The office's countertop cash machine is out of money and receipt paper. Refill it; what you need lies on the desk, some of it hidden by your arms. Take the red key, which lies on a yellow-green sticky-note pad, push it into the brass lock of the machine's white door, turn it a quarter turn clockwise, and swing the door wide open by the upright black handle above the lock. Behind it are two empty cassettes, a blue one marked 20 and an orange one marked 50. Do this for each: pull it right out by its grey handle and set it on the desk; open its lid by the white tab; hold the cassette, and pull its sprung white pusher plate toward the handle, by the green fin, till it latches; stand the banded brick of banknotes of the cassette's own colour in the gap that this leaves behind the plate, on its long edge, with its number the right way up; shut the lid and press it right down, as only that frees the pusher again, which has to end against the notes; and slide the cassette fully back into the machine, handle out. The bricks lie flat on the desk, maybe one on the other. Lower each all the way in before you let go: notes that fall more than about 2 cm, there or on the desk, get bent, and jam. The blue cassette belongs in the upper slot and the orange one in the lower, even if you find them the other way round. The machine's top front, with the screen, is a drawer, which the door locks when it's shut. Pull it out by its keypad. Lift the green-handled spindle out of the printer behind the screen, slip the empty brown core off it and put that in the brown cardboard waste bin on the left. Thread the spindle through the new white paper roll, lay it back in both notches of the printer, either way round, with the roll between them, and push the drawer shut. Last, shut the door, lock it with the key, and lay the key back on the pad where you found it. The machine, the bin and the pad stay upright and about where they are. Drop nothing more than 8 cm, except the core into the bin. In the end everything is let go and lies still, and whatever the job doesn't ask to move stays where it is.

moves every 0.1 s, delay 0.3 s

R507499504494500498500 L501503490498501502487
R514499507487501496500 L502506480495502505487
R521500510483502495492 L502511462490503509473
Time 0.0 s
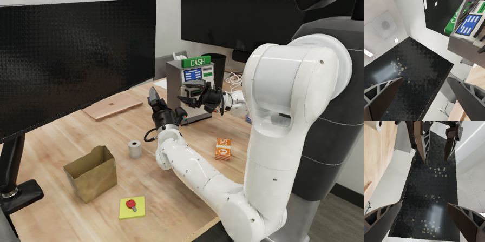C529 R499587485404474493526412461080e627595446 L476581460476458587535580549080e537600338

R524501509480501494492 L504514449488504512478
R529501511477501493491 L504517440486504513489
R532500512475501492495 L505519438484504514500
R533501512474502492489 L503520439482506515500
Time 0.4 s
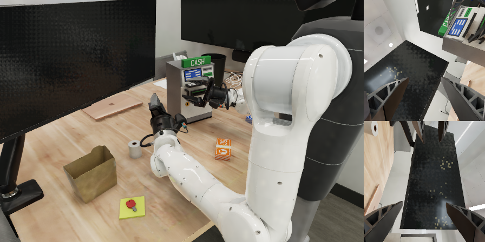C529 R504586489402479500520404480075e632595443 L477584449483464592529587540053e536597327

R532500512474502492491 L501521441480508516500
R532501512474501491491 L498520450479508515500
R533500513474501491495 L496519458478509514500
R533499513474501491493 L494518469478510514500e468453473
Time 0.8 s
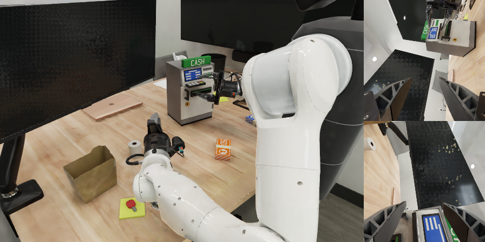C529 R517585495401491508510402519062e642593439 L478592424496485599511598516047e533585305

R532500513475501491495 L491518476478510513500e462451479
R532499513475502491493 L493518481477511512500
R532499513474502491495 L491518484477511511500
R532498513475501492500 L490515486478511511500e466461500
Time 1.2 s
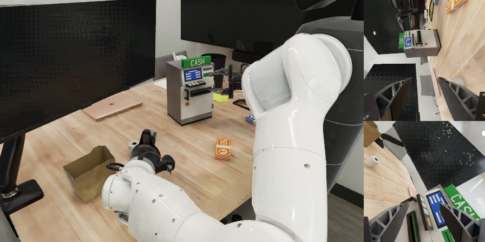C529 R530585501401507510500418557053e652588441 L476599408510517598490598484047e524568292

R532499514475501492500 L489515485478511512500e466460503
R532499516474502491500 L490517484478511512500
R532498516474502491500 L490517484478511511500
R529496515478502492500 L488516485478511511500
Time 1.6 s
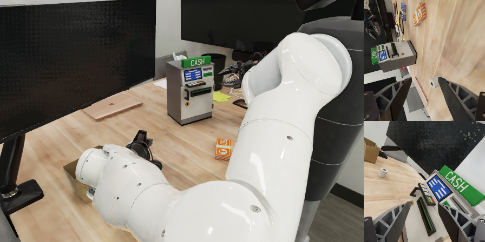C529 R543584506403522506493447584048e659581445 L472606402519550584469585457047e510552290

R526496515480502493500 L488515486478511512500
R521496512483501494500 L489515485478510512500
R519496512486501495500 L490515485478511511500
R510497507493501498500 L492515486478511510500e475475524
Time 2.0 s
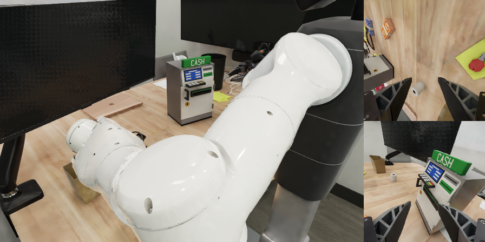C529 R556584511406535497491483598048e662574450 L468614395520578560448560439047e499541294

R503498504 L491516485478511511500
L492516486480510510500
L493513488482509508500
L494511489485507506500
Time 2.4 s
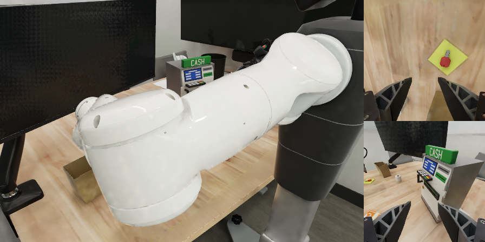C529 R562583515408539492492500600048e663570454 L463620389511595528431528434047e489532303

L496509491488506505500
L498506494493503503500e493486515
L500503498e497490508
L498500499
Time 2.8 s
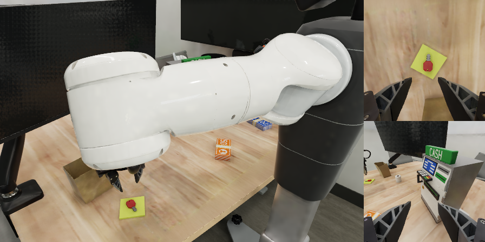C529 R562583515408539493492500600048e663570454 L459625384501600504421504439047e482526313

L499499500
hold
hold
hold
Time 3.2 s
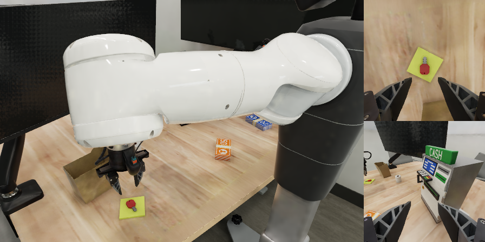C529 R562582515408539493492500600048e663570454 L459626383500600500420500440047e481523317

hold
L500512500
L500523501
L501532499
L501536498
L501529497e492496524
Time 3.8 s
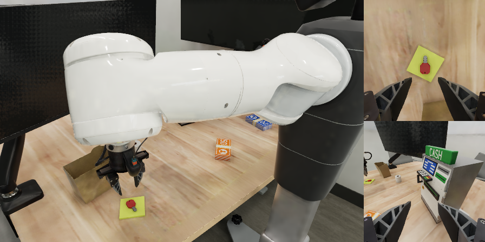C529 R562582515408539493492500600048e663570454 L459629384500600501420500440047e480523318

L501520497e494494520
L499508497
L499502499
L500501500500501500474
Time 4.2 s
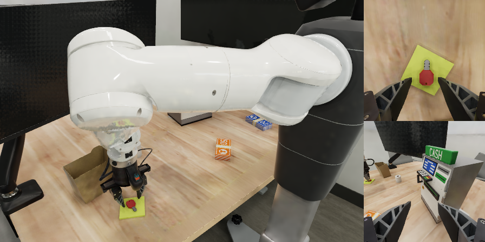C529 R562582515408539493492500600048e663570454 L459641384500600500420500440047e477523326

L500501500500501500474
L500501500500500500486
hold
hold
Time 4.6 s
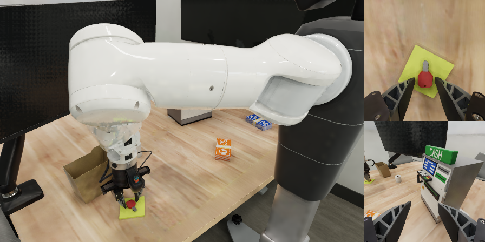C529 R562582515408539493492500600048e663570454 L459642384500600500420500440031e476523328

hold
L500500500500500500506
hold
L500498499500497500500
L500496499500494500500
L499497500501487500500
L499499499501481500500
L499499498500473500500e500496500
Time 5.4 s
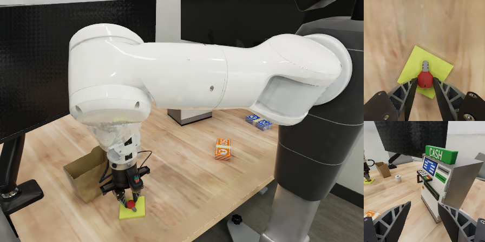C529 R562582515408539493492500600048e663570454 L459642383500600499422499438026e476522328

L499499498500466500500e500496501
L499499497500465500500
L500499496500464500500
L499499497500463500500
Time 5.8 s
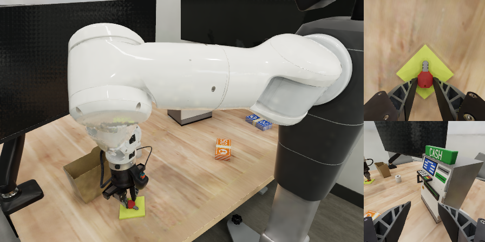C529 R562582515408539493492500600048e663570454 L458641382500600500448500414026e477522327

L500499498501464500500
L501500497501464500500
L502500497500463500500
L503500498500463500500e501500498
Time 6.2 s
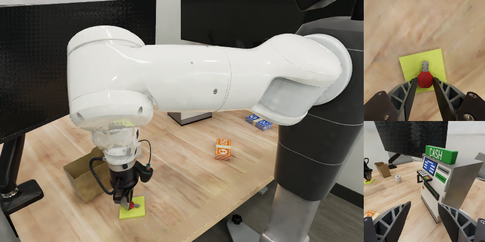C529 R562582515408539493492500600048e663570454 L458641381500600500502500400026e477523325

L504500498501464500500
L504500497500464500500
L504500499500463500500
L504500500501464500500
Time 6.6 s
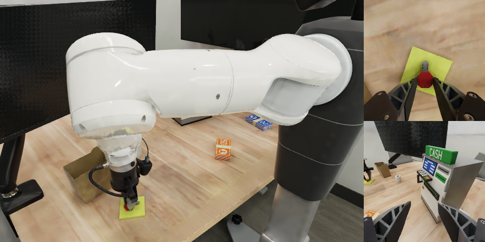C529 R562582515408539493492500600048e663570454 L458641379500600500556500417026e478525323

L504500499501465500500
L504500498500472500500e500499499
L504500500500478500500e499496502
L501501499500485500500
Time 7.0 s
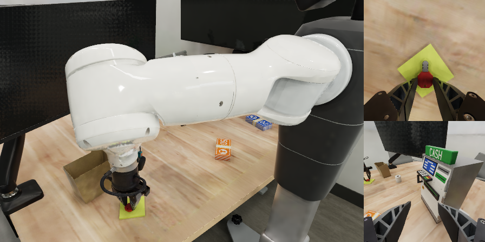C529 R562582515408539493492500600048e663570454 L459641378500600500592500460026e479527320

L500502500500491500500
L500502500500496500523
L499500500500499500523e499496504
L499500501500500501514e499495503
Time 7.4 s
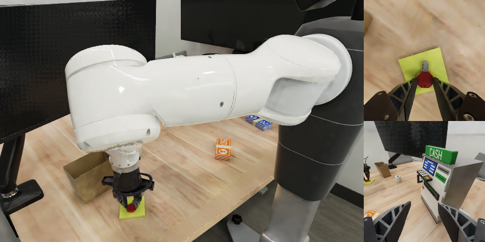C529 R562582515408539493492500600048e663570454 L461642378500600500599500489026e479527320

L498499501
hold
hold
hold
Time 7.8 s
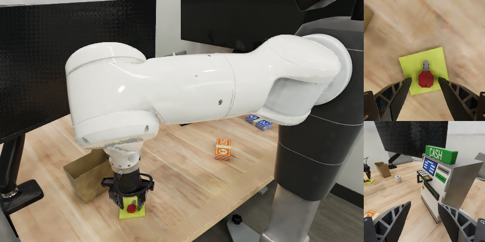C529 R562582515408539493492500600048e663570454 L461642377500600500600500491048e478527321

L500491500
L499482500501500500500
L499483500507500499500
L499489500513500499500e518506466
L500494498520499498500e534525449
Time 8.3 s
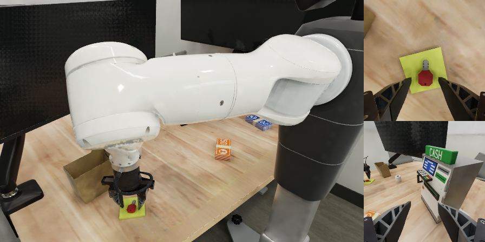C529 R562582515408539493492500600048e663570454 L461640377500600500600500491048e480527318

L500495498525499498500
L500496494529498497500
L500495495531499496500e561551461
L496495493530498497500e555548474
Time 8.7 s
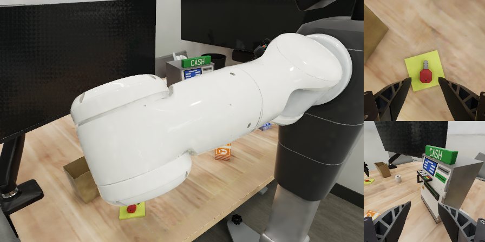C529 R562582515408539493492500600048e663570454 L460635377502597523599500489048e490533303

L497494498532497497500
L496495495528498497500
L497498493524498497500
L497499495518498498500
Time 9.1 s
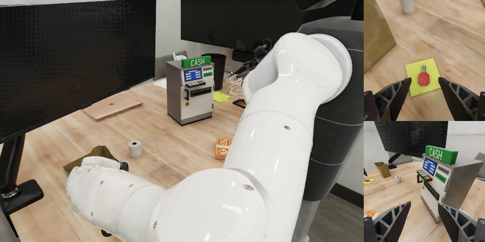C529 R562582515408539493492500600048e663570454 L461633376507577563599500489048e511550289

L497501496512498498500
L498499499506499499500
hold
hold
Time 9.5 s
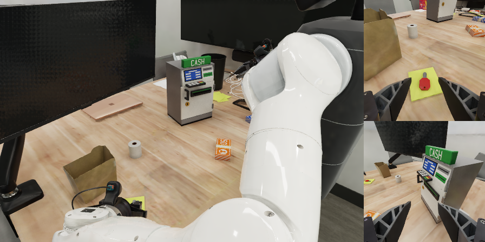C529 R562582515408539493492500600048e663570454 L461631374508553585600500490048e518558288

hold
L500508504
L501515507
L502521509
L501522510
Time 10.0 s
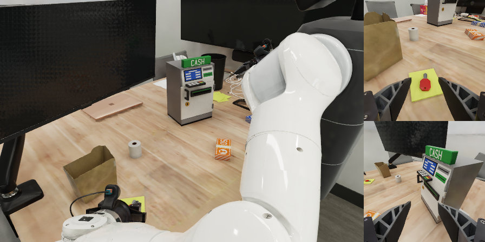C529 R562582515408539493492500600048e663570454 L460631374508550586600500491048e518560289

L501519508
L500514506
L499508503
L499503501
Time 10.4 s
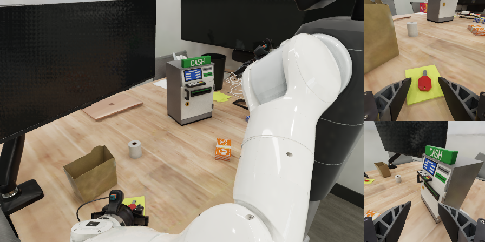C529 R562582515408539493492500600047e663570454 L461639378508550586600500491048e516564292

L499501499500499501460
L500501499500499501460
L501501499499500500467
L500500500500500500476
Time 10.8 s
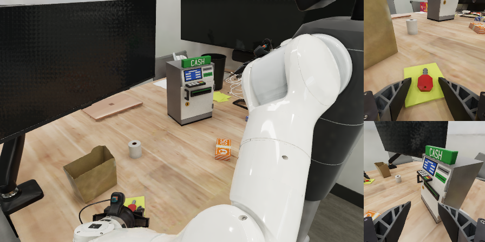C529 R562582515408539493492500600047e663570454 L461642379508550586600500491041e516566294

L500500500500500500476
L500500500500500500476
hold
hold
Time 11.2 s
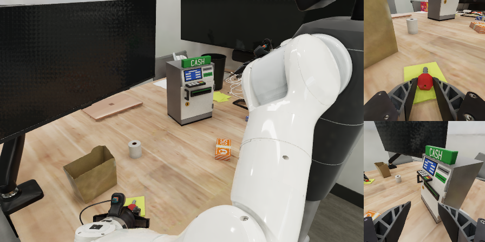C529 R562582515408539493492500600047e663570454 L461642379508550586600500491026e516566293

L500489500
L500479500
L503470507501499498490
L507466513501498495490
L517475530503497488490
L525487545504495482490
L531492555505494479490
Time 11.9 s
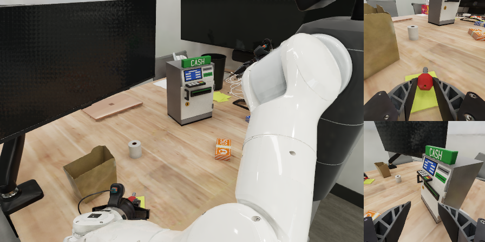C529 R562582515408539493492500600047e663570454 L462633380508549587600497493026e517563291

L532491559506494478490
L533490560507494478490e508534521
L532490560507494478490e512537525
L531489561507493478490
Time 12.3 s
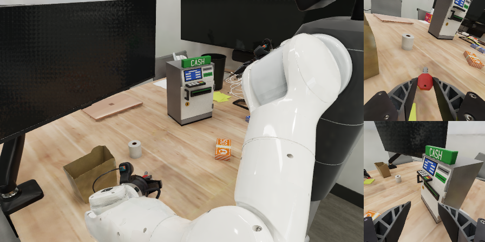C529 R562582515408539493492500600047e663570454 L472628398512542590596471501026e518566293

L531488561507494478490
L532488560507494478490
L531489560507493478490
L532488560507494477490
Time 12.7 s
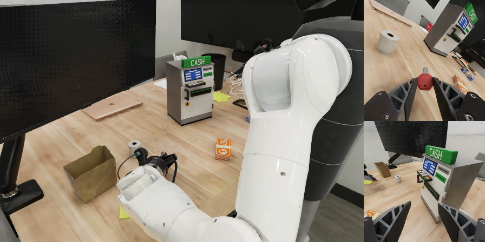C529 R562582515408539493492500600047e663570454 L484625422514530594580441507026e523581303

L532489559506494477490
L531490559506493477490
L532490559506493477490
L531491558506494477490
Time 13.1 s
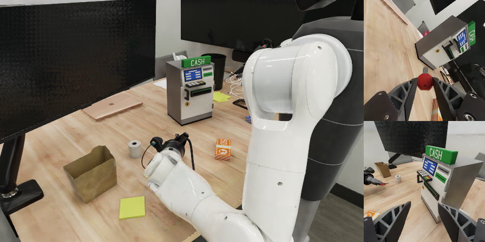C529 R562582515408539493492500600047e663570454 L497621447512517598556417508025e532594319

L531490558507494477490e537507553
L527491557506493479490e534502553
L523492555505493480490
Re500499501 L513495532503497489490e507498525
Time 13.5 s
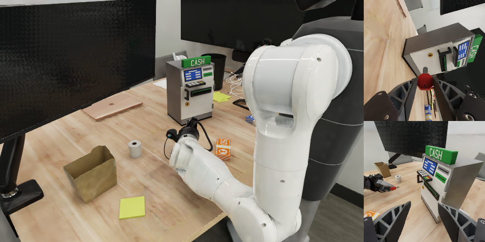C529 R562582515408539493492500600047e663570454 L510618471506506600524403505025e545600339

L500498527501500495490
L488501533500499497490
L486496533
L486497525
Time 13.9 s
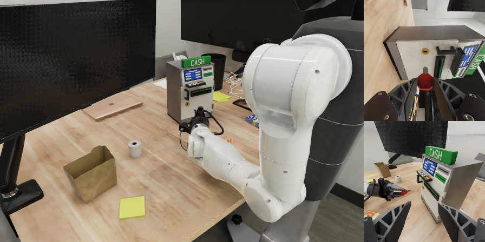C529 R562582515408539493492500600047e663570454 L517616489499500600502400500025e553600356

L490499513
L496498505
hold
hold
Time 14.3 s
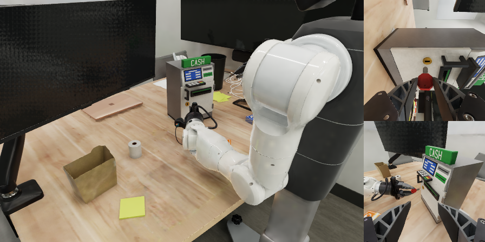C529 R562582515408539493492500600047e663570454 L512616499499500600501400500025e547599366

hold
L497498506499499498490
Re500499501 L497498506e495499503
L497496508500499499490
L499500505
L500499503
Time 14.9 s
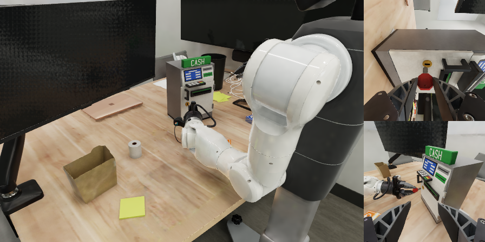C529 R562582515408539493492500600047e663570454 L511615501498501600499400501025e546599367

hold
hold
hold
L503500501
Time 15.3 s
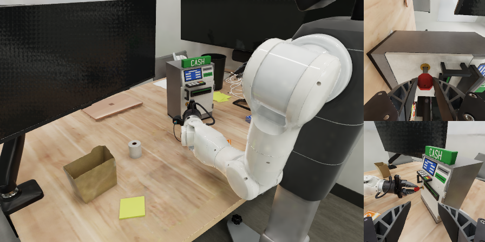C529 R562582515408539493492500600047e663570454 L510615503497501600499400501025e545598368

L505500501
L504500501
L502501500
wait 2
L499500502
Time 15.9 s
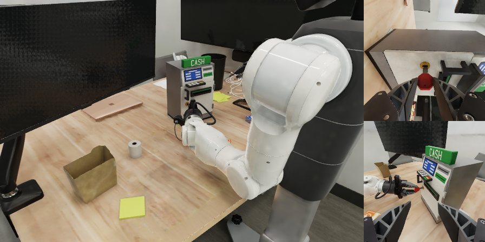C529 R562582515408539493492500600047e663570454 L511614503497501600498400501025e545598369

L497501504
L497500504
L500500500
L500500500
hold
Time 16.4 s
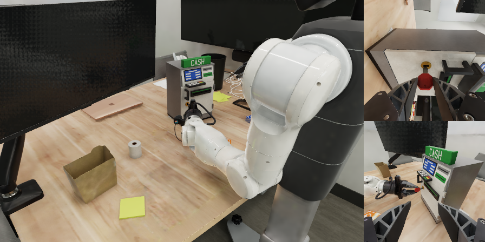C529 R562582515408539493492500600047e663570454 L511615504498501600498400501025e545598369

hold
L499499498
L499498496
L499498497
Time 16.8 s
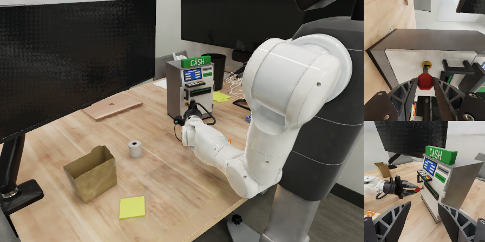C529 R562582515408539493492500600047e663570454 L511615504497501600498400501025e545598369

hold
hold
hold
L498501501
L496501503
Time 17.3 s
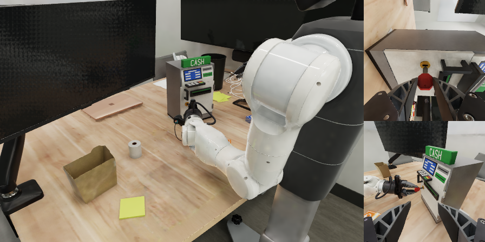C529 R562582515408539493492500600047e663570454 L511614503497501600498400501025e545598369

L495500503
L495499504
L500500500
L500500500
hold
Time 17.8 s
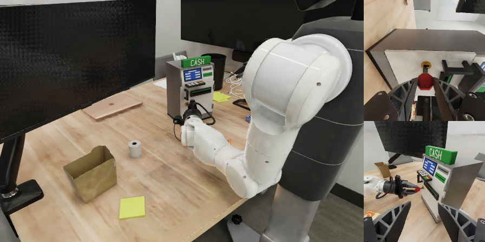C529 R562582515408539493492500600047e663570454 L511615504498501600498400501025e544598369

hold
L501498499
L501497497
L501498498
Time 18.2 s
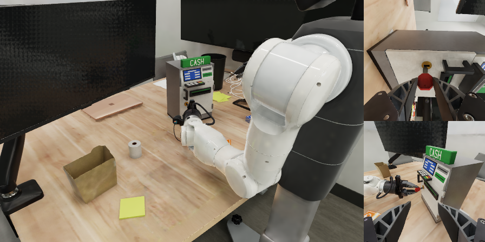C529 R562582515408539493492500600047e663570454 L510615504497501600498400501025e544598369

hold
hold
hold
L498500502
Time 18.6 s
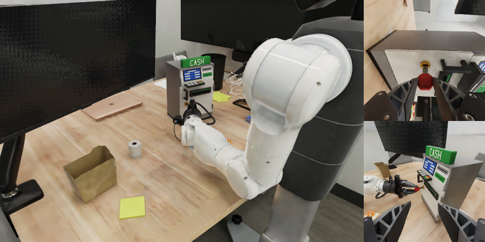C529 R562582515408539493492500600047e663570454 L510614503497501600498400501025e545598369

L496500505
L496500505
L500500500
L500500500
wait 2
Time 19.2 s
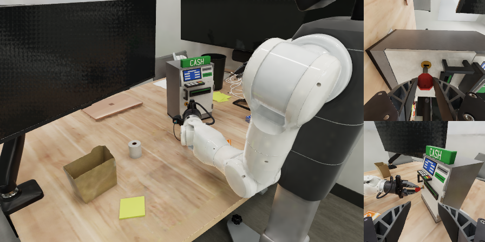C529 R562582515408539493492500600047e663570454 L510615504498501600498400501025e544598370

L499499499
L499498497
L499499497
hold
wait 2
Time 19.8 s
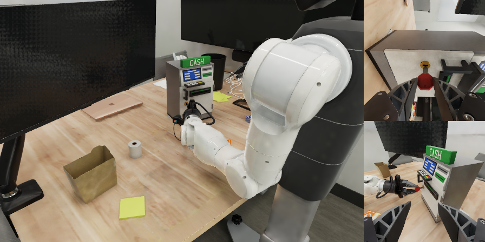C529 R562582515408539493492500600047e663570454 L510614503497501600499400501025e544598369

hold
L498500502
L496499505
L496499505
L497499505
L497500506
L497499506
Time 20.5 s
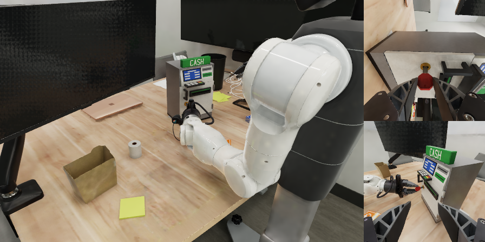C529 R562582515408539493492500600047e663570454 L509615504497501600499400501025e544598370

L497499507
L496499507e489498504
L497499506e489498503
L500500500500500500490
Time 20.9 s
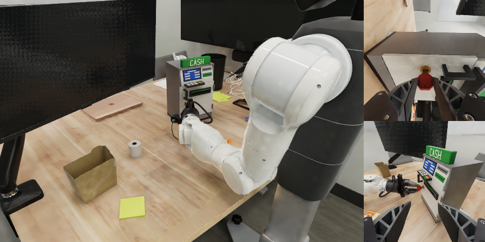C529 R562582515408539493492500600047e663570454 L508615506497501600499400501025e542597372

L500500500
hold
hold
hold
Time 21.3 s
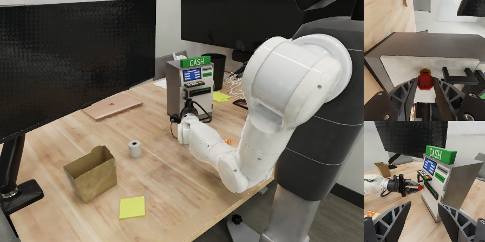C529 R562582515408539493492500600047e663570454 L507615507497501600498400501025e540597372

L499501503
L499502505
L500500500
L500500500
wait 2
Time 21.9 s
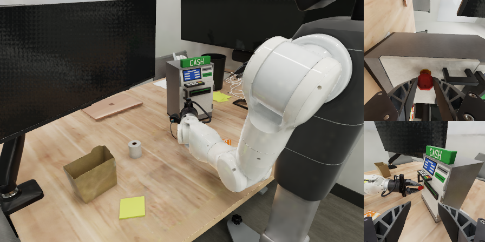C529 R562582515408539493492500600047e663570454 L507615507497500600497400500025e539597373

hold
L500500500499500504490
L500501500497500507490
L501501500492500514490
L501501500489500519490
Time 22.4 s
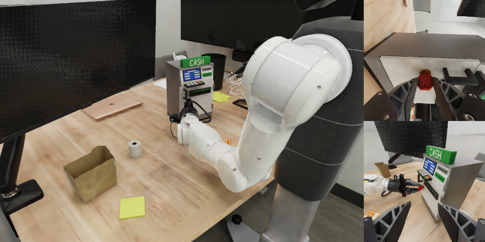C529 R562582515408539493492500600047e663570454 L507615507497501600498400501025e539597372

L501500500487500523490
L500501500486500526490
L500500500486500527490
L500501500485500527490
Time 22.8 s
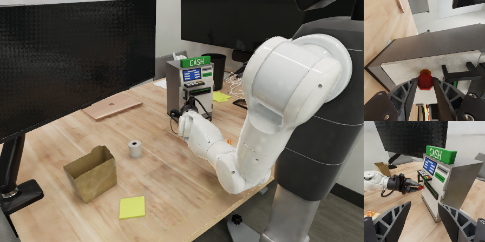C529 R562582515408539493492500600047e663570454 L507615508496512599520403513025e538597371

L501501500485500527490
L500500500485501526490
L500501500485501526490
L500501500486500527490
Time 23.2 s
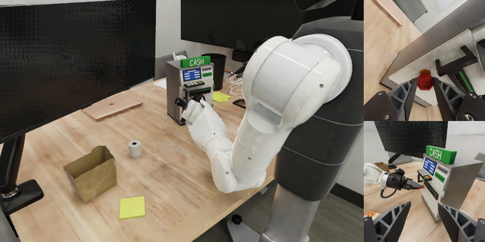C529 R562582515408539493492500600047e663570454 L507615507486530595555423532025e535597371

L500501500486500527490
L500501500485501527490
L500501500486501524490
L500501500488500521490e503495513
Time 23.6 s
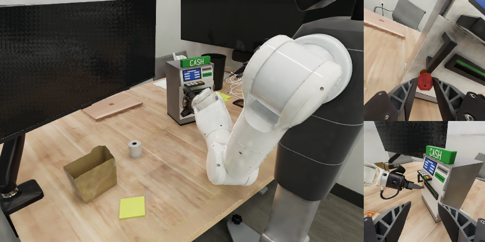C529 R562582515408539493492500600047e663570454 L507615507472541587579458545025e531595374

L500501500491500515490e505496510
L500502500494500510490
L500501500497500506490
hold
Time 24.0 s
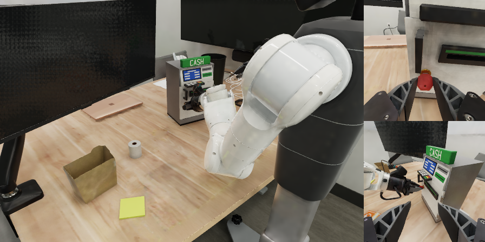C529 R562582515408539493492500600047e663570454 L506615507458545579587495549025e530593379

L499502499499500500518
L499502499499500500518
L500501500499500500514
hold
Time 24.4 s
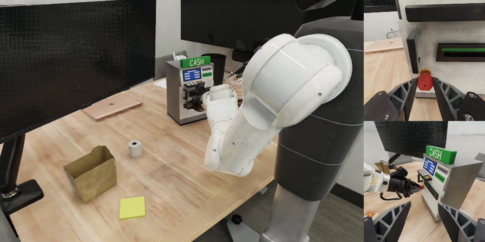C529 R562582515408539493492500600047e663570454 L506615507454545577587503550027e531592380

hold
hold
hold
L504496493
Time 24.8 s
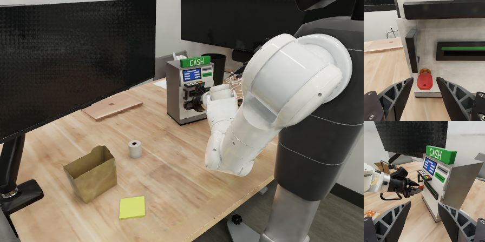C529 R562582515408539493492500600047e663570454 L506616507454545577587503550042e531592380

L508491485
R498504491498503499488 L509489478501503500500
R497507481497506498488 L509489474502506500500
R496511472495507498487 L502493477503508500500
R496513470494507498492 L497496483503510500500
R496513469495507499500 L491498485503510500500
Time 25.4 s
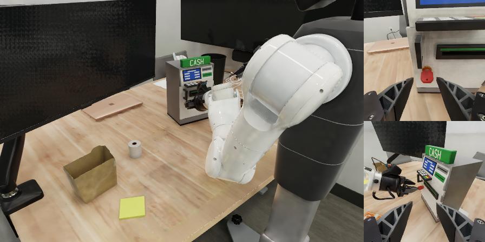C529 R561583513408540495495501600039e664571452 L508612501456545578588503548042e530595374

R496512470495508499500 L491497486503510500500
R483516464494514497500 L485495477505515500500
R470519459493519495500 L480493469507521500500
R465511471496514497500 L477495470505517501500
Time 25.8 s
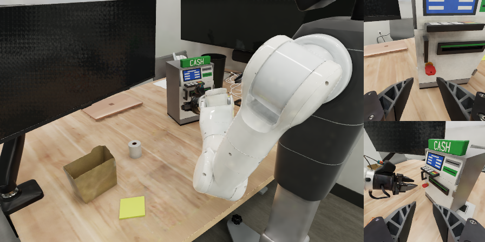C529 R560587502409542503507507600029e665577441 L507610494469541585594501534042e521595361

R466502492499510499500 L484496478504513501500
R467499504501509499500 L490495483504512501500
R465497504502508499500e467516510 L486496483503511501500e486487480
R465497506502508499500e478505524 L487497484503511500500e489489483
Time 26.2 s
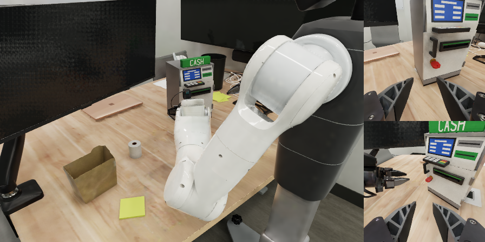C529 R549594491416550520530512595029e658587430 L501608483492534594600499509042e506590345

R466497507502508498500 L487499484503510500500
R469499510503508496500 L488500484503509500500
R468498511503507497500 L488498485503509501500
R469498511503507498500 L489498488502507501500
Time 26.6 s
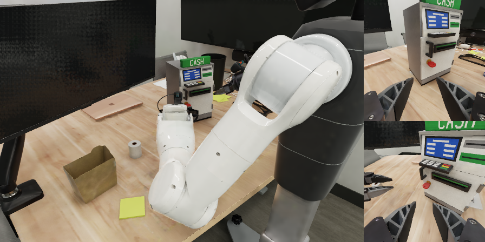C529 R536596493421553532543510590029e647593435 L498606477510529595600499490042e500585337

R469497509502507498500 L491499492501505500500
R468498507501506498500e465501516 L494499494502505500500
R469497509502506499500 L494499494502504500500
R476496507501505500500 L496500496
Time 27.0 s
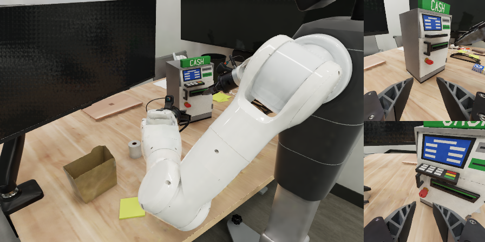C529 R524598496429556543554504584029e636593444 L494606471521525594598499478042e496581334

R481497503500504500500 L498499498
R485499503501503499500e485495512
R485500502500503499500e488492515
R493497506
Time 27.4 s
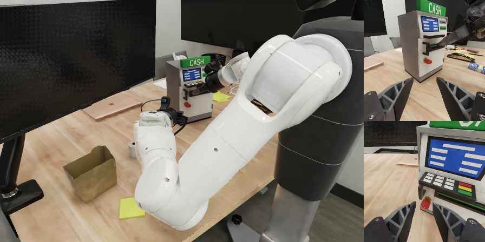C529 R514598499435557550561501579029e623594448 L493605470526524594596500474042e495579333

R497496503
hold
hold
hold
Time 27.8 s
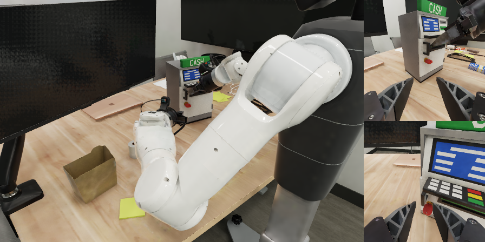C529 R510598500437558552564500577029e619593451 L492605469526524594596500474042e495579333

hold
Le490489500
Le480478500
Le477472502
Le476470504
L496501499e476466505
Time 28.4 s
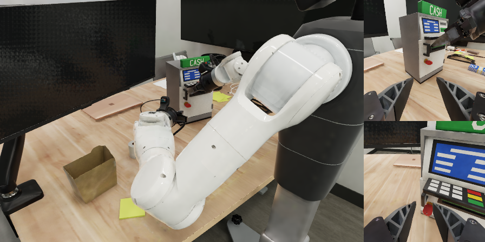C529 R510598500437558552564500577029e619592451 L492605469526523594597499474042e493576333

L492499499e475462507
L490500498e476459509
L490501496
L490502496
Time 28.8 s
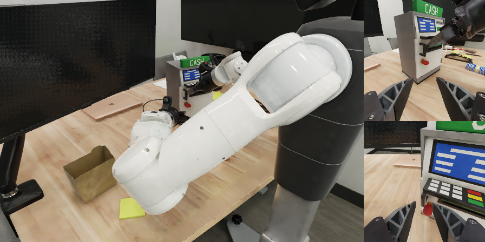C529 R510598500437558552564500577029e619592451 L495605470528523593596500471042e486568334

L490502496499497499500e488477503
L491502497500497499500e488478503
L489502496500497500500
L487503495499496500500
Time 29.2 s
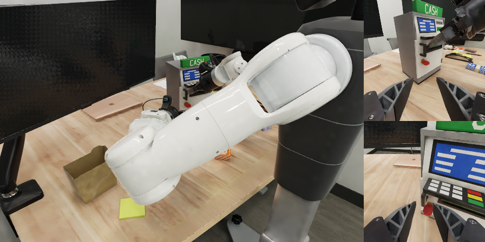C529 R510598500437558552564500577029e619592451 L495605470528524593596500471042e483563335

L491502496
L496502498
L499501499
hold
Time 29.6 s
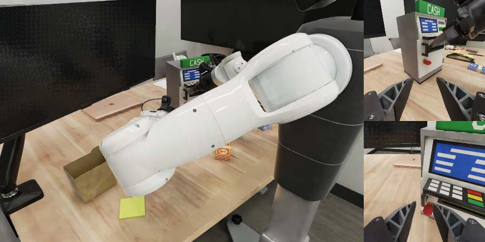C529 R510598500437558552564500577029e619592451 L493605470526524594596501473042e481560336

hold
hold
hold
hold
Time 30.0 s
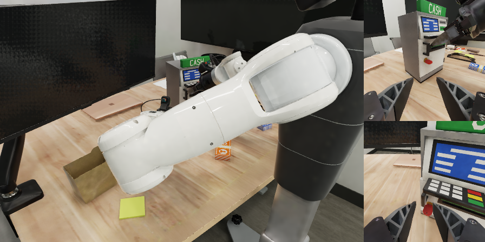C529 R510598500437558552564500577029e619592451 L492605470525524594596500474042e480558336

R496505503
R493510505
R491513508e502490516
R490513510e502487519
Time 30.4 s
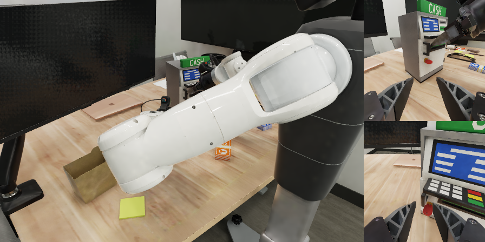C529 R509598500437558552564500577029e619592452 L492605470525524594597500474042e480558336

R493509514
R493506511
R496503505
R499500502e501495506
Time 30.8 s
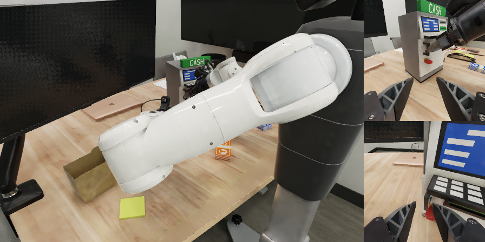C529 R505604503437558552564501577029e618589456 L492605470525524594597500474042e480558336

R499499501501500500472e502496506
R501498503501501500472
R500499501500500500486
R499499500500500500491
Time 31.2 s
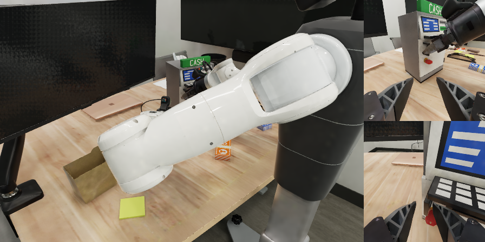C529 R504605504437558552564500577022e618588458 L492605470525524594597500474042e480558336

R500499500500500501491
R500499500500500501491
hold
hold
R506499492500496500491
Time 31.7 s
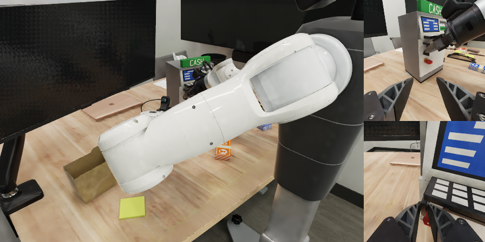C529 R504605505438558553564500577011e618588459 L492605470525524594597500474042e480558336

R512499485500493500491
R525499476500488500491
R536500469500484500491e561475513
R545500471501482500491e571461516
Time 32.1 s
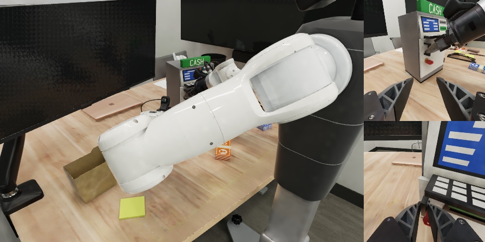C529 R505605503436558550562500579011e622586459 L492605470525524594597500474042e480558336

R549500476502481499491
R542501485501485499492
R534501492501490499492
R530501495501491499492
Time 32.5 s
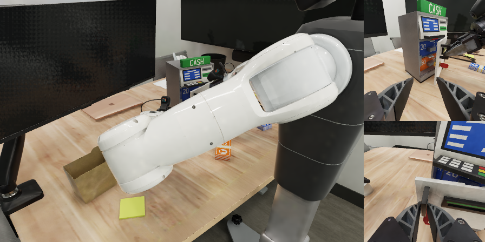C529 R519605492425557534542501591009e643577463 L492605470525524594597500474042e480558336

R529501495501491498493
R529501498501491498493
R529501501501491499493
R529501502501491499493
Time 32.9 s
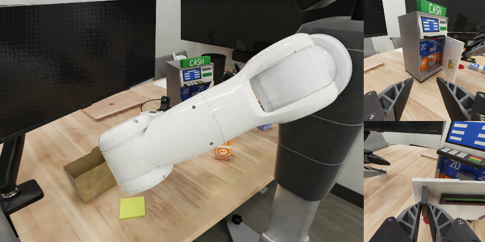C529 R532605487420557521526501596008e660559465 L492605470525524594597500474042e480558336

R530502503501491498493
R539502509501487498493
R549502515501483498492
R552502523502482497492 L507502506499496499506
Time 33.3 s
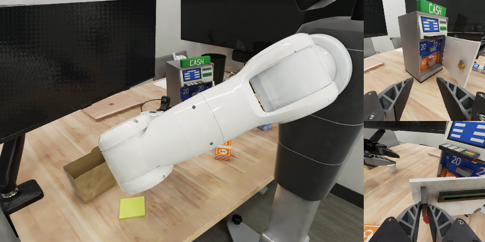C529 R542604487418556510513501599009e667540466 L492605470525524594597500474042e480558336

R549502529502483497492 L515503512498491499506
R535502528502487498491 L525505515497491499510
R523501523501491499491 L527505515497491499508
R517501521500493500491 L526505516497490499500
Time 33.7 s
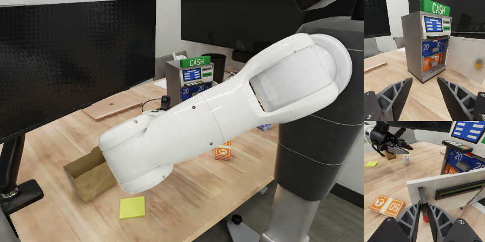C529 R560604493418556490488501599010e666520467 L492605471520525595598500480046e480559337

R517502521500493500491 L526505516497490499500
R512501518500495500490 L527505517497489499508
R508501513500497501490 L528505517497488499508
R506501511500497501490 L530505518497489499500
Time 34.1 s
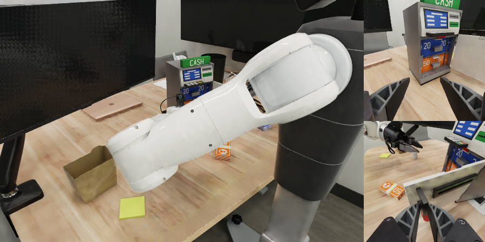C529 R570604501422558477472500596011e666524467 L501607478504529596600499496055e482565343

R507501512500497500490 L529506518497489499500
R503501508 L527506518497488499500
R500501504 L526507518496488499500
R500501502 L526507518496488499500
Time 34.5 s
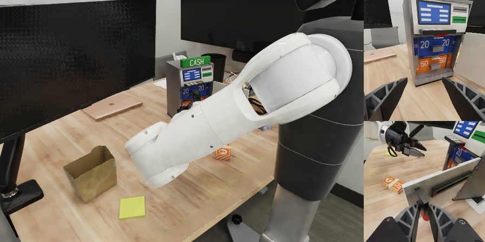C529 R574604506423558472465500594011e667534467 L511608485486532594599499515062e488573355

R500501502 L525506518497488499500
R500501502500501500514 L525508522497487499500
R500501502500501500514 L524509525496486499500
R507495504500501500511 L512509524498492499500
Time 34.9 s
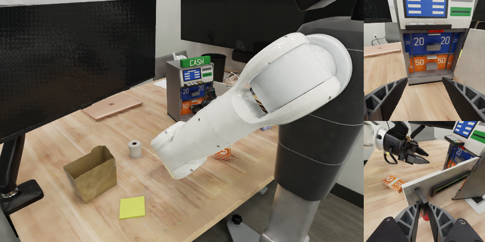C529 R575604507423557471464500593011e667538467 L521610493469537588594500534062e500580371

R513488504 L497510521
R516485506 L490507511
R514484505 L497501504
R512482504 L501499502
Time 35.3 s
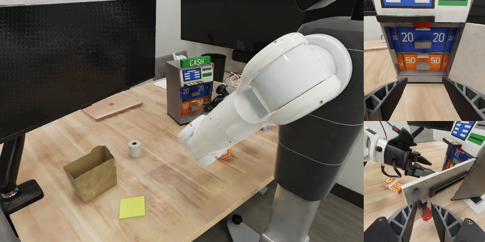C529 R576602508422556471465500594024e667535467 L528614502458541581589499546062e513584384

R512480503
R507463503
R501447502501500500500
R487450507501503506500
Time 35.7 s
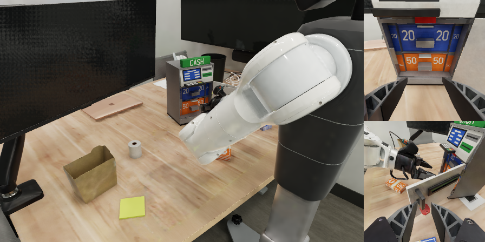C529 R581595510422556472466501594024e666523467 L526615504457541581588500547062e514583385

R476461510499507511500
R465478510497510517486
R459489511496512520486
R458495509495511521483
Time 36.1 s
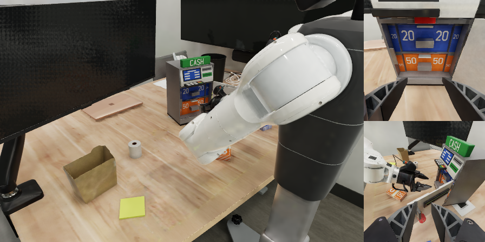C529 R578578512418552475470499595024e666514465 L526615504457540581588500547062e514583385

R460495508496510520489
R469496505496507515500
R478497502497505511500
R489497502499503506500
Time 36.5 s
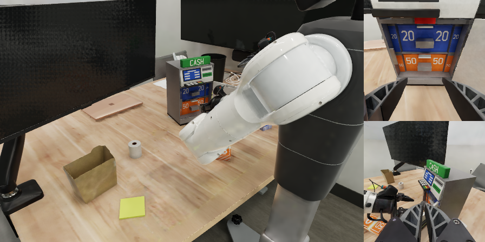C529 R562573519404527489488498599001e667524466 L526615504457540581588500547062e514583385

R496498498
R499498499
R499498498
R499499498
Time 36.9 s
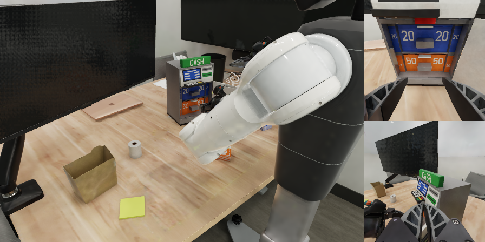C529 R555572520401514495495500600000e667534467 L526615504457540581588500547062e514583385

hold
hold
hold
L496504507
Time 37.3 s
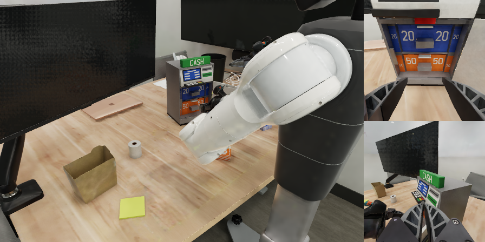C529 R555572520401514495495500600000e667534467 L526615504457540581588500547062e514583386

L492509514
L486512520
L484514524
L483515525
L484516524
L485514521
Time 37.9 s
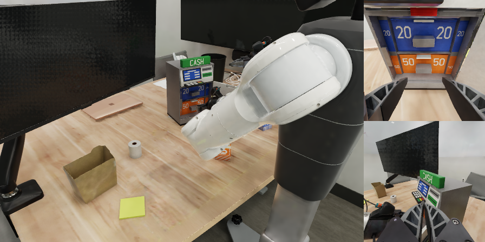C529 R555571520401514495495500600000e667534467 L523619511458540581589500546062e517581389

L486512519
L488509516
L490507513
L494504507
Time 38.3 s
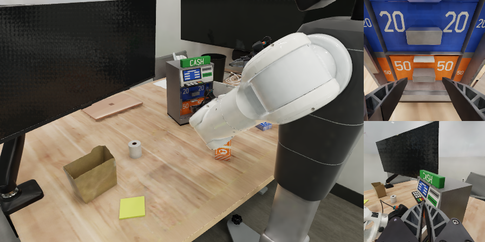C529 R555571520401514495495500600000e667534467 L517625520458540581589500546062e522578396

L497501501
L499500500499499500460
L500500500499499500460
L500500500500500500460
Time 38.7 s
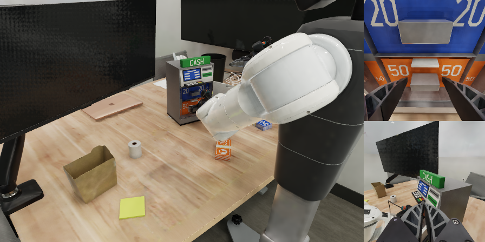C529 R555571520401514495495500600000e667534467 L515627525457540581588500547062e526575401

L500500499500500500460
L500500499500500500460
L501500500500500500460
hold
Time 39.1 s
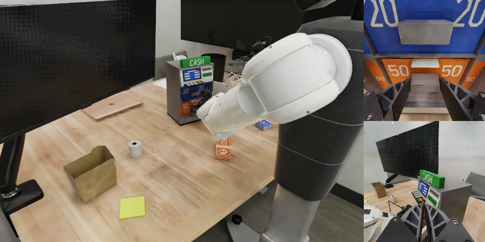C529 R555571520401514495495500600000e667534467 L514627525457541580588500547044e527575401

hold
L505500492
L509500484
L515500474
L518499467
L522500462
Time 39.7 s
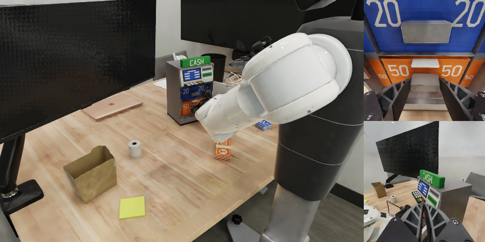C529 R555571520401514495495500600000e667534467 L516627523456541580588500548044e525576399

L523500459
L526500455
L528500451
L520499448500502499490
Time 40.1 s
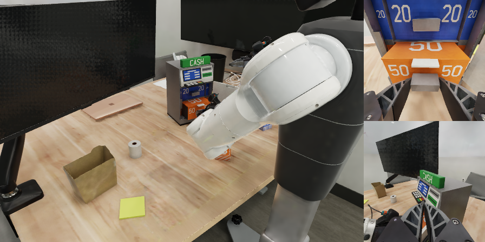C529 R555571520401514495495500600000e667534467 L523627509456541580588500548044e519583388

L514499446500505499490
L496499459500506500490
L484501472500508500490
L476499478501507500490
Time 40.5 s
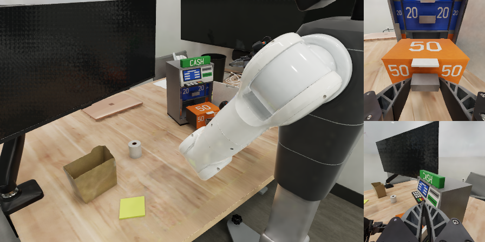C529 R555571520401514495495500600000e667534467 L531627488458541581589500546044e513588375

L475499479501507500490
L476498480501507500490
L474499479501507501490
L474498479501507500490
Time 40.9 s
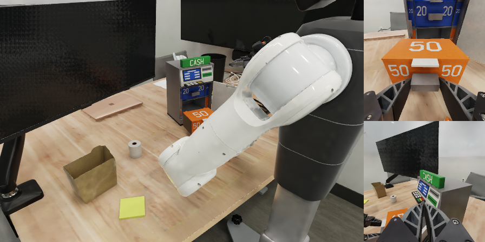C529 R555571520401514495495500600000e667534467 L525628475467542585593500537044e501585360

L473498479500507501490
L463499471500510501490
L452500463501513500490
L446500460500512501490
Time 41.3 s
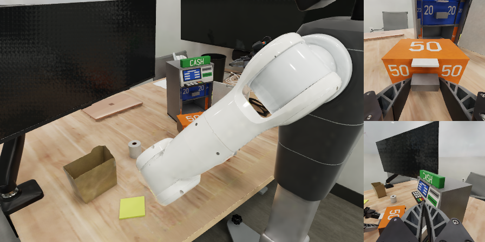C529 R555571520401514495495500600000e667534467 L515629466477542588597500526044e491577346

L449500462500511501490
L464508474501507501490
L476516485500503502490
L493519495
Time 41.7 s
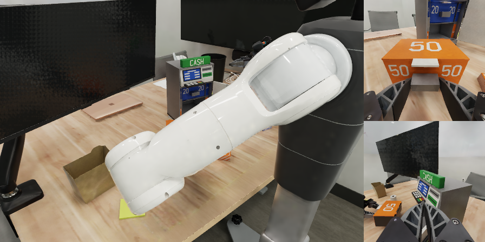C529 R555571520401514495495500600000e667534467 L499629451495541591600499506044e484563329

L497519499
L500510500
L501502500
hold
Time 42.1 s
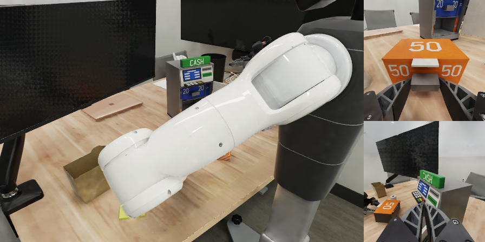C529 R555571520401514495495500600000e667534467 L490636446498542591600500502044e483559325

hold
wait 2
L500502500500500500515
R500500501 L501502500501500500515
L501501500501500500513
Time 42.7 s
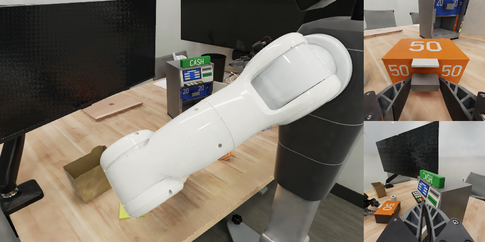C529 R555571520401514495495500600000e667534467 L490637446498541591600500502044e484561326

hold
L500498488501500500500
L500495478503500500500
L500490480
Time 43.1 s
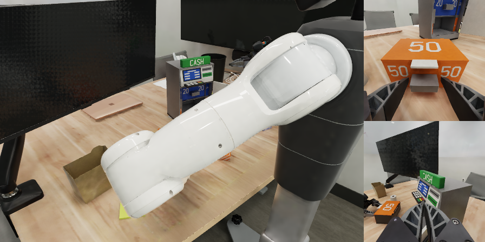C529 R555571520401514495495500600000e667534467 L491637446499540592600500501058e484561326

L502484489
L501487497501501499460
L499494501501500500460
L498498501500499500471
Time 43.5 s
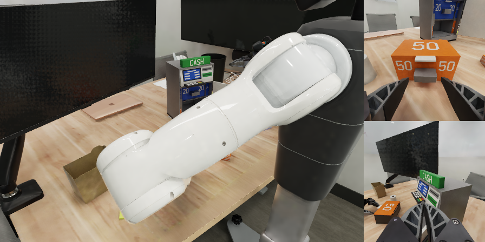C529 R555571520401514495495500600000e667534467 L491634439499538592600500501058e484558321

L499499501500500500490
hold
L499498501
hold
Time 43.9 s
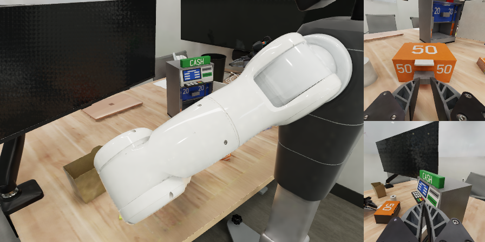C529 R555571520401514495495500600000e667534467 L491632439499538593600500501017e484556320

hold
hold
hold
L499499508
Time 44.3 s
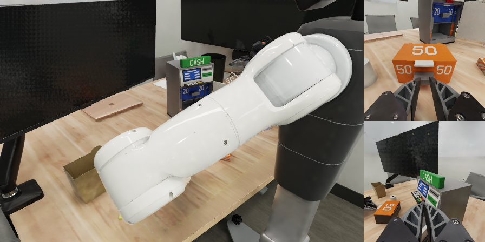C529 R555571520401514495495500600000e667534467 L491632439499538593600500501016e484556320

L500498516
L500492517
L499489512
L500484508
L501480505
L500476505
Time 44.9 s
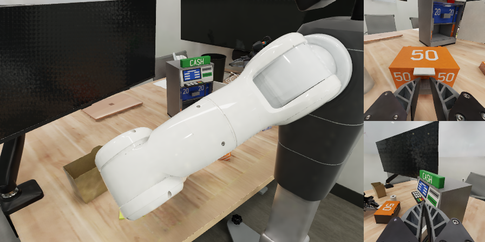C529 R555571520401514495495500600000e667534467 L490630444499538592600500501016e483557322

L500473507
L500470511
L500469515
L499468523
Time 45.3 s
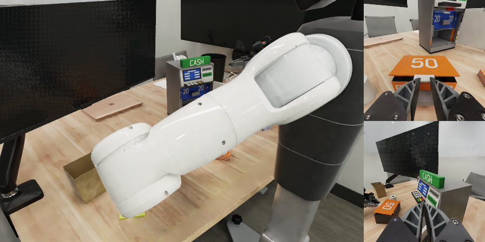C529 R555571520401514495495500600000e667534467 L491622446499538592600500501016e483554322

L499468528
L501469537
L501472543
L500482548
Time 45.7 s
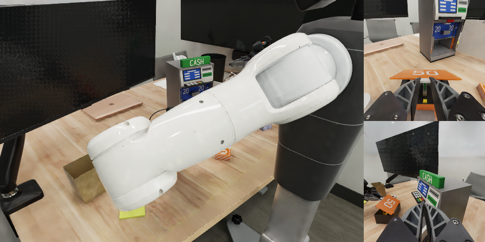C529 R555571520401514495495500600000e667534467 L490611453499539592600500501016e481553324

L498490552
L499503551
L498511549
L499520540
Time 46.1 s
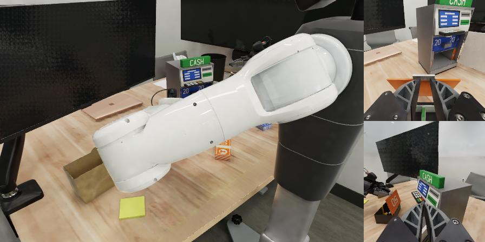C529 R555571520401514495495500600000e667534467 L491603471500538592600500500016e479556336

L499525533
R492501491499500498500 L499525523
R484503483498499496500 L500522516
R471505467496499493500 L500514507
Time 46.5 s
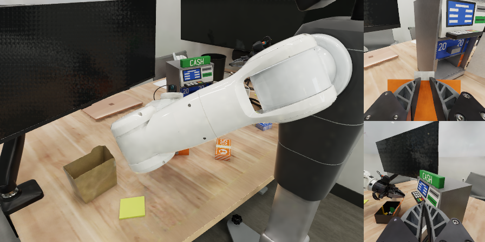C529 R555571520401514495495500600000e667534467 L490607489499537593600500501016e481562354

R461505458495500491500 L501506502
R455504448495498490500 L501495492
R452502448495498491500 L501487485
R449500446495498492500 L501488468500500500511
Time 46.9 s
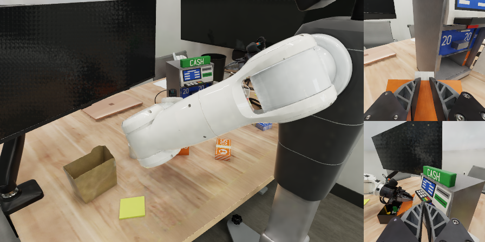C529 R547574512403523495496505600000e666536467 L490613495499538593600500501016e483565360

R447498446495498493500 L501490455501500500511
R447496445495498494500 L502502442500500500536
R446495445495498494500 L504510437500500500531
R446495444495497493500 L505516434499500499523
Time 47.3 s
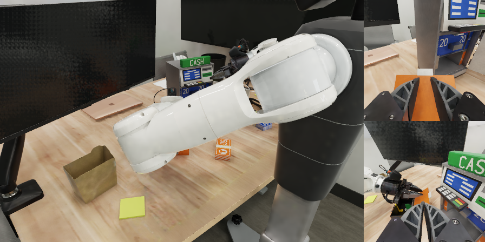C529 R529580492409541492498513599000e660550469 L489609486499537593600500501023e481562351

R445495443495497493500 L505517434499501499509
R448503449496497491500 L504522441
R452514454498497489500e432504506 L503528448498500500500
R470519476502497491500e459488511 L504528465497500499500
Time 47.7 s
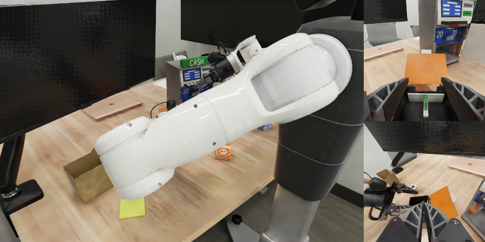C529 R510583472417554489501520598000e638568472 L489611460498536593600500502060e481556330

R488519500506497493500 L504525479
R496524512507499493500 L502522486498500500500
R497528508506499492500 L501524486
R500527510506499493500e494483510 L501519489
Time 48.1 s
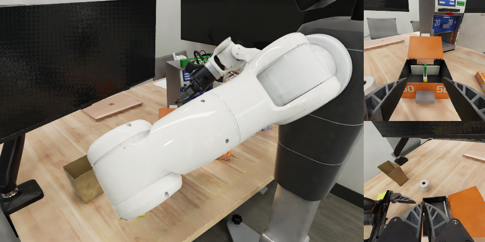C529 R495591458427566486500521598000e616571474 L490621443499538593600500501062e483552318

R503526514507499494500e498481511 L502517492
R506524521508499494500 L502514493
R506524520507499494500 L502514493498501500500
R505525516506499494500 L502510495
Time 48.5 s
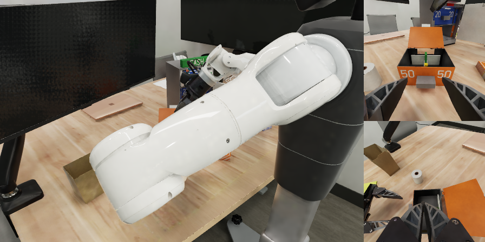C529 R495604461434575491500512599000e613567476 L490628438498539592600500502062e484553318

R505525514506499494500e495485507 L502504498
R503514508504499497500e497486507 L502502499
R500499507 L502502499
R499497504 L502502499
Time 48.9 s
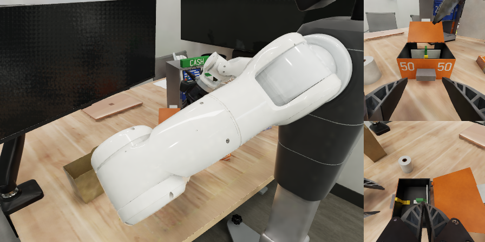C529 R497615468441581497499503600000e612564479 L490631437499540591600500501062e484554318

L502502499
L502502499
hold
hold
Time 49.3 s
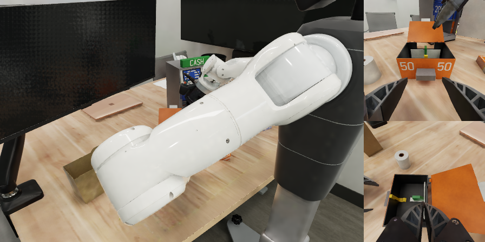C529 R498616470443582499498500600000e611560480 L490632437499540591600500501062e484554318

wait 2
L500504507
L500507513
L499508517
Re499485506 L497509519
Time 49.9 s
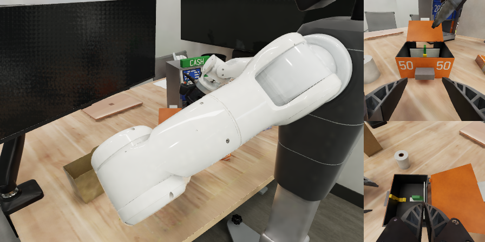C529 R498616470443582499498500600000e611560480 L491632437499541591600500501062e484555319

Re498481508 L497508519501499500500
R499495505 L497506518
R495507502 L497502510
R493522500 L497499504
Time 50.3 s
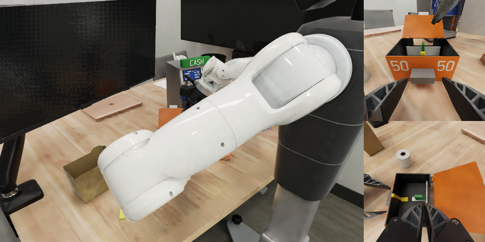C529 R498617469443582498498501600000e611558481 L491637443500541591600500500062e484559324

R489533499e483496499 L496499501500499500460
R486538499e479498497 L497498501500499500460
R487529500 L497498501500499500460
R489521498 L497498501500499500460
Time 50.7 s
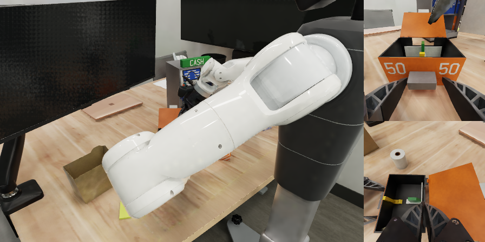C529 R495621471442582500498499600000e609558481 L491638446500541591600500500055e484562327

R495514488 L498498501501499500460
R499507481 L499499501501500500460
R500502478
R501502477
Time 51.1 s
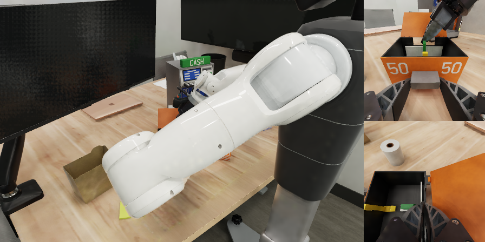C529 R490632471443582500499499600000e603560479 L491638446499541591600500501044e484562327

R501502480
R501502483e496493502
R501502488e496492503
R501501495
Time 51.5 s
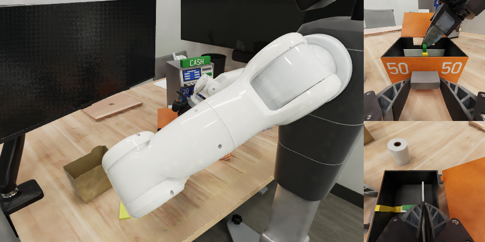C529 R490632465442582501499498600000e602562478 L490638446499541591600500501044e484562327

R502501496
R502502496
R502501503
R502500510
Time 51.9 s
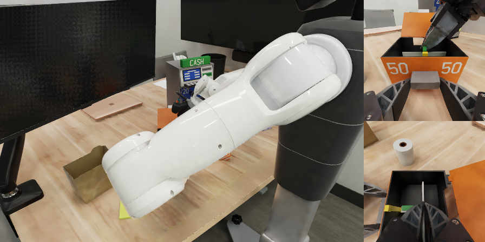C529 R490632462442582500499499600000e601561478 L490638446499541591600500501044e484562327

R507491514 L500499500500500500519
R511483515 L500499500500500500519
R515472516 L500500500499500500515
R517466516 L501502499
R514471515 L501494492
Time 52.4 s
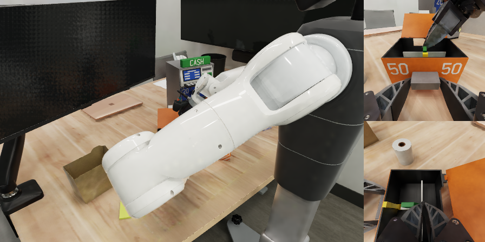C529 R492630465443582499498500600000e603559479 L490638447499540592600500501053e484562327

R511480512e512478509 L501486485
R507491507e505481506 L508478481
R502495507 L517474479499501500500
R500498504 L539483488497503500518
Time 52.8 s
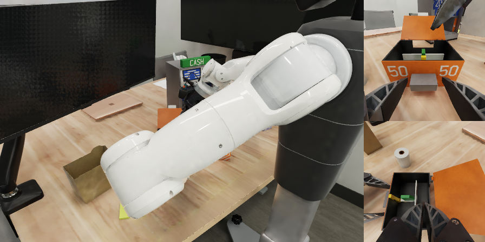C529 R497619469443582498497500600000e609553483 L491636445499540591600500501062e484560325

L556495497495504501518
L569498502493508500510
Re498488503 L570499502491509499500
Re498487503 L566497502490511500500
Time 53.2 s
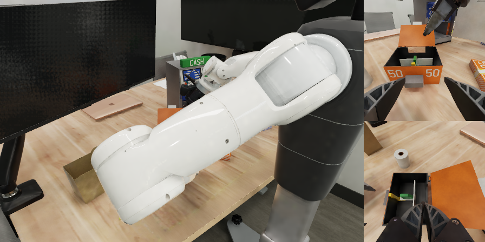C529 R498617470443582499498500600000e610550484 L500628439500543590600501500074e484555319

R499497504 L563497502489512500500
L546496503492509500500
R501502499 L533496502495507500500
R501502499 L515500500497503501500
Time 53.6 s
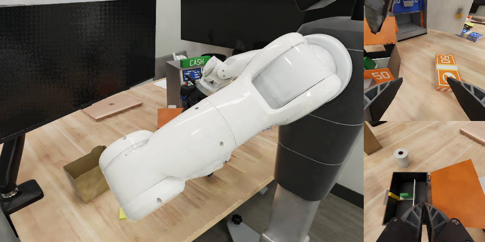C529 R498617470443582499498500600000e610547484 L528628440511556582599501486080e484560325

L505500500
L501501499
L501501498
L501501498
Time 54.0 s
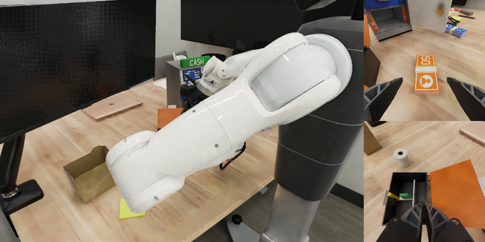C529 R498617470443582499498500600000e609547484 L539627441517561578598500478080e484564331

L500501498
L500501499
hold
hold
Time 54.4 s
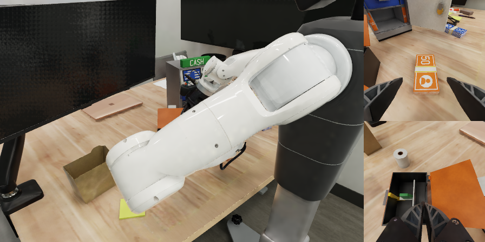C529 R498617470443582499498500600000e609547485 L539627441517561578598500478080e484564331

L502511505499499500500
L504521510499498500500
L505528511
L504530511500498500500
L503527509
Re498493501 L503524506
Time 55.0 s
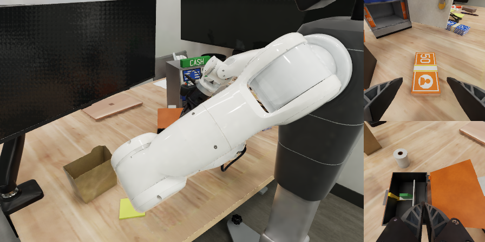C529 R498617470443582499498500600000e609546485 L540632443516562577598500480080e485567334

Re498493501 L501513504
R499497502 L500505501
L500501500500500500460
L500500500500500500460
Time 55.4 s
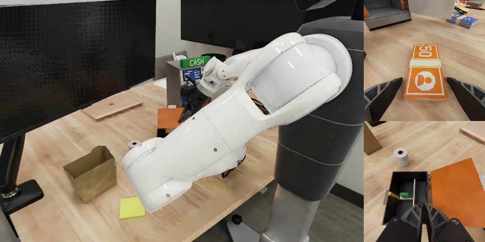C529 R498618470443582499498500600000e609546485 L541641447515562577598500481080e488572339

L500500500500500500460
L500500501500500500460
L500500500500500500460
L500500500500500500460
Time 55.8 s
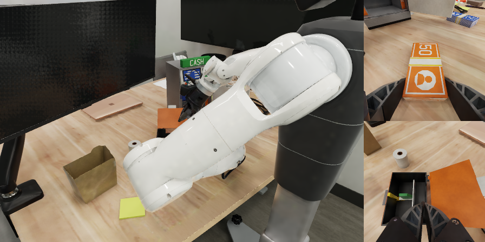C529 R498617471443582499498500600000e609545485 L541642447515562577598500481060e488573339

R506498498502497502514
R512495496504494504508
R523492495507489507516 L500491500
R529489495509484509511 L500481500
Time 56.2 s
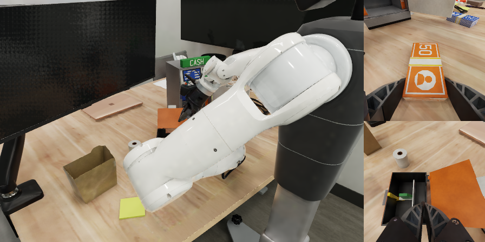C529 R498617470442581499497499600002e610544485 L541642447515562577598500481060e488573339

R535488496511482509520 L499464502500500499490
R536486497512482511514 L497452503500501498490
R538485496512482511526 L491456506497503492490
R539486496512483511520 L486466506493505487490
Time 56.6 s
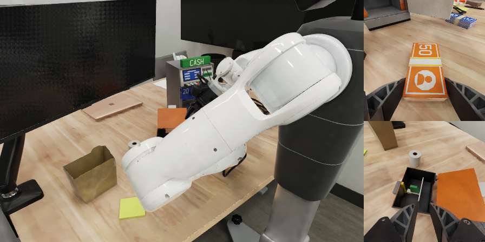C529 R507614466434575495477486596022e622541486 L541638446515563576598499481060e487571338

R537485497512482511510 L478474508491506485490
R538486496512482510500 L476480509490507483490
R535486498511484510500 L472483509489506482490
R533487497510485510500 L473483509488506482490
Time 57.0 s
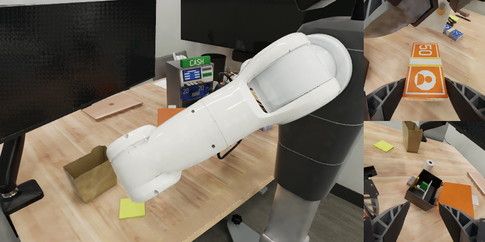C529 R521607462424564486455464581051e641537482 L540624446531567568595481475060e482563337

R525491499508489507500 L473483509488506482490
R519494500506493505500 L475482510488507482490
R509496500503497503500 L476484509488506483490
R504500502 L477486508489505484490
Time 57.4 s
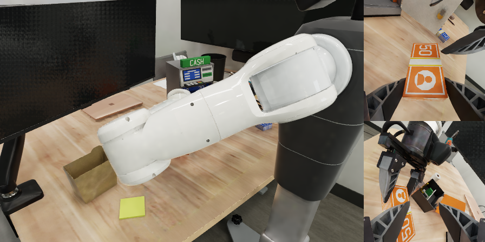C529 R534602459420555475443444560051e657534475 L532618447558565550581449472060e479557341

L482492506492504488490e496484530
L486495505494503492490e497482525
L492497503497502497490
L496499503
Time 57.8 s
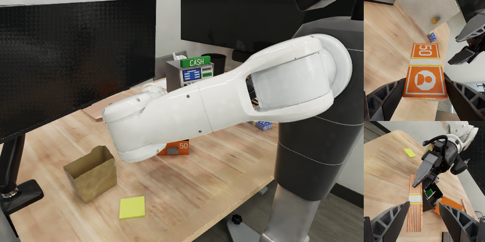C529 R537601459419553473442440555051e661534472 L524611449578554533562426475060e477554353

hold
hold
hold
R494506498
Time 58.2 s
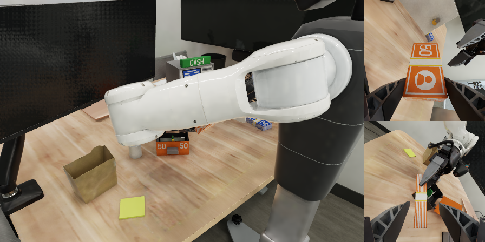C529 R537601459419553474442440555051e661534472 L522610450581551529558422477060e476550358

R488511496
R483515494501500499500
R481517493 Le498490502
R483513492 Le497488503
R487511493
R492506496
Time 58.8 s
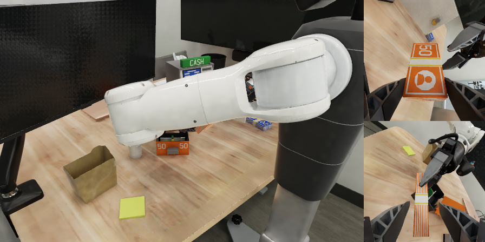C529 R532605458419554475443440556051e656535476 L522610450581551529558422477060e476550359

R497503498
R499501501500500499460
R500500502500500499460
R499500502500500500463
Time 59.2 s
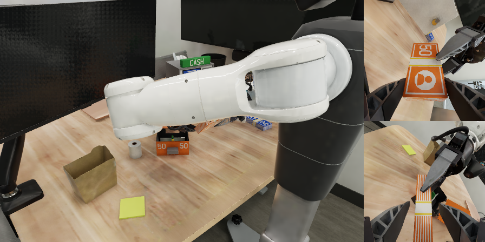C529 R528608455420554474442440555051e649536479 L522610450581551529558422476060e476548359

R499500501500500500475
R500500501500500500475
R500499501500500500475
hold
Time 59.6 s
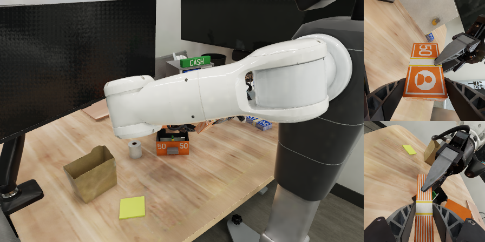C529 R528608456420554474441441555026e649536479 L522610450581551529558422477060e476547360

hold
L500500499500500500521
L500500499500500500521
L500500500500500500517
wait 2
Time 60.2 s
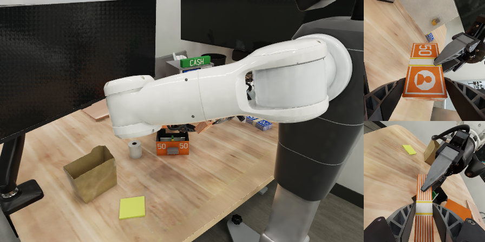C529 R528608456420555474441441555026e649536479 L522610450581551529558422476070e476547360

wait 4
L491495497
L483490494
L471484490e495479492
L465480488500498502500e494475490
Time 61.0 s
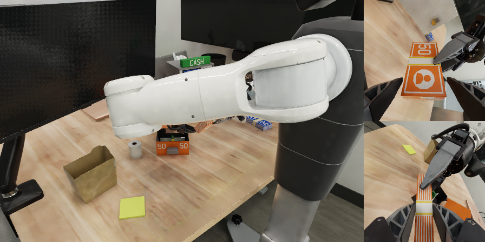C529 R528608456420555474441441555026e649536479 L522610450581551529557422476080e476546359

R494499501498503498490 L469483490505494508500
R489499503496507496490 L478488491510491512500
R479497504493511494490 L487489489513489514500
R472495506490515492490 L488489489515488516500
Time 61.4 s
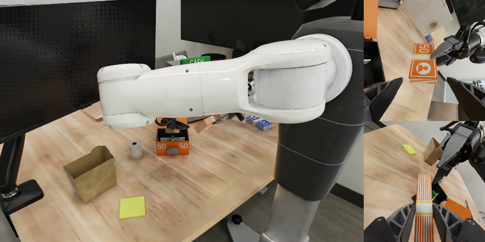C529 R528608456420555475442442557026e648536480 L511603446579553531560424477080e474540354

R467493507490517491490 L490496488515488516500
R465494507489518490490 L491504488515487516500
R464497505488518490490 L491516487514487516500
R464499505489518490490 L491524486514488516500
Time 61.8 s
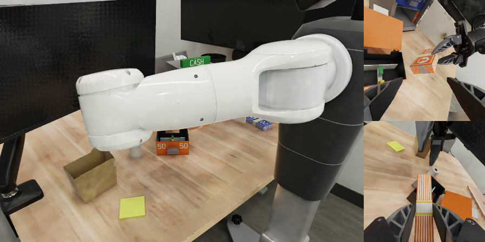C529 R520607460423561484450456575026e640537483 L502600442558560555580445476080e475537334

R465506504488518489490e455518502 L492531484513488516483
R464510504488518489490e453522499 L492533484513487515483
R466517502488517490490 L493534485512487514491
R467518500488516490490 L493536486511488514500
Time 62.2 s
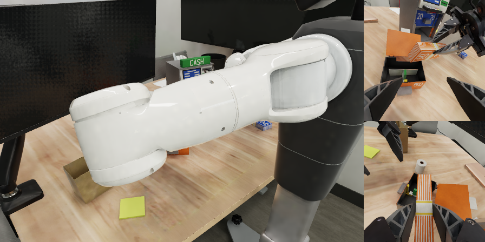C529 R506606465430571495470477593026e624539486 L495606439529556578595474484076e480537318

R475514499491512492490 L498540494507493509500
R482510498495508495490 L501546501503496504500
R492506498497504498490e486495498 L500537506
R497503498e493489501 L502531505
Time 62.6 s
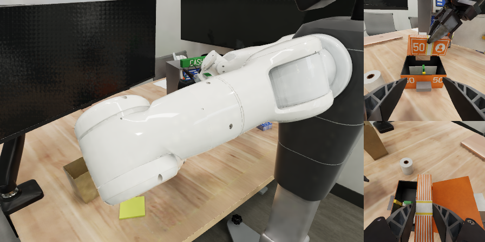C529 R493611468440580499494497600026e608546484 L490618435502542591600498499064e482542315

L500516503
R498497501 L500506500
hold
hold
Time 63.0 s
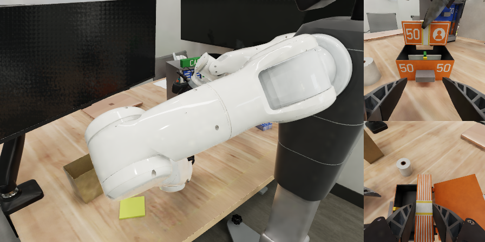C529 R490613468443582499499501600026e602546483 L491631437498540592600500502064e480549323

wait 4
R500505500501498499490
R499511501501497499490
R499515500
R500517500
R501524498
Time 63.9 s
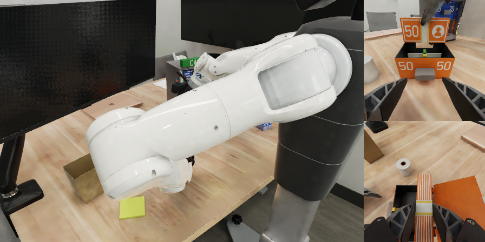C529 R490614468443582498497500600026e601545483 L491632437498540591600500502064e480550324

R501529499
R502529498
R501527497
R501521497
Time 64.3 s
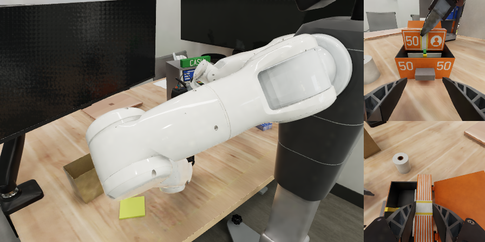C529 R489622469443582499496499600026e600548482 L491632437498540591600500502064e480550324

R501517498
R500509499
R500503499
R501502498500500500514 L500504508498500500500
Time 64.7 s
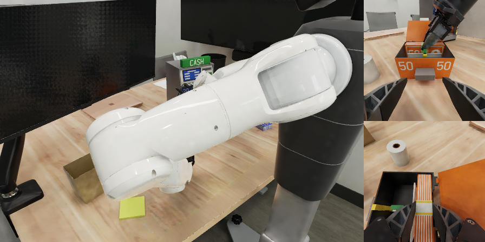C529 R490631468443582498496499600026e599551481 L490632437498540591600500502064e480550324

R501502498500500500510 L500508515497499499500
R501502499500500500508 L500507522497499499500
L499508524496499500500
R503491499 L499506521
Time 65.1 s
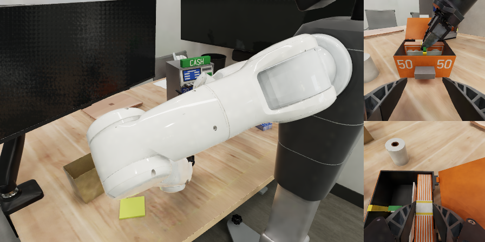C529 R489632468443582498497500600031e598552481 L491634439498543590600500502064e480550326

R505481499 L499504516
R507471503500501501500 L498502507
R509466507501502502500 L499500502
R518474515502508508482
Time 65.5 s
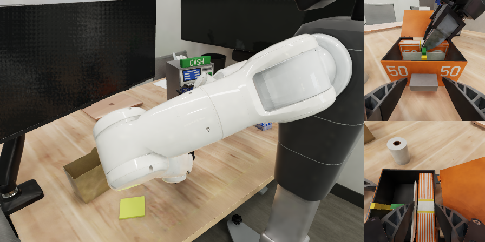C529 R491631467443582498496500600035e600551481 L491637447497546589600500503064e479554333

R526484521502513513482
R541495525501516515473 L500500501500499500460
R545495529502518517482 L500500501500499500460
R544499528502517515495 L501500501500500500460
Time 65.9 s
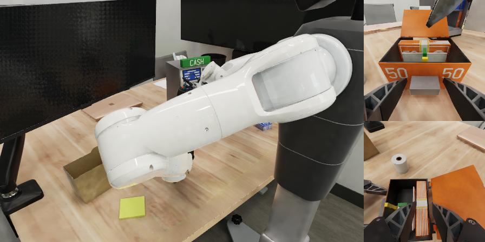C529 R495619470436577504503498600023e609549484 L490638448497546589600500503064e479554334

R539503525501515513500e546508489 L501500500500500500460
R525517525500510507500e525511491 L501500500500500500460
R514531526500505501500 L501500500500500500460
R502534526
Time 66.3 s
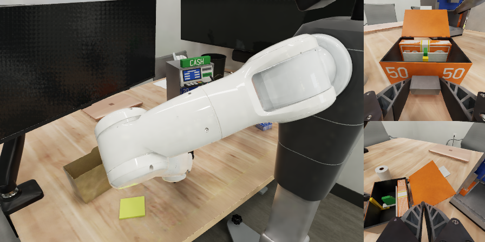C529 R509615481422558523527499596000e630551483 L490638448496546589600500504044e479554334

R496534523
R483521513
R472509504
R467500497
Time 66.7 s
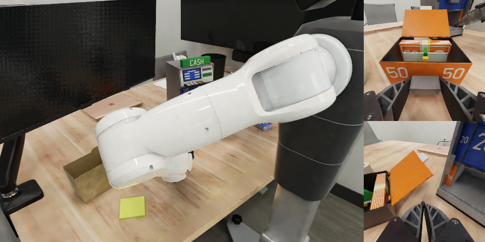C529 R513626491421555528533500594000e633555480 L490638448496546589600500504044e479554334

R470498498
R482488497
R492479495
R497470492e507497501
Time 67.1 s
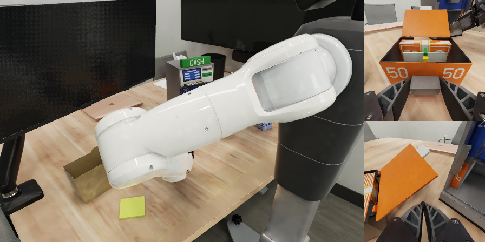C529 R504631493422555528533500594000e625559480 L490638448496546589600500504044e479554334

R498467490e509496501
R498464479
R498463470
R495468459499496499500
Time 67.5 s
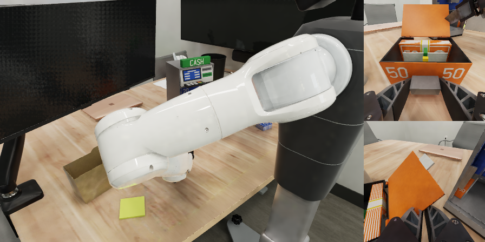C529 R501623490422556528533499594000e623559481 L490638448496546589600500504044e479554334

R495477452499493497500
R493492451498486492500
R491503452497479487500
R490509467498481487500
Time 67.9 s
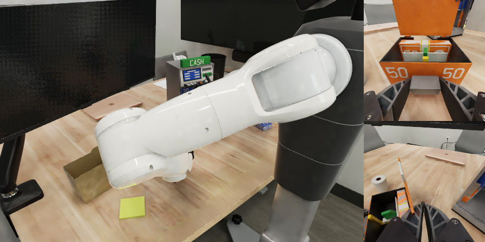C529 R501612476423558526531499595000e623557482 L490638448496546589600500504044e479554334

R488512476499484489500e475500499
R488520482500491494500e479509495
R488525483500497499500
R493526485
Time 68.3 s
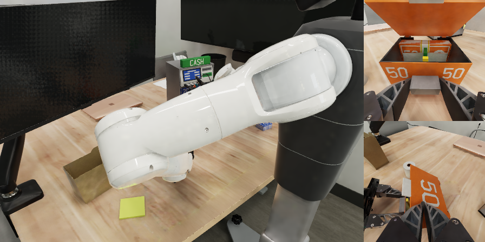C529 R499615459431572503505500600000e615556482 L490638448496546589600500504044e479554334

R494519490
R495515496
R496514497
R498508499
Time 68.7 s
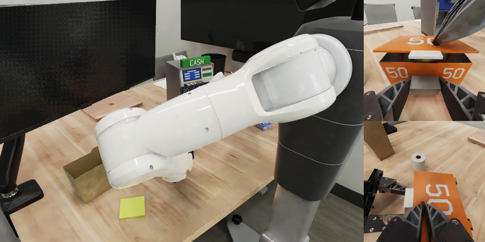C529 R495624453433574500499499600000e609559480 L490638448496546589600500504044e479554334

R501505499
R503505500
R503505500
R503505500
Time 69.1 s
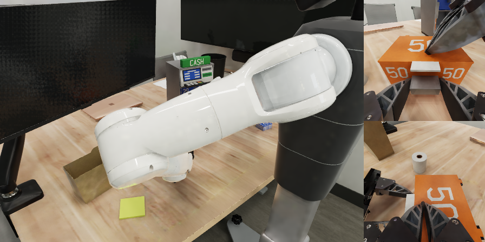C529 R492626452432573500499499600000e607561479 L490638448496546589600500504044e479554334

R503505500
R503505500
R503505500
R503505500
R503505500
R506496500
R509486500
R515467505500500501500
R518451511
R527454529501501507500 L500489501
R532461542501500512500 L500479501
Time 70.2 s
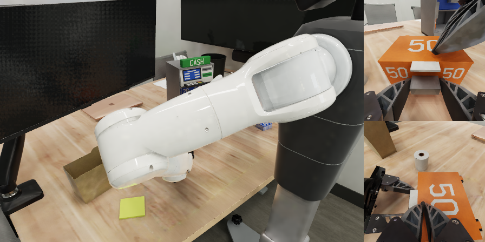C529 R496623451434575499498501600000e610559480 L490638448496546589600500504044e479554334

R540472554501502511500 L509475512501496500490
R541473556501502512500e569479489 L517476523502493501490
R542473556501502512500e565479483 L537481535502491500490
R544478554500502511500 L546486541501488499490
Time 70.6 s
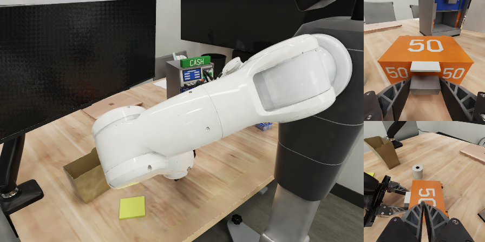C529 R506606460425566496496501600000e628551483 L492635447495548588600500505044e479554334

R544477553500502511500 L554487544502488499490
R543476555500502511500 L552487544502487499490
R542476555501502511500 L551489543501487499490
R542475554501502511500 L549489543501487500490
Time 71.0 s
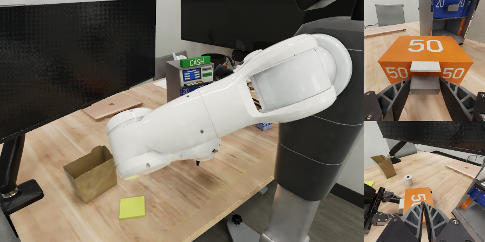C529 R521594479413550494494501600000e652542477 L506629461481548586598501521044e481561348

R542475553500502511500 L544490542501488500490
R541474553500502511500 L537492541501489500490
R531481540501502508500 L516496530501493500490
R521487528501502505500 L500498519501497500490e515505510
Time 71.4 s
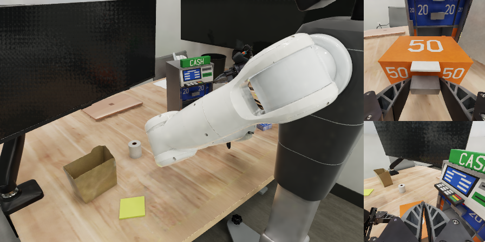C529 R537583498406533493493501600000e663535470 L527625478465547581592500539044e494574373

R515489519500500505500 L489500514500497501490e508504503
R515489521500501505500 L493498515
R513491518500501504500 L493497513
R510492514500500503500 L491497511
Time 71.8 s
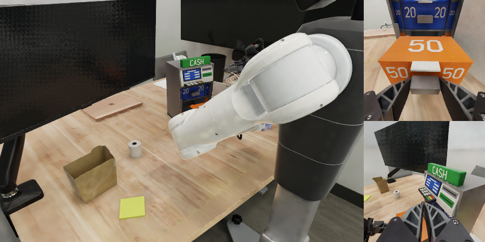C529 R548575512403522494494501600000e666533468 L534625488459547578589500546044e506579384

R509493512500500503500 L490497511
R508492512501500503500 L491497512
R505495508 L494497508
R501497504 L495496503
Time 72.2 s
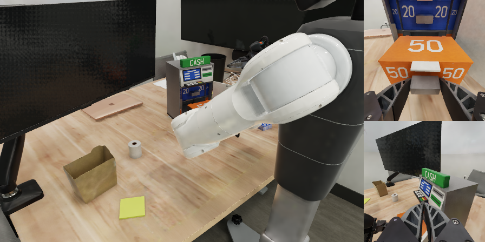C529 R553572518402517494494501600000e666533468 L532625493459547578588500547044e508579386

R499497501 L496496502
R499497501 L497496502
R500498501 L496496502
L496496502
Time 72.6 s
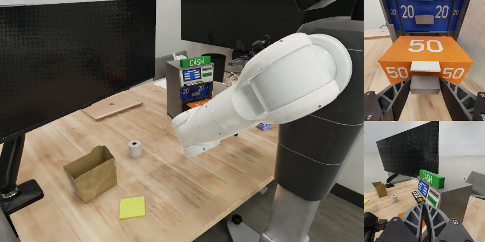C529 R554571520401515494494500600000e666533468 L531625495459547578588500547044e509578387

L497498501
hold
hold
hold
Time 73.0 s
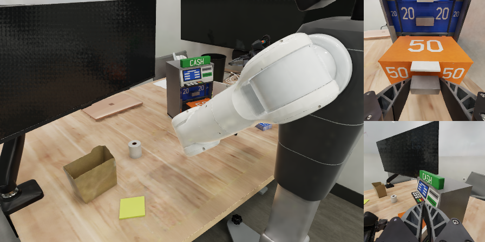C529 R554571520401515494494500600000e666533468 L531625495459547578588500547044e508578387

L498501503
L497502505
L498502505
L499502505501499500490
L499502506
L499502505
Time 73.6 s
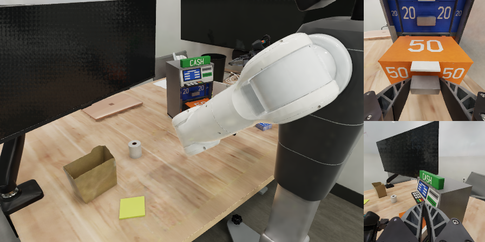C529 R554571520401515494494500600000e666533468 L529625496458547578588500547044e509578388

L498503505
L498503506500499501490
L499502505
L499500506
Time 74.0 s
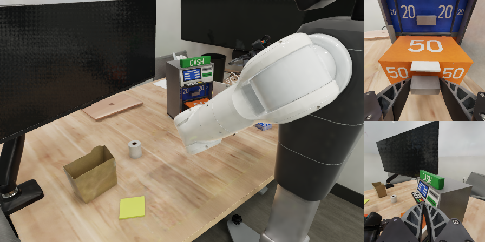C529 R554571520401515494494500600000e666533468 L528626498457546578588500548044e510578389

L497499507
L497499506
L498500506
L498500506
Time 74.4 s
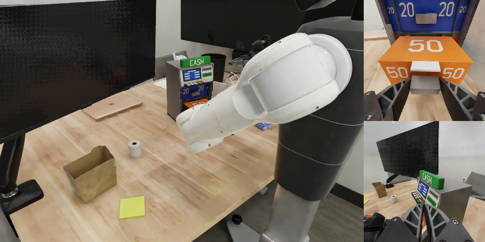C529 R554571520401515494494500600000e666533468 L527627500456546577587501549044e511578390

L498499506
L498499506
L498500507
L498500505
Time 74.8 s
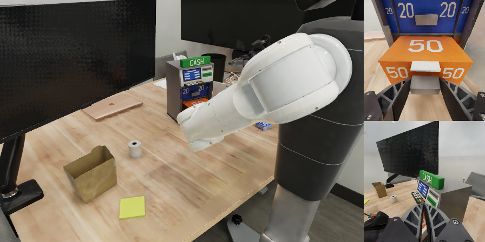C529 R554571520401515494494500600000e666533468 L526627503456546577587501549044e512577391

L498499503
hold
hold
hold
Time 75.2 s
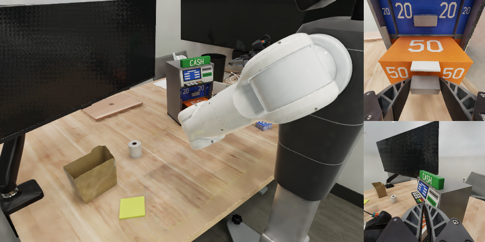C529 R554571520401515494494500600000e666533468 L526627505456546577587501549044e513577392

hold
L495500508
L491500515
L486499523
L483500528
L482500530500500499490
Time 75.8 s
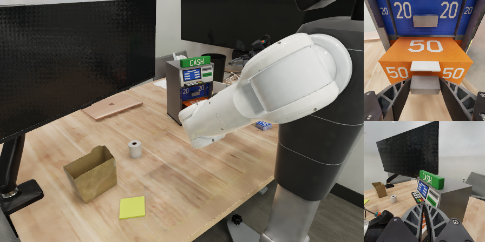C529 R554571520401515494494500600000e666533468 L524627507456546578587501549044e514576394

L483500529
L486500522
L490500515
L493500511
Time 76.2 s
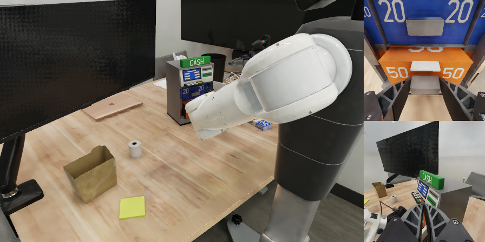C529 R554571520401515494494500600000e666533468 L518627519457546578588500548044e518572400

L494500509
L496500505
hold
L499500500499500500517
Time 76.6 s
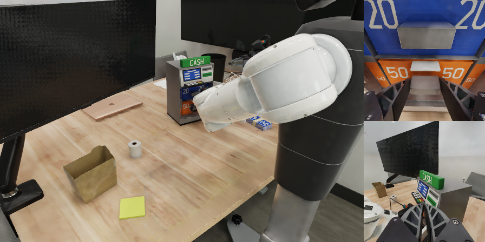C529 R554571520401515494494500600000e666533468 L514627525457546578588500548044e523569404

L499500500500500500517
L499500500500500500514
L500500500
L500500500
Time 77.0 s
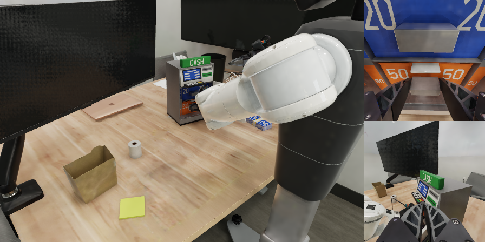C529 R554571520401515494494500600000e666533468 L514627526457547577587500548052e525568405

hold
hold
hold
L504497493
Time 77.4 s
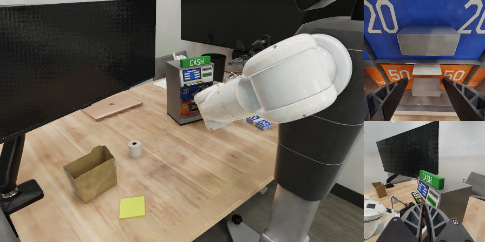C529 R554571520401515494494500600000e666533468 L513626526457546577588500548060e524568405

L508493486
L512493483
L513494482
L514494481500501500500
L514494481
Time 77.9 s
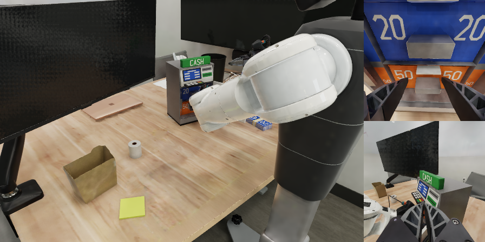C529 R554571520401515494494500600000e666533468 L514623523456546577587500549060e520569403

L520491473501501501500
L524487465503501501500
L523491470503502500500
L517495478
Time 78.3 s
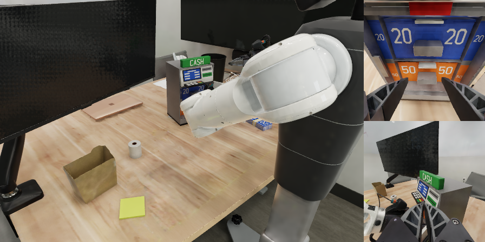C529 R554571520401515494494500600000e666533468 L518618515455544578587500550060e513571398

L509500488
L505503495
L502505497
L502505497
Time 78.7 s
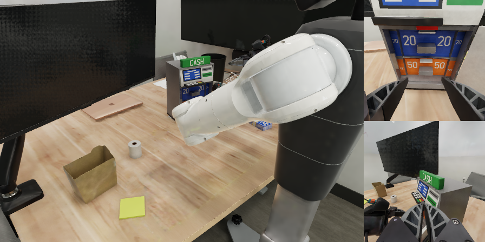C529 R554571520401515494494500600000e666533468 L525613506456541580587499549060e509573392

L502505497
L502505497
L502503498
L501502499
hold
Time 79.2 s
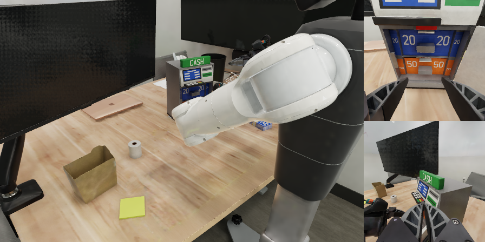C529 R554571520401515494494500600000e666533468 L525613505456541580587499549060e508574392

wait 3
L497497507
L493493513
L488488521
L485486525501500501500
L484485527
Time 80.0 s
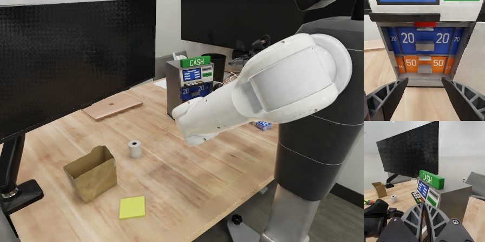C529 R554571520401515494494500600000e666533468 L525613506456542580588500548060e509573393

L484485526
L485488524
L486493521
L489499516
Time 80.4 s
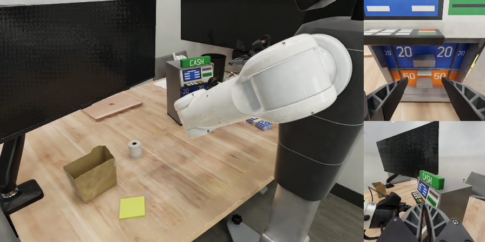C529 R554571520401515494494500600000e666533468 L520609516457541580588500547060e510569397

L491502513
L495502508
L498499503
L500498502501500500460
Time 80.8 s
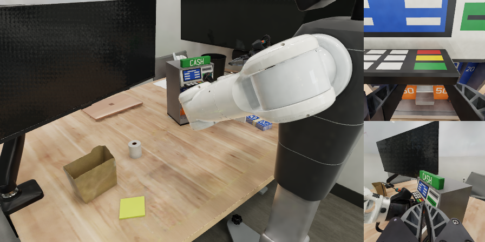C529 R554571520401515494494500600000e666533468 L516608523456541580588501547060e513566401

L500498501501500500460
L500498501501500500460
L499498501501500500460
L499498501500500500460
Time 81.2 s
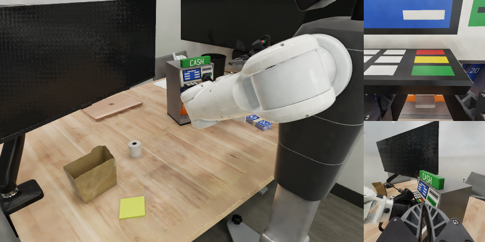C529 R554571520401515494494500600000e666533468 L515608524456541580588501548045e514566402

L500498501500500500460
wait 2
L504499493
L508499486
L514500476
L518500469
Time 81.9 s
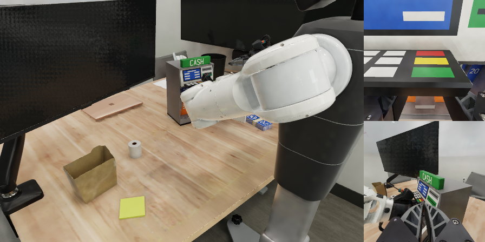C529 R554571520401515494494500600000e666533468 L515608524456541580588501548044e514566402

L521500464
L523501461
L525502457
L526502455
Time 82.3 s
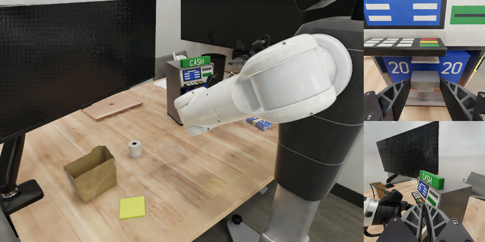C529 R554571520401515494494500600000e666533468 L520607514456541580588501548044e509569397

L525504450500502499490
L524506446500503499490e492520467
L503515447499509499490e476513450
L485524449499514499490
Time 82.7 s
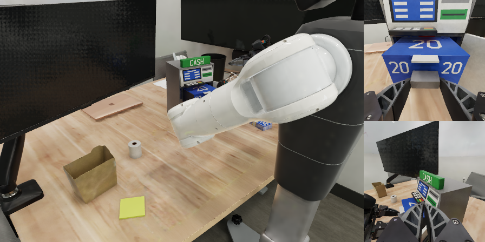C529 R554571520401515494494500600000e666533468 L529607496456540580588501548044e504574387

L466526450499514501490
L467526452499515500490
L463524453500515501490
L463524454500515501490
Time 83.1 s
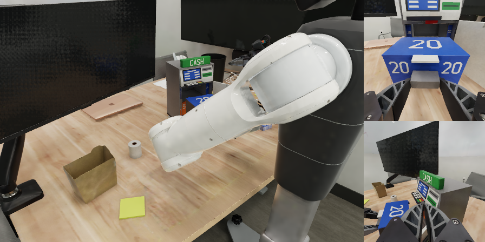C529 R554571520401515494494500600000e666533468 L528614475468541586594500535044e494575367

L464525456499513501490
L466524460499512501490
L476524474499507501490
L485524486499503501490
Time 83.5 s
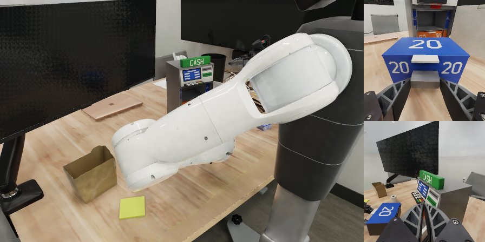C529 R554571520401515494494500600000e666533468 L515624456490540591599499511044e482564342

L498521495
L499520498
L501511499
L502504499
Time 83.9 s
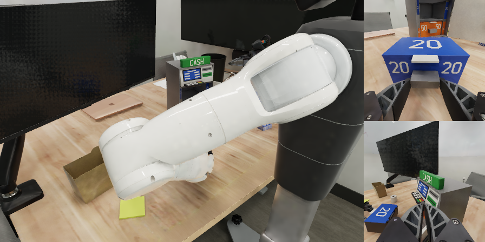C529 R554571520401515494494500600000e666533468 L506634447498541591600501501044e481558332

hold
hold
hold
hold
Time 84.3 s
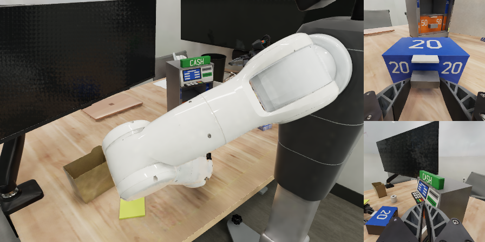C529 R554571520401515494494500600000e666533468 L506637447499541591600501501044e481560334

L501501500500500499515
L500501500500500499515
L500500500500500500513
hold
L499498489501499500500
L500494478503500500500
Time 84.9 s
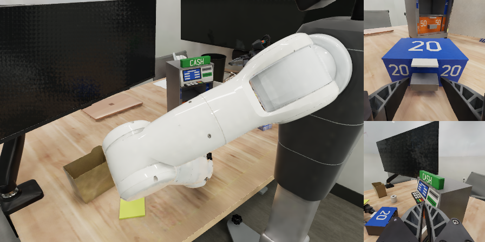C529 R554571520401515494494500600000e666533468 L507637447499541591600500501057e481560333

L501489480
L501485488
L501488496501500500460
L500496499501500500460
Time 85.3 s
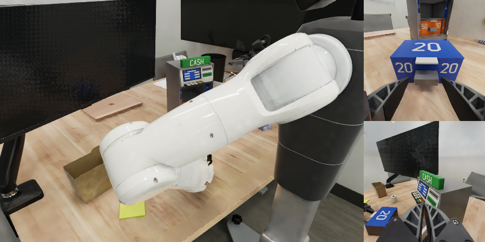C529 R554571520401515494494500600000e666533468 L506635442499538592600500501058e481559330

L501499500500500500471
L501500500500500500489
hold
hold
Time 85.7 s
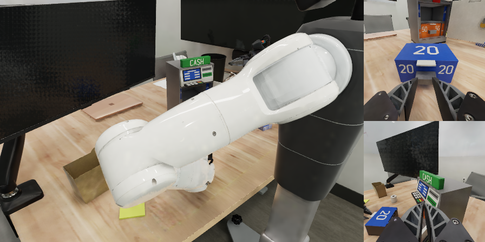C529 R554571520401515494494500600000e666533468 L506632440499538593600500501022e481556327

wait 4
L500499508
L500498517
L498492517
L497487513
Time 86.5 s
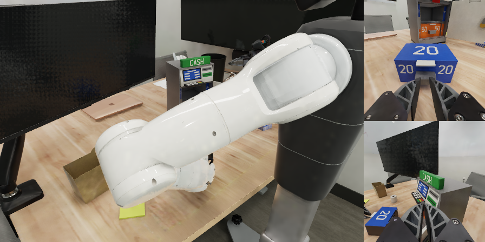C529 R554571520401515494494500600000e666533468 L507632441499538593600500501015e481556327

L498483508
L499479505
L498476505
L498473507
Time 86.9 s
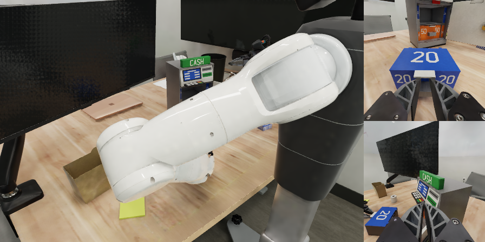C529 R554571520401515494494500600000e666533468 L507629446499538593600500501015e481557330

L498470512
L498468515
L498466522
L498466528
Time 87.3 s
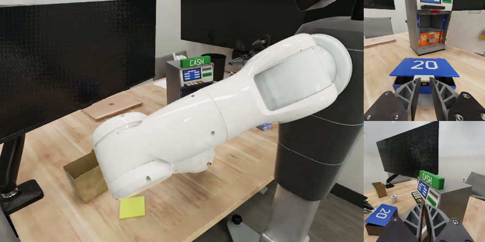C529 R554571520401515494494500600000e666533468 L507620448499538592600500501015e480553329

L499468537
L499471543
L498481549
L497489552
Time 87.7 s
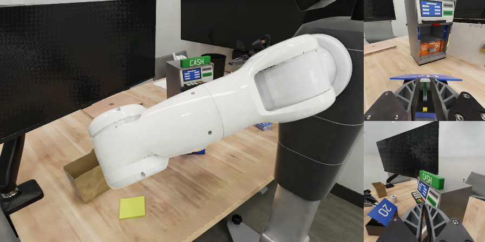C529 R554571520401515494494500600000e666533468 L507608458499539592600500501015e478552333

L497502551
L497511549
L497520540
L497523533
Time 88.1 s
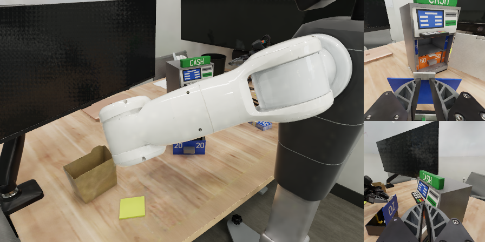C529 R554571520401515494494500600000e666533468 L507603477499538593600500501015e477554349

L497523523
L498521516
L499513507
L500505502
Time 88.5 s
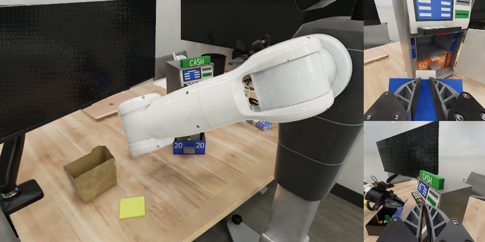C529 R554571520401515494494500600000e666533468 L506610493499537593600500501015e481559364

L499493493
L499485485
R497503496500501499500 L499487479500500500512
R493507492500501497500 L500492476500500500512
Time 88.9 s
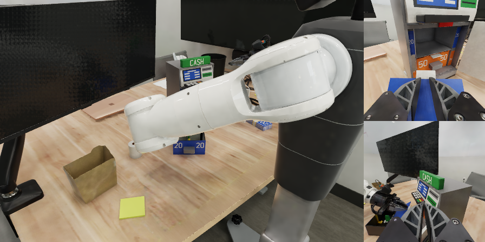C529 R554571520401515494494500600000e666533468 L506614496499538593600500501015e483561366

R492509489500500496500 L500495474500500500506
R493509490500500496500 L501497473
R483520478500500490500 L502504457500500499531
R473531467500500485500 L502510441500500499531
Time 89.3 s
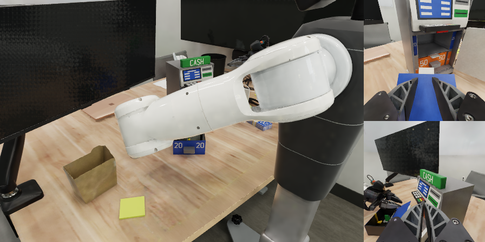C529 R552572519402517495495500600000e666533468 L506609487498537593600500502026e480558358

R465533456500499483500 L502516434499500500523
R463534454500500482500 L503514434499500500509
R461533452501499482500 L503520441
R461534452501498482500 L502527448498500499500
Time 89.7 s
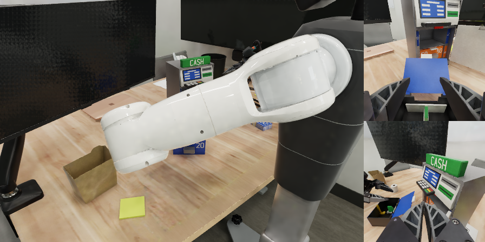C529 R545583510406535497497500600000e665534469 L506611468498536593600501502056e478556343

R459533451500498483500 L502536459497500499500
R458534449500499483500 L501541469496500499500
R459533450500498484500 L501536479496500499500
R461530450499497485500e439534513 L500528484
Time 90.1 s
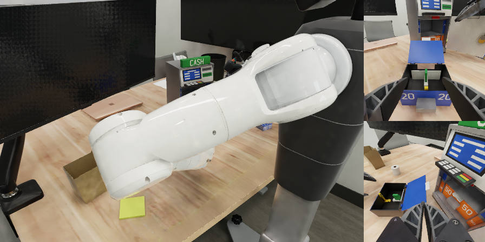C529 R532599494421561500500500600000e655539475 L506619446498537593600501502062e480552327

R469523462499498488500e449527507 L501514492
R476519468499498491500 L500507496
R487510484500499496500
R493501492
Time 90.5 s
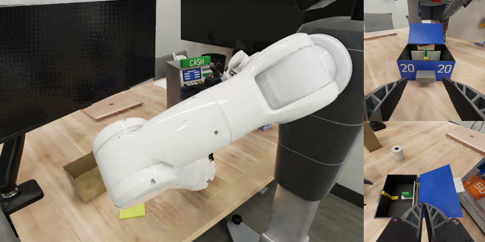C529 R518612477438578501500499600000e636550482 L507631438498540592600500502062e481554325

hold
hold
hold
L501503507
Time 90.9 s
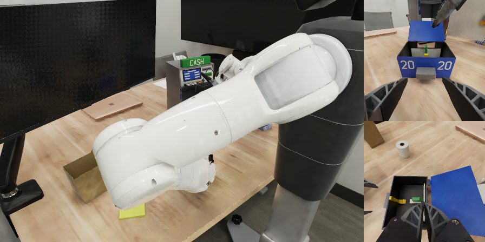C529 R513616471442581500499500600000e627554482 L506632437498541591600500502062e482555325

L501507513
L500509517
Re498490504 L498510519
Re497488504 L498509519
R499496505 L498508517500500500500
R496508503 L498505509
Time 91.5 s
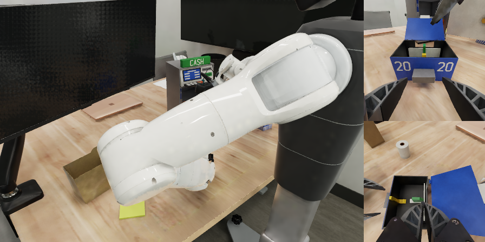C529 R513617471442582499499501600000e627554482 L507635443499540591600500501062e481558330

R495521502 L499501503
R491532499 L499500500499500500460
R488538499e479506500 L499500500499500500460
R489533496e479504499 L498499501500500500460
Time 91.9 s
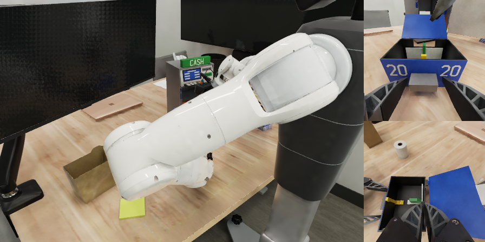C529 R512618473442581501499499600000e625552483 L507638448500540592600500501062e481561335

R490522496 L499499501500500500460
R493510489 L499499501500500500460
R499506480 L499499501500500500460
R500502477
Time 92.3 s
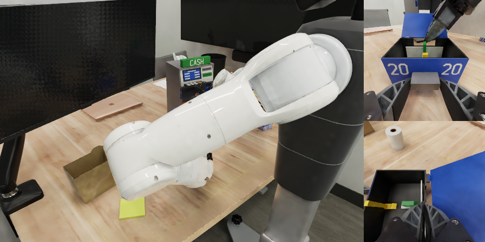C529 R508631473442582500500500600000e620556482 L507638448500541591600500500044e481561335

R501502476
R501502480
R501502482
R501502488
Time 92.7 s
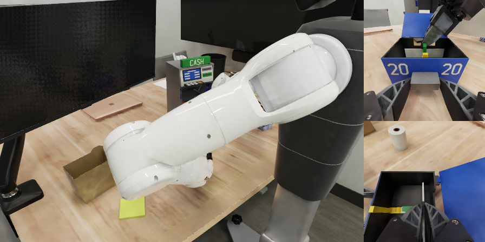C529 R507632468442581501500499600000e617558481 L507638448500541591600499500044e481561335

R501502491
R501502495
R501502495
R502500503
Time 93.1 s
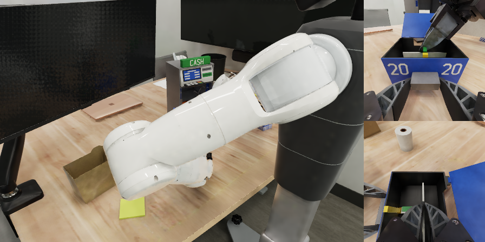C529 R507632464442581501500499600000e617559481 L507638448500541591600500500044e481561335

R503498511
R509483513 L500500500500500501519
R516469509 L500500500500500501519
R532461509500500502520 L500500500500500500516
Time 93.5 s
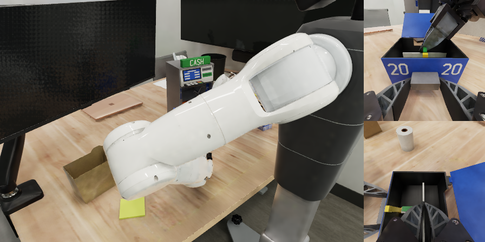C529 R507632464442581499499500600000e618558481 L507638448500541591600500500044e481561335

R548462510500500504520
R548474512500501503540 L501498494
R539484511500501503540 L501495489
R535488508500501503528 L500494487
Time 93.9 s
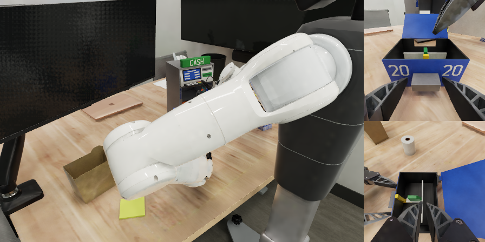C529 R516620466441581497497501600012e628552482 L507638448500541591600500500062e481561334

R535489506499501503509 L501495487
R535489505499501503521 L501495488
R536490506499501502521 L501495488
R535490505499501502511 L500494487
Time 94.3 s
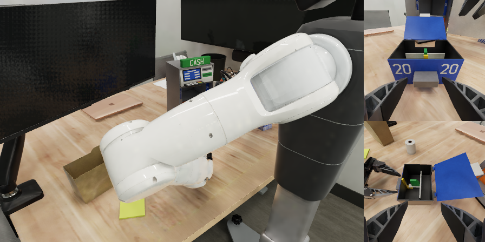C529 R531612468437577496496502600059e647544479 L507636445500541591600500500062e481559331

R535490506499502503500 L501494487
R535490506499502503500 L501497492
R536490506499502502500 L502499497
R535490506499502503500
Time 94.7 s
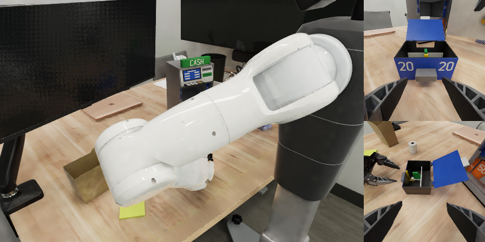C529 R544607469433574495495502600079e661536471 L507633440499541591600500501062e481556327

R535490506499502503500
R549489510498506502500
R562487514497509503500
R568495524497517499500
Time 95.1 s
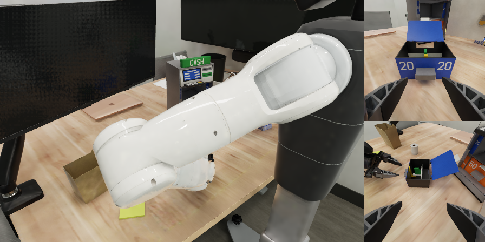C529 R557603471430571494495503600079e674527459 L507632439499541591600500501062e481555325

R566503530497523496500
R550511530496526494500e505480471
R538519530496529492500e500489489
R525524525495527491500
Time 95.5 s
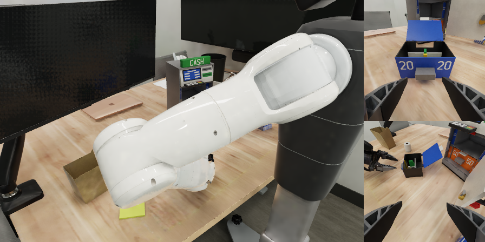C529 R580600477430571502509507599079e683516440 L507632438500541591600500500062e481555325

R516526522495526491500
R508526522496525492500
R506526522495525492500
R504526522495523492500
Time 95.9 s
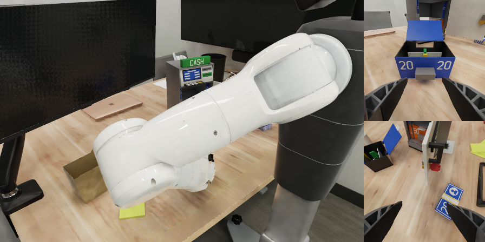C529 R596608489446581524549507587079e684513436 L507632438500541591600500500062e481555325

R503525521496522492500
R501519515497517495500
R498514509498511497500
R499508505499506499500
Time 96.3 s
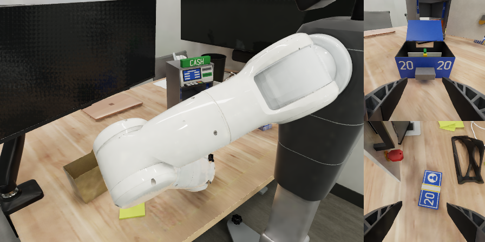C529 R602619500470589535578502562079e681520447 L507632438500541591600500500062e481555325

R497503500
hold
hold
hold
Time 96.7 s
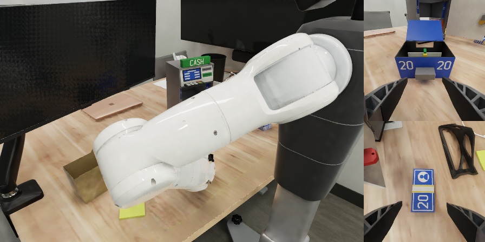C529 R602623503479591537586499552079e677525455 L507632438500541591600500500062e481555325

R500509500
R499516501
R498526501
R498533500
R498531499
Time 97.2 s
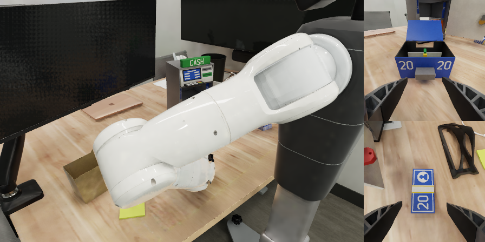C529 R602625504479590537586500551079e676526456 L507632438500541591600500500062e481555325

R498525499
R498521500
R499519500
R500511499
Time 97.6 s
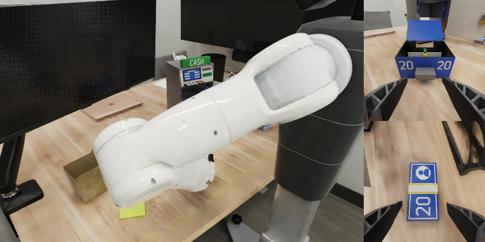C529 R601636505478590537586500550079e673529461 L507632438500541591600500500062e481555325

R500505499
R500502500499500500460
R501501499499500500460
R501500499500500500460
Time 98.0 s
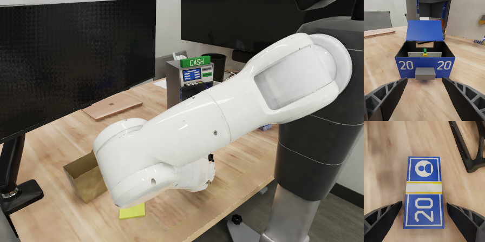C529 R600642505478590537586500551079e670532464 L507632438500541591600500500062e481555325

R501500499500500500460
R501500500500500500460
R500500500500500500460
hold
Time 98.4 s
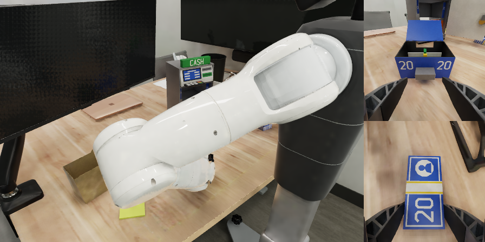C529 R600642505478591536586500551060e670532464 L507632438500541591600500500062e481555325

hold
R500490500
R500480501
R498460504501500503490
R499446505501499505490
R502440504503496514490
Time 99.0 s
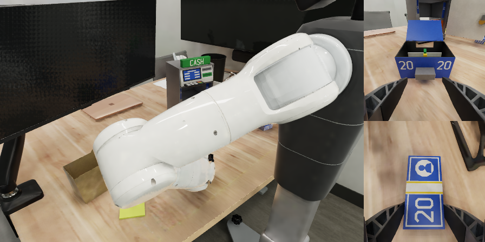C529 R601640504479591535586500551060e671530462 L507632438500541591600500500062e481555325

R505439502504494521490
R513452502504497517490
R513463503504499513490e510477464
R508469500502498512490e505481472
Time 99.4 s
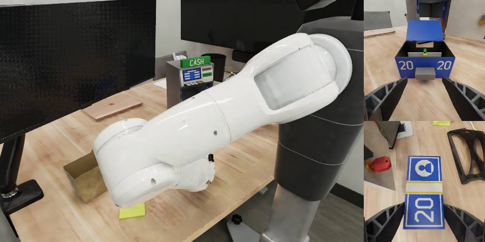C529 R598620503462586533581513557060e679523450 L507632438500541591600500500062e481555325

R509473498501497511490
R505461497503493516490 L501493502498504501500
R503449496504490521490 L503485503495508502500
R496453491505487520490 L503471505492514503507
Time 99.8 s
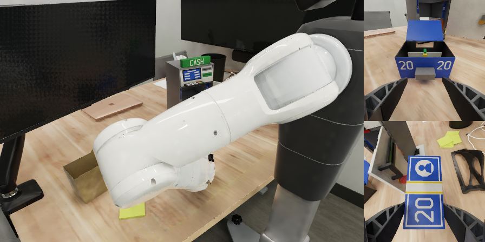C529 R600604502443575533573528562060e685514434 L507632438500541591600500500062e481554325

R488462486506484517490 L504461508490519504507
R473477479506479511490 L502452511489521505508
R464489476508477505490 L503450512488522505505
R454500471508475501490 L502448513489523506509
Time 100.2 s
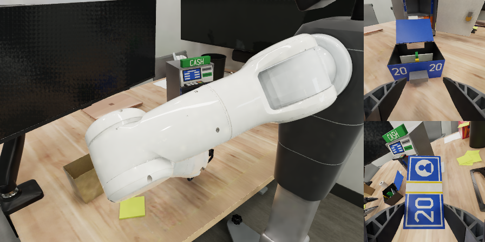C529 R598586497419554522549543576060e686512426 L510626438514551585599501483067e480548323

R451508470508475498490 L503448513489523506507
R449512468508475497490 L502449513489522506500
R449515468508475495490 L502450513489523505500
R448516467508475495490 L501454513489522506500
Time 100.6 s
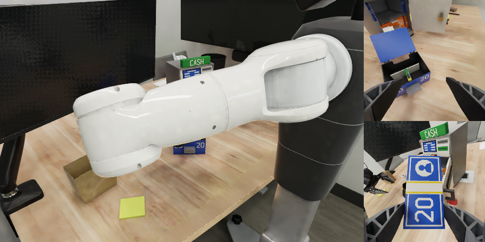C529 R584583487413548500519535591060e685516434 L514608441537568563587500450078e477538327

R447515467508475496490 L500456513490519506500
R458511472506480497490 L500469509493512504500
R467507480504485498490 L498483507497506503500
R473507484504488498490 L499491503497505501500
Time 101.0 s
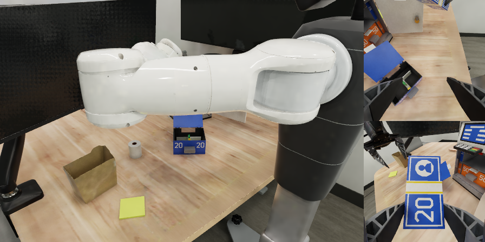C529 R565590475421557477489523597060e678523452 L516589443549580534565493424080e473529343

R472506484504488499490 L500491503497505501500
R465509479506483497490 L499494503498502501500
R457511474508479496490 L500498502
R459506474506482498490
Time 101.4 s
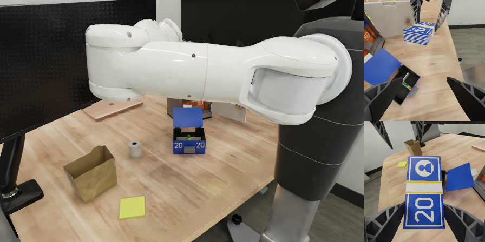C529 R553595467430563466470518594060e668531466 L517582445550583523556490418080e473523352

R469503480503486499490
R484501491502493500490e481513509
R493499496e494508502
R500502496
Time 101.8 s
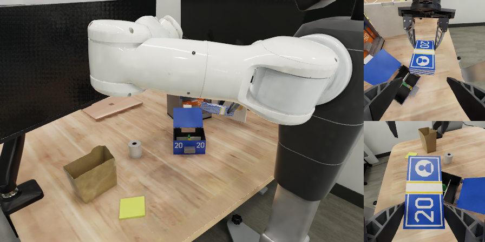C529 R540600459444570457449512585060e653539477 L516581446550584522555490417080e474522354

R500501497
hold
hold
hold
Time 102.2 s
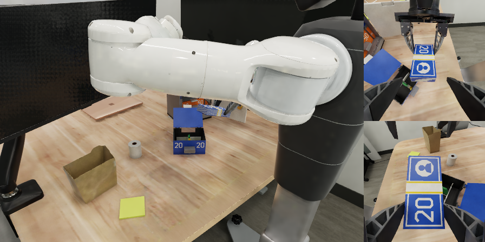C529 R537600458445571456446510583060e649541479 L516581446549584522555489417080e474522354

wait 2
L504509503
L509518506
L513525506
L515527506
L514523505
L512519503
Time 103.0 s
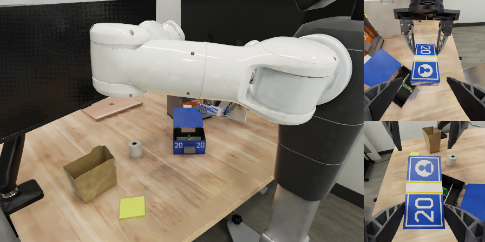C529 R537600457445571455446510583060e649541479 L518586448549584523556490417080e474523356

L507510502
L503503500
L501499500501500499460
L501499500501500499460
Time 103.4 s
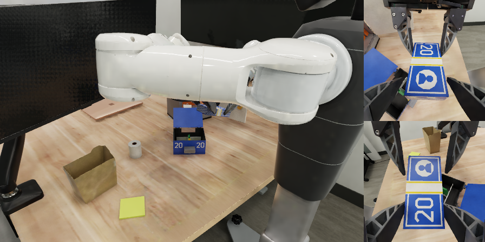C529 R537600457445571455446510583060e649541479 L523594450549584522555489417080e474527360

L500500500501500500460
L500500500501500500460
L501500500501500500460
L500500500500501500460
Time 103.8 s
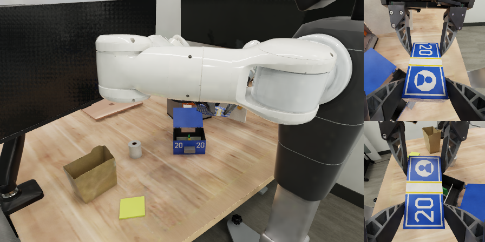C529 R537600457445571456446510583060e649541479 L523595450550584522555489418060e474528360

L500500500
hold
R500500501500500500521
R500500501500500500521
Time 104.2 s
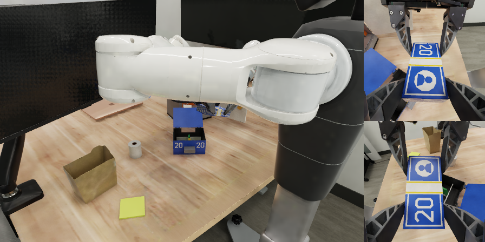C529 R537600457445571456446510583060e649541479 L523595450550584522555489417060e474528360

R500500500500500500517
hold
hold
hold
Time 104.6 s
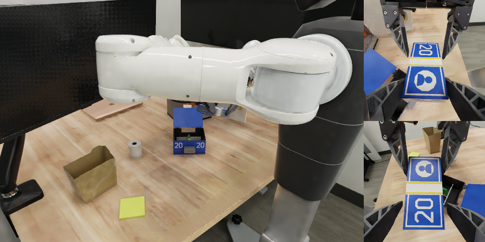C529 R537599457445571455446510583078e649541479 L523595450550584522555489417060e474528360

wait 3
R507492505
R513484511
R518475518501500501500
R522470520502500502500
R514478514509499508500 L499500500499497497490
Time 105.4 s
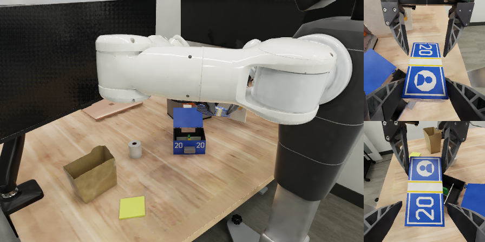C529 R538598458446571455445511583079e650540478 L523595450550584522555489417060e474528360

R506487506514497513500 L499501501497494495490
R504494499513497511500 L497502501495493493490
R503497500511498509500 L497501501495493492490
R503498498510497509500 L497502500495493493490
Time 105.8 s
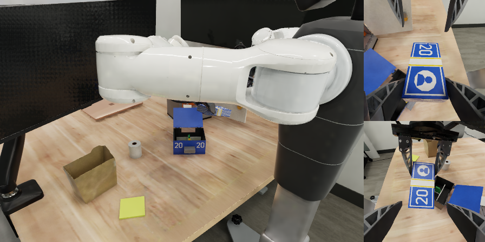C529 R544588464440569459443499582079e658535474 L523595450551583522556487418060e474528360

R503499498510498509500 L498502500495493493490
R500500497510498509500 L497502500494492492490
R498502496510497508500 L497502500494492491490
R497502495510497508500 L497502501494492491490
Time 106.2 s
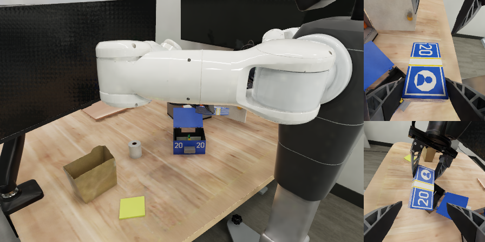C529 R544586464431565468441476577079e664533469 L522596450557579522562475426060e474531360

R496502495509497509500 L496502501494491491490
R494505494509497509477 L497502501494491491490
R492507493509498508477 L496502500494492492490e500500499
R491507491509497508487 L496502500494492492490e500498499
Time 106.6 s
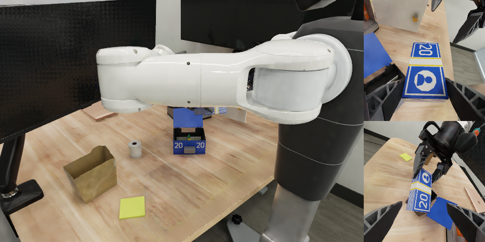C529 R542585463424560475443456570079e667531467 L521596450565573522566461436060e474533360

R489507490509496508500 L495503501494492492490
R489508490507497508500 L495503501493489489490
R489507490507497508500 L495504500490486486490
R495505493504498504500 L495504500492489489490
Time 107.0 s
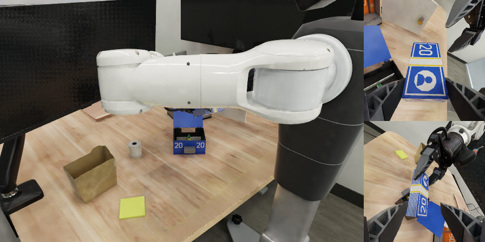C529 R538587461417552481448439560057e667532467 L520597451571567524567448447060e474534359

R499502494 L496503501495493493490e500498500
R500500498 L499501500497496496490e500494501
L498501499
hold
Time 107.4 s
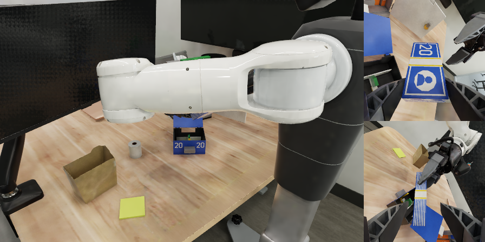C529 R535589459413547483452430553056e666534468 L519598451577558529564432465060e474538358

hold
hold
hold
R493505497
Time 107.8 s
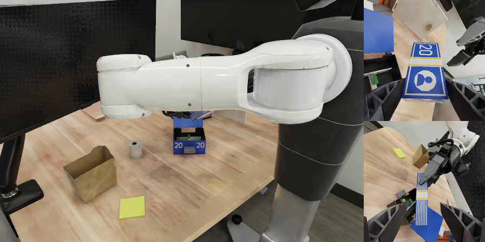C529 R535589459413547482452430553056e665534469 L518598451577557529564430467060e474536358

R486510495
R481513494
R478514493499500499500
R481512493 Le500491504
R484508494 Le500489504
R492505498
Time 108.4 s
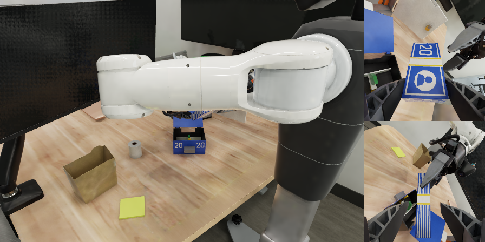C529 R529593457413547483452430553056e660538472 L518598451577557529564430467060e474536358

R497501500
R500501501501500500460
R500501502501500500460
R500500502500500500460
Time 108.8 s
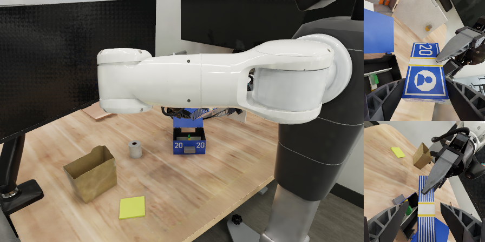C529 R524596455414547482451431553056e655542475 L518598451577557530564430468060e474534359

R500501501500500499476
R500501501500500499475
R500501501500500500475
hold
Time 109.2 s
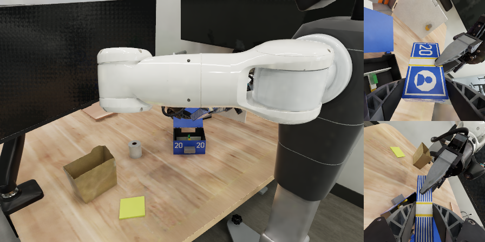C529 R524596455414547482451430553026e655542475 L518598451577557529564430468060e474534359

hold
L500500501501500500521
L500500501501500500521
L500500500500500500517
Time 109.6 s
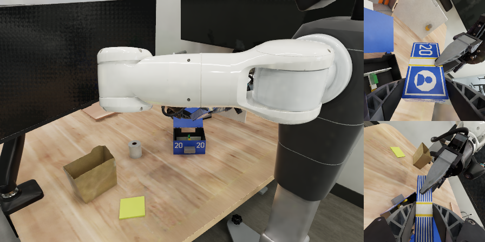C529 R524596455414547482451430552026e655542475 L518598451577557529564430468060e474533359

R499497499
R499498499
R499498500
hold
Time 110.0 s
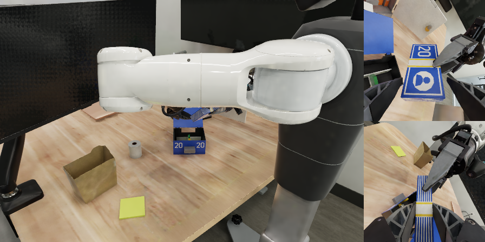C529 R524597456414548482451431553026e655542475 L518598451577557530564431467080e474533359

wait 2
L491494496
L482487493
L471482491501499502500
L467479488501498502500
R498501501497504498490 L477486489506493507500
R497501503494507495490 L489495491511489511500e500491453
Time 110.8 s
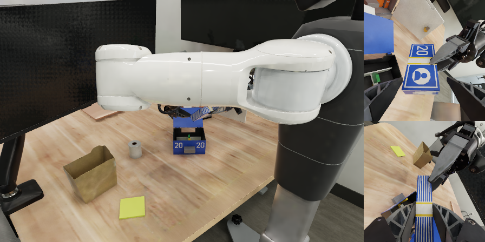C529 R524597456414547482451431553026e654542475 L514594449578556529563430466080e473532356

R495501502493508494490 L502498490511491509500e502494457
R494501502494508495490 L503502491508492508500
R494500501493508495490 L503504492508492508500
R494500502493508495490 L503503492509492508500
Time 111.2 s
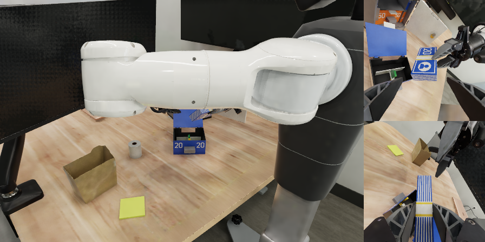C529 R524597457415551486452436560026e653543476 L506590445567560544574441467080e473528343

R491501505490512492490 L504514490512489511500
R489502506486517489490 L504526488515485514500
R486501506485518489490 L508539483515484514487
R485502505485518489490 L509547483515485514487
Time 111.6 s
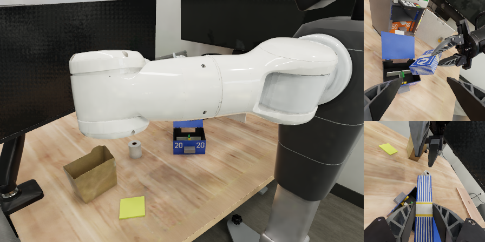C529 R522598459419557492456449574026e649545478 L505592443550561561586458471080e476529329

R485503505485518488490 L510551482514485513489
R485504503484518488490 L510553482514485513495
R479518508485516490490 L511555489509490508500
R473533511486515490490 L510557497503494503500
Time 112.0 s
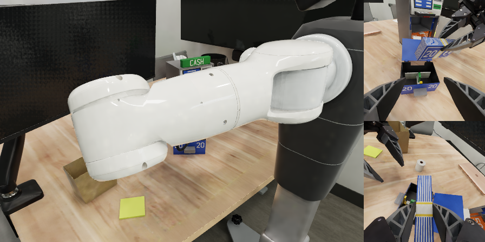C529 R518600463429570500474474593026e639550480 L504606439518551584598487487067e480536318

R478534510489511492490 L503544504501497502500
R481525503493506496490e476498503 L503534505
R491514501496503498490e487491505 L500518503
R496499505 L500506500
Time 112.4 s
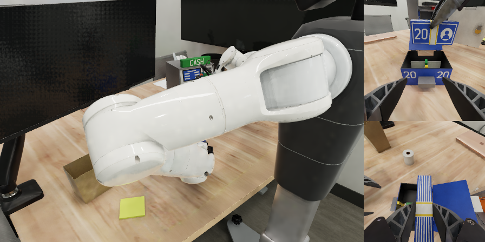C529 R510608468441581501496495600026e625558481 L507626438500540592600500500064e478546327

R498496503
hold
hold
R500505501500498500490
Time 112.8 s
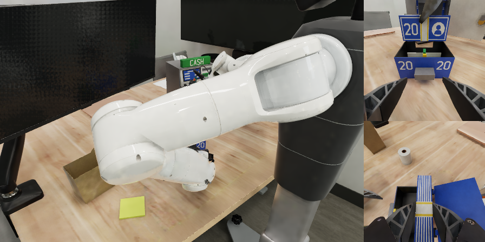C529 R506613469443582499500500600026e620558481 L507632439500541591600500500064e478550332

R501511502500497501490
R502516503
R502518503e499492503
R501524500e496493503
R500525503
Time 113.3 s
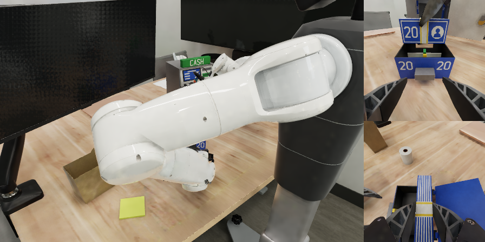C529 R506615469441581498497500600026e620558481 L507632439500541591600500500064e478550332

R500525502
R501527498
R501522498
R501517497
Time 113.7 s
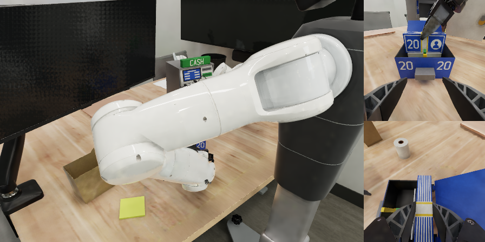C529 R506625470441581499497500600026e619557482 L507632439500541591600500500064e478550332

R500510497
R500504498
R501502499500500500514 L500503508499500500500
R501502499500500500510 L500507516497499500500
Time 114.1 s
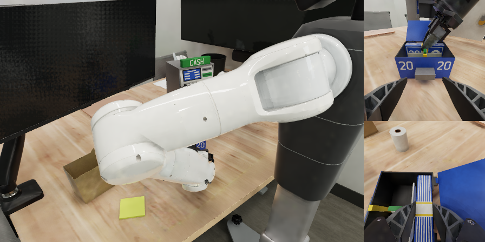C529 R507632470442581498497500600026e619559481 L507632439500541591600500500064e478550333

R501502499500500499508e498495502 L500508522496499500500
R501502499e497494502 L501509524496499500500
R503491500 L500507520
R505482500 L500505514
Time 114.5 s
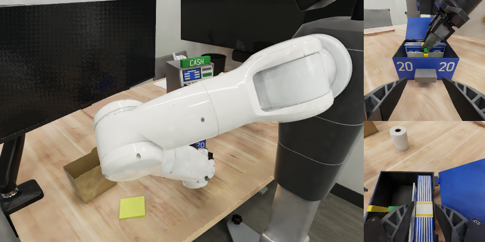C529 R506633470441581498497500600035e618559481 L507634443499543590600499501064e477552336

R507472502500501502500 L499504506
R510468505501502502500 L501502502
R521477513502507507482
R529485519502513512482
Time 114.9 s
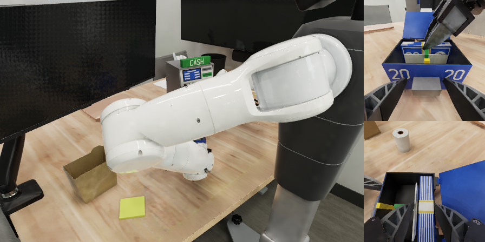C529 R508628469442581498497500600035e620557482 L507637450498545589600500503064e477554343

R544496523502517513473 L501500500499500500460
R548497525502519516482 L501500500499500500460
R547502525501517513495 L501500500500500500460
R543506523501515510500 L501500500500500500460
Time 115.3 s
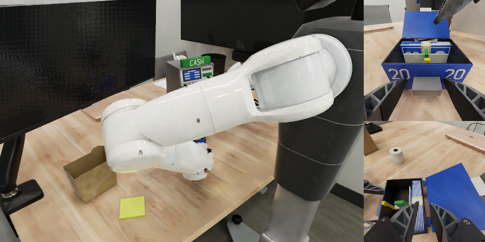C529 R515617475431571509510498599012e634553481 L507637450498546589600500502056e477554343

R526518523500510506500 L501500500500500500460
R513532522499505501500 L500500500500500500460
R502536524
R496535521
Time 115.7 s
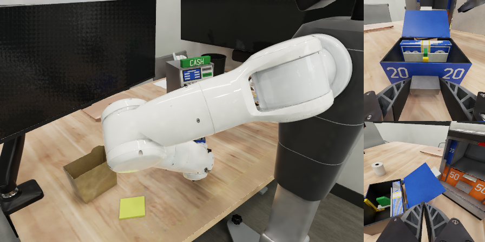C529 R529616485421555527532499595000e651550476 L507637450498546589600500503044e477554343

R483523512
R472510502
R468501496
R471499498
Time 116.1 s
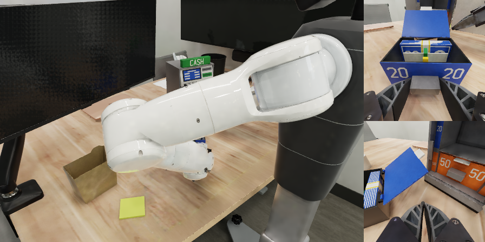C529 R530629495422555530535499594000e648554476 L507637450498546589600500503044e477554343

R483490496e492507500
R492481493e502500499
R499476488
R500472485
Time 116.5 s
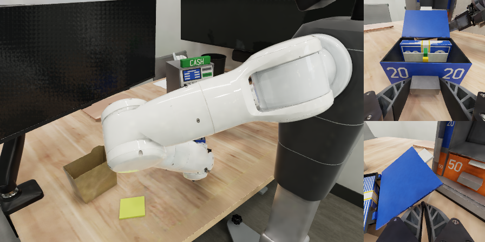C529 R519629495422555529535499594000e641559477 L507637450498546589600500503044e477554343

R497465478
R497463471
R496471457499496499500
R495479450498492496500
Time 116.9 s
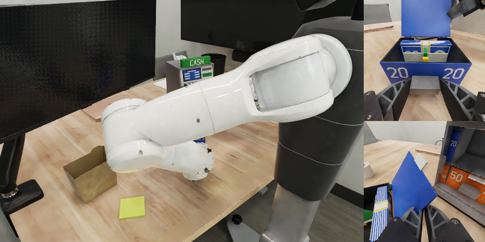C529 R519620490422556530535499594000e642557477 L507637450498546589600500503044e477554343

R493494449497485490500
R491504452497480487500
R490511463497482488500
R489516472497484489500
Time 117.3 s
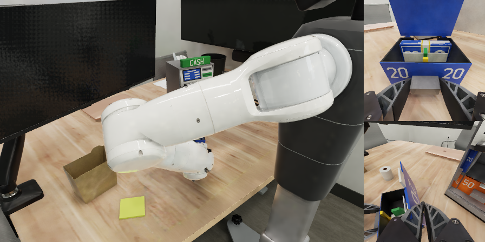C529 R518610473424561522527498596000e640556478 L507637450498546589600500503044e477554343

R489523479498491493500e477512500
R488526483500497498500e481517496
R493527483
R495522488
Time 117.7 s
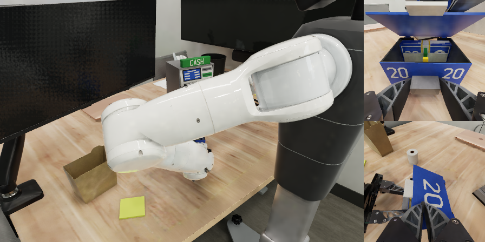C529 R514616459432573502503499600000e632557480 L507637450498546589600500503044e477554343

R496516494
R497515495
R499510496
R501505497
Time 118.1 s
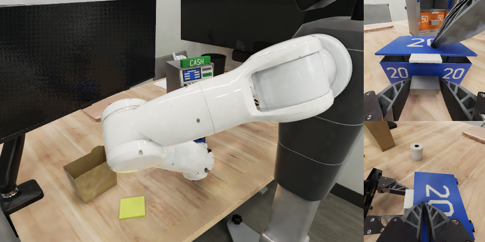C529 R511625455433574501501499600000e627563479 L507637450498546589600500503044e477554343

R502505498
R503505498
R503505497
R503505497
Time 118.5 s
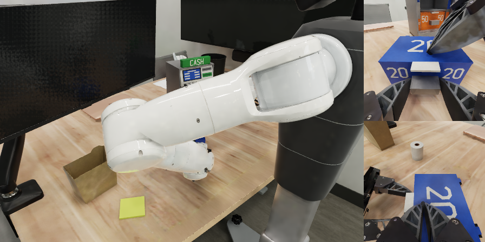C529 R510626455432573502501499600000e626564478 L507637450498546589600500503044e477554343

R503505498
R503504498
R503504498
R503504498
R503506498
R503507498
R503507498
R503506498
R504506498
R504507498
R504507498
R504506498
R504506498
R504506498
R504506498
R504507498
R507496498
R510486498
R515466504499500501500
R517450511500500503500
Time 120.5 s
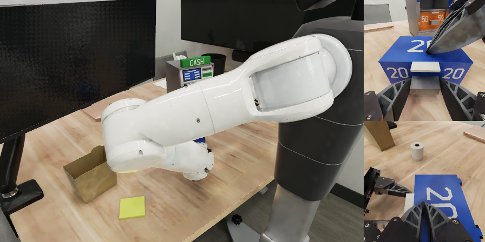C529 R510626454432574501501499600000e626563478 L507637450498546589600500503044e477554343

R524453531501500508500 L501488501
R528460546501499513500 L501477501
R535469559501501513500 L510468517501495500490
R535470560501502513500 L518465532502489500490
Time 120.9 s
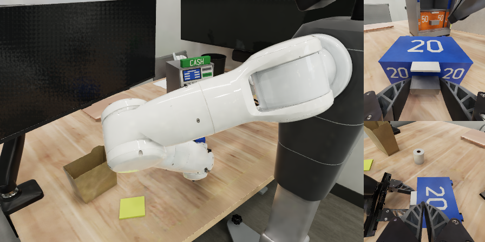C529 R516613455430572498499501600000e635556479 L507637449498547588600500502044e477554344

R535472561501502512500 L535461546503487499490
R535471560501502513500 L539464551502485499490
R526480545501502509500 L533472540502490499490
R518489530501502504500 L521481526502494500490
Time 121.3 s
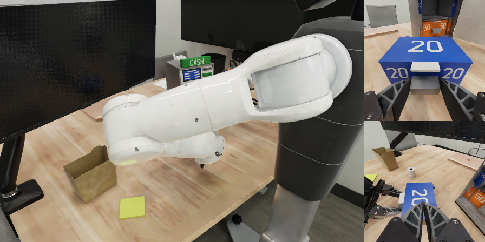C529 R527598474417555495495502600000e655542475 L511627457487548587599501515044e478554349

R511489519500501505500 L509489518501493501490
R511489520500501505500 L512487519501494500490
R511490520500501505500 L512487519501494500490
R510488520500501505500 L511487519501494500490
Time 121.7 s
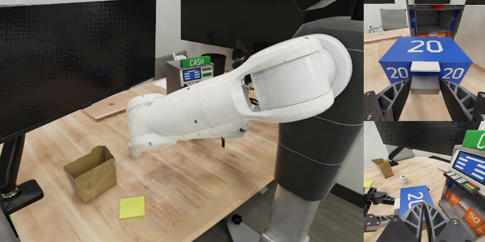C529 R536590489411545496496500600000e664535469 L523618470475547584596500529044e483561368

R510489519499500505500 L510488518501495500490
R510488519500500505500 L509488518501495500490
R510488520500501505500 L508489517501495500490e517509516
R510487519500501506500 L508488517501495500490e517509515
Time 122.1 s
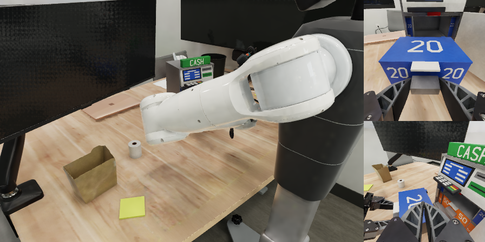C529 R540586496408538495495501600000e666533468 L528614477468547582593500536044e489564378

R510488519500501506500 L508489516501494500490
R510489519500500505500 L508489517501494500490
R516482530500500508500 L501490523501496500490
R522474541499500512500 L494491528501497500490
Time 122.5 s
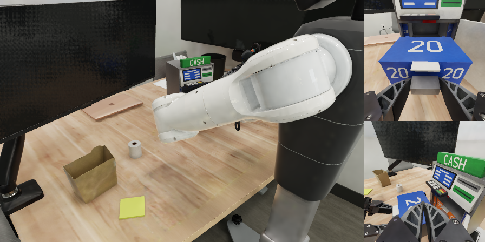C529 R544582503405531495495500600000e667532467 L532610484462547580590500543044e496567385

R519477538500501510500 L487492526
R513483529501501507500 L487493523
R505490513500500504500 L490495513
R500495506 L495495505
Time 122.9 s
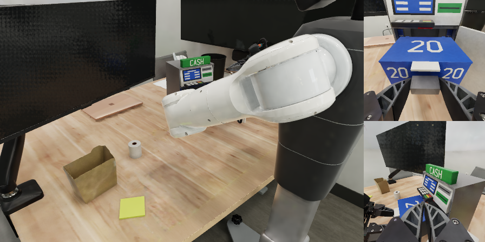C529 R552574516402520493493501600000e667532467 L532608493459547578588499547044e501567391

R498497500 L499497502
R499497500 L499497502
R499497501 L499496502
R499497501 L498497501
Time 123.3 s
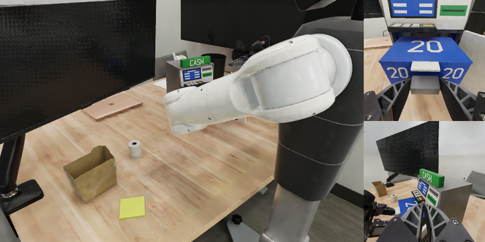C529 R555572521401516493493500600000e666533468 L530608497458547578588500548044e502566393

R499498500 L499498501
hold
hold
hold
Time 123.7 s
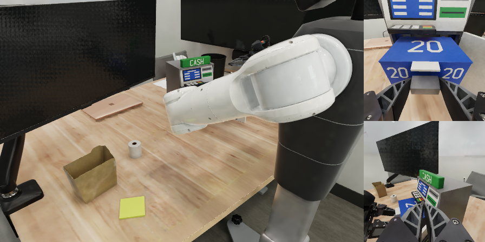C529 R554571521401515494493500600000e666533468 L530607497458546578588499548044e502566393

L498499503
L497499505501500501490
L497500505
L498501505501500501490
L497501505
L498500504
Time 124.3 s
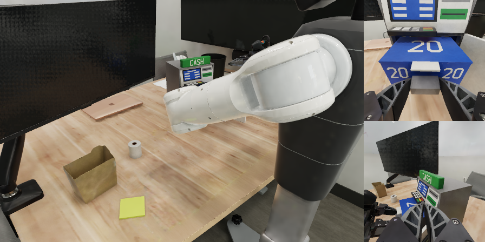C529 R554571521401515494494500600000e666533468 L529606498457545578588500548044e502566394

L498500505
L498500506
L497501504
L497501504
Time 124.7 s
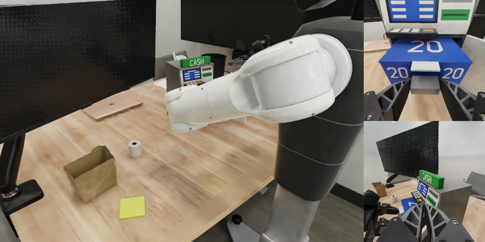C529 R554571521401515494494500600000e666533468 L527606500457544579588500548044e503565394

L497501506
L498500505
L497500505
L497500506
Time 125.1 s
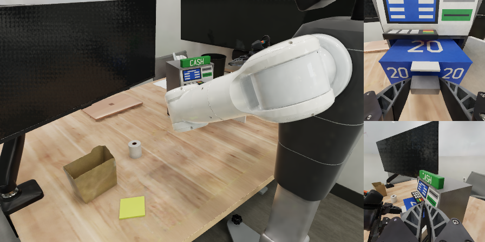C529 R554571521401515494494500600000e666533468 L526607503457544579588500548044e503565395

L497500504
hold
hold
hold
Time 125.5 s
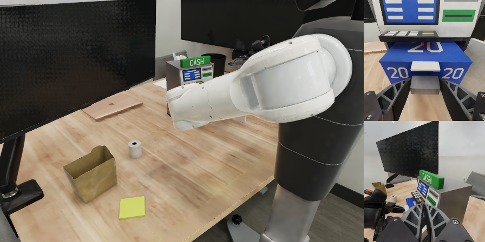C529 R554571521401515494494500600000e666533468 L525606505457544579588500548044e503564396

hold
L495501509
L491501518
L485499526
L482499531
L482499531499500500490
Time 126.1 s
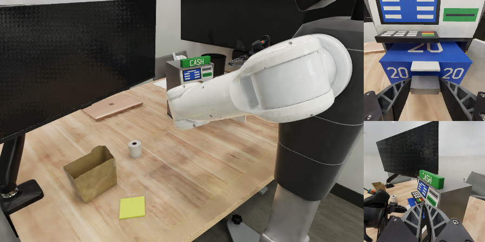C529 R554571521401515494494500600000e666533468 L524607507457545579588500548044e504564397

L483500529
L487500520
L492500512
L495501508
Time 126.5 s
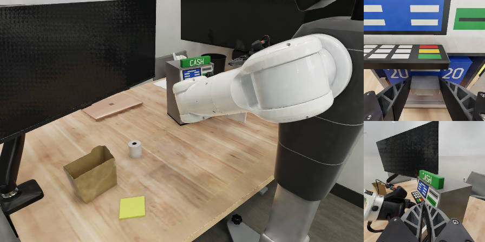C529 R554571521401515494494500600000e666533468 L517607520458545579588500547044e509561402

L496500508
L498500504
hold
L500500500500500500517
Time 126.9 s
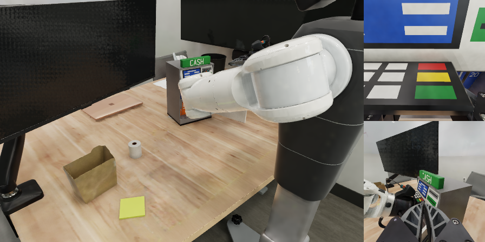C529 R554571521401515494494500600000e666533468 L514607525458545579588500547044e512560405

L500500500500500500517
L500501500500500500514
L500503499
L500503499
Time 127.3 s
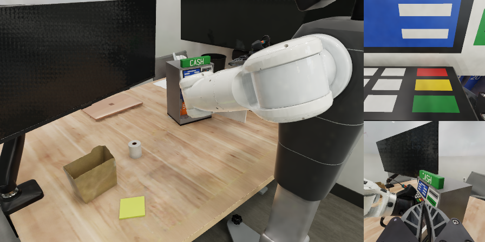C529 R554571521401515494494500600000e666533468 L514606526458545579588500547052e513559405

L500502499
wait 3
L505496491
L509491483
L519484471
L524479460502500500500
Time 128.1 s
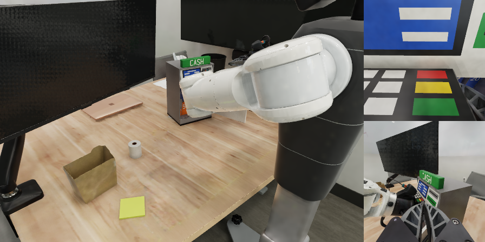C529 R554571521401515494494500600000e666533468 L514606525457545578588500548060e512559405

L525481463505501498500
L522486468508501496500
L511493480511499489494
L505497492513498481494
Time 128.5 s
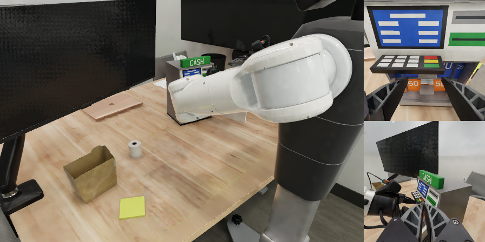C529 R554571521401515494494500600000e666533468 L520599512456543579587500549060e504561399

L498496496516496476490
L497494497519496473493
L496496496520496472490e502529470
L496497496519495471493e507530471
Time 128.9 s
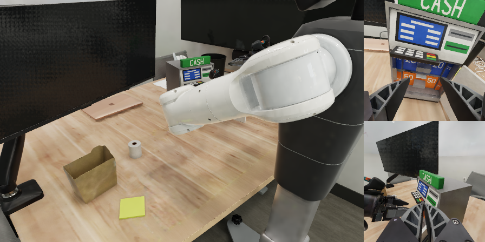C529 R554571521401515494494500600000e666533468 L524596506462536585583473548053e500566391

L497498495518495471490
L496497496519495471493
L495497496519496471500
L494498495519495472500
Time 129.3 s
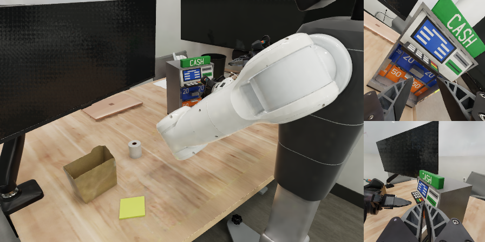C529 R554571521401515494494500600000e666533468 L523593505470523592560429537041e501577379

L493499495516495475500
L496501496514496477500
L495500498511497483500
L496502498507498487500
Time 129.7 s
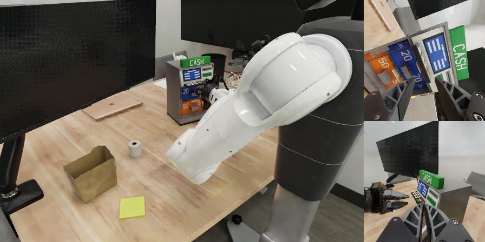C529 R554571521401515494494500600000e666533468 L522590504471507596524404514036e508587370

L498500499504499493500
hold
hold
hold
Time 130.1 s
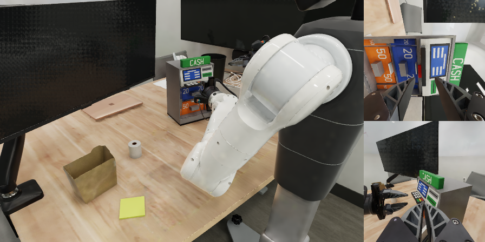C529 R554571521401515494494500600000e666533468 L521590503469500595501400500036e516593366

hold
L497501509
L495501517
L492500521
L491499522
L492499519
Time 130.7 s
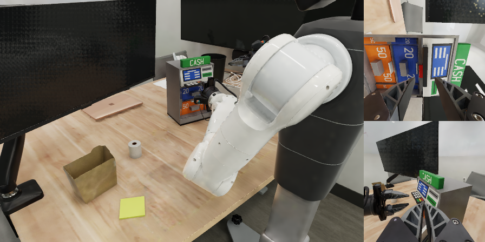C529 R554571521401515494494500600000e666533468 L521591505469500595500400500036e517593368

L493498517
L496499510
L498498503
L500499500500500500465
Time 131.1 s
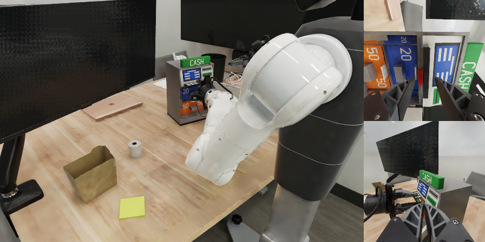C529 R554571521401515494494500600000e666533468 L518591513469500595500400500036e519591374

L500499500500500500465
L499499500500500500481
L500499500500500500492
L500500500500500500491
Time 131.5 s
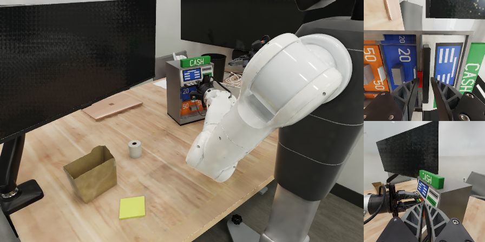C529 R554571521401515494494500600000e666533468 L517591515469500595500400500015e519591376

L500500500500500500491
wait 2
L505500490
L511500480
L517499468
L521499462
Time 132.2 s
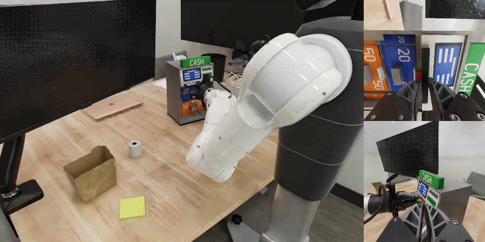C529 R554571521401515494494500600000e666533468 L517590514469500595500400500010e519591375

R500500500502500500514 L517499469
R500500500504499499509 L512500479
R500501500504498498505 L510500483
R499500501504499498500 L509499483
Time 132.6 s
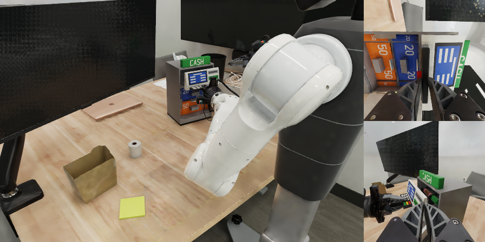C529 R554571521401515494494500600002e666533468 L524590502469500595500400500010e518594366

R498501501511497495506 L508499485
R497502501517495492507 L507499487e509506487
R495499501520494492516 L504499492e511506490
R494499501522493491512 L501500497
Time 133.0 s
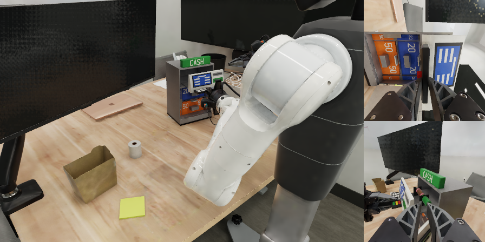C529 R554572521402519493491493599010e666533468 L528590495469500595500400500010e518595361

R494499501522493491510 L500500499500500500525
R494499501522493491505 L500499499500500500525
R495500500521493491500 L504499489500500500518
R495498500519493492500 L507499479e507505480
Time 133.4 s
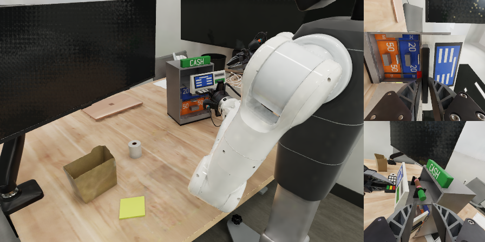C529 R553574521407535492479466592027e665533469 L529591493469500595500400500013e520596357

R490501500514495495500 L499493470e502503471
R486504499510497496500 L488486465
R482509498505498498500 L472472466501501502500
R480509498 L463465469500502505500
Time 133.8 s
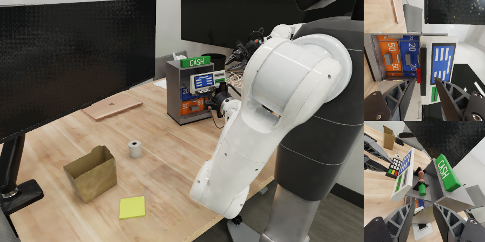C529 R551575522413549496465445576030e664533470 L530590487469500595500400500034e520597352

R488507499 L466466471500507513500
R496503499 L477470473501512520500
L483477474500513523506
L487481476499514524506
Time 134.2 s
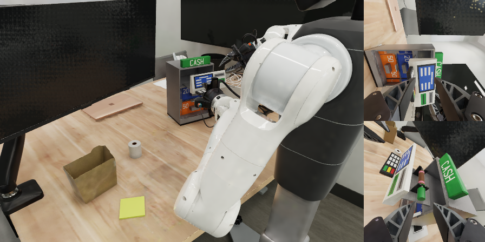C529 R545577521414551497462441571030e661535472 L519580473473500596505400501034e510591338

L488482476499514524507
L487482476500514524505
L487482477500514524500
L487482477499514524500
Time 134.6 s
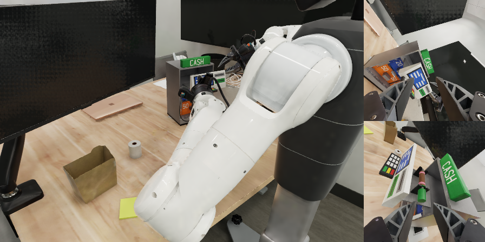C529 R544578521414551497462441571030e660535473 L513571463494495600537407497040e495575323

L487483478499513524500
L486484479500512523500
L489488484500509517500
L491492489499506512500
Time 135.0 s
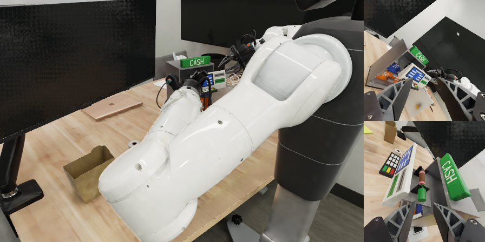C529 R544578521414551497462441571030e660535473 L510564453518498598565425486044e488555312

L496496495499503506500
L496498499
hold
hold
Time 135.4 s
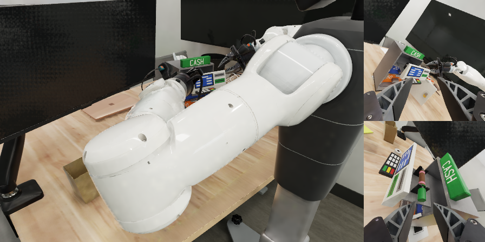C529 R544578521414551497462441571030e660535473 L507560447530503595577440478044e487544308

R492507499
R484514498
R480517495
R479515496
R481512497
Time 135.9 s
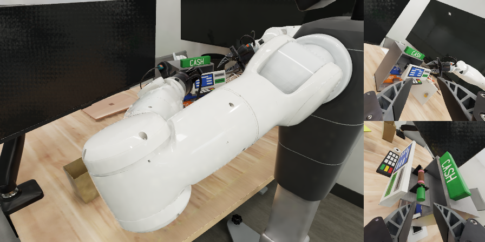C529 R543579521414551498463441571030e659536473 L506559447530504595578441478044e487543307

R483510497
R491505497
R497502498
R499500499500499500470
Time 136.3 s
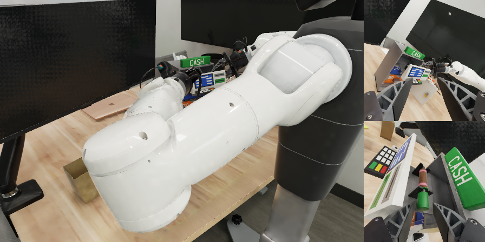C529 R535585521414551497462441571030e654539476 L506559447530504595578441478044e487543307

R499500499500499500470
R499500499500500500481
R500500499500500499481
R500500499500500499481
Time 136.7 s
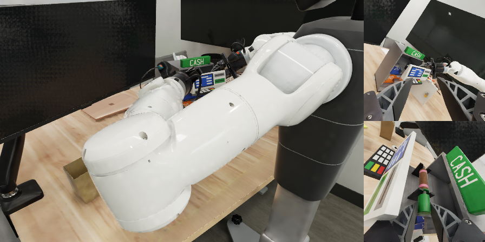C529 R534586521414551497462441571021e653540477 L506559447530504595578441478044e487543307

hold
hold
R500492498499499503490
R500483498497499506490
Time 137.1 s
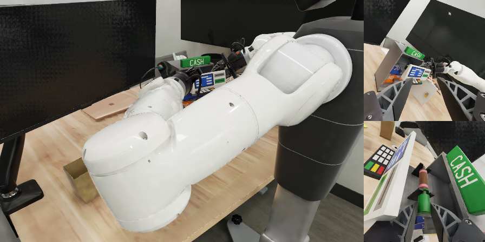C529 R534586521414552497462441571021e653540477 L506559447530504595578441478044e487543307

R502473493493500513490
R503467489491501518490
R500469479489500520490
R498473473488500521490
R493489459490498517490
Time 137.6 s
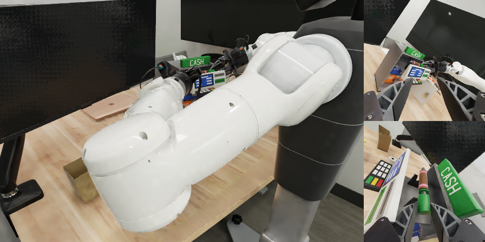C529 R534578518408539493469442575021e655539476 L506559447530504595578441478044e487543307

R490504448491496512490
R487512440492495510490
R485514439493494509490
R485515440493493508490
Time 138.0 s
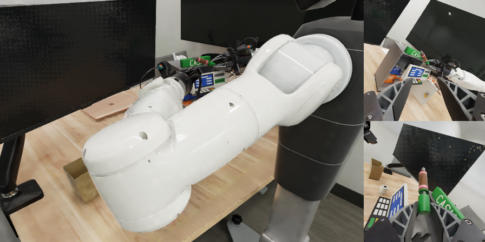C529 R531568504401510487484447583021e659539473 L506559447530504595578441478044e487543307

R485513443494494507490
R489509457495496505490
R492505469496497504490
R496502486498499503490e497511499
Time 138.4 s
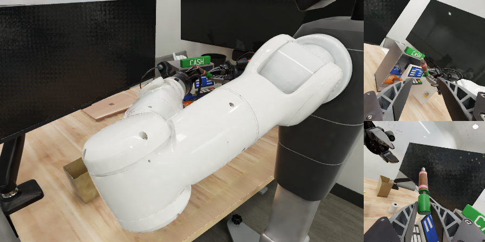C529 R525573481402496479484452586021e658543473 L506559447530504595578441478044e487543307

R499501494e500507498
R500502498
hold
hold
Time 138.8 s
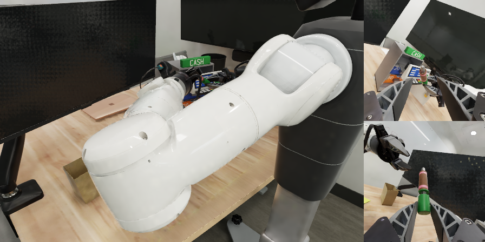C529 R522575470403491476483454587021e656547473 L506559447530504595578441478044e487543307

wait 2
L504504507501500499500
L508508514502501498500
L513512521502501496500
L514514526502500496500
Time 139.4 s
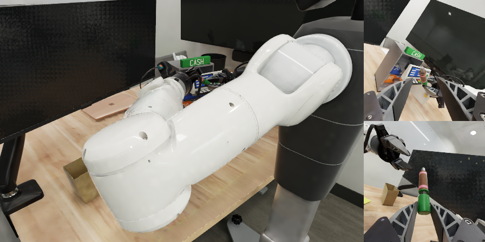C529 R522576470403490476483454587021e656548473 L506559447530504595578441478044e487545308

L514512525502501497500
L512510523502501497500
L509505520
L507502516
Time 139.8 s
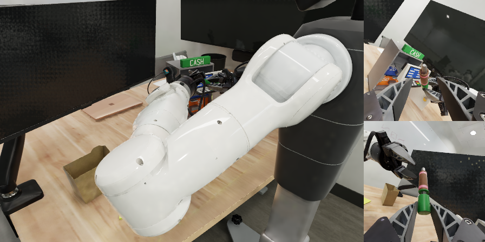C529 R522575470403490476483454587021e656548473 L511564456531500595576439475044e487557316

L504499509
L502500503
L501501500500500500460
L501501500500500500460
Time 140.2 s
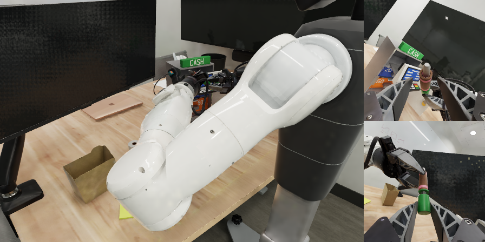C529 R522575470403490476483454587021e656548473 L514566463531497595574438474044e487565323

L501501500500500499472
L501501500500500499483
L500501500500500500483
L500501500500500500483
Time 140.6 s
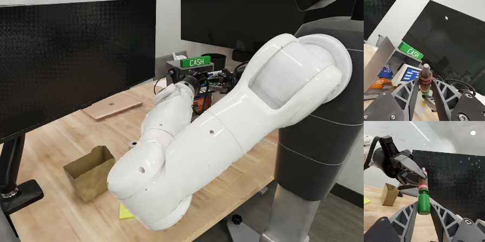C529 R522575470403490476483454587021e656548473 L514566463532497595574439474019e487565323

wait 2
L493494495
L486487489
L475478483
L470472479
L467474478499499502490
L469479478497498502490
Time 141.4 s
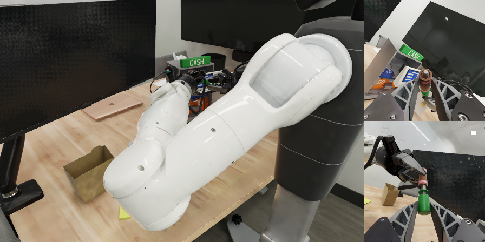C529 R522576469403490476483455587021e656548473 L510563461532497595573437474019e487561320

L463497474490494505490
L457513471484490508490
L452521467481488509490
L450523464479488509490
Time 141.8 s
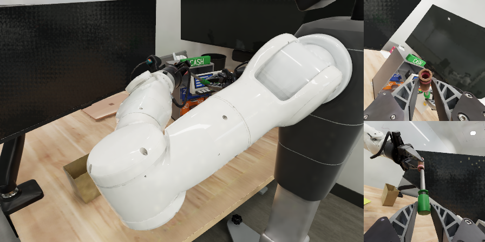C529 R522575470403490476483455587021e656548473 L497555451529502596575437479019e486547311

L448523463478487509490
L446521463479487509490
L446520463479487510490
L446520464479487510490
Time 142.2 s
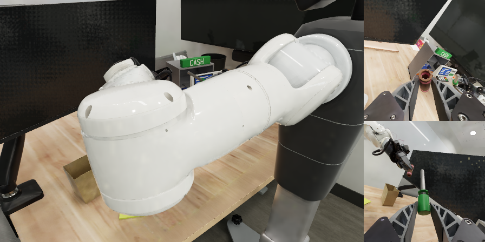C529 R522575470403490476483455587021e656548473 L477565437511533594583445510019e490530302

L448519464480487509490
L447519464480487509490
L448520464479488509490e492521507
L449520466480488508490
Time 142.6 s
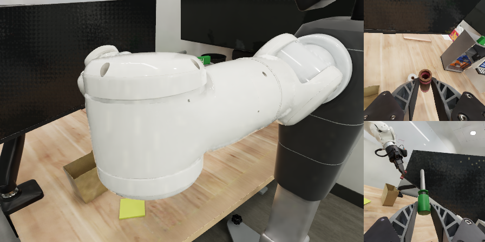C529 R522575470403490476483455587021e656548473 L454576421488562578584465541019e492523300

L457518474485490507490
L465519479488492506490
L482522489493495503490
L495523498
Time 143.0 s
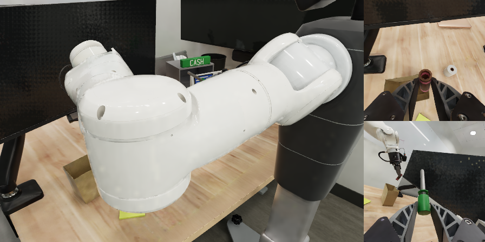C529 R522575470403490476483455587021e656548473 L433586405467579551577491563019e489530303

L500515500
L500505499
L499498500
L498498500
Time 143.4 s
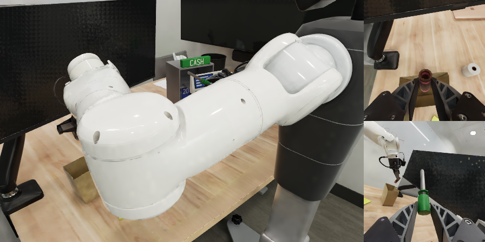C529 R522575470403490476483455587021e656548473 L427595401461582542574500568019e487536305

L499498500
L499498500
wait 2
L499508501
L499518500
L501532499
L502540499
L503536499
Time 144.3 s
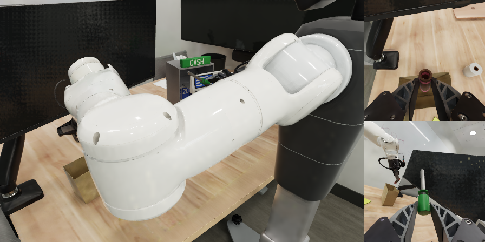C529 R522575470403490476483455587021e656548473 L426597401460581543573500568019e487537306

L502529499
L501515499
L502507499
L501502500500500500528
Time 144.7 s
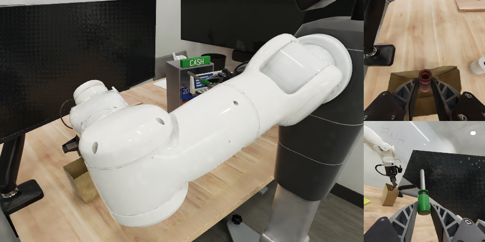C529 R522575470403490476483455587021e656548473 L426609401461581543574500568019e487540307

L500501500500500500528
L501501499500500500521
hold
hold
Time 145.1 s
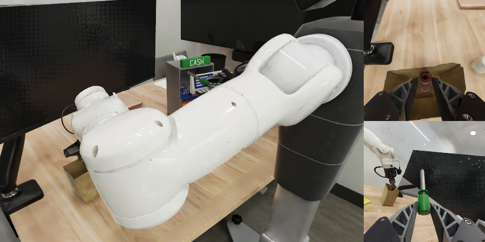C529 R522575470403490476483455587021e656548473 L426612401461582542573500568033e487542307

hold
hold
L500491501500500500535
L500481500500500500535
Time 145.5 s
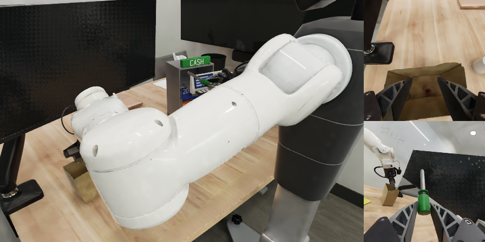C529 R522575470403490476483455587021e656548473 L426612401461582542573500568045e487541307

L501464504501500501520
L503454507501499502500
L515461522503495504500
L527474536504492506500
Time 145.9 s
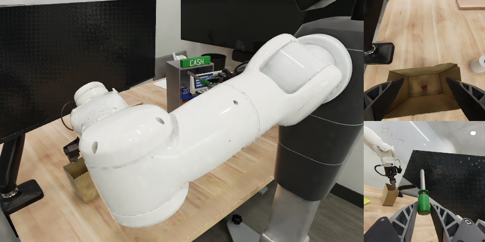C529 R522575470403490476483455587021e656548473 L427608401461582542573500568078e487540307

L540490547506493505500
L542498549506492506500e490537534
L542516546505492505500e493541540
L539527544505493505500
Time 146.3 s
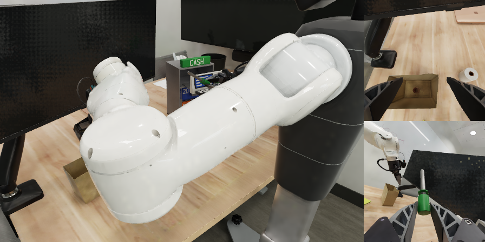C529 R522575470403490476483455587021e656548473 L434595410452578540566502575079e486544311

L534539538504493503500
L532547534503494502500
L528548528502494503500
L527546526502495503500
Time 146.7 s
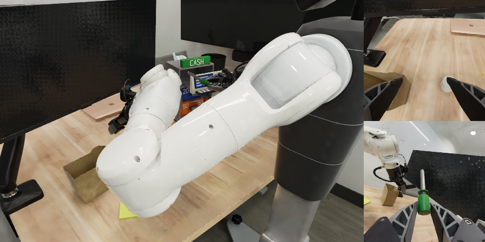C529 R522575470403490476483455587021e656548473 L449602428440569539555501583079e484561326

L520535519501496501500
L513525512500497501500
L504511505
L502505501
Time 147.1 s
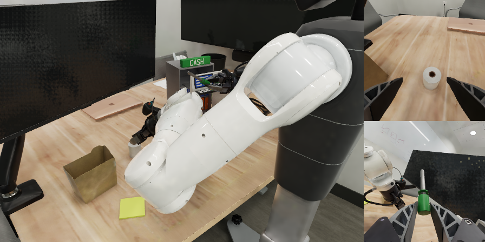C529 R522575470403490476483455587021e656548473 L460619441433565537548500588079e490575340

hold
hold
hold
hold
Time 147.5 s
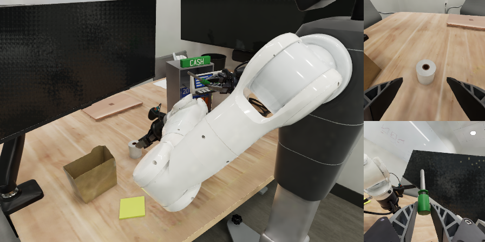C529 R522575470403490476483455587021e656548473 L462624443432564536547500588079e492579344

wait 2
L494509504
L489518508
L483524510
L479526512
L479522510
L482518508
L490509505
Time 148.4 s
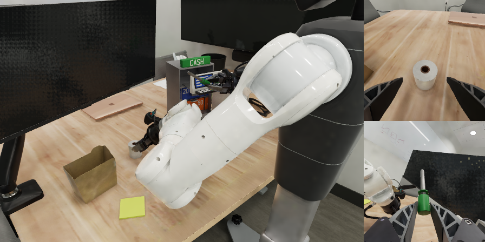C529 R522575470403490476483455587021e656548473 L456631447432564536547500589079e493580347

L497503501
L501500501500500499460
L501501501500500499460
L501501501500500500460
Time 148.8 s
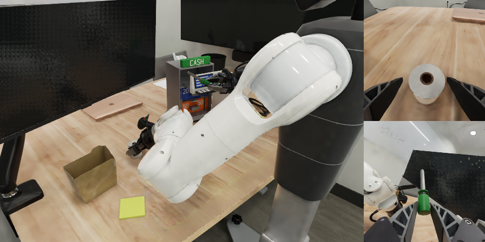C529 R522575470403490476483455587021e656548473 L450637449432564535546500589079e493580351

L500501500500500500460
L500501500500500500460
L500500500500500500460
L500500500
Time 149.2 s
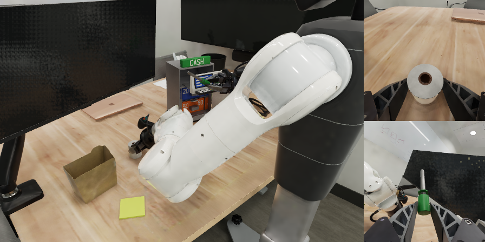C529 R522575470403490476483455587021e656548473 L451637449432564535546500589050e493580351

hold
L500490500
L500480500
L503462501503503499490
L505449501506505498490
L512445501512511497490
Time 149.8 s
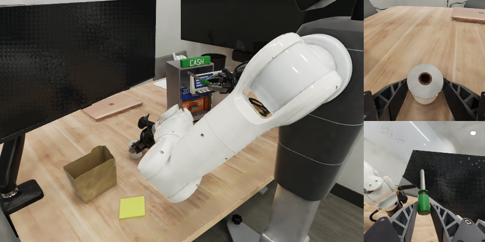C529 R522575470403490476483455587021e656548473 L451635449432565535546501589050e493579350

L520446502517517495490
L523449498517518494490
L524449497517518494490
L524449497517518494490
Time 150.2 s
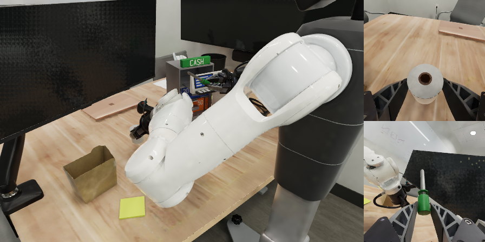C529 R522575470403490476483455587021e656548473 L455616450441562551557487581050e489573340

L523450497517518494490
L522450497517518494490
L522450496517518494490
L522450497517518495490
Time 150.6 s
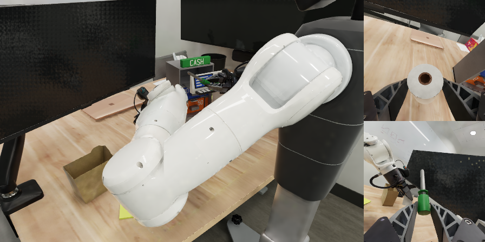C529 R522575470403490476483455587021e656548473 L466596450466551579574462556050e486561321

L522451497517518495490
L522452497517518494490
L520452497516518494490
L520455497515517494490
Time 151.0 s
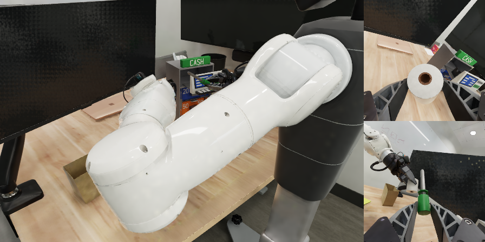C529 R522575470403490476483455587021e656548473 L478575449495529596580444521050e486548310

L518456498515515494490
L519473504511511496490
L521489509508507498490
L522502511504504499490
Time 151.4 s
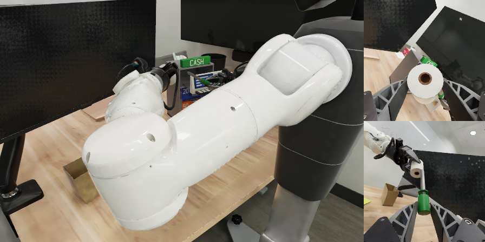C529 R522575470403490476483455587021e656548473 L488556448524505597575435485050e487544309

L518510512
L511505507
L505499502e498498501
L501498500e498495500
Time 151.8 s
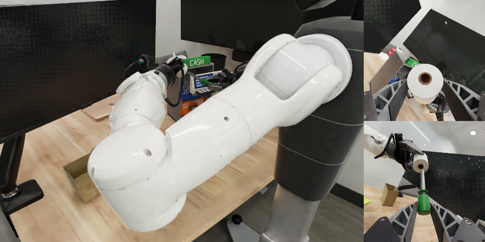C529 R522575470403490476483455587021e656548473 L495553452532495595571435473050e486550312

L502498500
L502498500
L501498500
hold
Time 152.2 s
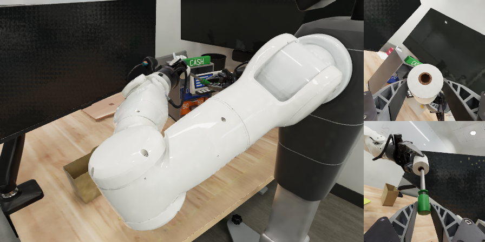C529 R522575470403490476483455587021e656548473 L497554453532495595571435473050e486551313

hold
R498500499
R496500497
R495500496
R494497495
R494495495
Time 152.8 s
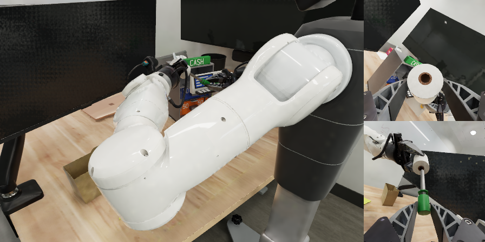C529 R522576470403491476483455587021e656548473 L497554453532495595571435472050e486551313

R494494495
R494494496
R494493495
R500500500500500500490
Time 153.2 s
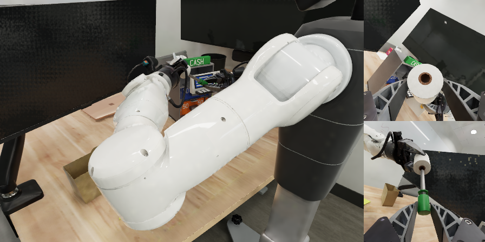C529 R520575468403491477483455588021e655549474 L497554453532495595571435472050e486551313

R500500500
hold
hold
hold
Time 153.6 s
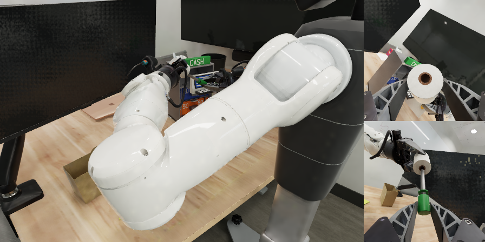C529 R519575468403491477483455588021e654549474 L497553453532495595571435472050e486551313

R503502500
R507504502
R510506504
R511508505500500500490
R507506503
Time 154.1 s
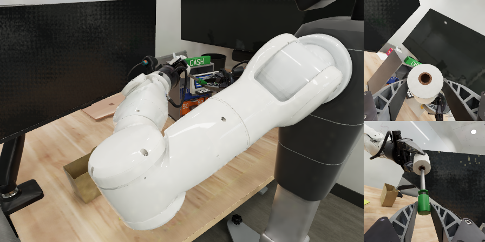C529 R519575468403491477483455588021e654549474 L497553453532495595571435472050e486551313

R503503502
hold
hold
hold
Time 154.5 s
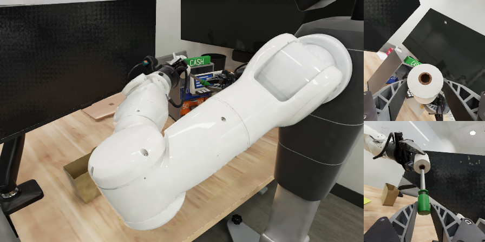C529 R522577469403490476483455588021e655549473 L497554453532495595571435472050e486551313

R498499499
R496497498
R497497498
R496495497
R494494497
R495494496
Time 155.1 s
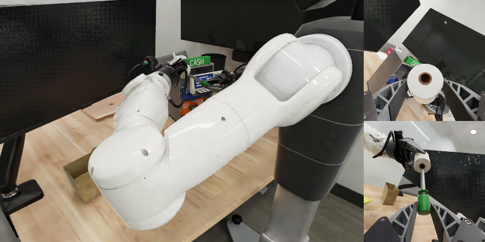C529 R522577469403491477483455588021e655549473 L497554453532495595571435472050e486551313

R496494496
R495494496
R495495497
R495495497
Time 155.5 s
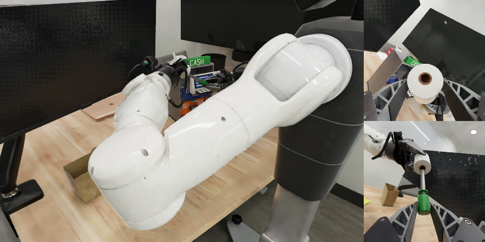C529 R520576468403491477483455588021e655549474 L497554453532495595571435472050e486551313

R495494497
R496494497
R497496498
R499498499
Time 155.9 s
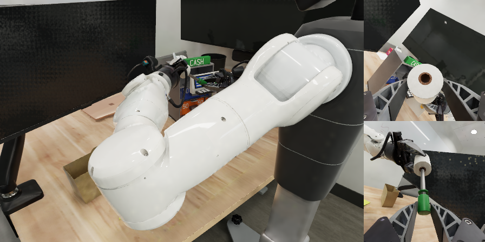C529 R519574467403491477483455588021e654549474 L497554453532495595571435472050e486551313

R499498500
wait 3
R493493494
R485487489
R479481485500499501490
R476478483
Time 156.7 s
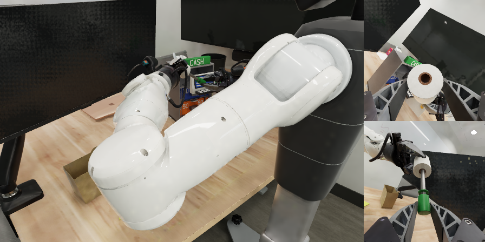C529 R517573466403491477483455588021e653550474 L497554453532495595571435472050e486551313

R480481485
R485484488
R493491493
R498496497
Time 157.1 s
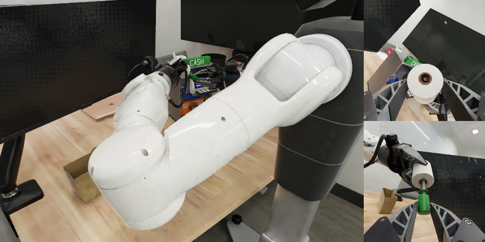C529 R509567461403491477483455587021e649552476 L497554453532495595571435472050e486551313

hold
hold
L500500500500500500531
L500500500500500500531
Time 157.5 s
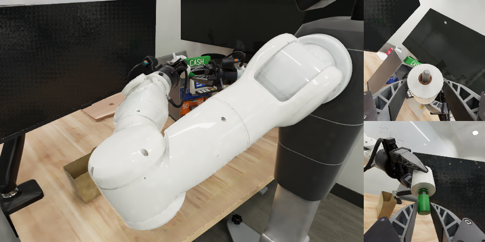C529 R507564459403491476483455587021e647553477 L497553453532495595571435472050e486551313

L500500500500500500525
L500500500500500500507
hold
hold
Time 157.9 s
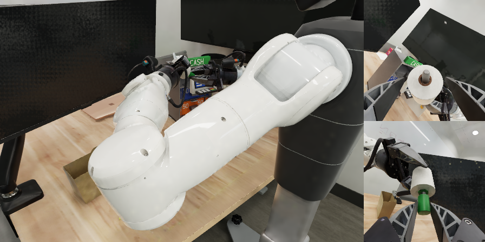C529 R507564459403491476483455587021e647553477 L497553453532495595571435472076e486551313

hold
L497500490
L494501481
L489503474
L487504471
R505500509 L485508491
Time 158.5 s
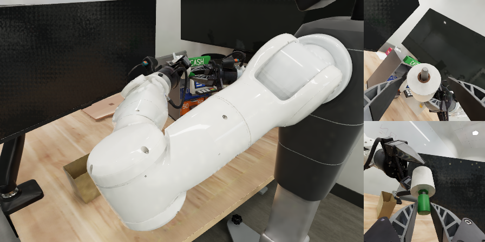C529 R507564459403491476483455587021e647553477 L497553450533494594571435472080e486549312

R510501519501501500490 L485511511498499501500
R519503538503503498490 L494507521495501506500
R526503549503504496490 L503504524492502511500
R530503559503505496490 L509499525492503514500
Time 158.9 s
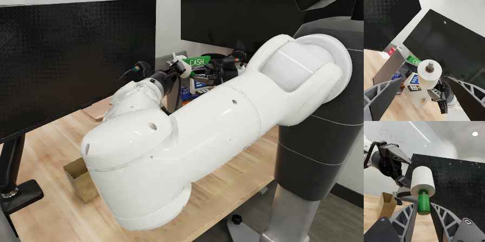C529 R508564460404490475482455587021e648552476 L492556444533495594571435472080e487542307

R532503561503505496490 L511498525490503516500
R533503563504506496490 L513498525490503516500
R533502562504505496490 L515497525490504516500
R530505561504505494490 L516498525490504516500
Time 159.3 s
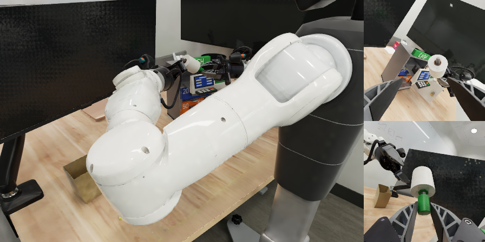C529 R518565479402494479484453587021e655546475 L494559453535514593580444478080e484551316

R528506560505505492490 L514497526490504516500
R519514552508503487490 L513498525490504516500
R511521546511502482490 L513498525490504515500e488482545
R502520527509501486490 L510498520492503512500e490476535
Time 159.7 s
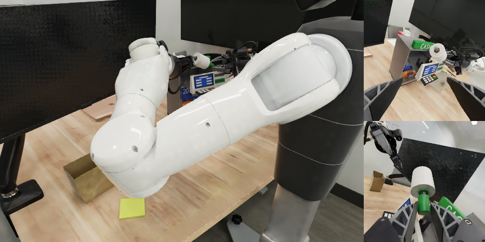C529 R531567503401503484485449585021e658541473 L500561463534538586590461482080e480555332

R498519514506501490490 L506498515494502510500
R497510503502500495490 L502499508497501505500
R499502501 L501499503e498493504
L498501500e498494499
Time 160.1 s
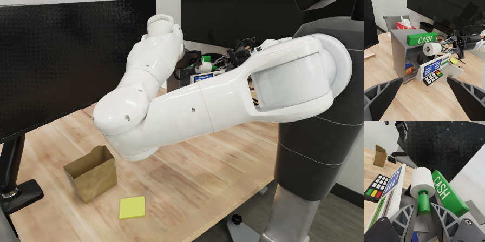C529 R535576518404526488475443578021e656541475 L505561472529555578595476482080e476550348

L498500500
hold
hold
hold
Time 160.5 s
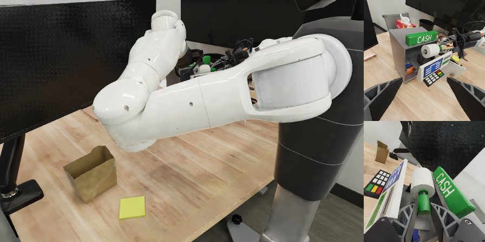C529 R534577518405529488473443577021e655542475 L506561473528557577596479481080e475548351

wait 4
R500507502502499497490
R500513504504499493490
R498515504504499493490
R496513504503499495490
R497513503502500497490
R498511502502500498490
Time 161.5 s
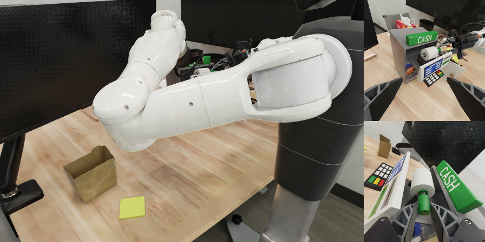C529 R535581519407535489469442576020e654542476 L506561473528557577596479481080e475548351

R499506501
R499502500
R500502500500500500514
R500502500500500500511
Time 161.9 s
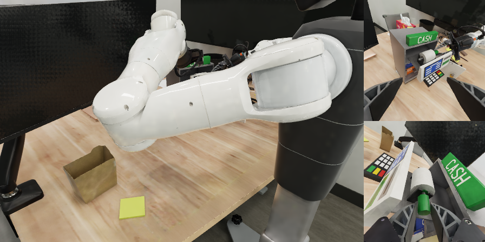C529 R534585521409540490466441574020e652543477 L506561473528557577596479481080e475548351

R500502500500500499508
R501502500
hold
hold
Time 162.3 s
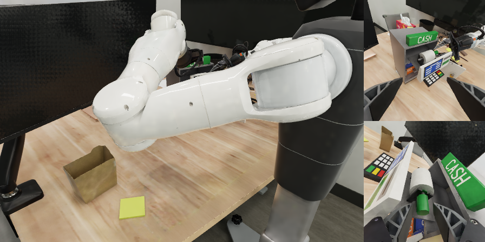C529 R534585521409539490466441574031e652543477 L506561473528557577596479481080e475548351

R507497501
R514494502
R525489504
R533486504
R530488505
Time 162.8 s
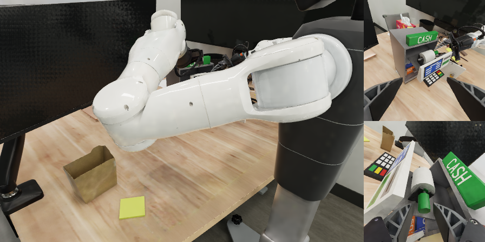C529 R535585521409540490466442574031e653542476 L506561473528557577596479481080e475548351

R523491504
R511495501
R504499500
hold
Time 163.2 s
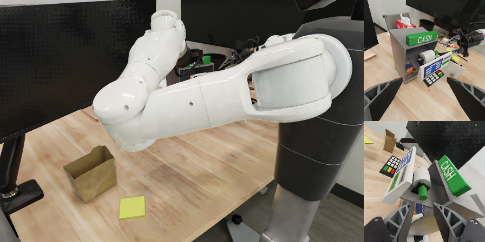C529 R546580522409540490466441574031e659538473 L506561473528557577596479481080e475548351

hold
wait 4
R509496501 L508506503501497502480
R518492502 L516512506503494504481
R526492505498501499500 L537525510505492505460
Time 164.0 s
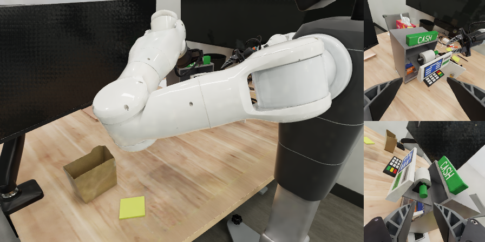C529 R548580522409540490466441573031e660537472 L506561473528557577596479481080e475548351

R530493505495501497500 L546533514507488507460e508518522
R523503506489503494489 L557539514507488508460e514525535
R514511506484505491489 L557540514507487510471
R508515502481504490482 L549538517505490507486
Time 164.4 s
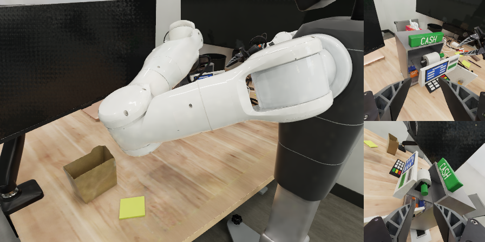C529 R555577522409541488465444575031e663535471 L512566478511553584599487495039e477553355

R506515502479504490487 L537535520503493504500
R505515502480504490488 L508527525502496502500
R504514502481503491494 L495523526
R503510502486503494500 L485511523
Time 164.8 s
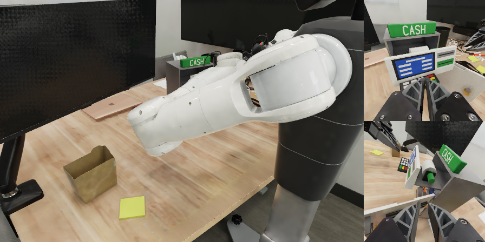C529 R562583523415549482464470588010e662536471 L530581486489543589599499513000e486564370

R500508502490502496500 L491503518
R500504500495501498500 L488499524
R498501501 L484498531
L479498536
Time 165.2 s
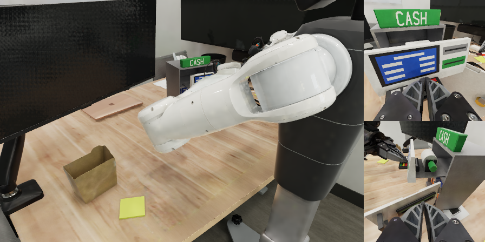C529 R565588524420554473466497594000e657539475 L528589495487543589599500515000e490566377

L478498537
L480498532
L484498526
L488498518
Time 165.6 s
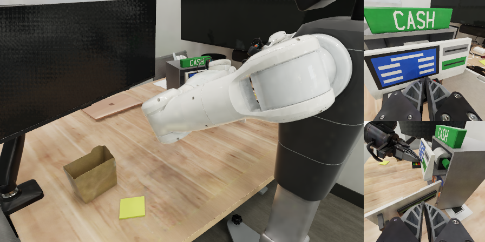C529 R564589524420554472467500594000e655540475 L522589508487543589599499514000e491564382

L491498512
L495498506
L497498502
L498498501
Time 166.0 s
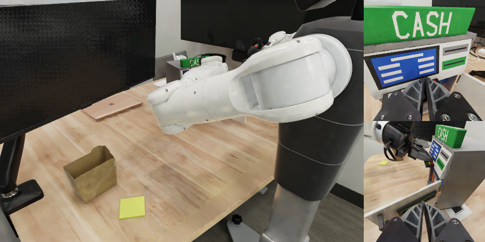C529 R564589524420554472467500594000e655540475 L517589517487543589599500514000e494561388

L498498501
L498498501
L498499501
L498498501
L498498501
L498499501
L498499501
L499494492
L501489482
R500510498 L498492467502503500514
R499520496 L495498457503506500508
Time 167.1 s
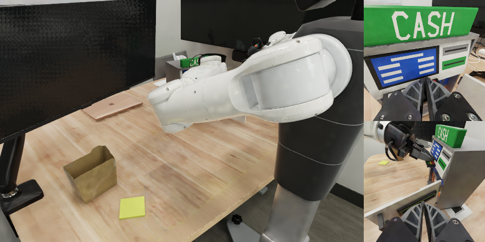C529 R564589524420554472467500594000e655540475 L516588517487543589599500515000e493561387

R498537491 L481512452504510500519
R497547488 L475523451506515499514
R497548485 L466532448506514500532
R496543486 L467532448505514500525
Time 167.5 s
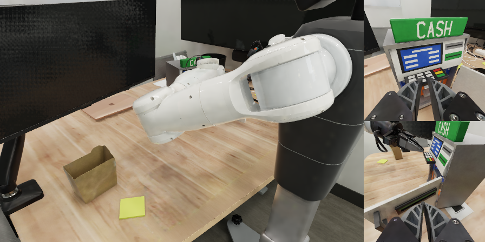C529 R564594523420554473467499594000e655541475 L513586503492539592600500509012e486561374

R492526484 L469531451505514500512
R489511482499500499500 L467530454505512500500
R490502485500501500500 L474526464502509500500
R495501489500503500500 L482519475501506500500
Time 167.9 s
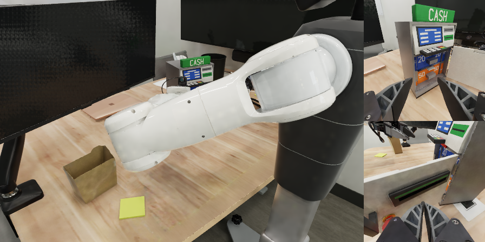C529 R562610519420554473467499594000e654545475 L501596483514529595599499486046e479558348

R494501488499505500500 L493508488501503500500
R491501486499507501500 L497505496
R483501482500512502500
R477502479500516502500
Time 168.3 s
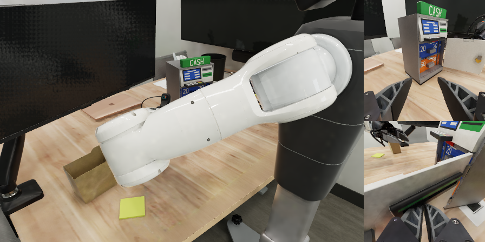C529 R558612514419554476471499596000e656544474 L492604470525524594597500474046e479556338

R472501478499517502500
R468501481499518503500
R464501487499518504500
R462502491499518504500
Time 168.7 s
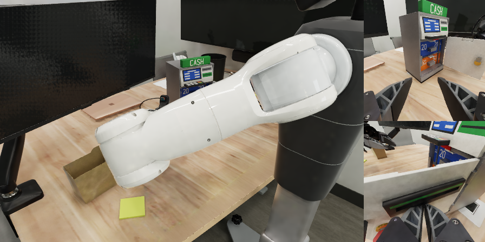C529 R549612509414551495493498600000e660542472 L492604470525525594597500474046e479556337

R461501498499519504500
R461500503499519504500
R464499508499517504500
R467499511499516504500e472534502
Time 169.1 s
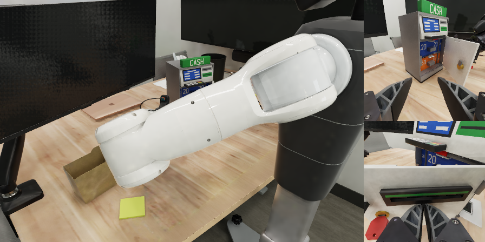C529 R536612509415547522524497597000e657546473 L492605470526525593596500474046e479556337

R477499511500512503500e478527500
R484502506499507503500
R491504506499505501500
R492501508500505501500
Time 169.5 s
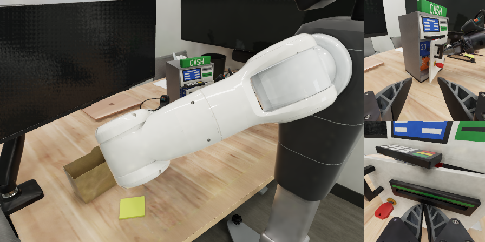C529 R523611514422544544548498587000e647556475 L492605470526525593596500474046e479556337

R495499505
R497498502
R508493495
R518488489
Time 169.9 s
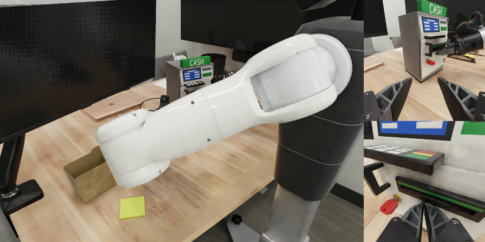C529 R520613517425543550555500584000e643561475 L492605470526525593596500474046e479556337

R534479489500492501514 L503501505499496500500
R547471492500485501511 L506502510498493500500
R549472504502486499531 L513501512497492499500
R541478508502488499523 L512501513497491499500
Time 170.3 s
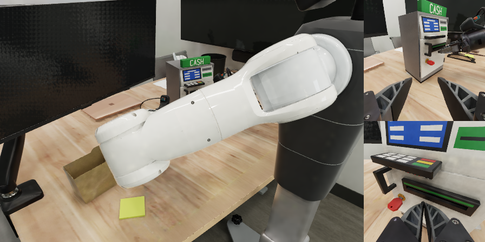C529 R523609513422542547552501585002e647557474 L491605470524525594597500475046e479556337

R534479507501488500512 L513500514497492499500
R533479507501488500500 L512500514497491499500
R533479509502488500513 L512500515497490499500
R531479508502488500512 L514501516496490499500
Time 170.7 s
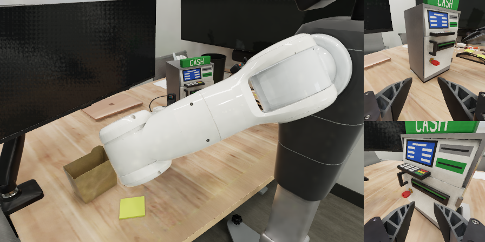C529 R539598511413540528532502595033e663540470 L494606475511530595599499488046e479559341

R530479508502489500506 L514500517496490499500
R529479507502489500500 L514500517496489498500
R527480506501489500500 L518502523494484498500
R525481506501489501500 L522503530493480499500
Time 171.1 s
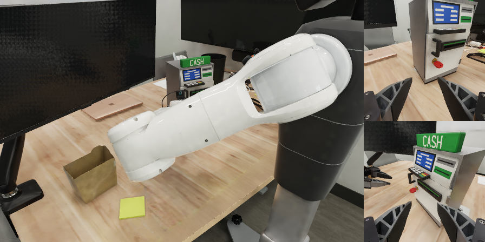C529 R551590511409540510512502599045e668530466 L498607481496535593600499504046e481563349

R514489506501494501500 L525502531493481498500
R505496505 L521504529493481498500
L515502522495486499500
L512502515497491499500
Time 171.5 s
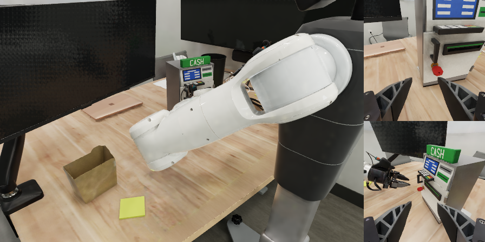C529 R561583512408539496496501600045e670526463 L505609491473544586595499530046e488570366

L502502506498494500500
L501501502
L498501500
hold
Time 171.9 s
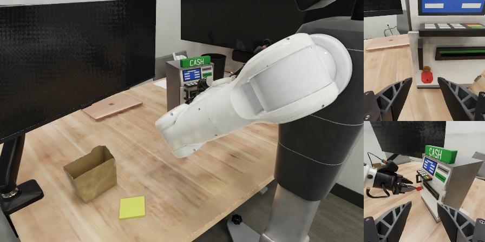C529 R561582513408539496496501600045e671526463 L510609499459549577588500547046e499574382

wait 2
L498507505500498499500
L496513511499496499500
L494513513
L493510513
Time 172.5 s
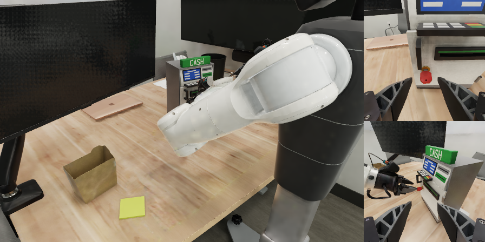C529 R561582513408539496495501600045e671526463 L510610500458550576587500549046e501575383

L494504507
L498500503
L500498502501500501460
L499498501501500501460
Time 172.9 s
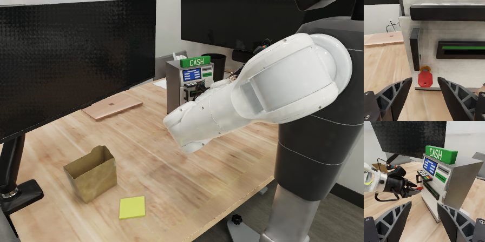C529 R561582513408539496495501600045e671526463 L508615504456552574586500551046e504575387

L500499500500500500469
L500499500500500500476
L500499501500500500476
L499500500500500500476
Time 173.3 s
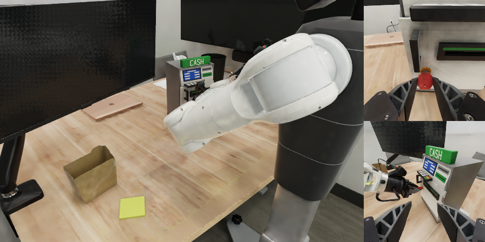C529 R561582513408539496495501600045e671526463 L508615505456551574586500551025e504574387

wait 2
L497500505501502500490
L494500509501505500490
L496500506503503496490
L498500502504501492490
L500500501508500485490
L500500501511500480490
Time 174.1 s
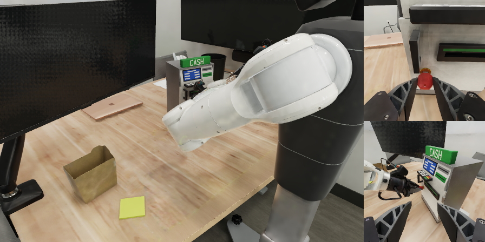C529 R561582513408539496495501600045e671526463 L507615507459550576588499548025e503574386

L500500500513500476490
L500501500515500473490
L500501500515499473490
L500501499514499473490
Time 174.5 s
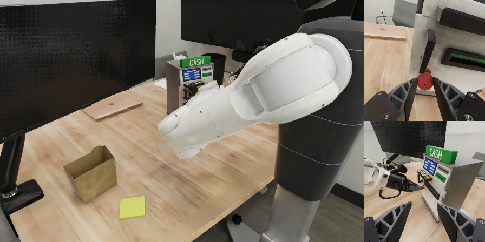C529 R561582513408539496495501600045e671526463 L506615507471549582585473546025e501576381

L500501499514500473490
L500501499515500473490
L500502499515499473490
L500502499514499473490
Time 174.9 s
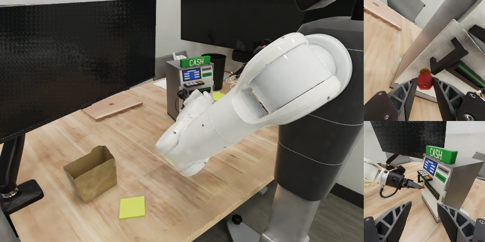C529 R561582513408539496495501600045e671526463 L506615507488538592565433536025e501582371

L500502500514499473490
L499502500514499473490
L500502499513500475490
L500502500512500477490
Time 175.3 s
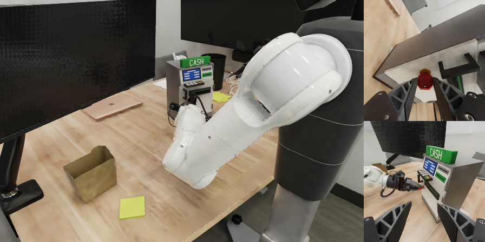C529 R561582513408539496495501600045e671526463 L506615507500519598533407518025e506587367

L500502500508499484490
L500502500505499489490
L501501500502500494490
hold
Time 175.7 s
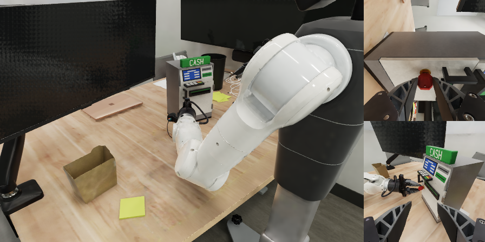C529 R561582513408539496495501600045e671526463 L506615507503499600499400499025e512591368

hold
hold
hold
hold
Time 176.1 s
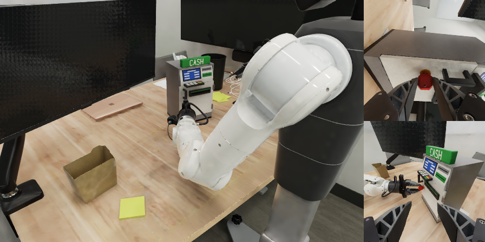C529 R561582513408539496495501600045e671526463 L506615507502496600492400496025e514591368

L504500495498501503490
L507500489496501507490
L512499477497501506490
L516499468499501503490
L507502454500504509490
L497506444499507516490
L486506437498509520490
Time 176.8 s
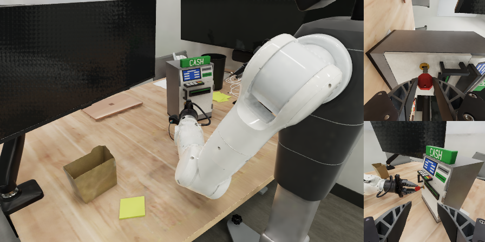C529 R561582513408539496495501600045e671526463 L509614501503500600499400500025e511592360

L486505434498510521490
L483506433498509522490
L484506433498510522490
L483506433498510522490
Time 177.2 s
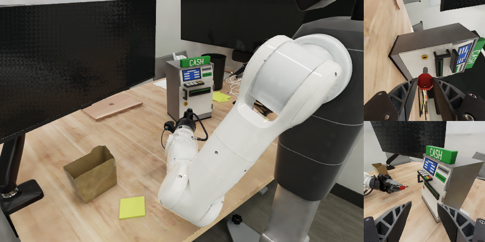C529 R561582513408539496495501600045e671526463 L506615478513503599524403500025e503587340

L481507434498510522490
L478507435498510522490
L476506435498510523490
L473507436498510524490
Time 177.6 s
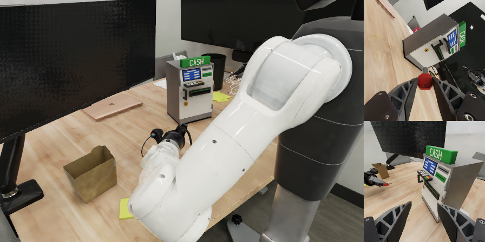C529 R561582513408539496495501600045e671526463 L498617450525511596554416495025e494572320

L471507437497510524490
L467508438497509524490
L465507439498509524490
L464508439498510524490
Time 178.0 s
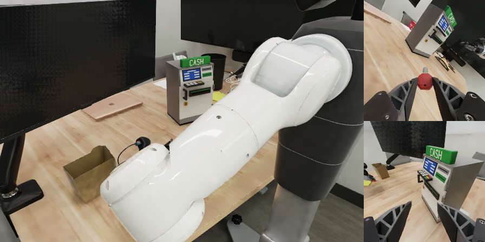C529 R561582513408539496495501600045e671526463 L488618424534522591579440485025e490554309

L462508440497510525490
L462508442497509524490
L464507443498509523490
L475521459498506516490
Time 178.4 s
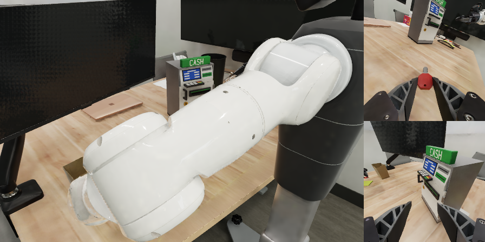C529 R561582513408539496495501600045e671526463 L474620399537537586592472473025e490541304

L485534475498503509490
L497535490499502503490
L499531496
L500516500
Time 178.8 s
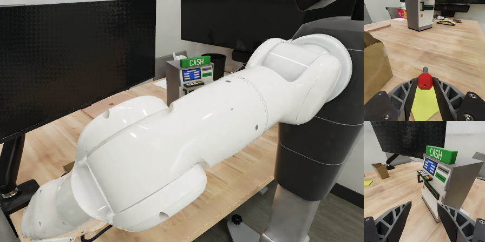C529 R561582513408539496495501600045e671526463 L461626380533549581593498463025e490537303

L500505499
hold
hold
hold
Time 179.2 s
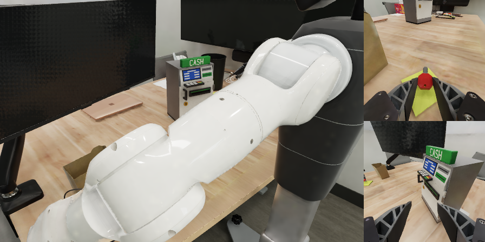C529 R561582513408539496495501600045e671526463 L461636379534550580592499462025e490546305

hold
L500509499501499500490
L499517499502498500490
L501518499
L501515498
L500508499
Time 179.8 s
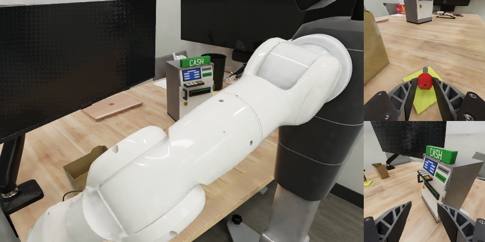C529 R561582513408539496495501600045e671526463 L460637379532549581593500463025e490547306

L500503500
L501501500500500499520
L501501500500500499520
L501501500500500500516
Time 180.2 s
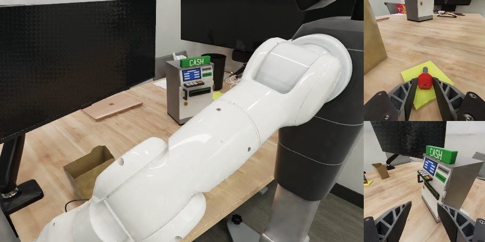C529 R561582513408539496495501600045e671526463 L460642378532548582593500463025e490552307

hold
hold
hold
hold
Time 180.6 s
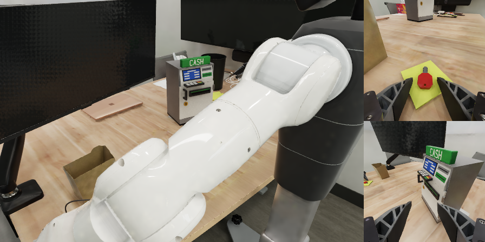C529 R561582513408539496495501600045e671526463 L460642378532548582593500463044e490552307

L499489497
L498478493
L494461486
L493450481
L494466485
L499486493
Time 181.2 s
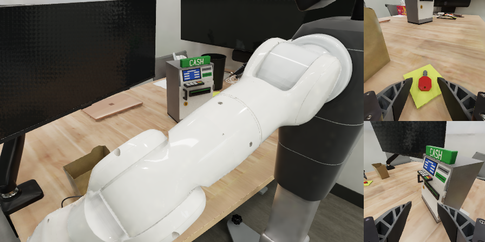C529 R561582513408539496495501600045e671526463 L459635377532548582593500463044e490547305

L502492497
L499491496
L499492496
L499492496
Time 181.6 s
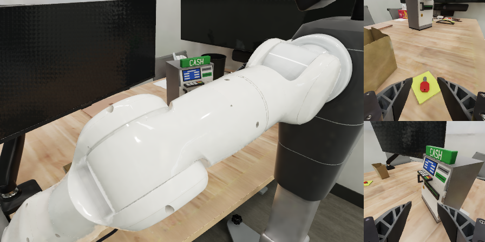C529 R561582513408539496495501600045e671526463 L457623372532548581593500463044e490535302

L499495497
L500498499
hold
hold
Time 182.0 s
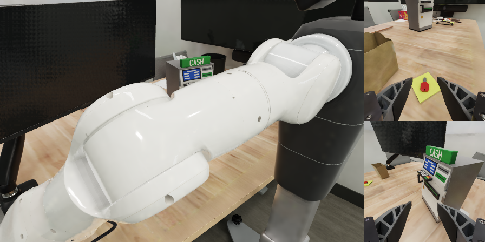C529 R561582513408539496495501600045e671526463 L457620370532548581593500463044e490532302

hold
hold
hold
hold
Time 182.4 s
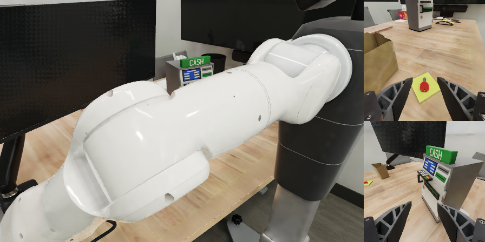C529 R561582513408539496495501600045e671526463 L457620370532548581593500463044e490532302

hold
hold
hold
hold
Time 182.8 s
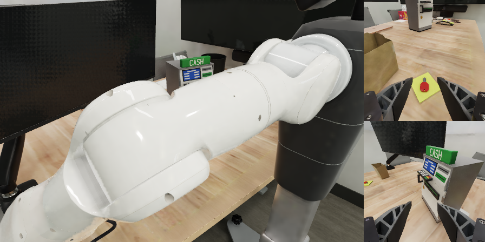C529 R561582513408539496495501600045e671526463 L457620370532548581593500463044e490532302

hold
hold
hold
hold
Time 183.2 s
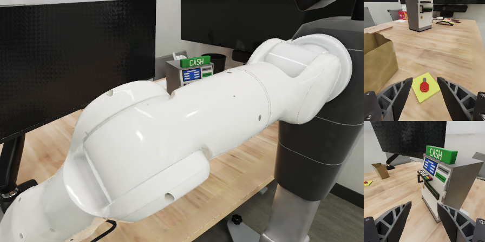C529 R561582513408539496495501600045e671526463 L457620370532548581593500463044e490532302

done
